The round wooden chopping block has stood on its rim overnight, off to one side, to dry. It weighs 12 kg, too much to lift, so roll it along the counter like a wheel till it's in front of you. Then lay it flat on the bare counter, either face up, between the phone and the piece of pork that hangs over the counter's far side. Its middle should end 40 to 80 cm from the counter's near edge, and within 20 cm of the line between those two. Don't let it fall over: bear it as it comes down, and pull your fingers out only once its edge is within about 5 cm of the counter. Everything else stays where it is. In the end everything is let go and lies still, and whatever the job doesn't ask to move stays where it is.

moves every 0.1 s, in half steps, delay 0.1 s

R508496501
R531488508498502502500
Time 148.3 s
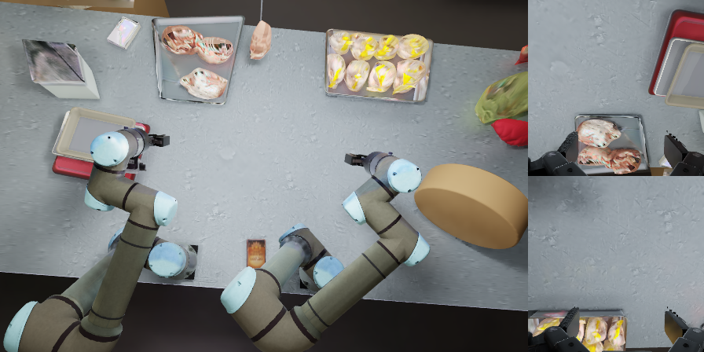C574 R596758332502589545400498509088 L423756347502589546400498508088

R565476516496506506500
R606466521497510508500
R644458520497514510500
R680456516497516512500
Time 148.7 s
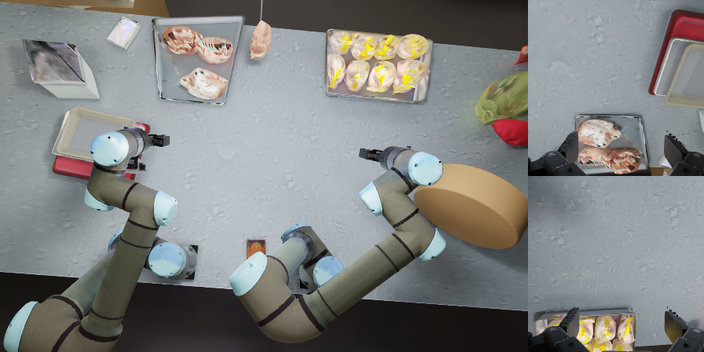C574 R609753334501590544401494513088 L423756347502589546400498508088

R713458505497518516500
R742466485499520518500
R766474459501522520500
R782488428503524520500
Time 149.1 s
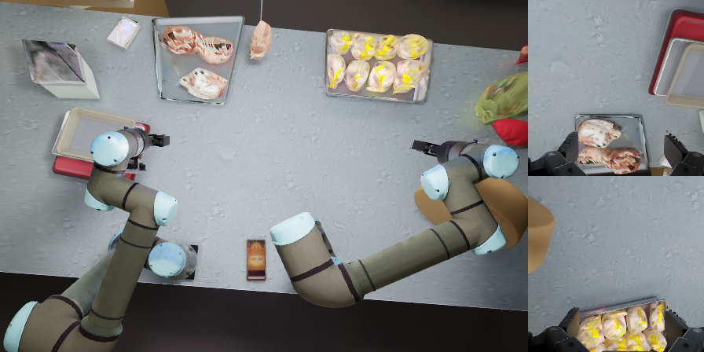C574 R648746334497590542404485525088 L423756347502589546400498508088

R791504396505526520500
R687510423505516514500
R680520401507516514500
R693532370509518513500
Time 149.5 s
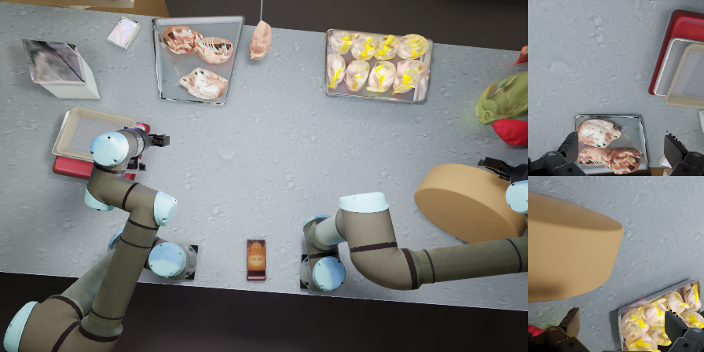C574 R691746320493589545410475536088 L423756347502589546400498508088

R672530380507518510500
R653540369509516509500
R651550343511518509500
R637542360509516509500
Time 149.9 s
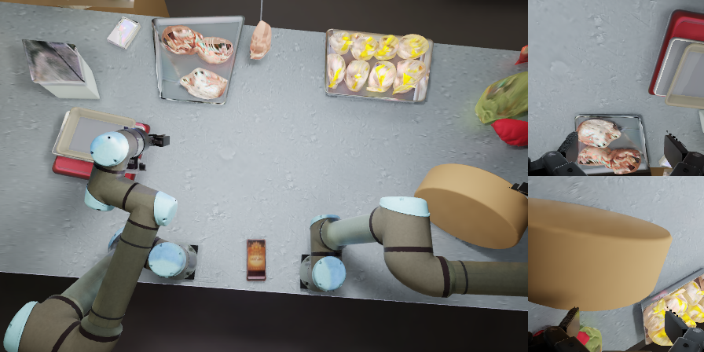C574 R723752296492586551417466544088 L423756347502589546400498508088

R609548362509516507500
R602552351511516507500
R623572301513522507500
R589562335510516505500
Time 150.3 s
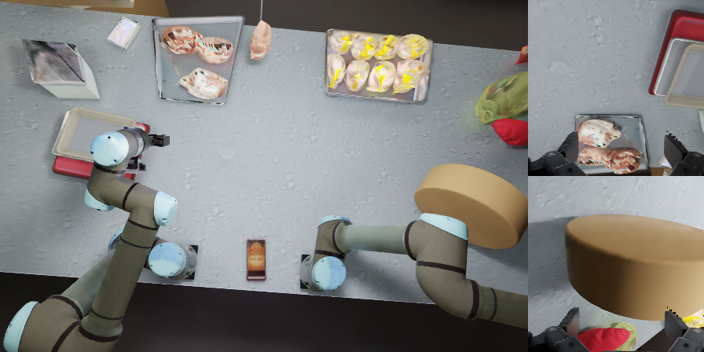C574 R746762267494582557424459551088 L423756347502589546400498508088

R559550374508512503500
R533530424506508502500
R514514467
R503504492
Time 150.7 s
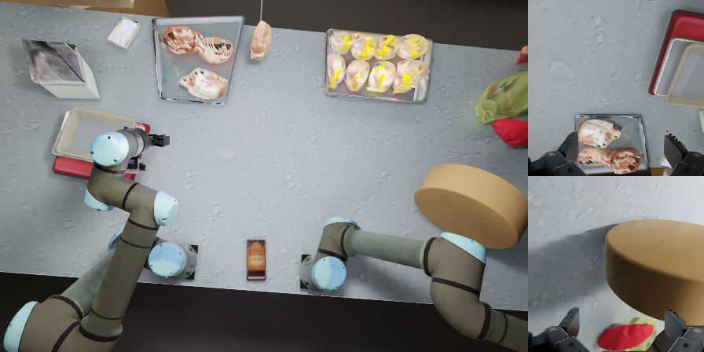C574 R756770246496579561429455554088 L423756347502589546400498508088

hold
hold
hold
hold
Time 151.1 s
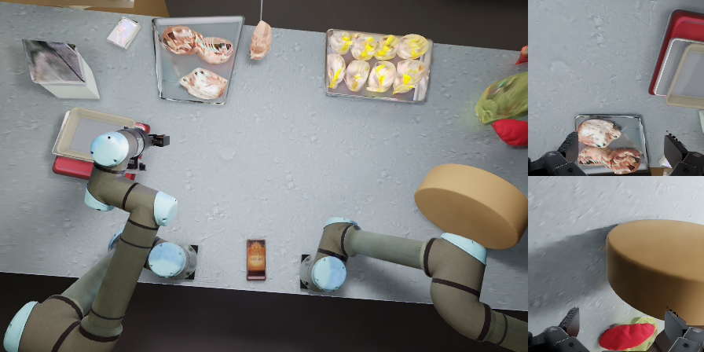C574 R757770245497579562429455554088 L423756347502589546400498508088

R506512504
R519548515
R534596532
R544640551
R540662563500502500500
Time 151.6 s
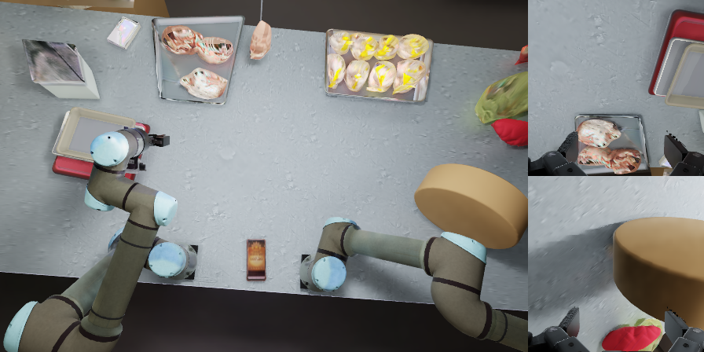C574 R760778247497579561429455554088 L423756347502589546400498508088

R529670570
R515658569500504502500
R506632560
R499586542
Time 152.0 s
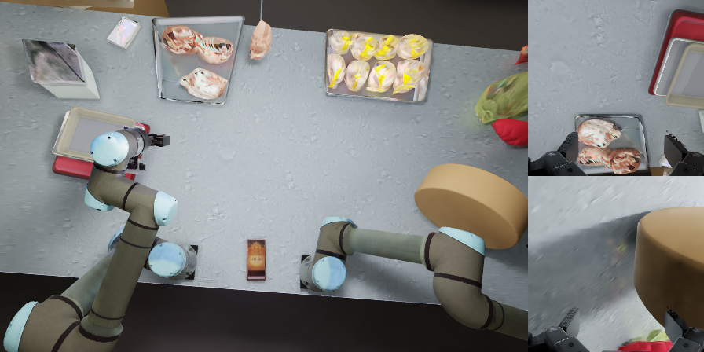C574 R766810260498579561430455556088 L423756347502589546400498508088

R497540520
R498510506
hold
hold
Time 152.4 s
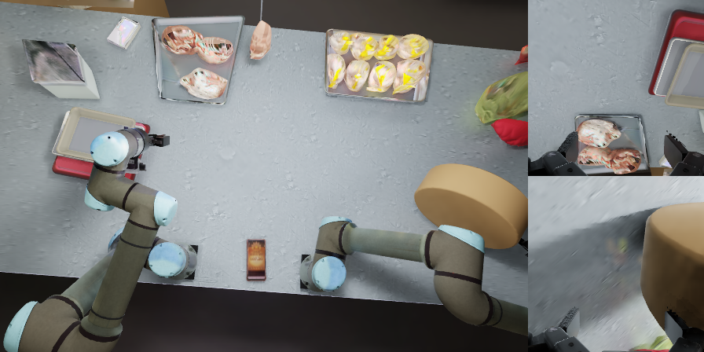C574 R766818264498579562431455556088 L423756347502589546400498508088

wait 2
R493502509 L500500500505514508500
R485504515 L500500502511530515500
R485502517 L500502502515540519500
R491496513 L500504502515542519500
R495494508 L500504502515540519500
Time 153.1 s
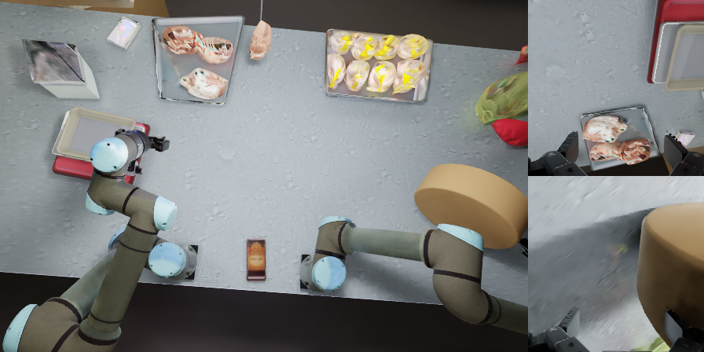C574 R764819266498579562431454556088 L423757347503586552404489525088

R495492508 L500502504515540521500
R493492509 L500502504515540521500
R491492511 L500502502515540521500
R491490511 L500504502515540519500
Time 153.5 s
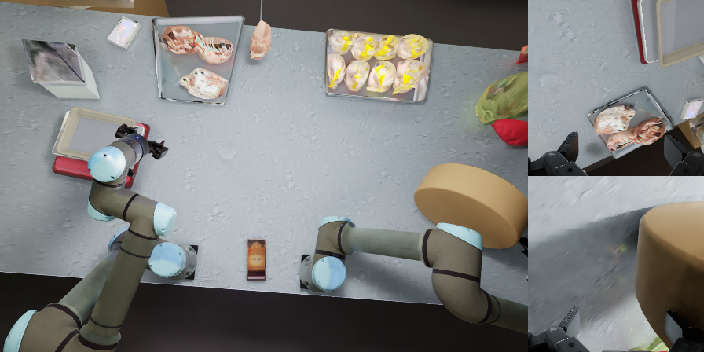C574 R763818267498579562431454556087 L424757348506581558414475544088

R491490511 L500504502515540519500
R489488509 L500504504513540519500
R489486509 L502502502513540519500
R489486509 L502502502515540519500
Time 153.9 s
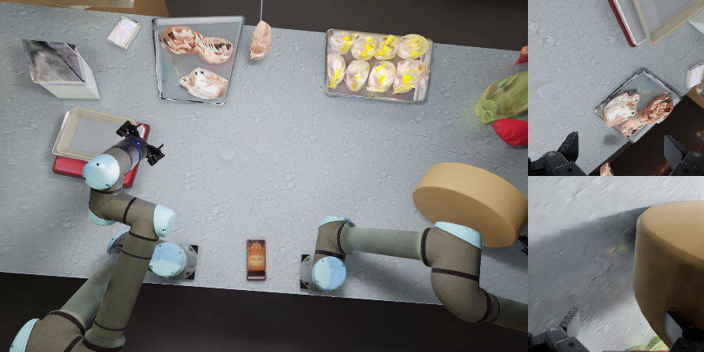C574 R762816268498579562431454556088 L424758348513576563434459563088

R489486511 L502504502515542521500
R487484511 L500504502515542521500
R485484513 L500502504513540521500
R485482513 L500504504515540519500
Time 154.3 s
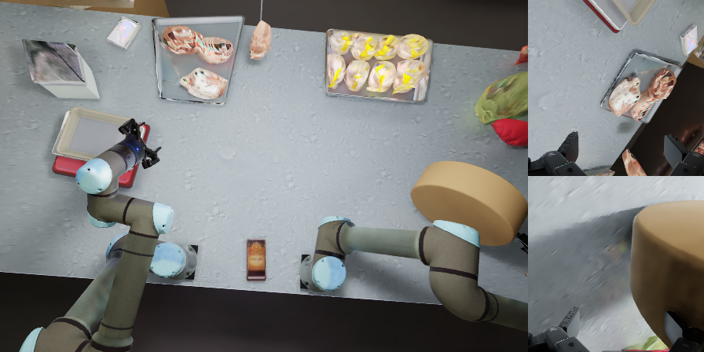C574 R760814270498579562431454556088 L424758349520572566458445572088

R483482515 L502504504515540519500
R479486517 L508506503511530513500
R475492522 L516506505507518510500
R473496522 L521508507502510506500
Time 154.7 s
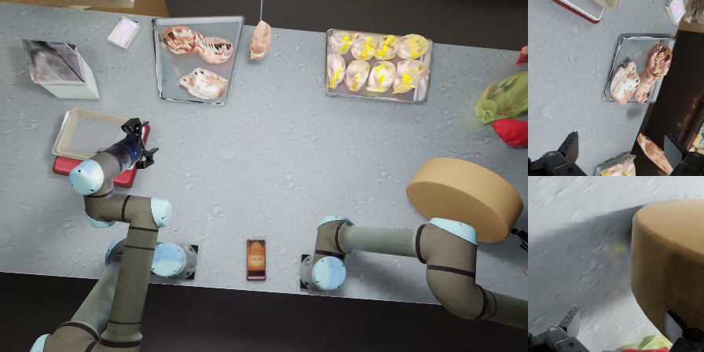C574 R756812273498579562431454556088 L425758350528569567480436574088

R474496524 L523508506502510506500
R472496524 L521506507504510506500
R470498524 L523506506504510506500
R456500533 L521508507504510506500
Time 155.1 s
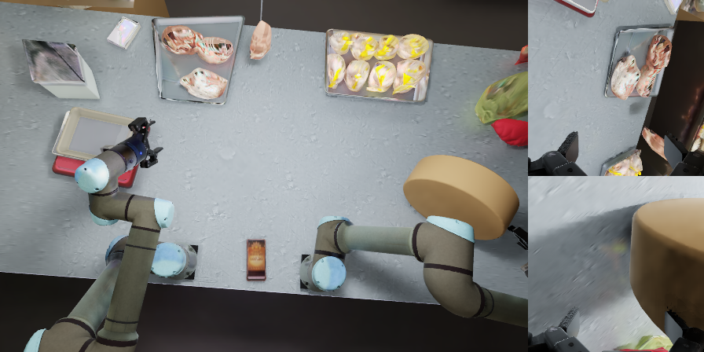C574 R753811276498579562431454556088 L429760351529569567487434574088

R475494520 L521508507502510504500
R473498522 L521508509504510504500
R475500522 L523506508504510506500
R474502524 L523508506505508508500
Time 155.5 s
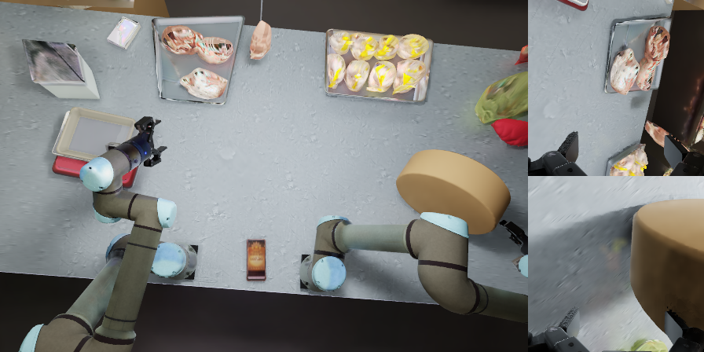C574 R748811280498579562431454556088 L432760352531568566493432573088

R474502524 L521508507505508508500
R472502524 L521508507504508506500
R471500522 L523506506506510506500
R473500522 L523508506504508506500
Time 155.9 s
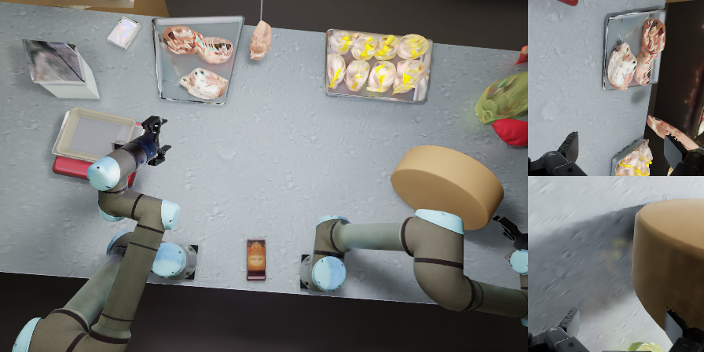C574 R743812284498579562431454556088 L436762353532567567500430571088

R475500522 L521508507504508506500
R476502524 L521506507504508506500
R473502522 L521506507507508508500
R473502522 L521506507507508508500
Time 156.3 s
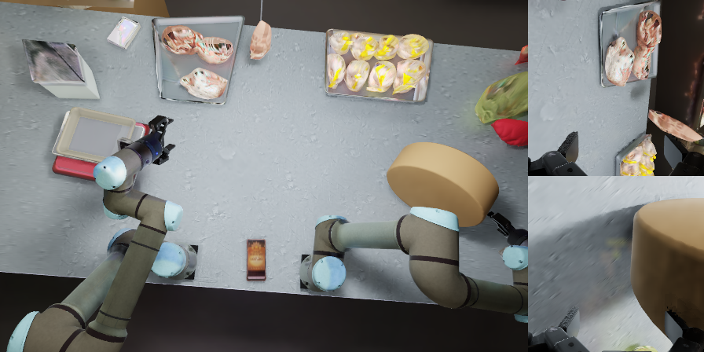C574 R738813288498579562431454556088 L440763354533566567506428569088

R473502522 L521506507507506508500
R474502524 L520506505507506508500
R472502524 L522506504507506508500
R473502522 L520504505509508507500
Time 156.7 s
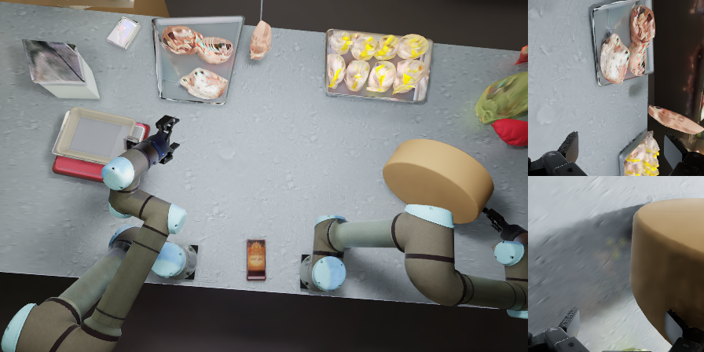C574 R733814292498579562431454556088 L444764355533565569513425565088

R471502522 L521504507507508508500
R468506526 L521506507507506508500
R456506535 L520504505507506508500
R475500520 L520504505507506508500
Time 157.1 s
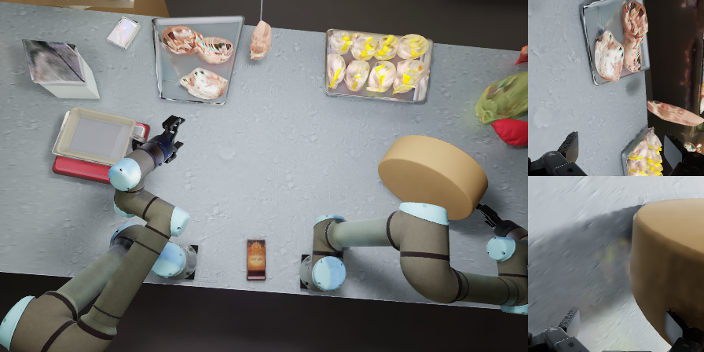C574 R728814296498579562431454556088 L448765357533563570520423561088

R471500522 L518504503507508508500
R471502522 L520504505507506508500
R472502524 L520506505507508508500
R473502522 L520504505507506508500
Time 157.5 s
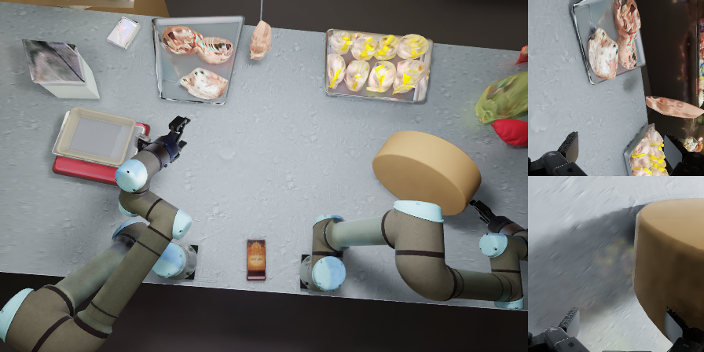C574 R723815300498579562431454556088 L451765357533562571526422556088

R475502522 L518504505507506508500
R475502522 L520504505507506508500
R473502522 L520504505507508508500
R471502522 L520506505507508508500
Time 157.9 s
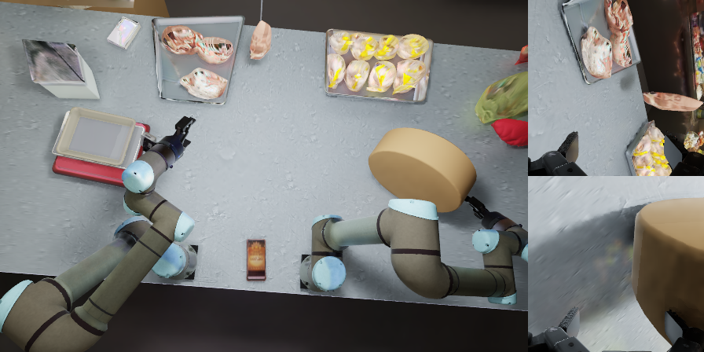C574 R719816304498579562431454556088 L455766358533560572532421552088

R473502522 L520506505507506508500
R474504524 L520506505507506508500
R473502522 L520506505507506508500
R469502522 L520506505507508508500
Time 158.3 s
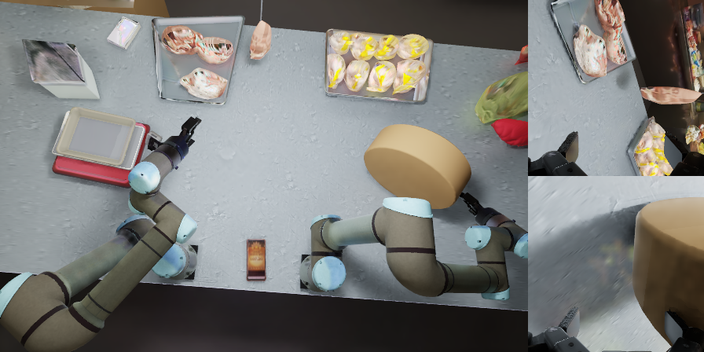C574 R714816308498579562431455556088 L459766359533559574537420547088

R473500520 L520504505507508508500
R473500520 L520504505507508508500
R473502522 L520504505507506508500
R471502522 L520506505507506508500
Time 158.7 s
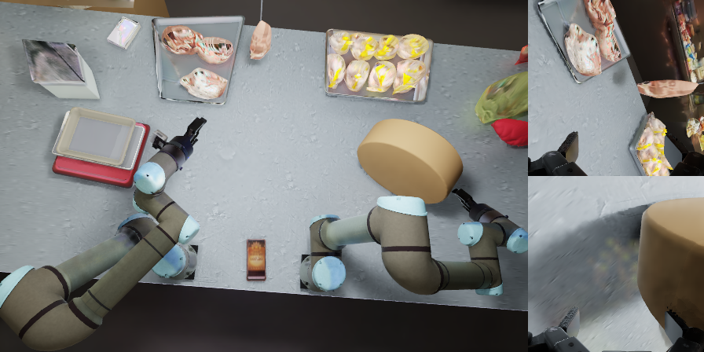C574 R709817312498579562431454556088 L462767360534557574543420542088

R474502524 L520504505507506508500
R473502522 L520506505507506508500
R473502522 L520504505507506508500
R473502522 L520506505507508508500
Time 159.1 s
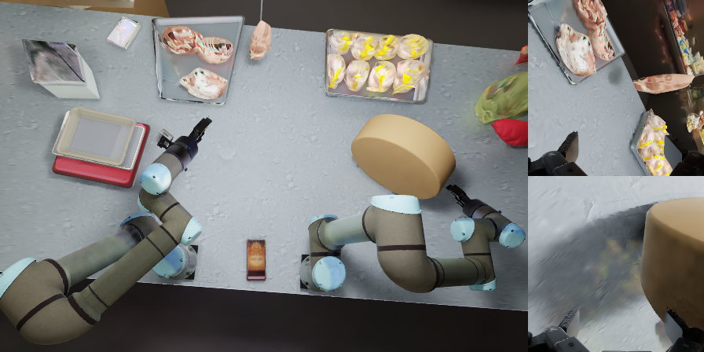C574 R705817315498579562431454556088 L466767360534556575548420537088

R473502522 L518504505507508508500
R473504522 L518506505507506508500
R473504522 L520504503507506508500
R474504524 L520504503507506508500
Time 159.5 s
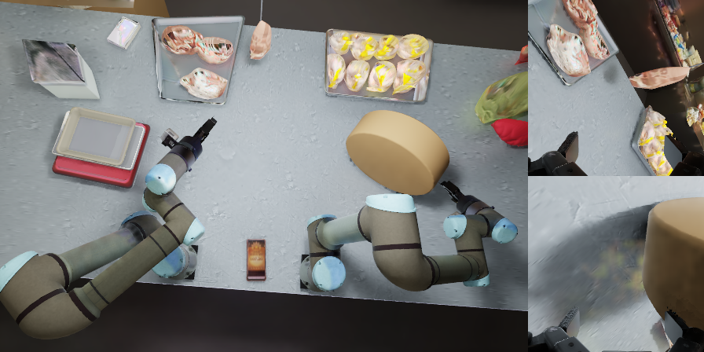C574 R700818320498579562431454556088 L469768361535554576553421531088

R474502524 L520504505507508508500
R471502522 L520506505507508508500
R471502522 L520506505507508508500
R473504522 L520506503507506508500
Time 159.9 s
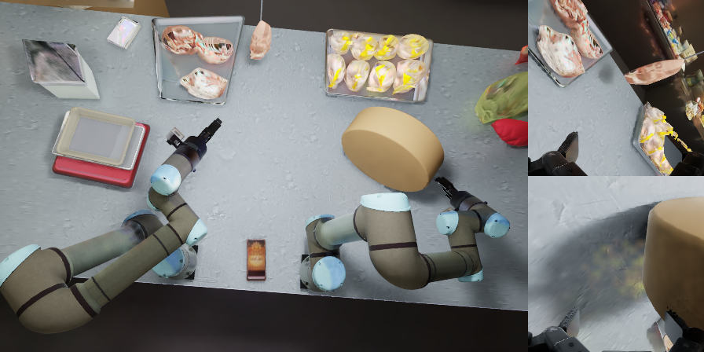C574 R695819324498579562431454556088 L473769362536553577558423525088

R475504522 L518504505507506508500
R475504520 L520504505507506508500
R473502520 L520504505507506508500
R467502522 L520506503507506508500
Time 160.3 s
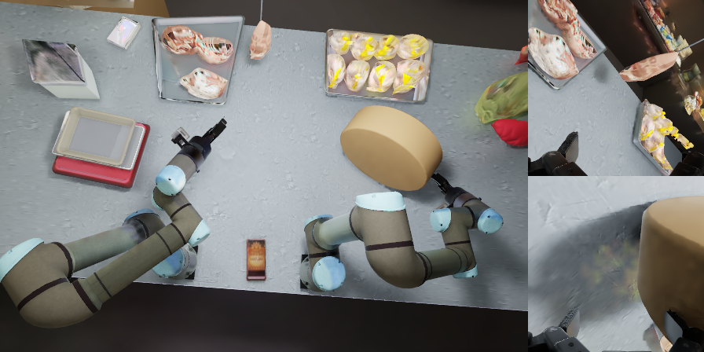C574 R692820327498579562431455556088 L477769363537551578563425520088

R462502527 L520506505507508508500
R450504536 L520504505507508508500
R473502520 L520504505507508508500
R473502522 L520504503507506508500
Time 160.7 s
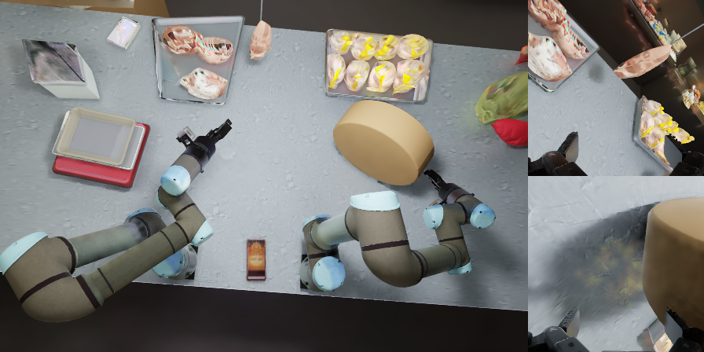C574 R686820331498579562431454556088 L480770364538550578567427514088

R473502522 L518506505507506508500
R475502522 L520504505507506508500
R473504522 L520504505507506508500
R473502522 L520504503507506508500
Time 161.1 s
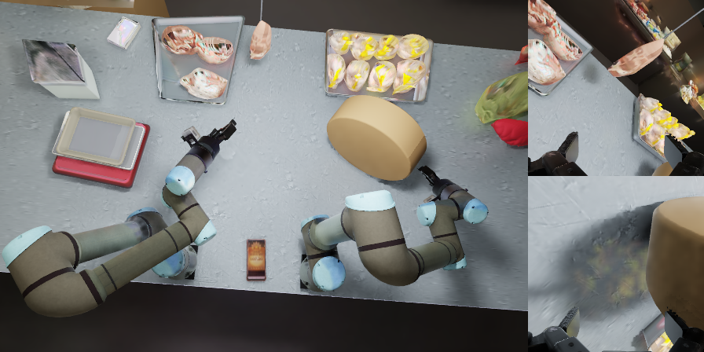C574 R681821335498579562431454556088 L484771364539548579571430508088

R471502522 L520504503507506508500
R473502522 L520504505507508508500
R473502522 L520506505507508508500
R473502522 L520504505507508508500
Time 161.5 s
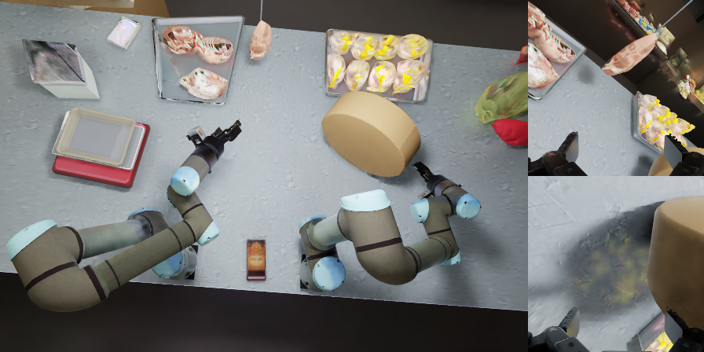C574 R676821339498579562431454556088 L488771365540547579574433502088

R473502520 L520504503507506508500
R473502520 L520504503507506508500
R473502520 L520502505507506508500
R473502522 L520504505507506508500
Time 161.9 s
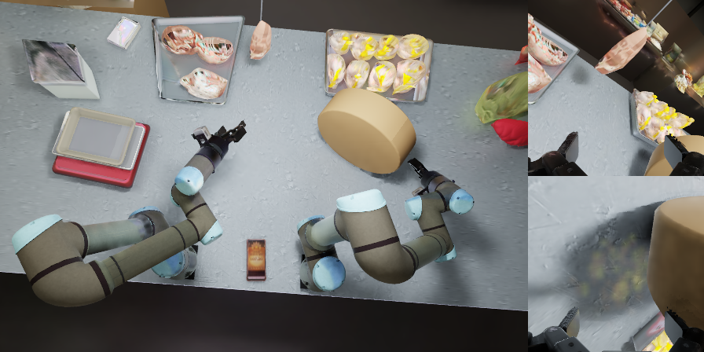C574 R672822343498579562431454556088 L491772366541545579577436497088

R473502522 L520502505507506508500
R473502522 L520502505507508508500
R473502522 L520502505507508508500
R471502522 L522502504507508508500
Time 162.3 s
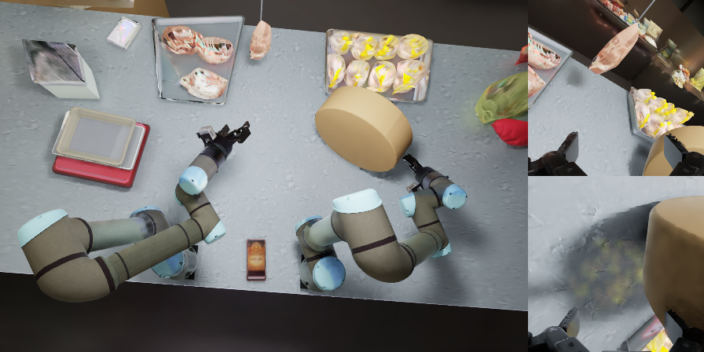C574 R667823347498579562431454556088 L495773367542544579580441490088

R473502520 L520502505506506506500
R473502520 L520502505507506508500
R469502522 L520502503507506508500
R462502527 L520500503509506507500
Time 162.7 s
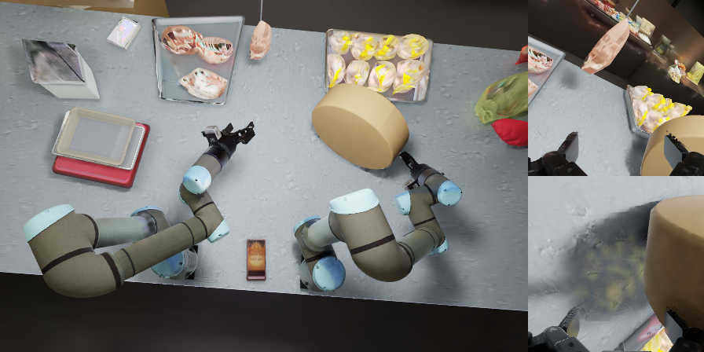C574 R664823350498579562431455556088 L498774367544543579582444485088

R469500520 L520502505508506505500
R473500520 L520502505507508508500
R473502522 L520504505507508508500
R473502522 L522502504507508508500
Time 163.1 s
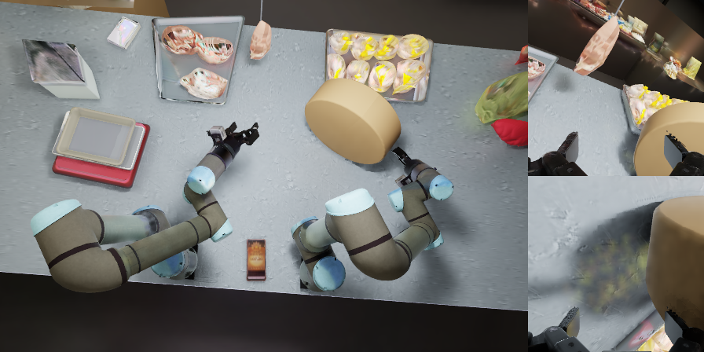C574 R658823354498579562431454556088 L501774368545541579583449479088

R475504520 L520504505506506506500
R473504520 L520502505507506508500
R473504520 L520502503507506508500
R471504522 L522502504507506508500
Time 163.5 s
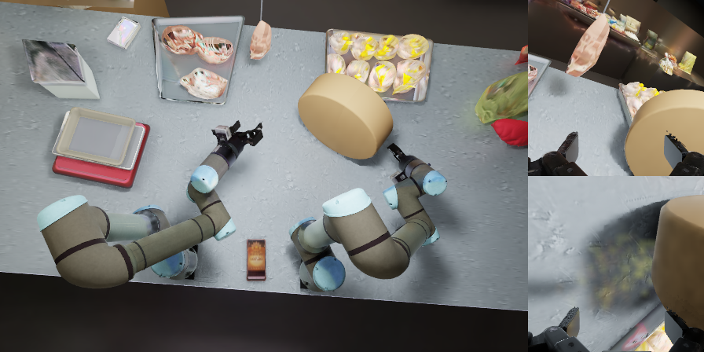C574 R653823359498579562431454556088 L505775369547540579585454473088

R473504522 L522502504507506508500
R473504522 L522502504507508508500
R473504520 L520502503507508508500
R473504520 L520502503507508508500
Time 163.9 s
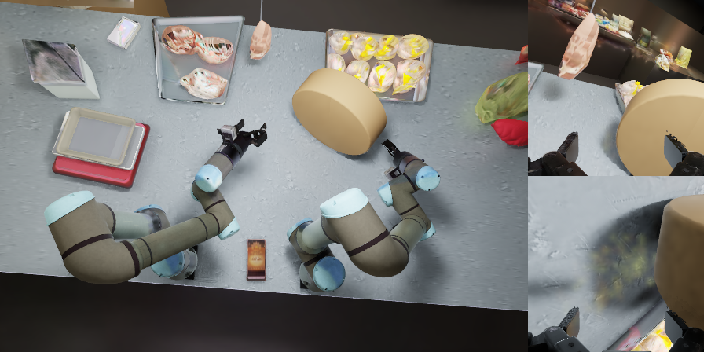C574 R648824363498579562431454556088 L509775369548539578586460468088

R473504520 L518502505506506506500
R473504522 L522502504506506506500
R473504522 L522502504506506506500
R473504522 L522502504509508507500
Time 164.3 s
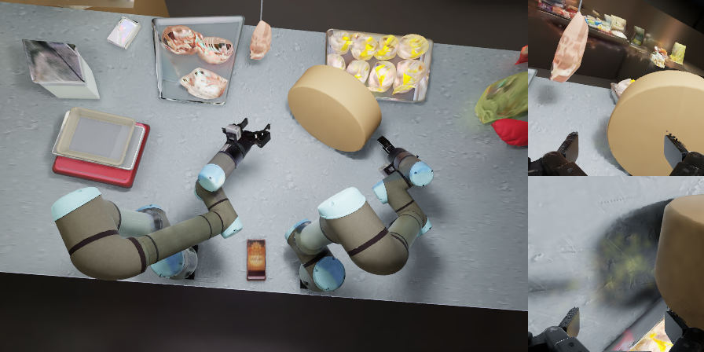C574 R644824366498579562431454556088 L512776370550538578586464463088

R473504520 L520502505509508507500
R473504520 L520502503507508508500
R473504522 L520502505507506508500
R473504522 L522502504507506508500
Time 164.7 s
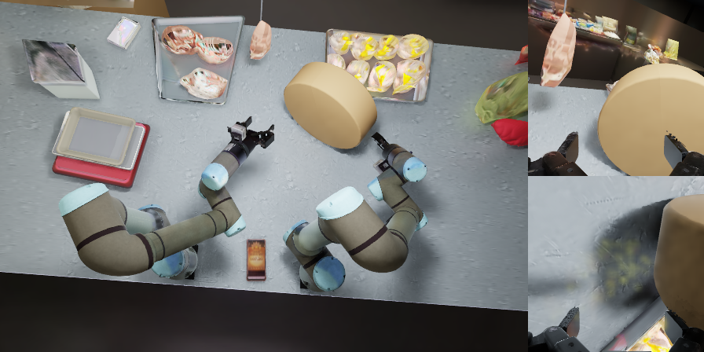C574 R639825371498579562431454556088 L516776371552537577585471457088

R475504522 L522502504507506508500
R475502520 L520502503507506508500
R475502522 L520502503507508508500
R473502522 L520502503507508508500
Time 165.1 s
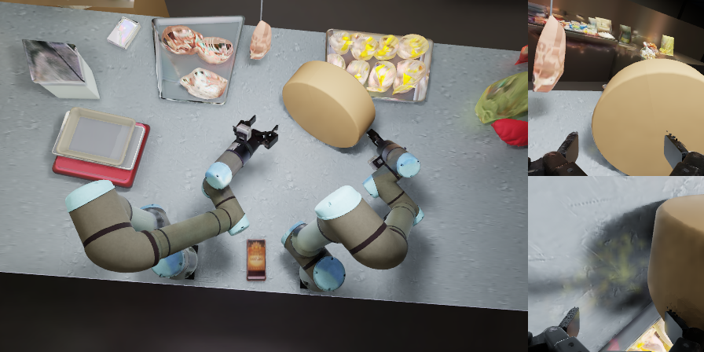C574 R634826374498579561431454556088 L520777371553537577585477453088

R474504524 L520502505507508508500
R473502522 L520502505507506508500
R475502522 L522504504507506508500
R466500526 L522502504506506506500
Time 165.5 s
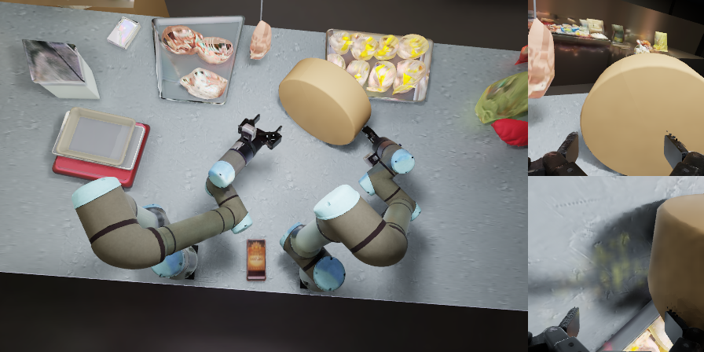C574 R630826378498579561431454556088 L523778372554536576584483448088

R462502531 L520502505506506506500
R479502513 L512500503504504504500
R487502511 L510500501504504504500
R487500513 L512502501504504504500
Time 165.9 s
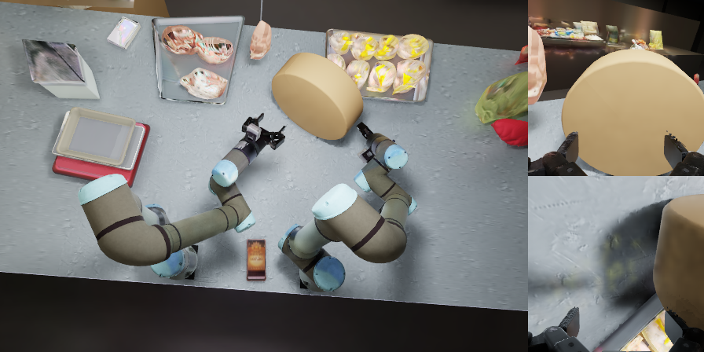C574 R625827382498579561431454556088 L526778373556535575583488445088

R481502517 L516502503504506506500
R485502515 L514502503504504506500
R485502513 L512500503504504504500
R487502513 L510502501504504504500
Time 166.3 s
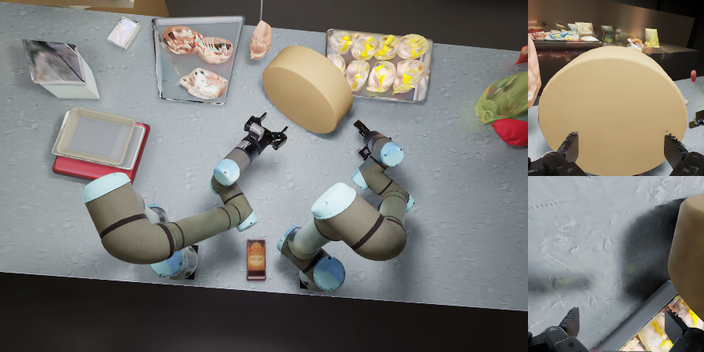C574 R622827384498579561431454556088 L529779373557535575581492442088

R489502513 L510500501
R491502511 L508500501502502504500
R491502509 L508500503502502502500
R491502509 L508502501
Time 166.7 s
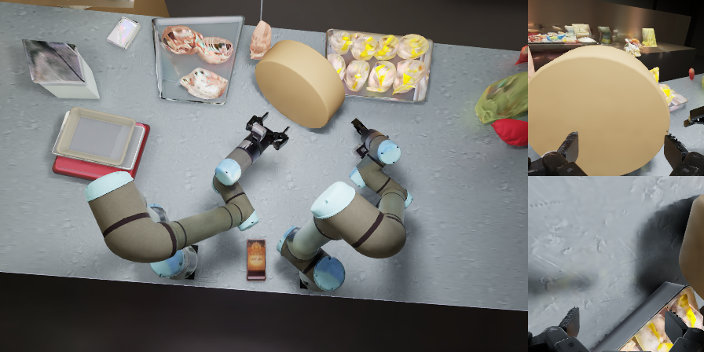C574 R620828386498579561431454556088 L530779373557535574580494441087

R493502509 L508502501502502502500
R495502508 L506500502
R494500506 L506500502502502502500
R494500504 L506500500502502502500
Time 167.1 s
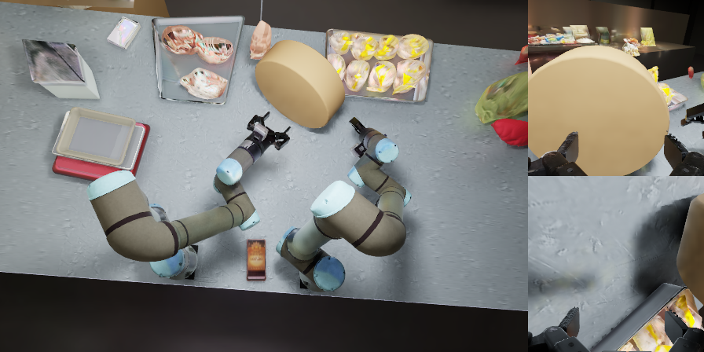C574 R619828388498579561431454556088 L531779374558535574580496440087

R496498504 L504500500
R496498504 L504498502
R496498504 L504500502502502502500
R496500504 L504500502
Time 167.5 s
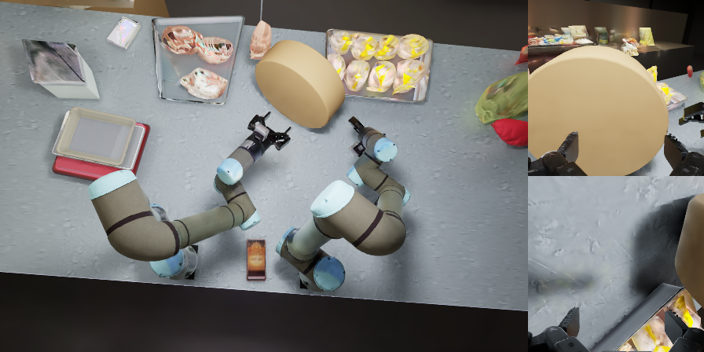C574 R618828388498579561431454556088 L532779374558535574579497439087

R496500504 L504500500
R496500504
R496498502 L504500502502502502500
R496498504 L504500502
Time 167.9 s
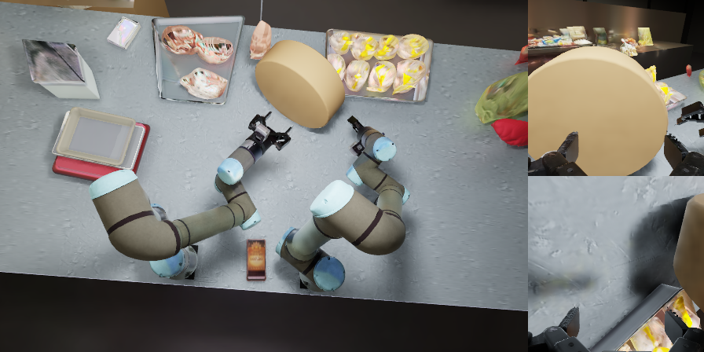C574 R617828389498579561431454556088 L533779374558534574579498438087

R496498504 L506500502
R496498504 L504498500
R496500502
hold
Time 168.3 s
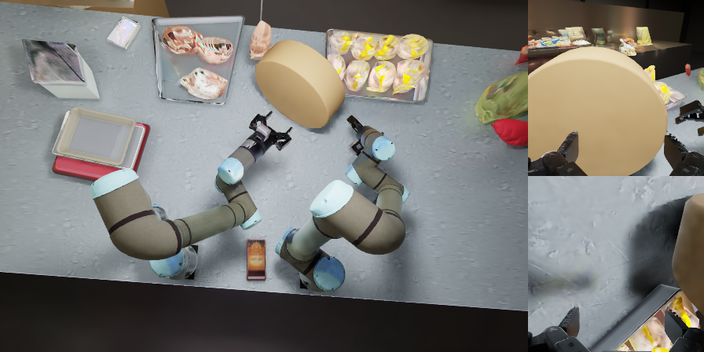C574 R616828390498579561431454556088 L533779374559534573578500438087

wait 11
R500490500
R500480500
R500450500
R500426502
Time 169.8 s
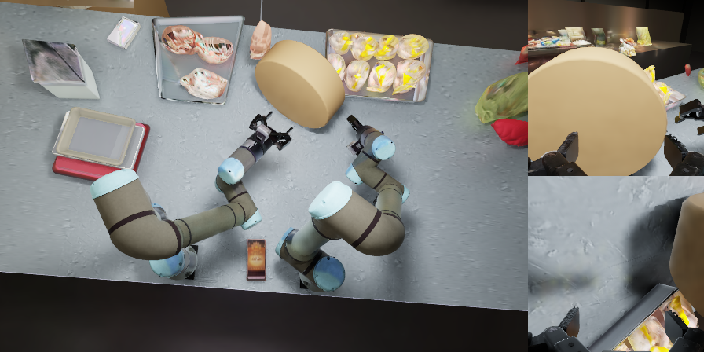C574 R616826390498579561431455556088 L533779374559534573578500438087

R494400506496500496500
R489392509491498493500
R481386515485498487500
R479390517481496485500
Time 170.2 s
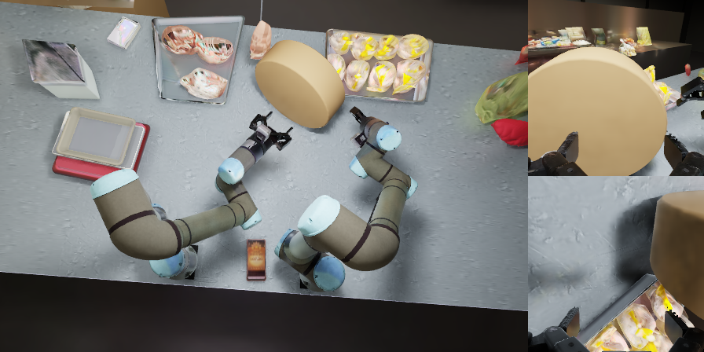C574 R614809391500581558429459557088 L533779374559534573578500438087

R475390520479496483500
R475390518479496483500
R473388520479498481500
R473388520479498483500
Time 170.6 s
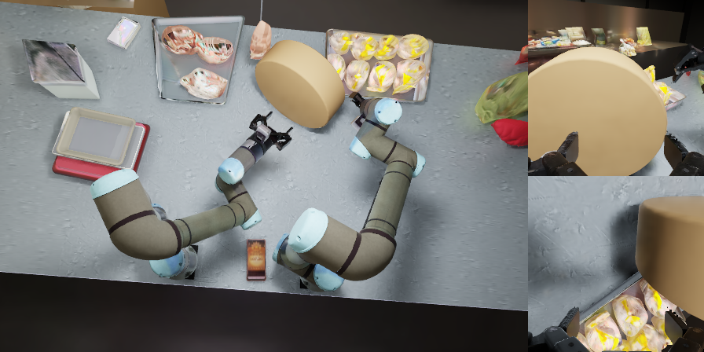C574 R610789394507588547424474560088 L533779374559534573578500438087

R473390520479496483500
R475394518479496483500
R473394520479496483500
R473392520479498483500
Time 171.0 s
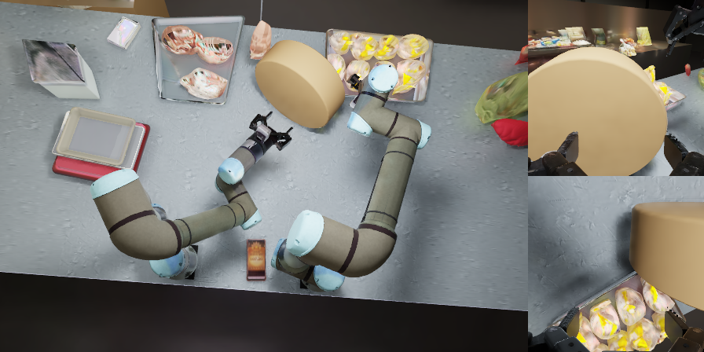C574 R605769398516592535421491561088 L533779374559534573578500438087

R483432513487498489500
R494472504494500494500
hold
hold
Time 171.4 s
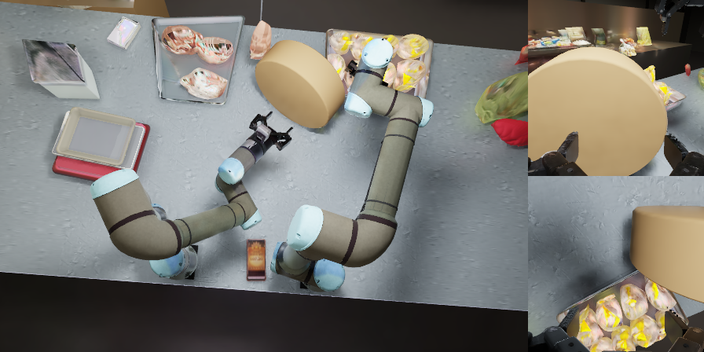C574 R602759400522593528420500561088 L533779374559534573578500438087

hold
hold
R499498508
R492492531
R480484562
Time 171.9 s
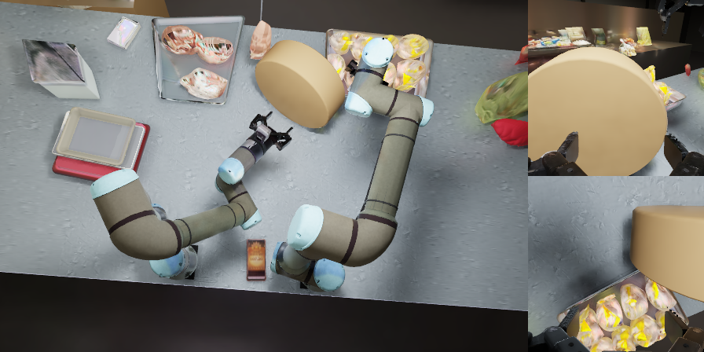C574 R602758400522593528421500561088 L533779374559534573578500438087

R466482593
R452484612
R438490625
R427496625
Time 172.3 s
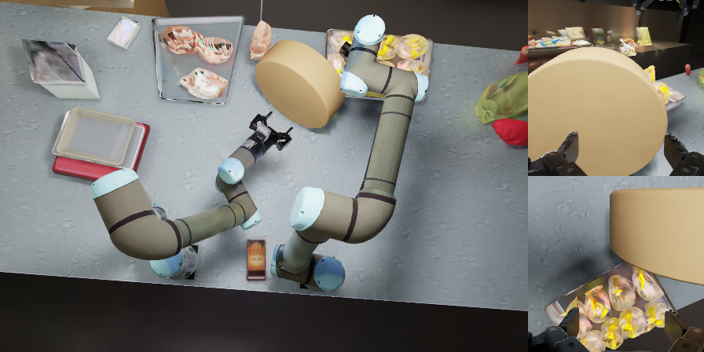C574 R596755417522593528421500561088 L533779374559534573578500438087

R416506622
R411516610
R412524596
R421524576
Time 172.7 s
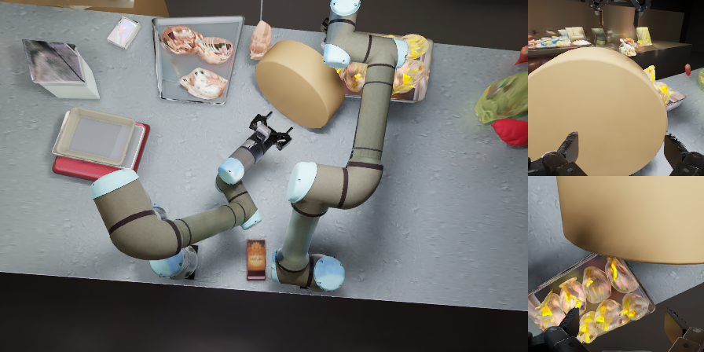C574 R583755436522593528421500561088 L533779374559534573578500438087

R436522555
R458516531
R481508513
R494502502
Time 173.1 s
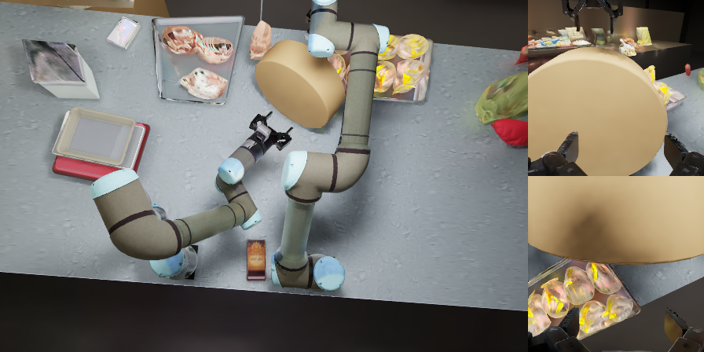C574 R571759448522593528421500561088 L533779374559534573578500438087

hold
hold
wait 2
R498512498 L498502506
R498522496 L499502510
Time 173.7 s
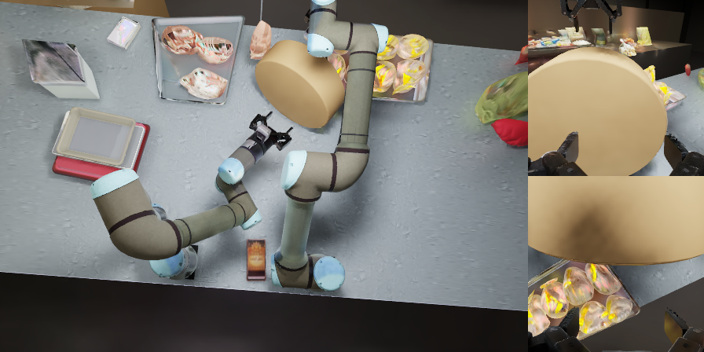C574 R571760448522593528421500561088 L533779374559534573578500438087

R498530496 L499504514
R498528496 L499504514
R496530496 L497504514
R496530496 L497502514
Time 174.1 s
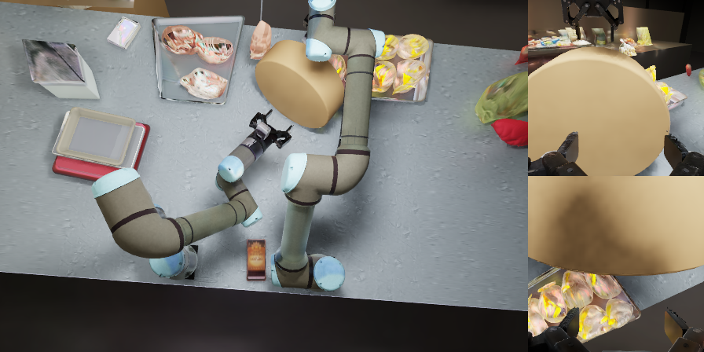C574 R570765447522594528421500561088 L533780376559534573578499438087

R496526496 L499502510
R496526494 L499504512
R495524492 L499504512
R493528492 L497504514
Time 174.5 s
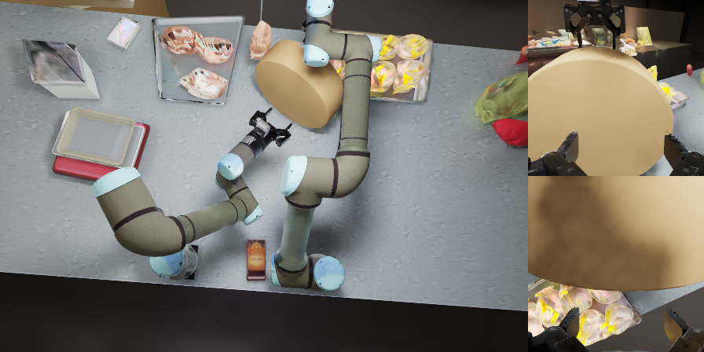C574 R569771447522594528421500561088 L533780378559534573578499438087

R493528492 L499504514
R496522494 L499504512
R495510492 L499504516
R493500492 L498504522
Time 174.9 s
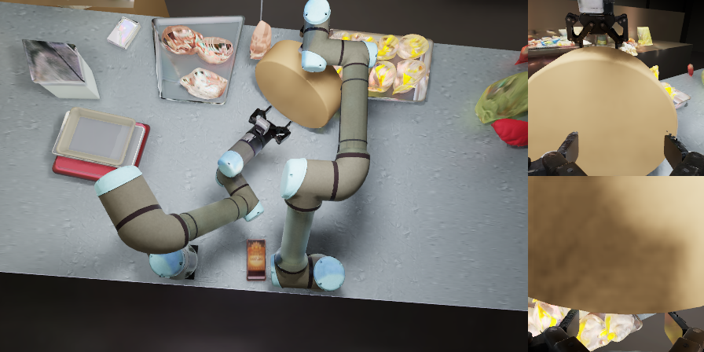C574 R569776445522594528421500561088 L533780380559534573578499438087

R493498490 L496506528
R493498492 L496506530
R495498492 L496506530
R493496492 L496506530
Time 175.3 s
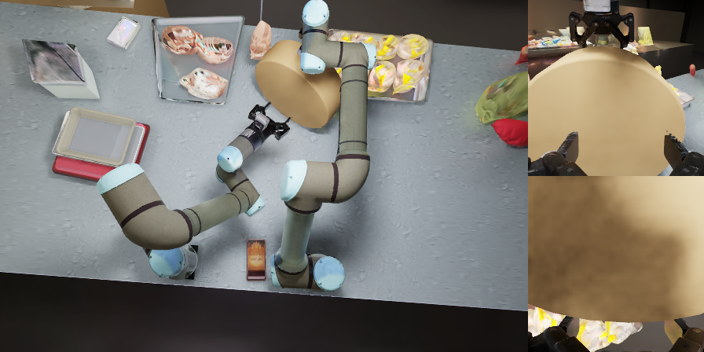C574 R568776444522594528421500561088 L532781384559534573578499438087

R493494490 L496508528500498500500
R489494489 L496508528
R485494485 L496508528
R481494481 L496506530
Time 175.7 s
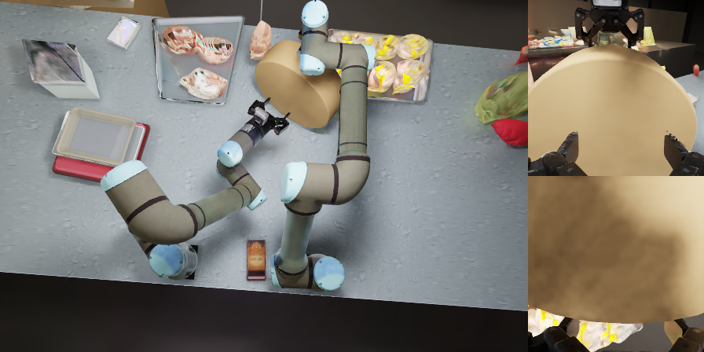C574 R567775442522593528421500561088 L532782390558534574579499438087

R478494477 L496506524
R474494474 L497504520
R472494472 L497504516
R472494474 L499504516
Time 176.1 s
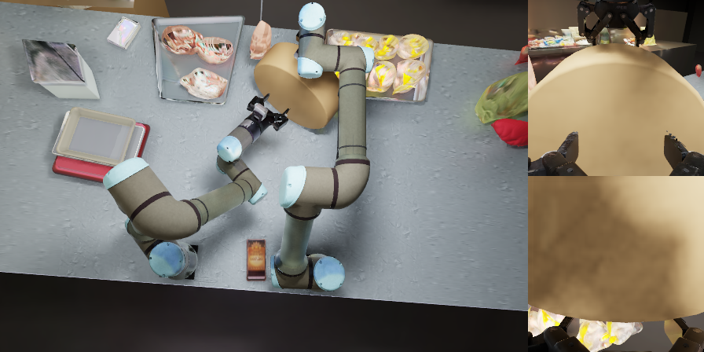C574 R564774439522593528421500561088 L531783394558534574579499438087

R474496474 L499506512
R474496474 L499504508
R474496470 L498502506
R474496472 L499502508
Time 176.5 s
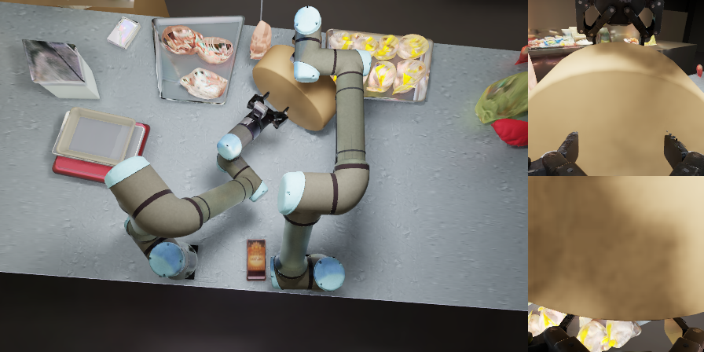C574 R560772434522593528421500561088 L531783396558534574579499438087

R480498477 L498504506
R480498477 L498504504
R480500477
R478498473
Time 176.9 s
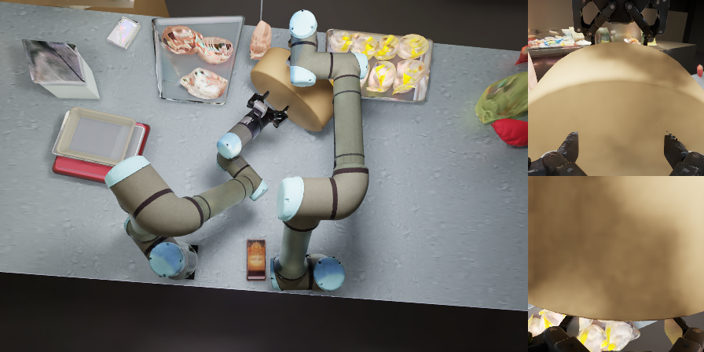C574 R557771430522593528421500561088 L531783396558534574579499438087

R480500475
R482498477
R487498481
R487498485
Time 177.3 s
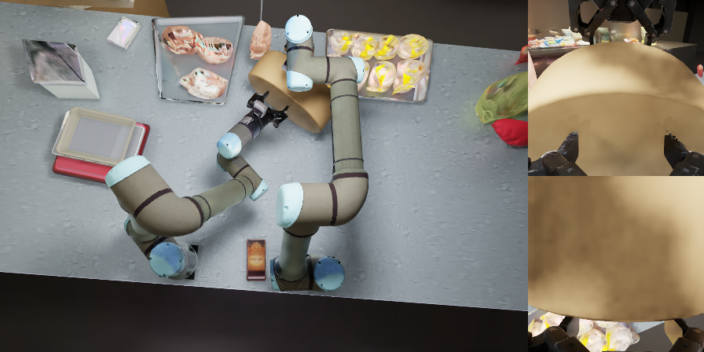C574 R554771426522593528421500561088 L531784397558534574579499438087

R489498487
R491498489
R493498492
R495498492
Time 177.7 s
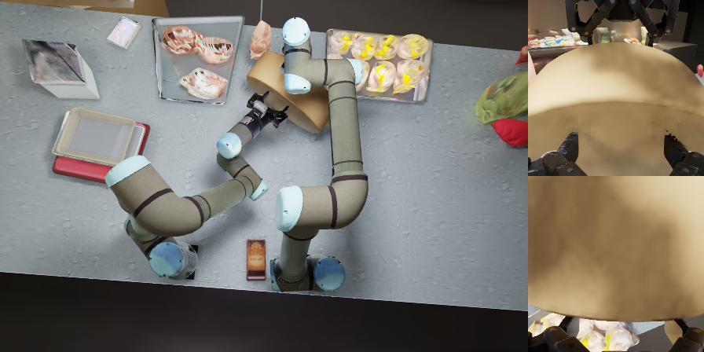C574 R552771424522593528421500561088 L531784397558534574579499438087

R493498492
R493498492 L498500498
R493500490 L496502494
R493500490 L493502492
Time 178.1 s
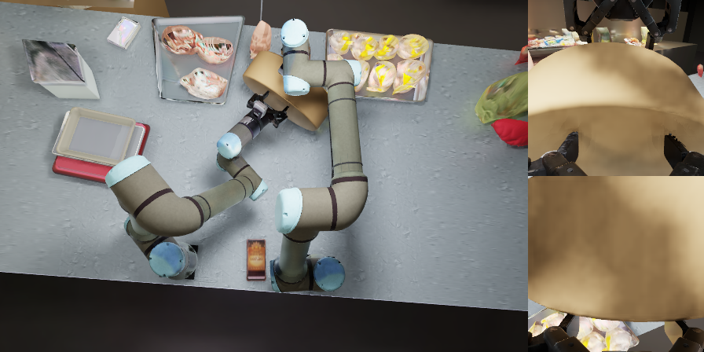C574 R551771422522593528421500561088 L531784396558534574579499438087

R491498487 L491502489
R489498487 L491502487
R493486490 L491502487
R496474496 L495500488
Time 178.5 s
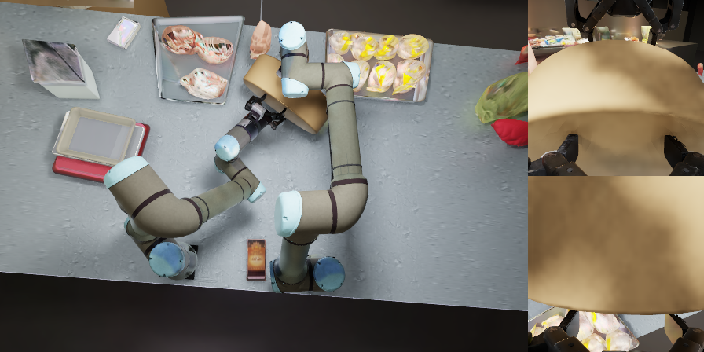C574 R549771420522593528421500561088 L529785395558535574579500438088

R500472500 L497500492
R502474498 L500498496
R504474498
R506468498
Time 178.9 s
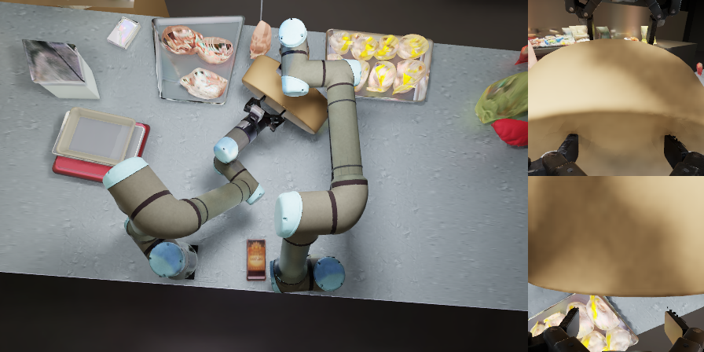C574 R549767420522593528421500561088 L528785393558534574579500438088

R508466497
R508466495
R508466495
R504476496
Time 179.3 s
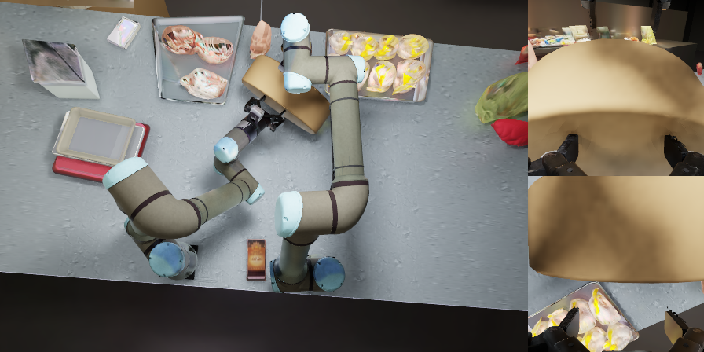C574 R550761419522593528421500561088 L528785393558534574579500438088

R508478493
R511478491
R517470489
R517470489
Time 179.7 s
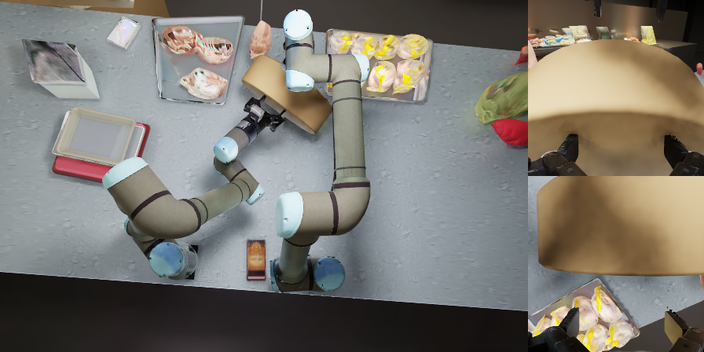C574 R551757418522593528421500561088 L528785393558534574579499438088

R515474487
R513476489
R513478491
R512480493
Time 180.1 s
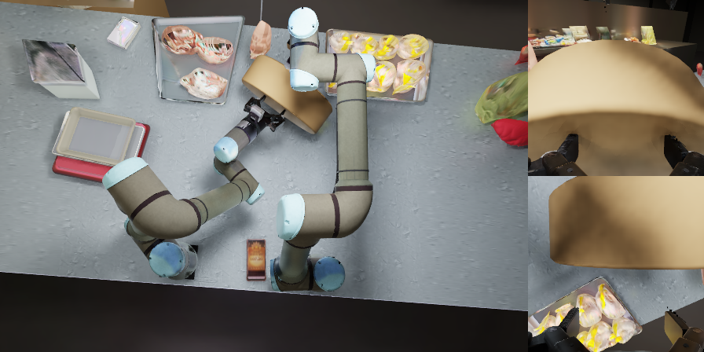C574 R554753416522593528421500561088 L528785393558534574579499438088

R511482491
R508488493
R508488493
R506490496
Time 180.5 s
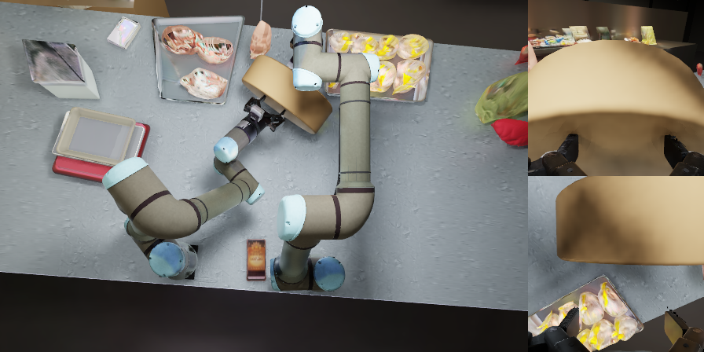C574 R556750415522593528421500561088 L528785393558534574579499438088

R508488493
R508488495
R508488495
R508490495
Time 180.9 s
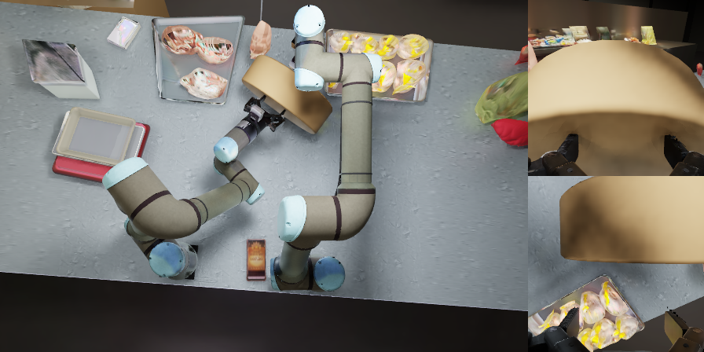C574 R557748414522593528421500561088 L528785393558534574579499438088

R506492496
R506492496
R504494496
R506494496
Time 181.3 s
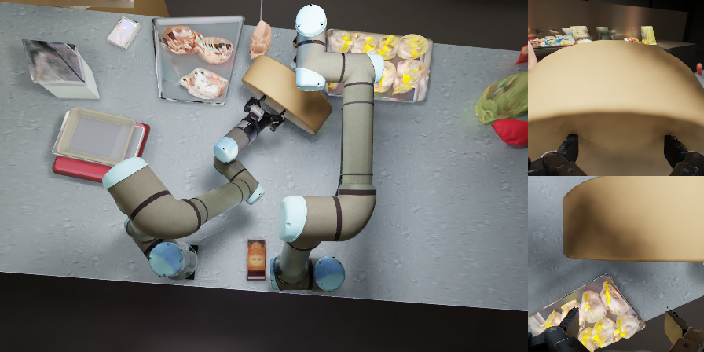C574 R558747413522593528421500561088 L528785393558534574579499438088

R504494496
R504494498
R504494498
R504494498
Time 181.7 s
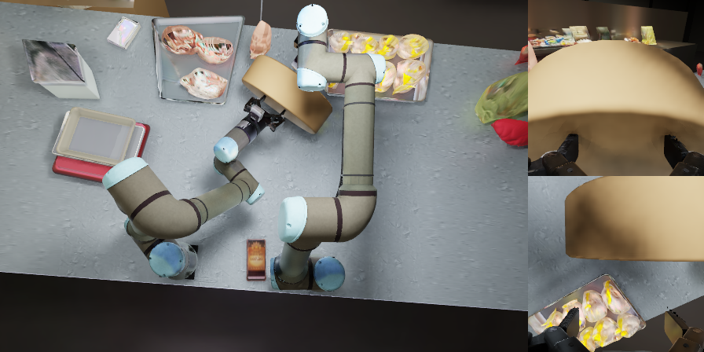C574 R558746412522593528421500561088 L528785393558534574579499438088

R504494498
R504494496
R506494496
R506494496
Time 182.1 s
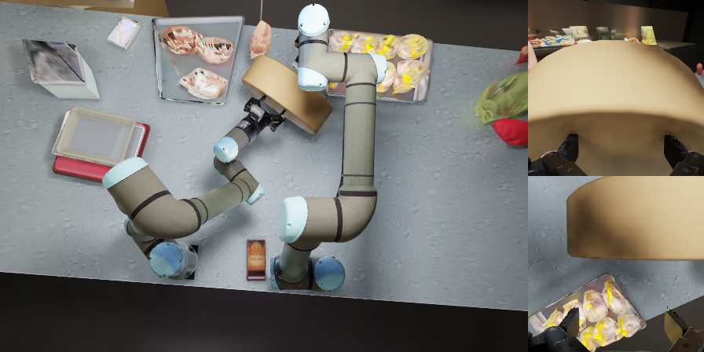C574 R559746412522593528421500561088 L528785393558534574579499438088

R504496498
R504496498
R502496498
hold
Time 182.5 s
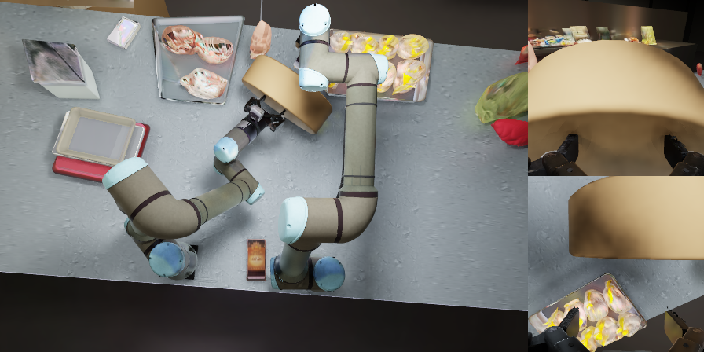C574 R560745412522593528421500561088 L528785393558534574579499438088

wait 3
R502500498500504502500
R505508492500508506500
R511518483499516512500
R516530473497522518500
R522538464494530524500
R525546454492538529500
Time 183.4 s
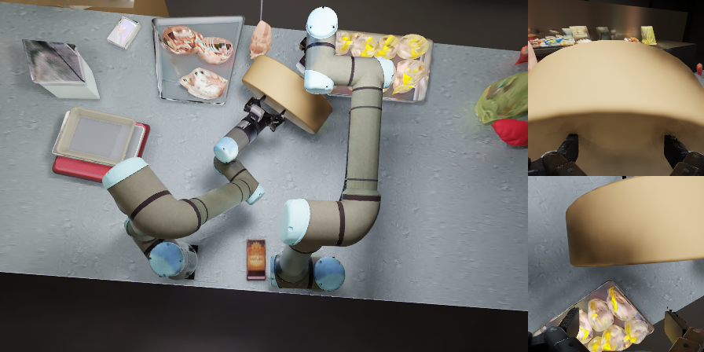C574 R562748408517595525428495569088 L528785393558534574579499438088

R524550444490546533500
R522556436491554537500
R519558429489560541500
R517558423485566545500
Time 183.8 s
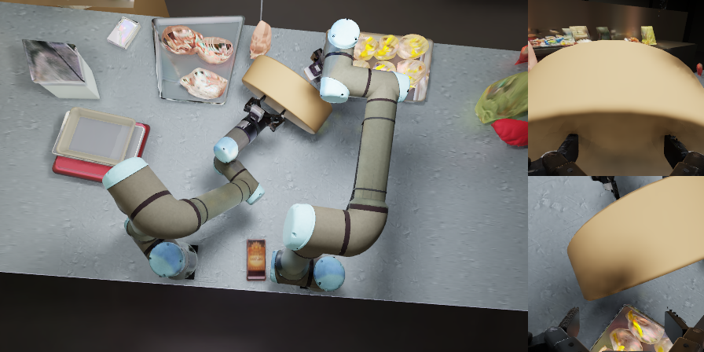C574 R566758398502599517453486587088 L528785393558534574579499438088

R512556419483570547500
R506554417479574550500
R500550418477578550500
R494544420476582552500
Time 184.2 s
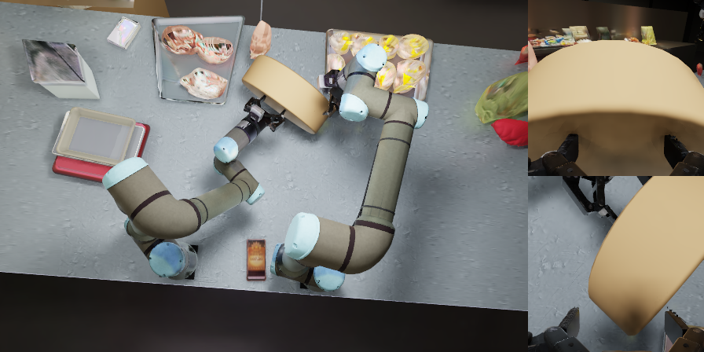C574 R568768383478597510500490599088 L528785393558534574579499438088

R489540425474584554500
R485534429470584556500
R484528437468582556500
R482524443466582557500
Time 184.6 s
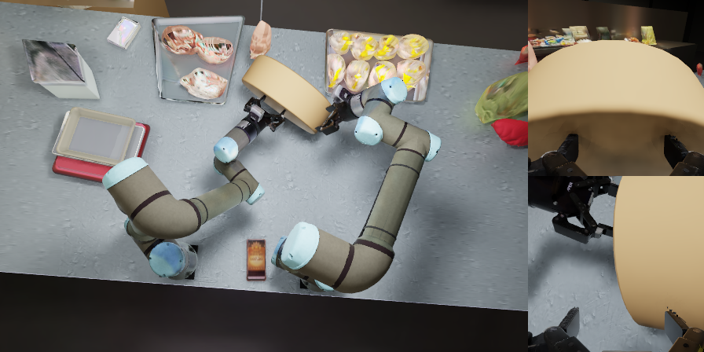C574 R566775369451586513550516585088 L528785393558534574579499438088

R483520451466580557500
R485514459466576557500
R490510469468572556500
R492508476470568554500
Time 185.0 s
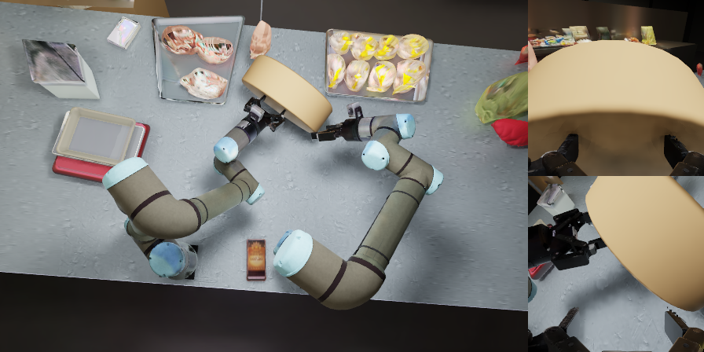C574 R563778361434571524571549551088 L528785393558534574579499438088

R495508480470562554500
R499506486473556550500
R503504490475548548500
R505504492479542542500
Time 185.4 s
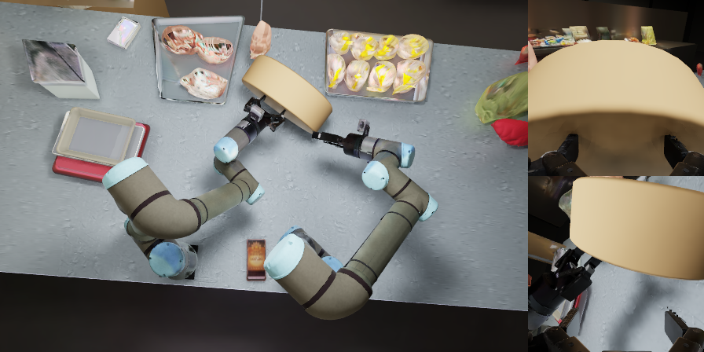C574 R562779357425551543559580507088 L528785393558534574579499438088

R506504494483536537500
R506504496486530529500
R504502498492522523500
R504502500495512512500
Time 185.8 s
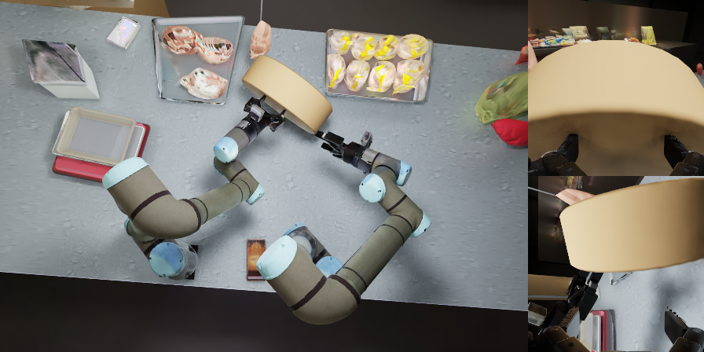C574 R563779356426540554539591487088 L528785393558534574579499438088

R500502500498504506500
hold
hold
hold
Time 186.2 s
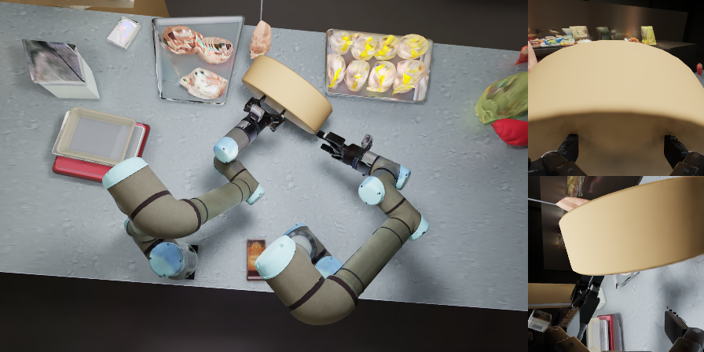C574 R563779356426537556535592484088 L528785393558534574579499438088

hold
R492506507500500500460
R487514515500500500460
R483516515498500500460
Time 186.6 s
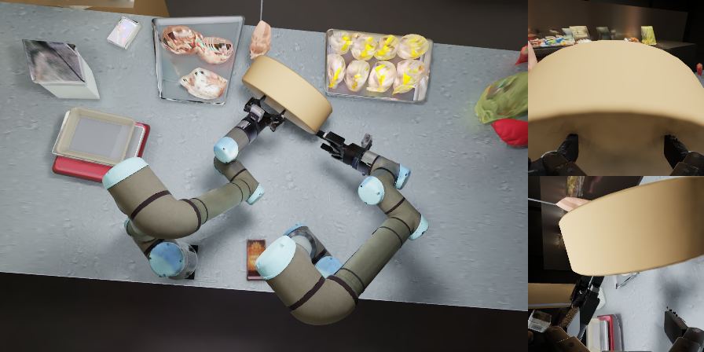C574 R563780357426537557535592485080 L528785393558534574579499438088

R483516515498500500460
R481516513500500500460
R479520517500500500460
R479520517500500500468
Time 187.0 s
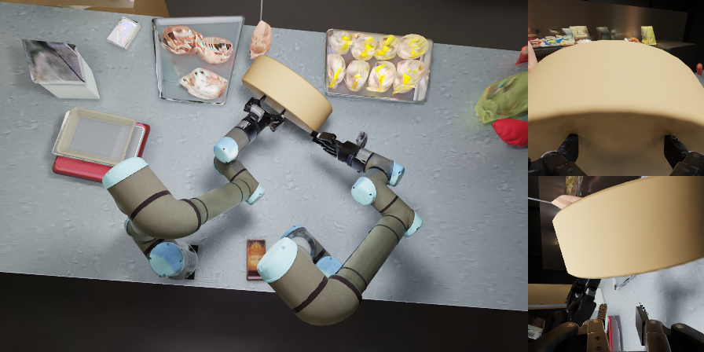C574 R560783360427538556535592484025 L528785393558534574579499438088

R481518517498500502483
R481518515500500502494
R479518517
R477520518
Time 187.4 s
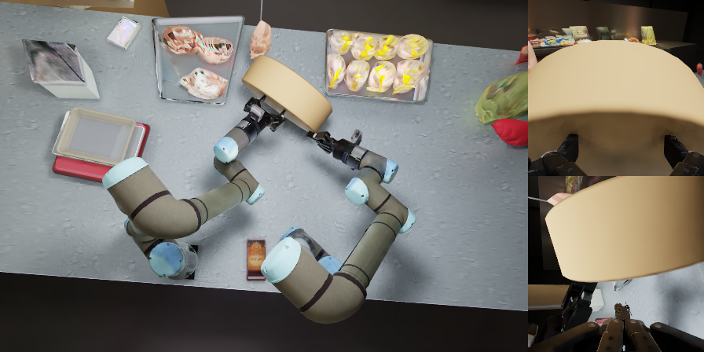C574 R557785363426537556535592484001 L528785393558534574579499438088

R479518517
R481518515
R487512511
R489510511
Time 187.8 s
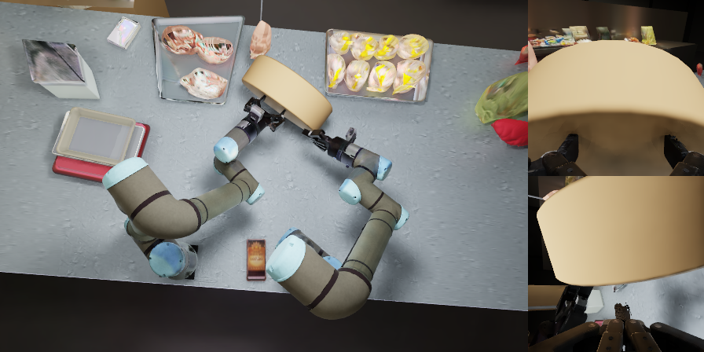C574 R553788366426537557535592484001 L528785393558534574579499438088

R489508511
R487510513
R487510511
R489510511
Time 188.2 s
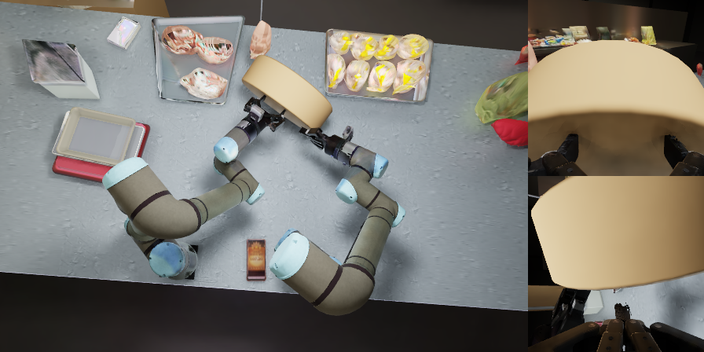C574 R551790368426537557535592484001 L528785393558534574579499438088

R491508509
R493508509
R493506509
R493508509
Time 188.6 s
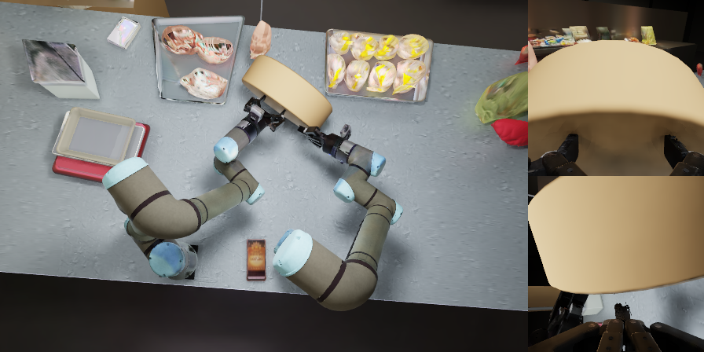C574 R549791370426537557535592484001 L528785393558534574579499438088

R492506507
R494506504
R494504502
R496504504
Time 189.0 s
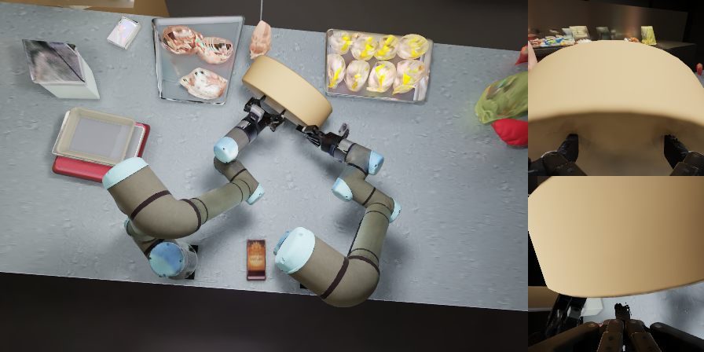C574 R548792372426537557535592484001 L528785393558534574579499438088

R496504504
R496504504
R496502504
R496502504
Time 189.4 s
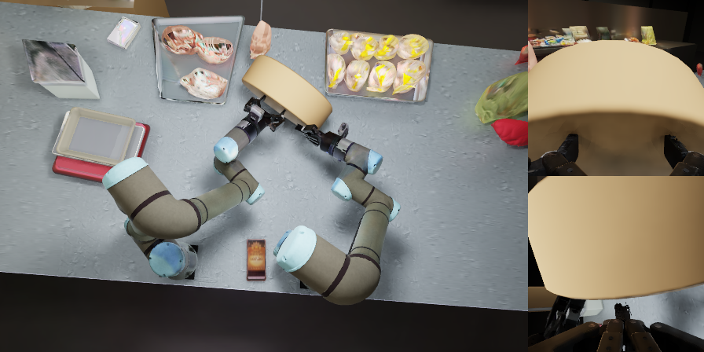C574 R548792372426537557535593484001 L528785393558534574579499438088

R496502504
R496502504
R496502504
R498504504
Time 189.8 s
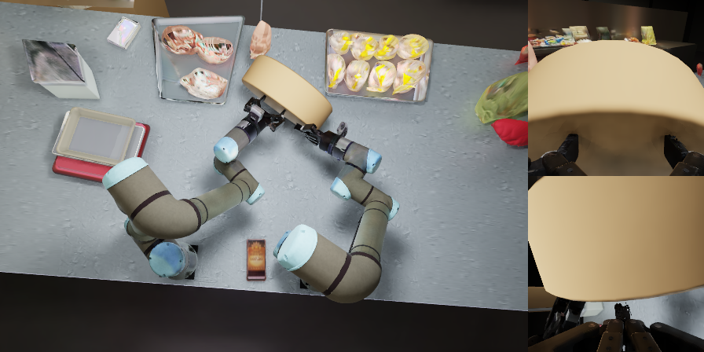C574 R547792373426537556535593484001 L528785393558534574579499438088

R498504504
R498502504
R496502504
R496502504
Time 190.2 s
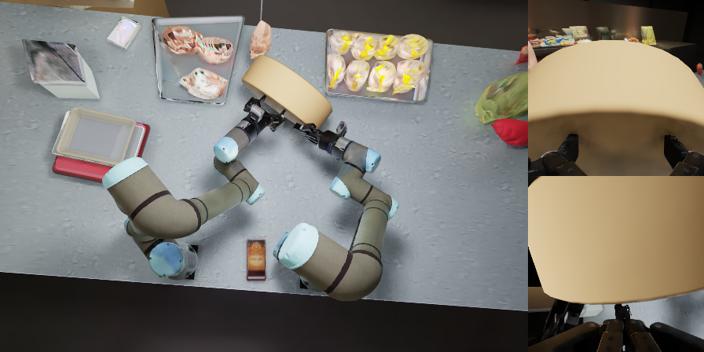C574 R546793374426537556535593484001 L528785393558534574579499438088

R498502502
hold
hold
hold
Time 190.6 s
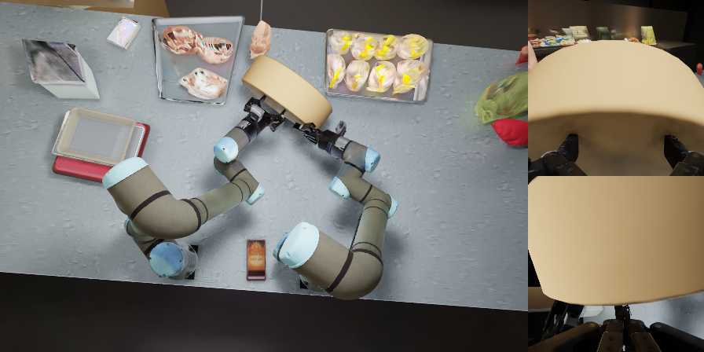C574 R546793374426537556535593484001 L528785393558534574579499438088

R502500502
R502498504
R502498504
R502500504
R504500504
R504500504
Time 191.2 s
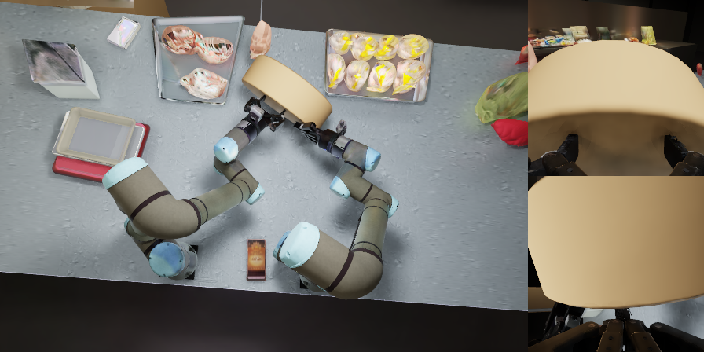C574 R546793375426537557535592484001 L528785393558534574579499438088

R504500504
hold
R502500504
R502500504
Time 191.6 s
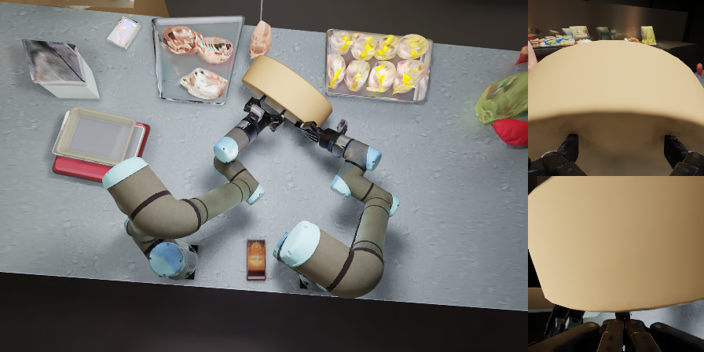C574 R547792375426537556535592484001 L528785393558534574579499438088

R502500504
R502500504
R504498504
R500500500
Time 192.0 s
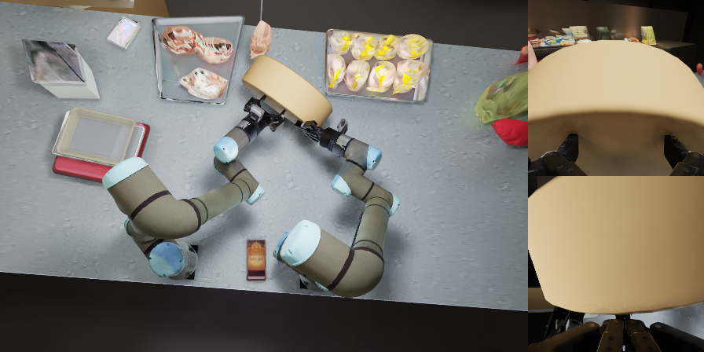C574 R547792376426537556535592484001 L528785393558534574579499438088

R500500500
hold
hold
hold
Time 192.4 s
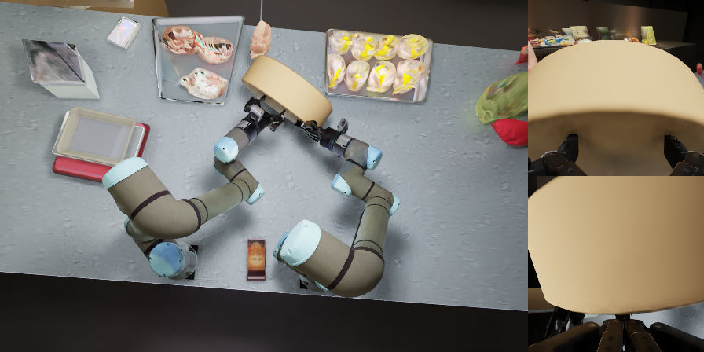C574 R548792376426537556535592484001 L528785393558534574579499438088

L498500500
L496500500496500500500
L492500501490502499495
R500500498 L488500501484504497495
R498502498 L486500503484506497491
L486500503484506497495
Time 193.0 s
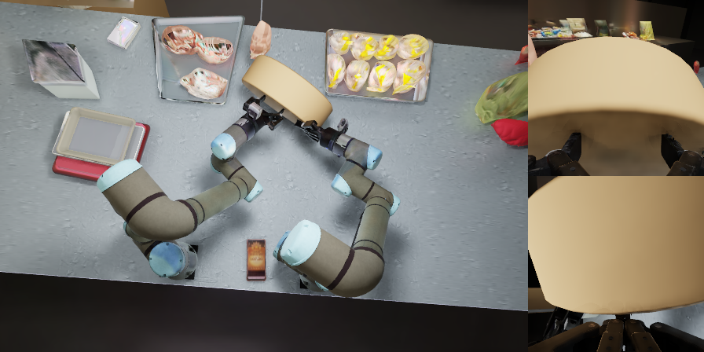C574 R548792376426537556535592484001 L527785393560539570578495437083

L486500503484506497492
R498502498 L486498503484504497495
L486500503484506497492
R498502496502500500500 L486500505484506497495
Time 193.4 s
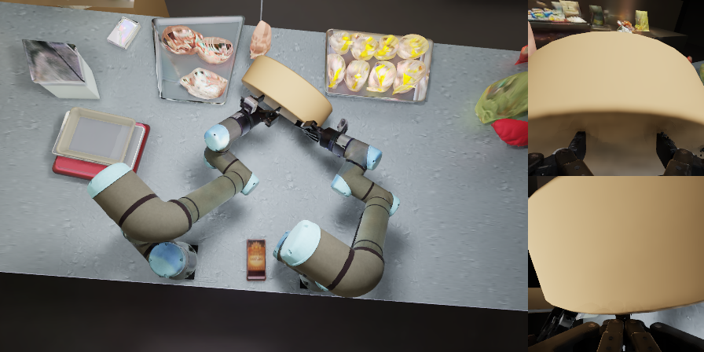C574 R547792376426537556535592484001 L525785394563544564575487435074

L486500505484506497492
L486498505484506497500
R498500498 L486498503484506497492
L486500503484508497500
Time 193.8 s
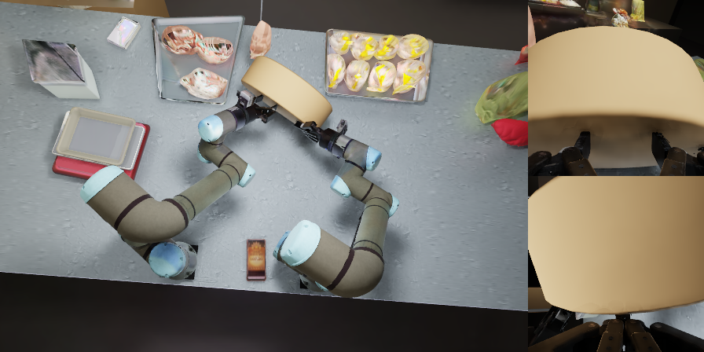C574 R547793376426537557535593485001 L522785394566550556572479434066

L488500505486508497493
R500500498 L486500505486508497500
R498502498500498498500 L488502505484506497493
L488504505482504495500
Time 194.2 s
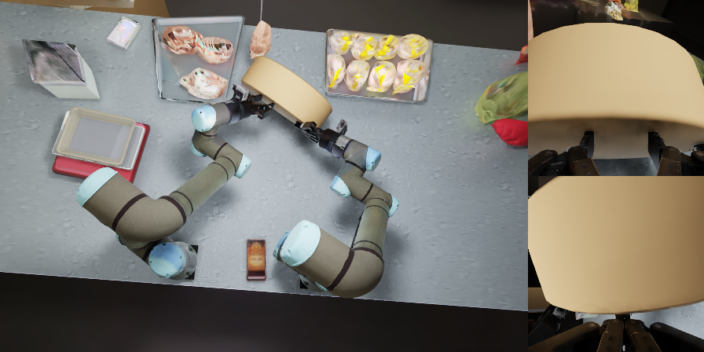C574 R547793375426537557535593485001 L520785395570553548568471433059

R500502498 L488502507482504495493
L488504507484504495500
R500500498 L486502507484506495493
R498502498 L488504507484506495495
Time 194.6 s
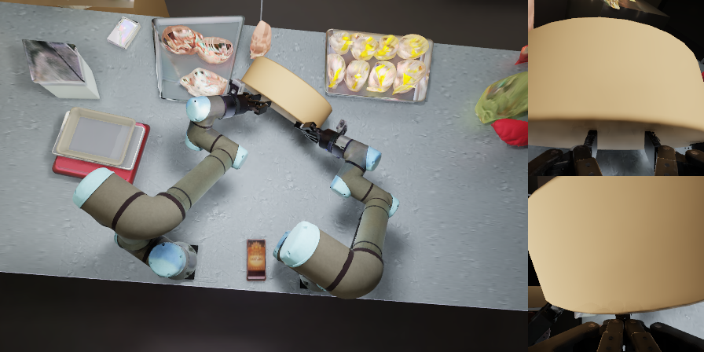C574 R547793375426537556536592485001 L518786396573556540565462435052

L486502507484508497492
R498502498 L488504507484508497495
L490502505490504499500
R498500498 L492504505490504499500
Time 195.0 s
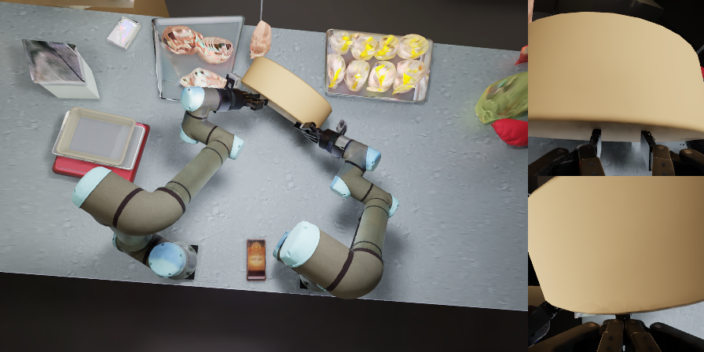C574 R547793375426537556536592485001 L516786396575558531562454436044

R498500498502500500500 L492502505492504499500
L492502505492506499500
R500502498 L492502505492504499493
L492502507492504499493
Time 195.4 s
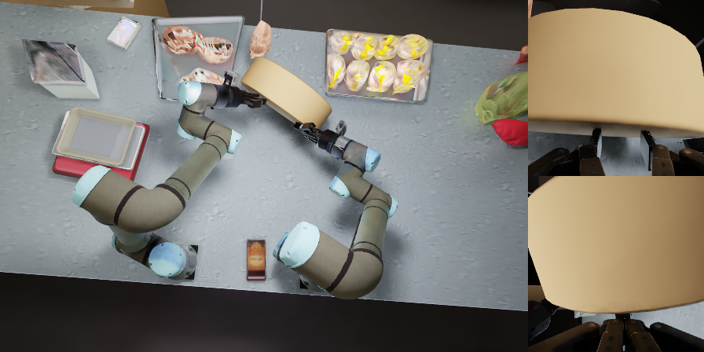C574 R546793375426537556536592486001 L515786397577559526559450437044

L490502507490504497493
L494502504494504498500
R500500500 L494502504494504498500
L496502504494504500500
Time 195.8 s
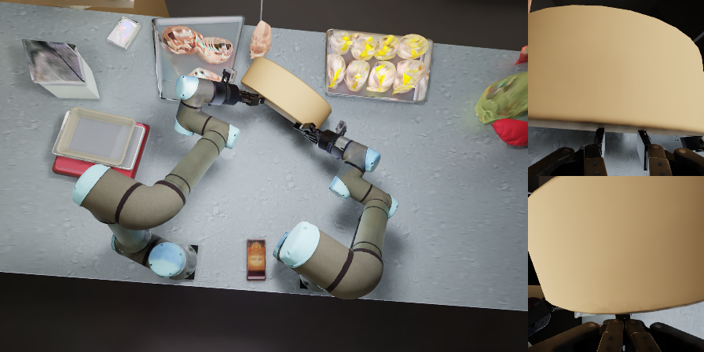C574 R546793374426537556536592486001 L514786397578559520556446438037

R498500500 L494502504494504498500
L494502504494502498500
L494502504
R500500498 L494502504494502500492
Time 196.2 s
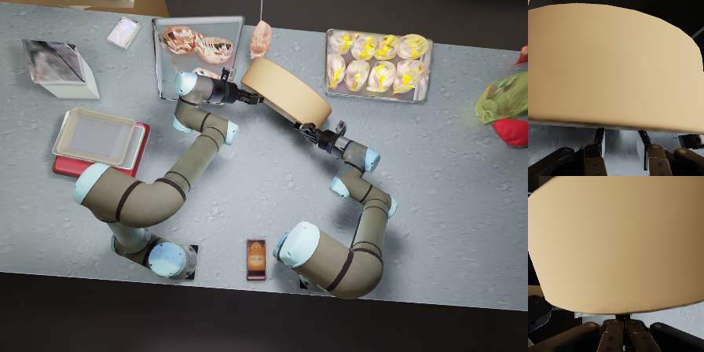C574 R546793374426537557536592486001 L513787398579559516555443439037

L496504504494504500492
L494504504494504498493
L494504504496504498500
R500500500 L494502504496504498500
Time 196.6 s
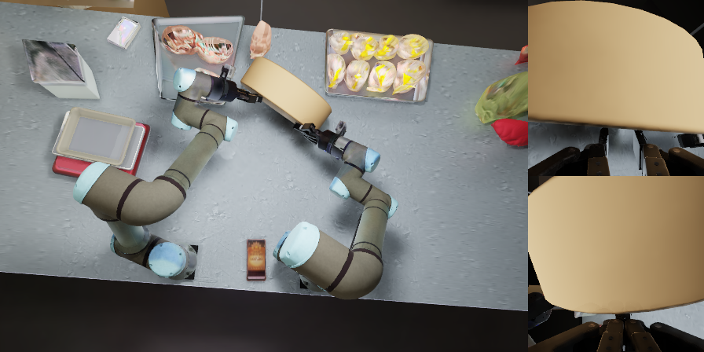C574 R546793374426537556536592486001 L512787398580559513553441440029

L496502504
L496502504496502498500
R498500498 L496502504494502500500
R498500498 L496502504494502500500
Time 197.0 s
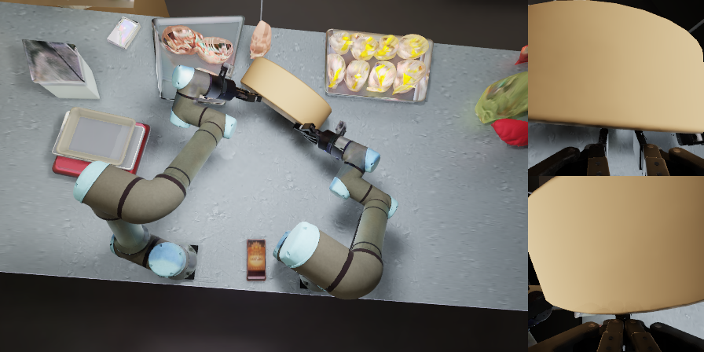C574 R546793374426537556536592486001 L511787399581559509551439440029

R500500500 L498502504
R500500500
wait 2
L498502502498500498500
R500502500502500498500 L496502502498502498500
L492504505494506498494
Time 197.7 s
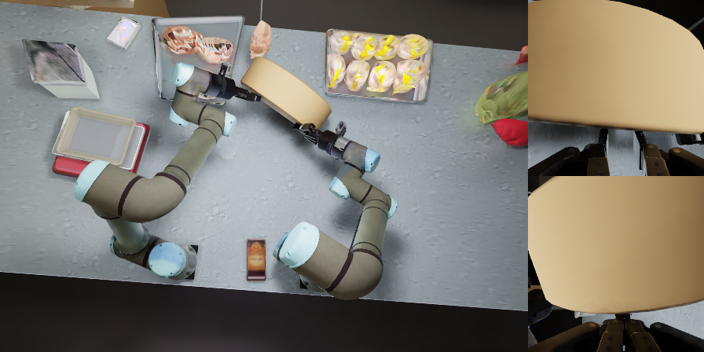C574 R546793374426537557536592486001 L511787399581559507551437441029

R500502498 L490504507490508499494
L489506509488508497490
R498502498 L491506509488508497500
L491506509488508497493
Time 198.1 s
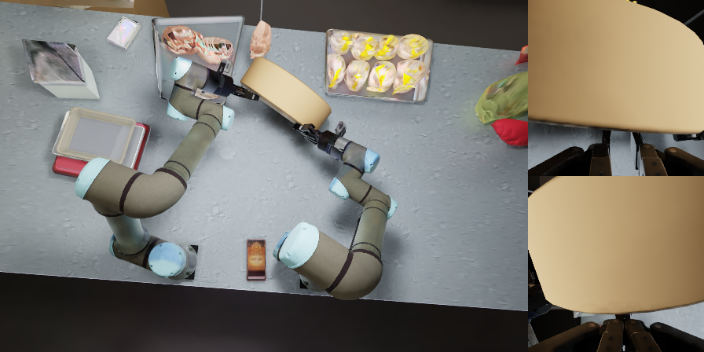C574 R546793374427537557537592487001 L510788400582558500547433443021

L491504509488510499500
L489506509488510499493
R500502498 L489506509488510499500
L490506507488510497493
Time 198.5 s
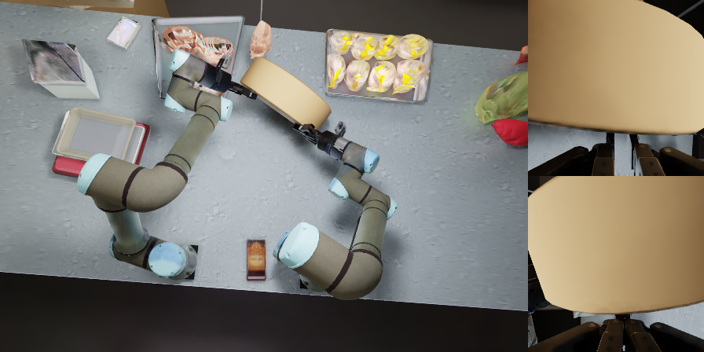C574 R546793374427537557537592487001 L508788401582556491543429445016

R498502498 L490506507488510497500
L491506509490510497494
L491508509490510497500
R500500498 L491506509490510497493
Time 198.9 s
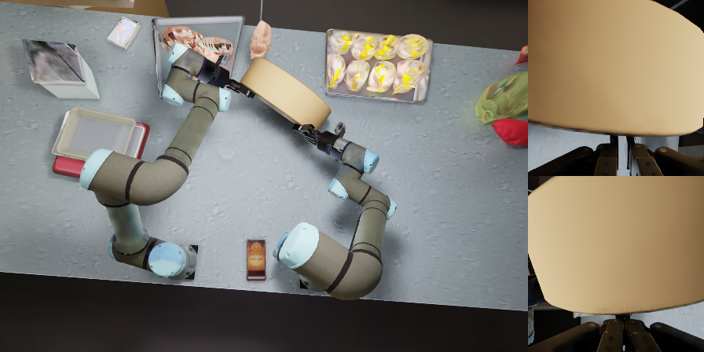C574 R545794374427537557536592487001 L506789402582554481538423448008

R500500498502498500500 L491506509488510497500
R498500498 L491508509490510499493
R498500498 L493508509490510499500
L493508509490510499500
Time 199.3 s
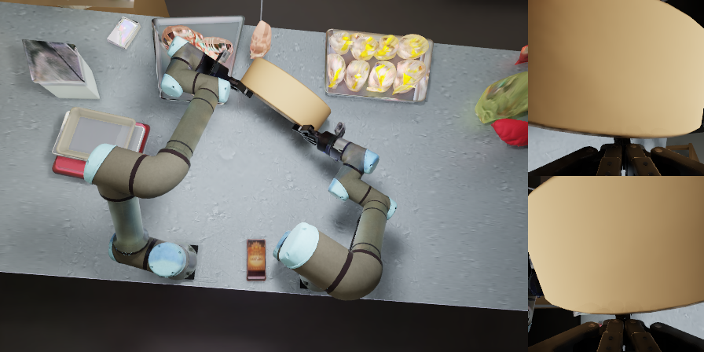C574 R545794373426537556537592488001 L505790403581551472533419451001

L491508509490510497500
R500502498 L491508509490510497500
R500502498 L490508507490510497500
R498500496 L490508507488510499500
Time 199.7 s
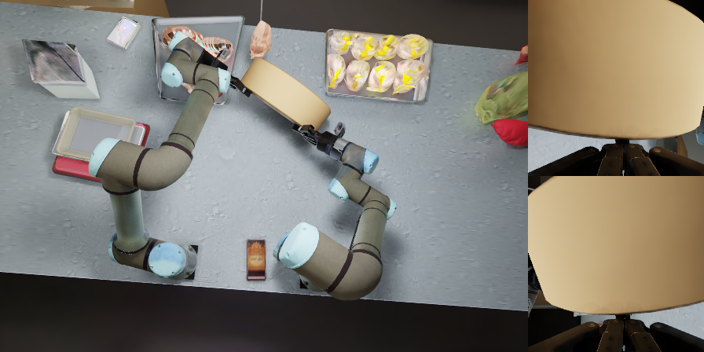C574 R545794373426537557537592488001 L503791404580548463529416454000

R498500498 L490508507490508499500
L494506506492506499500
L494506504494504498500
R500502498 L494506504494506498500
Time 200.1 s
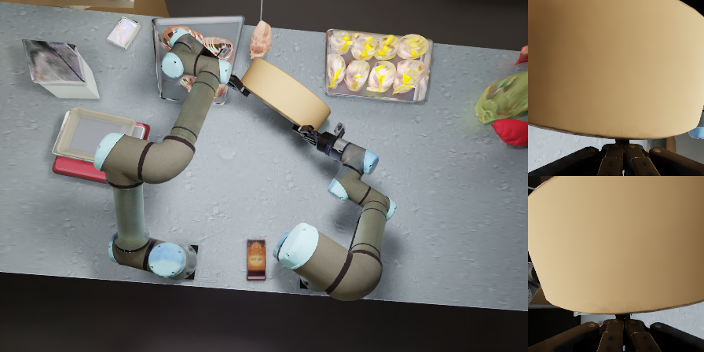C574 R545794373426537557537592488001 L502792405579545457527413458000

L494506504492506501500
L496506504494504500500
L496506504496502500500
L496506502496504498500
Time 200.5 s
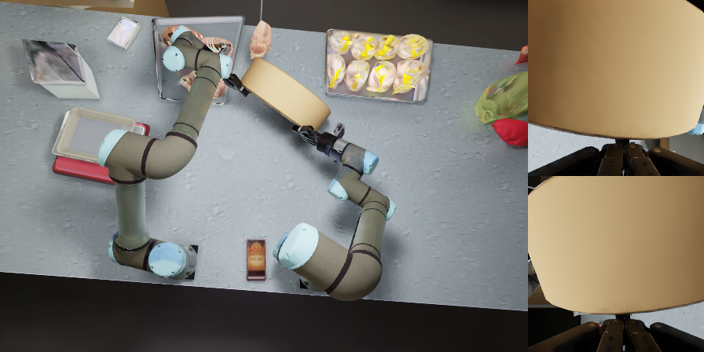C574 R545794373426537556537592488001 L501793406577543453525411461000

L494506504496504498500
R500500500500500498500 L496506504494504500500
L496504504
R500500498 L496504502496504500500
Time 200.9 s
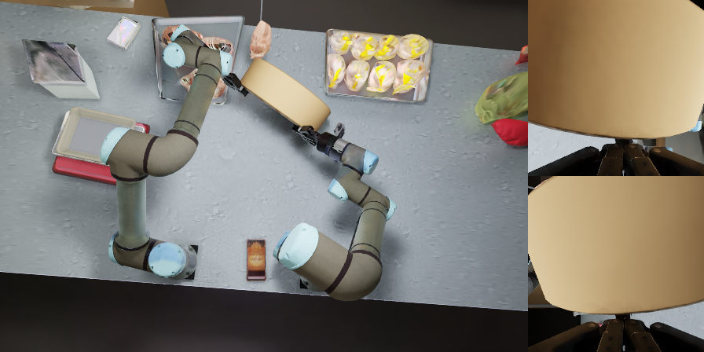C574 R545794373426537556537592488001 L500793406576541450524410463000

L496506502496504498500
L496506504496504498500
L496506504494504500500
L496504504
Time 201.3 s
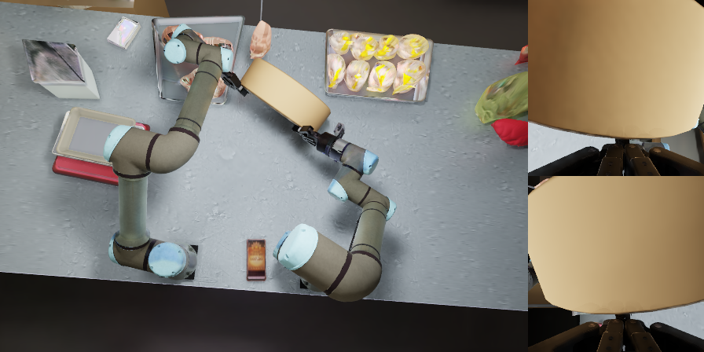C574 R545794372426537556537592488001 L500794406575539447522409465000

R500500500 L496506504496504500500
R498502500 L496506502496504498500
L496506502
L498504502
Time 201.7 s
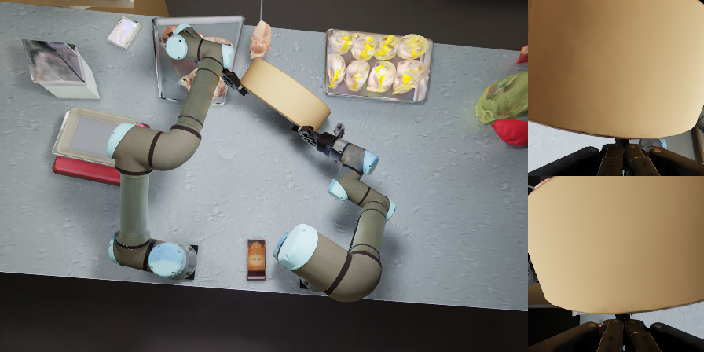C574 R545794372426537556537592488001 L499794407574538444522408466000

L498504502
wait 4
R500500498
R500500498502500500500 L498504498
R498502496 L498506496502500498500
R496502494504500500500 L498506494
R495504492506500502500 L495504490506498496500
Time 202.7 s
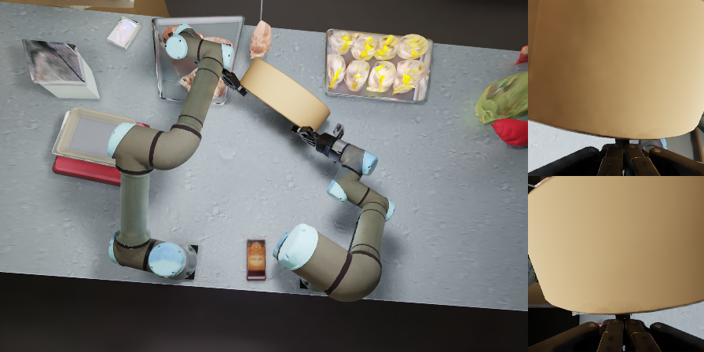C574 R544795372426537557538592489001 L499796407574537444521408466000

R493506490506500502500 L493504488506496496500
R495506490506500502500 L493506486508496493500
R495508490506498500500 L495506486506496494500
R495508490506498500500 L495506484506496494500
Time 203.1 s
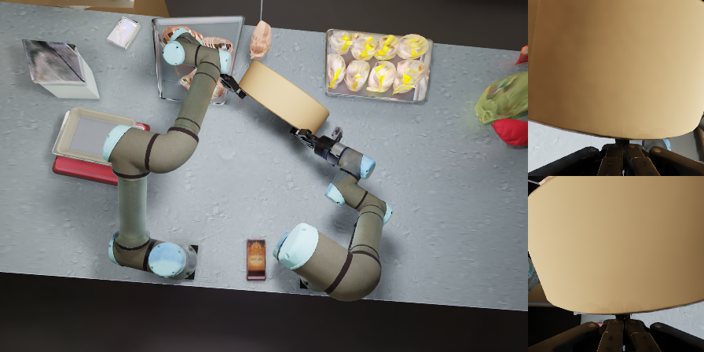C574 R543796370426535558537593492001 L498797405576537447519409463000

R497508492508498499500 L495506482506494496500
R497506492506498500500 L495506484508494495500
R499506492506498500500 L497506484508494495500
R499506490506496500500 L497506484506494496500
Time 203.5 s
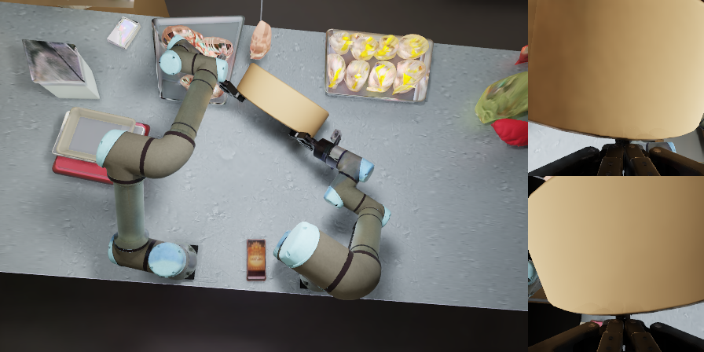C574 R542798369425533558537593496001 L497798402579537451517410460000

R499506490506496502500 L497506482506494496500
R501506492506496502500 L499506484506494496500
R501506492506496500500 L499506484506494496500
R503506492506496500500 L499506484506494496500
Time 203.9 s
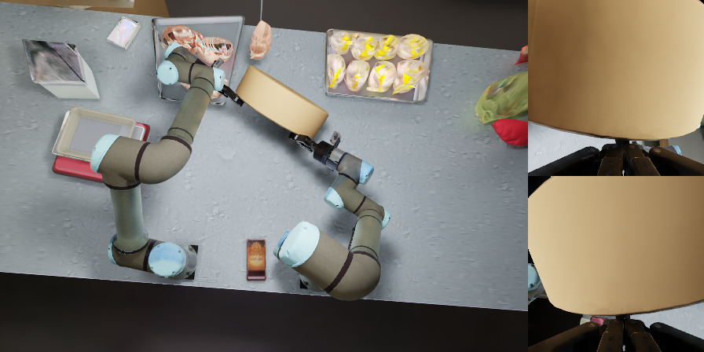C574 R542799367424530557537593500001 L496800399581537455517411457000

R501506492506496500500 L499506482506494496500
R503504492506496500500 L499506484506494496500
R503504492506496500500 L501506484506494496500
R505504492506496500500 L501506484506494496500
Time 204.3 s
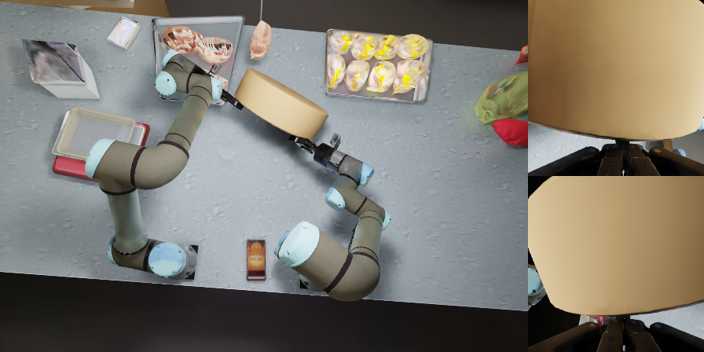C574 R542801365422529556537593504001 L496802395584537459516412455000

R506504494506496500500 L501504484508494495500
R506504494508496499500 L501504484506494496500
R506504494508496499500 L501504484506494496500
R506502494508496499500 L501504484506494496500
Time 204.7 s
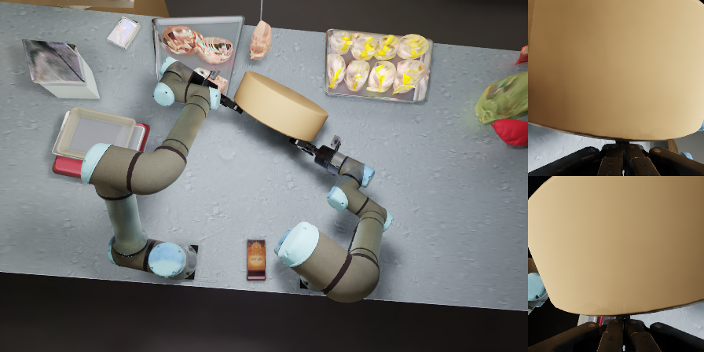C574 R543802364421528555538592508001 L496803393586536463516414452000

R508504493506496500500 L501504484508494495500
R508502493508496499500 L501504484508494495500
R508502495508496499500 L501504484506494496500
R508502495508496497500 L503504484506494498500
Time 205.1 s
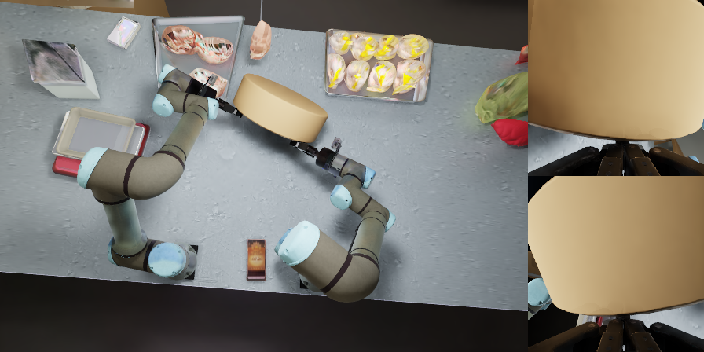C574 R543804362419525553537592513001 L496805389588536469516416449000

R508502495508496497500 L503504486506494498500
R508504493508496497500 L503504484506494498500
R508504493508496499500 L503504484506494496500
R510504495508496499500 L503504484508494495500
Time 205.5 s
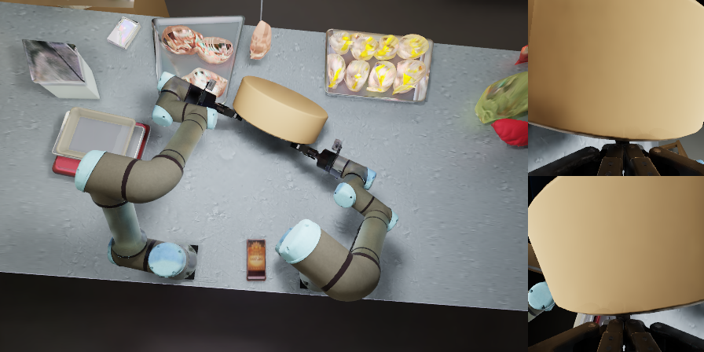C574 R544805360418524552538591518001 L496806386590536474517417447000

R510504495508496499500 L503504486508494495500
R510504495508496499500 L503506484508494497500
R508506495508496497500 L503506484506494498500
R508506495508496497500 L503506484508496497500
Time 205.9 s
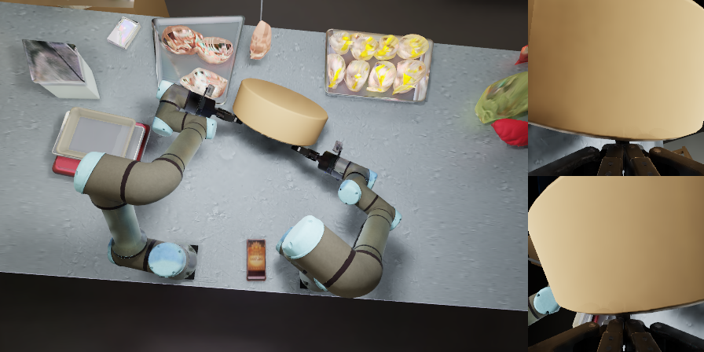C574 R545807359417523550538590522001 L496808384591535478518419444000

R508506495508496497500 L503506486508496497500
R506502498 L503502490506498498500
R506502498 L501502492504498498500
R504502498504500500500 L501502492504498498500
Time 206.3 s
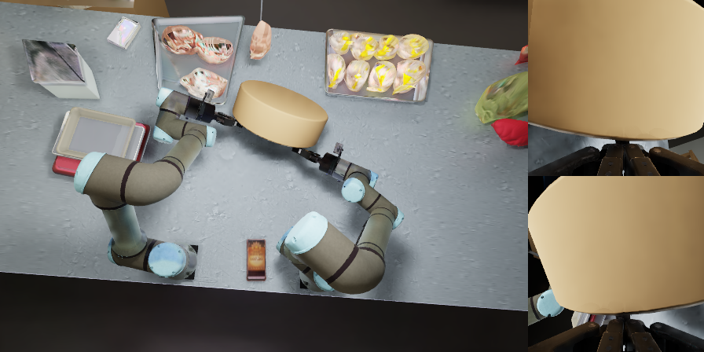C574 R546809357415522548538589527000 L496810381592535482519421441000

R506502498 L501502492504498498500
R504502498506498500500 L501504492506498498500
R504502498506498500500 L501504492506498498500
R504504498506498500500 L501506492506498498500
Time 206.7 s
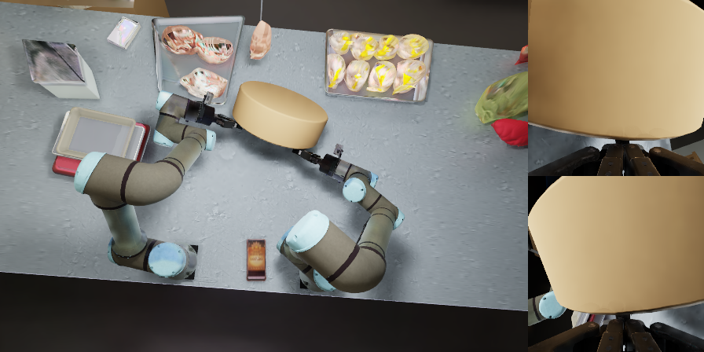C574 R546810356415521548538588529001 L496811379593534485519423439000

R504502500 L504504496
R504502502504500500500 L502504496504498498500
R504502500 L502504496
R504502500504500500500 L502504494
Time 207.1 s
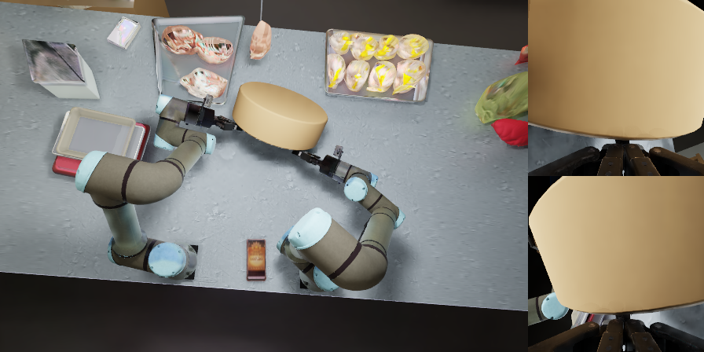C574 R546810355414520547538587531001 L496812378593534486519424438000

R504500500504502498500 L502504496504500500500
R502502500 L500504496
hold
R502500500504500500500 L500502498
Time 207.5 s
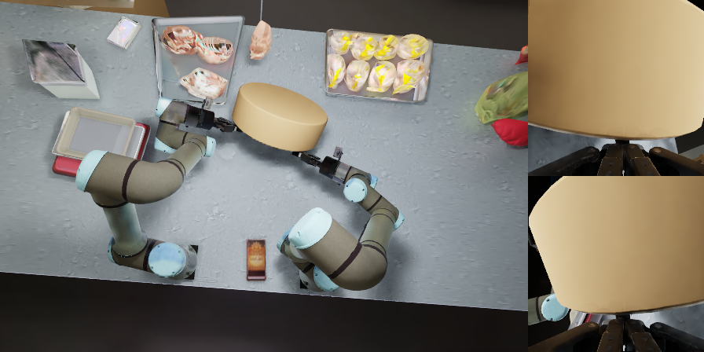C574 R546812355415520548539586532001 L496813377593534488519425437000

L500502498502500498500
R502500500 L500504498
R502500502504502500500 L500502498504500498500
R502502500 L500504498
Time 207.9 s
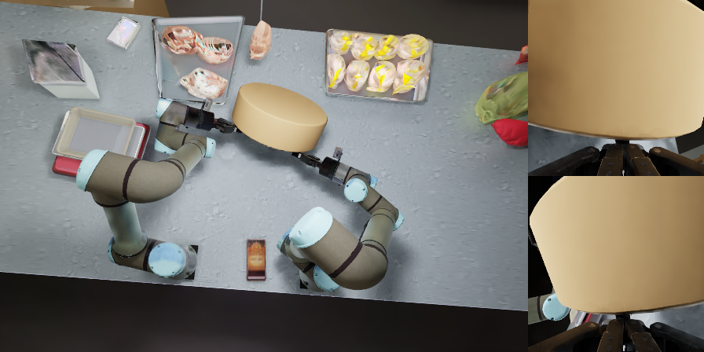C574 R546812354414520548539586534000 L496813376594533488519426436000

L500504498504500500500
R502500500 L500502498
R502500502502500500500
R502500500 L500502498502500500500
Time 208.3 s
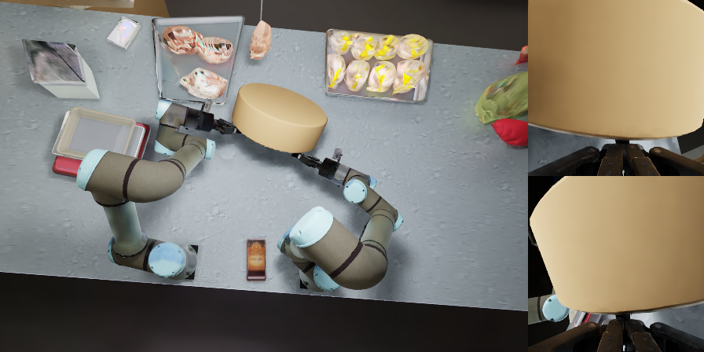C574 R546813353415519548539585535000 L496814376594534489519427435000

R502500502504500500500 L500502498
R502500500
hold
R502498504
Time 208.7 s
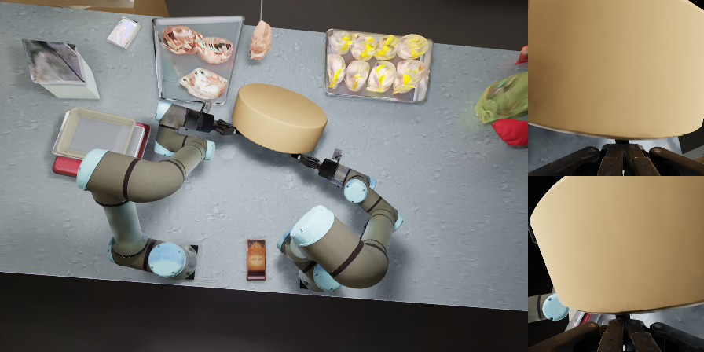C574 R546813353414519548539585536001 L496814375594534489519427434000

R502496504
R502496504
R502496504
R502496504
R502496504
R502496504
R502496504 L500500502502500498500
R502498502 L500500500
R502500500504502500500 L500502498504500498500
R500502498 L500504496
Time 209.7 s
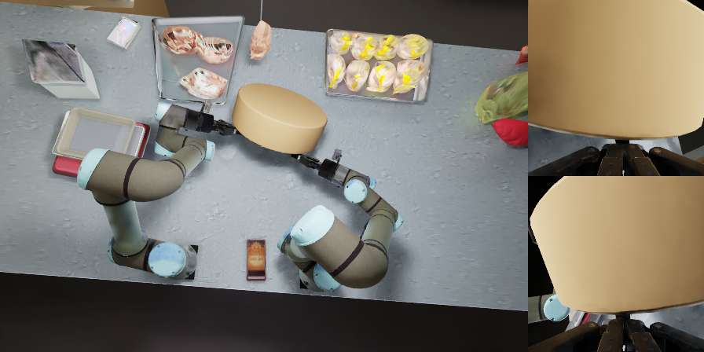C574 R546814353414519548539585536001 L496815375594533490518427434000

R500504498506502498500 L500506496506500500500
R500506496506500498500 L498508496508498497500
R500510496508500497500 L498510494510498497500
R500510494508500497500 L497512492508498497500
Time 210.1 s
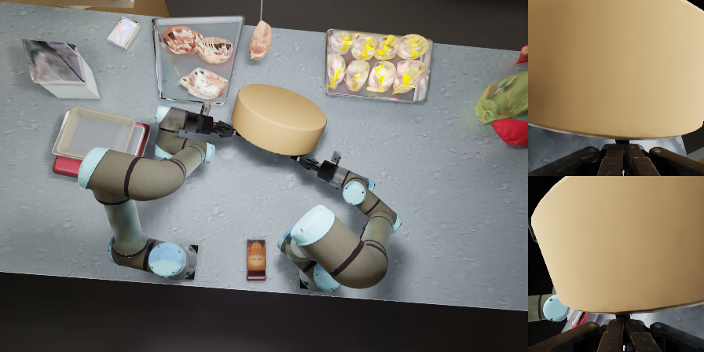C574 R545815352415519549540583538000 L495816374594533491519429432000

R500512494508502497500 L497512492508500499500
R502510494508502497500 L497510492508500497500
R500512494508502499500 L497510492508500497500
R500510494506502500500 L497510492508500497500
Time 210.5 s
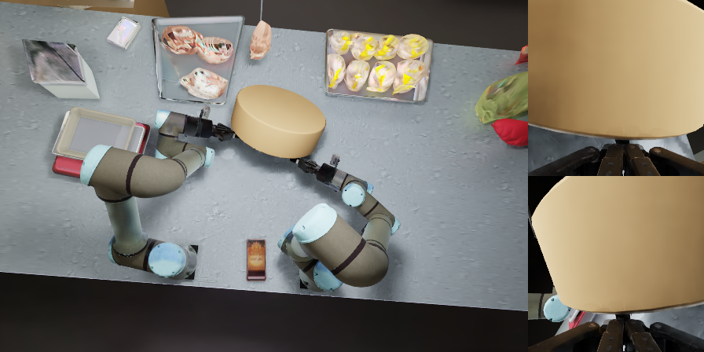C574 R545818350415518549541581542000 L495819373594532494518433428000

R500512494506500500500 L497512492508500499500
R500510494506500498500 L497510492508500499500
R500512494508500497500 L497512492508500499500
R500512494508502499500 L499510492508502497500
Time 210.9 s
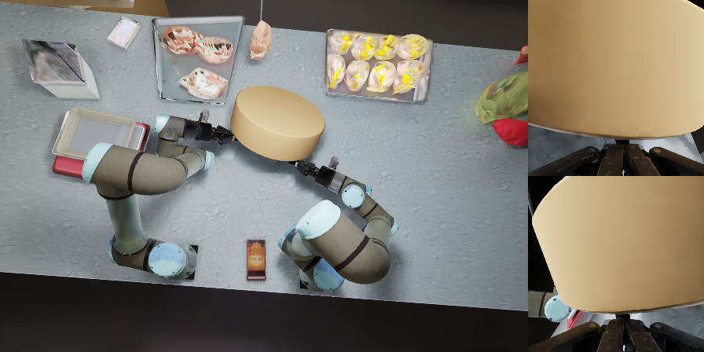C574 R544820348415517549541579545000 L494821371595532496519436425000

R500512494508500499500 L499510492508502497500
R500512494508500499500 L500510494506502498500
R500512494508498499500 L498510494506502500500
R500512494508498499500 L498512494506502500500
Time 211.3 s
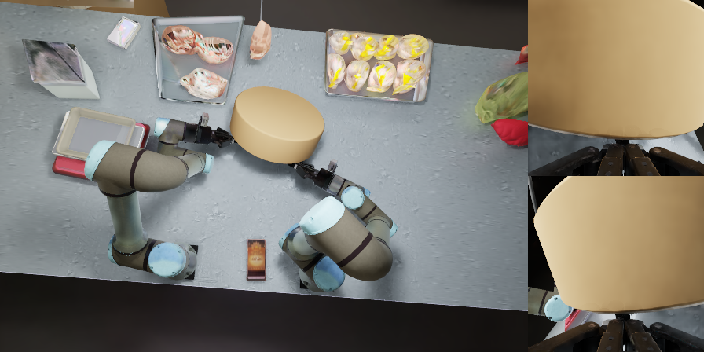C574 R543823347414515550542576549000 L494824369595532496518439423000

R500512494508498499500 L497512492508502499500
R500512496508498499500 L497512492508500497500
R498514494506498502500 L498510494508500497500
R498512494506498500500 L498510494506502498500
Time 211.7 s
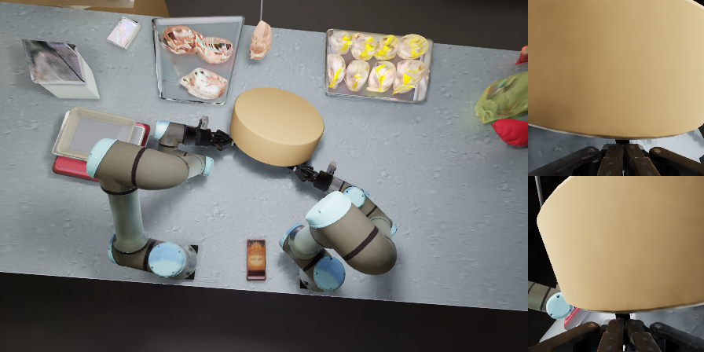C574 R543825345414513549541574553000 L493826368595532497517442421000

R500506498 L498504496
R500506498506500500500 L498506496
R500508498506498500500 L498506496504500500500
R500508498 L500506496
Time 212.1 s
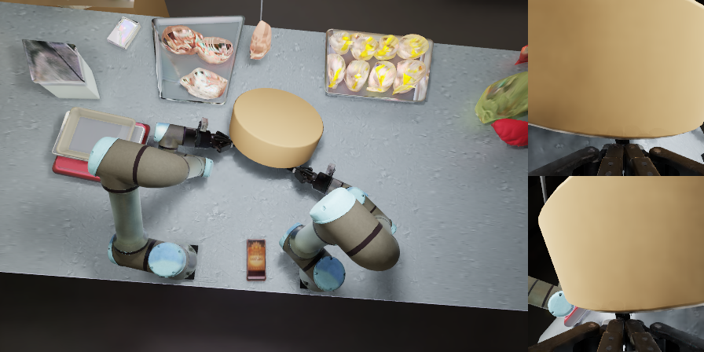C574 R542827344413512548540573556000 L492828367595532497516443419000

R502506500 L500504496506502500500
R502506500504502500500 L500504498
R502508498 L500506496
R500506500504500500500 L500504498
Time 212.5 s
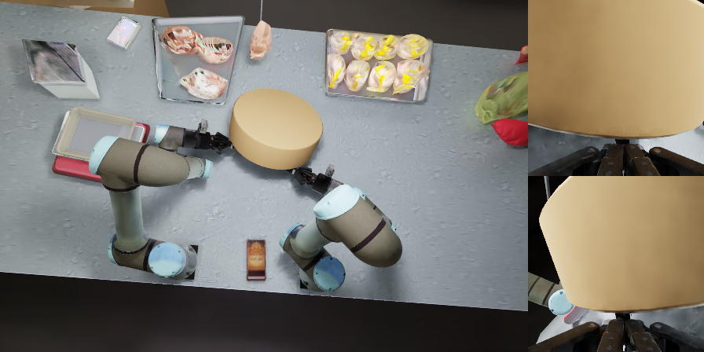C574 R542829343412511547540571558000 L492830366595532497516445418000

R500504500 L500502498504500498500
R500504500504500498500 L500502498
R502504500 L500502498
R502504500 L500502498502502500500
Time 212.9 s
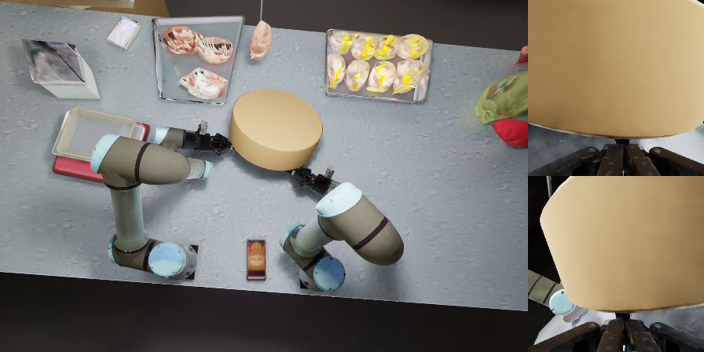C574 R542830343412510547540570560000 L492831366595532498516446417000

R502504500502502500500 L500502498
hold
R500502502 L500500500
R500502502502500500500 L500498500504502500500
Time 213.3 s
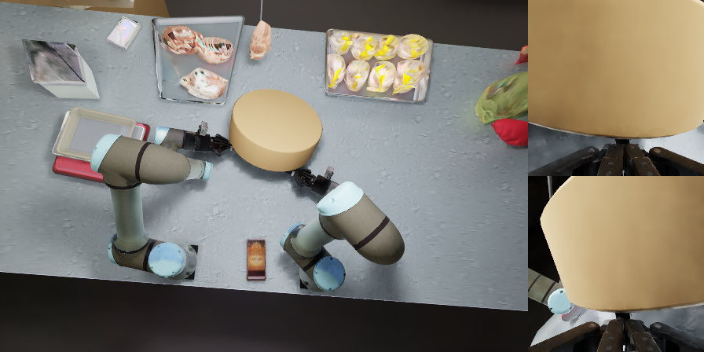C574 R542831342413510547541569560000 L492832365595532497516446417000

R500504502 L500500500
R502504502504500500500 L500500498
R502502502 L500500500
R502502502 L500500498
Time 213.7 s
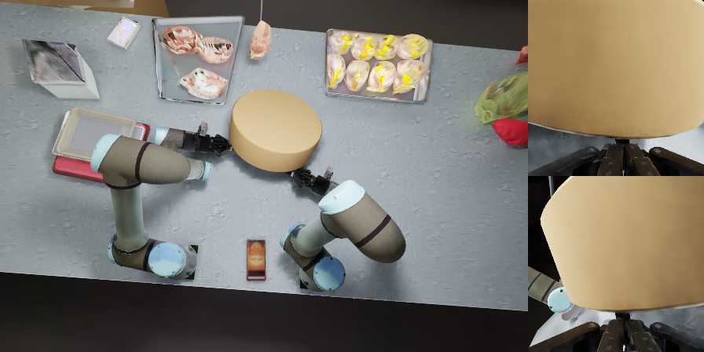C574 R541832342412510547540568561000 L491833365595532497516447416000

R502502502502502498500
R502502500 L500500500504502500500
R502502502 L500500500
hold
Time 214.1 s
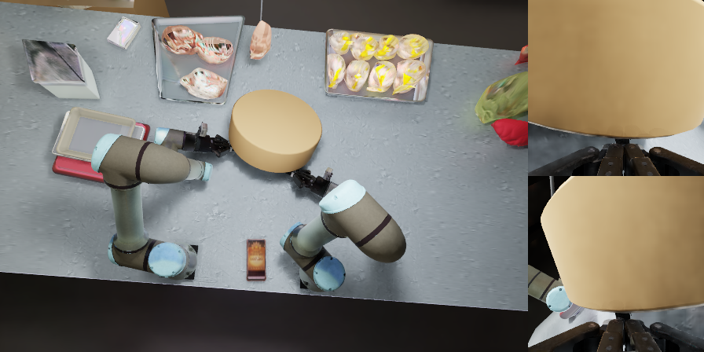C574 R541832342412510547541567562000 L491834365595532497515448416000

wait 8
R502500502 L500498500
hold
R502502502504502500500 L500500500
R502504502 L500500500
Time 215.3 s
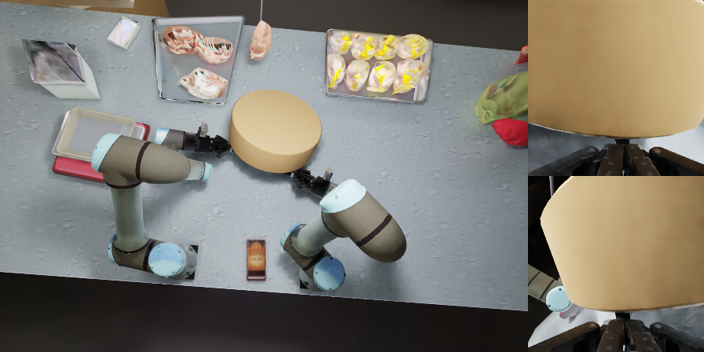C574 R541833341413510547541567562000 L491834364594533497515448416000

R502506500 L500502498502502500500
R502506500502502500500 L500502498504502502500
R502508500504502500500 L500504496
R502510498506502500500 L500504498504502502500
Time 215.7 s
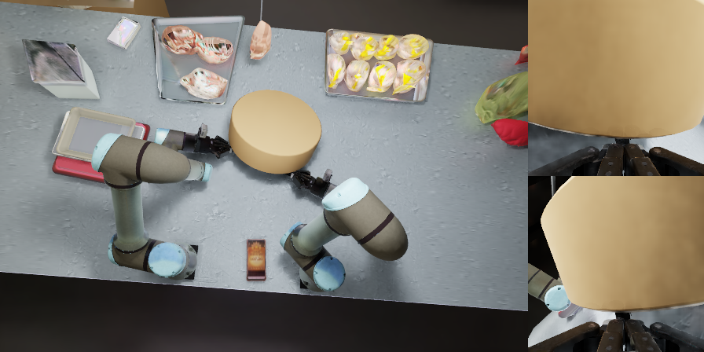C574 R541834341413510548542565563000 L491836364594534497515449415000

R502510498 L502504498
R502510498506502500500 L502504496504504502500
R502510500 L502504496
R500512498506502500500 L500504496
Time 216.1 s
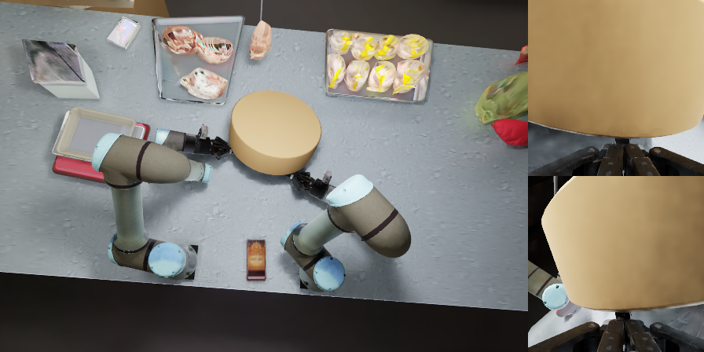C574 R541836340413508549542563565000 L491837363594535496515450414000

R500512500504502498500 L502502498504502500500
R500510500504504496500 L500504498
R502506500 L500502498
R502504500 L502502498502504498500
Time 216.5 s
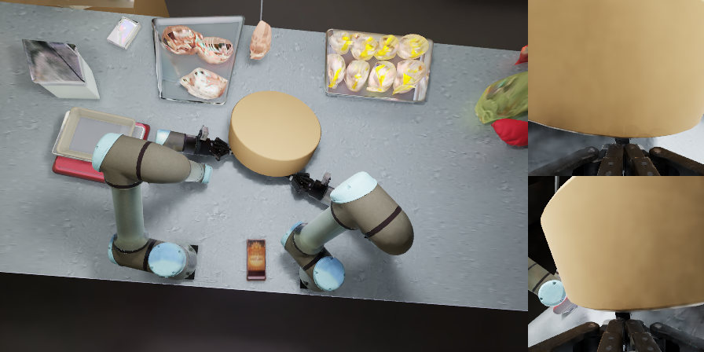C574 R541838340413508549543561566000 L490839363593536496515452414000

R500500500500500500500 L500500500500500500500
R500500500 L500500500
R500490502 L498500500
R502480504 L498492500
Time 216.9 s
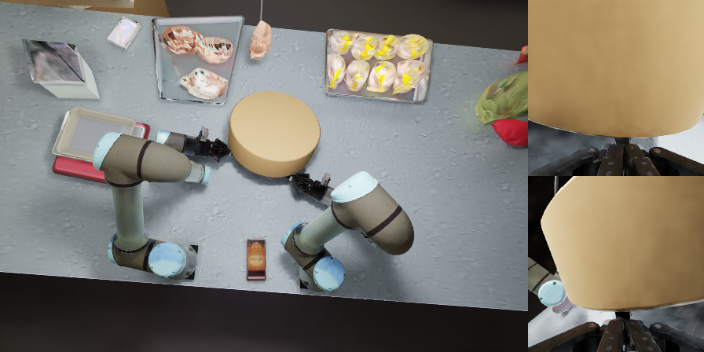C574 R541839339413509549544561566000 L490841362593537495515451414000

R505472508 L500494498
R505456512 L498492498
R507450514 L502484502
R509432517 L500482502
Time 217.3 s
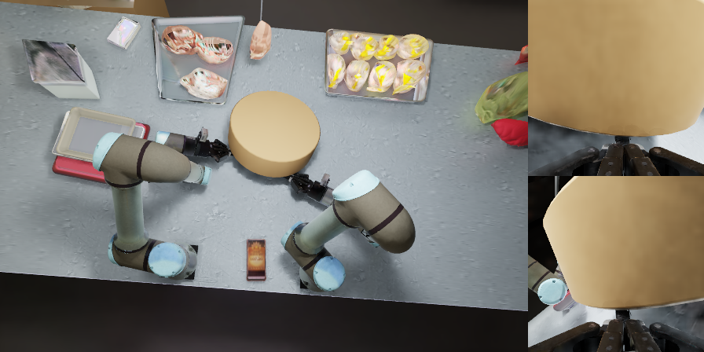C574 R540841339413509548543561566000 L489842362593538496517451415000

R514406525 L500472502
R515418515 L503462508
R521420515504506500499 L507440508508504493500
R523406520502508502500 L502432502509506489500
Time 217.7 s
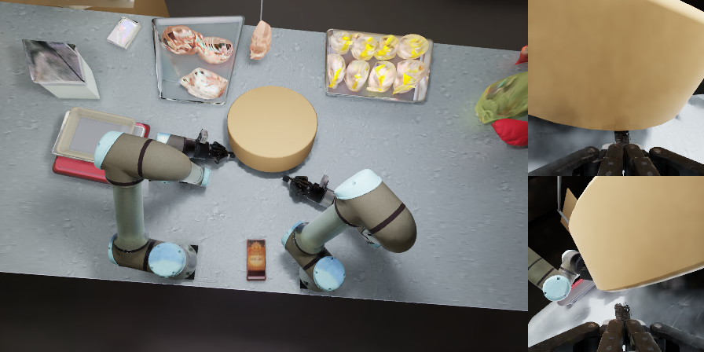C574 R540840337412509546542561567001 L488847361591541497520448417000

R519434517502508502500 L509412509511506489500
R502494502 L506434506507504491500
L500496504
hold
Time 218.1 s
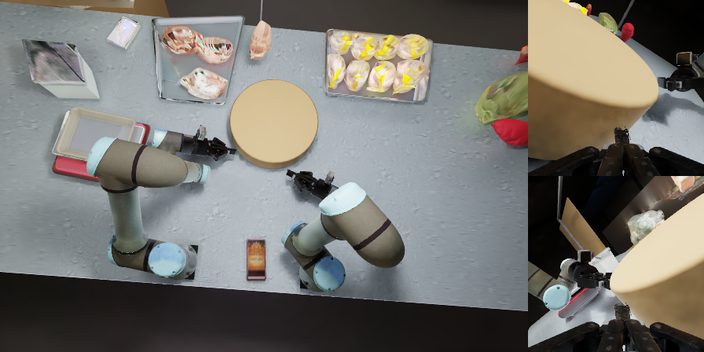C574 R542830339413508549543561566001 L488836362593537496516451414000

hold
hold
hold
hold
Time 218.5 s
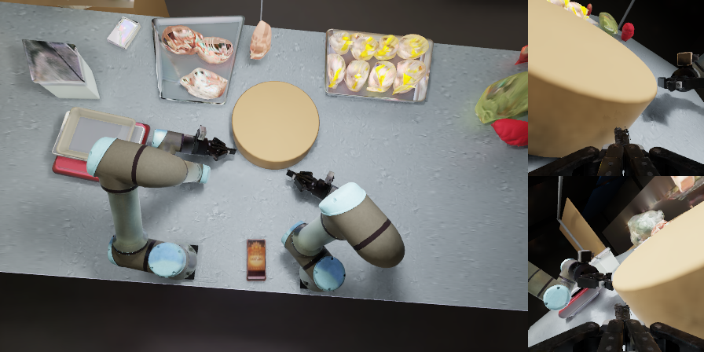C574 R542830339413508549543561566001 L488836362593537496516451414000

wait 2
R504486498 L496488500
R508472495 L490474499
R517434491497500492514 L478432498501500508514
R525406486493500486509 L468404496501500514509
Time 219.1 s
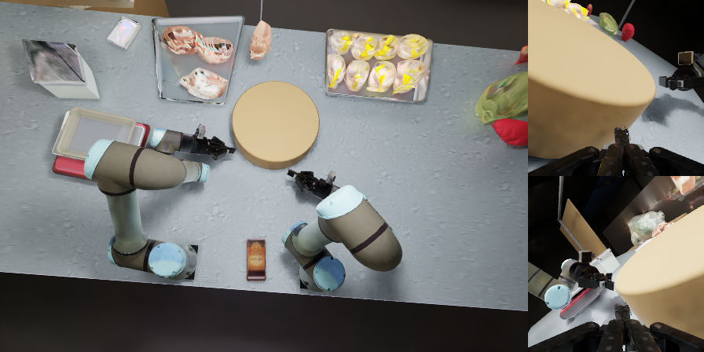C574 R543827338413509549543561566001 L487834362593537496516451414000

R527384486486500475527 L464382497504500528528
R525386486482500469516 L466386498502500534515
R521386489484500473540 L470382498504500532540
R521384489489500481530 L472382498502500522529
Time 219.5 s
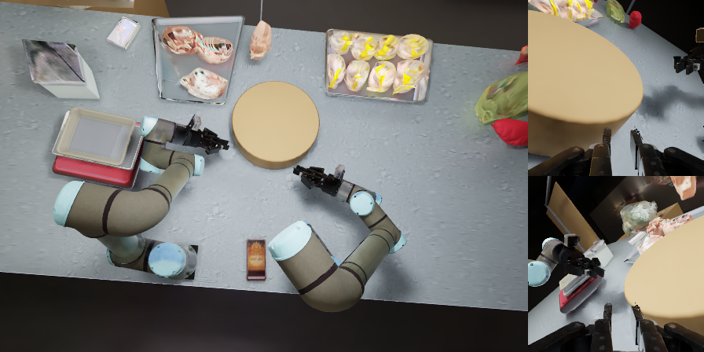C574 R548807336416526548553559561026 L481814362585552497524455414025

R519384489495500492540 L474382496503500510540
R519384489498500496540 L474382496500500504539
R515412491500500500539 L480410497502500500536
R510440495500500500527 L488438499500500500523
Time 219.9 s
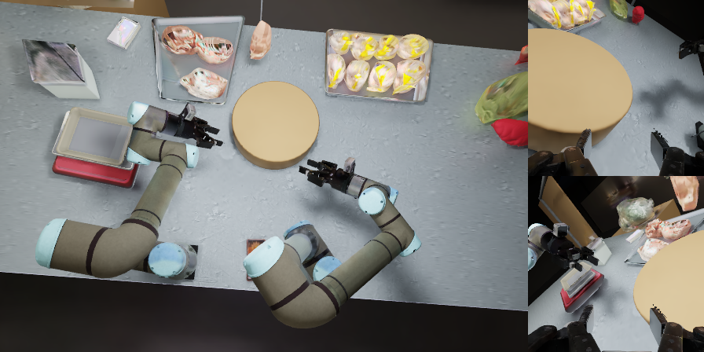C574 R552786334418532546556558559067 L476793361581559497527458414071

R504476498500500500515 L496474498500500498510
R502488500 L498486500
hold
hold
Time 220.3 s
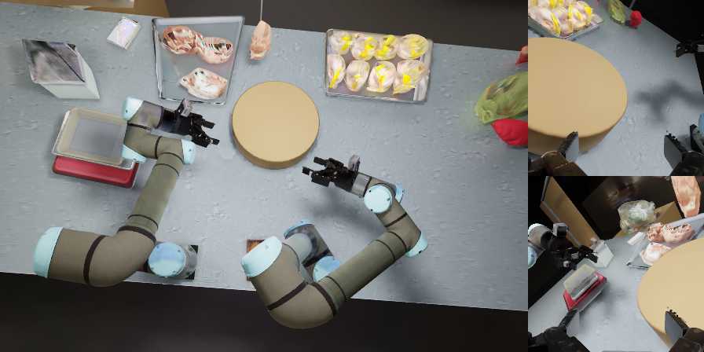C574 R552781333418532546556558559088 L475787361581558497527458414087

hold
hold
hold
hold
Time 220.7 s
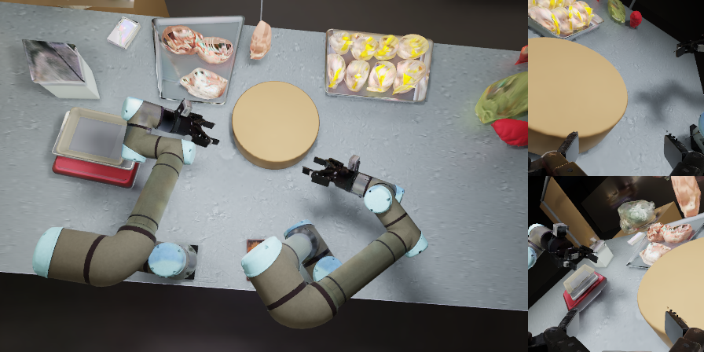C574 R552780333418532546556558559088 L475787361581558497527458414087

hold
hold
hold
hold
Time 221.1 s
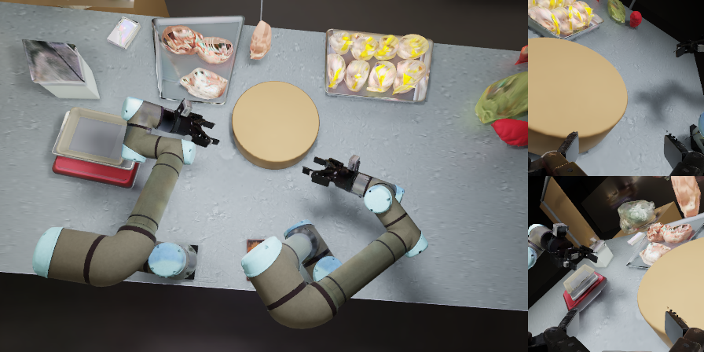C574 R552780333418532546556558559088 L475787361582558497527458414087

hold
hold
hold
hold
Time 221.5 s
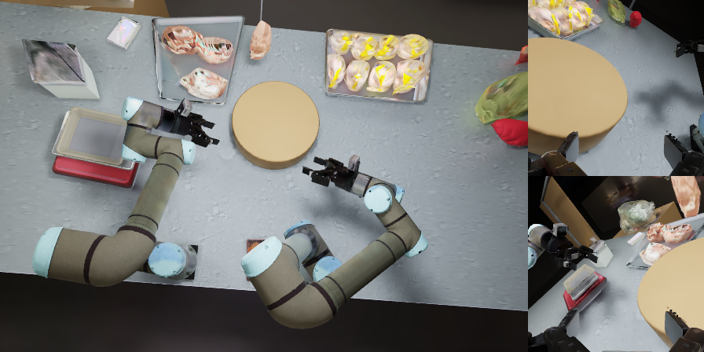C574 R552780333418532546556558559088 L475787361582558497527458414087

done
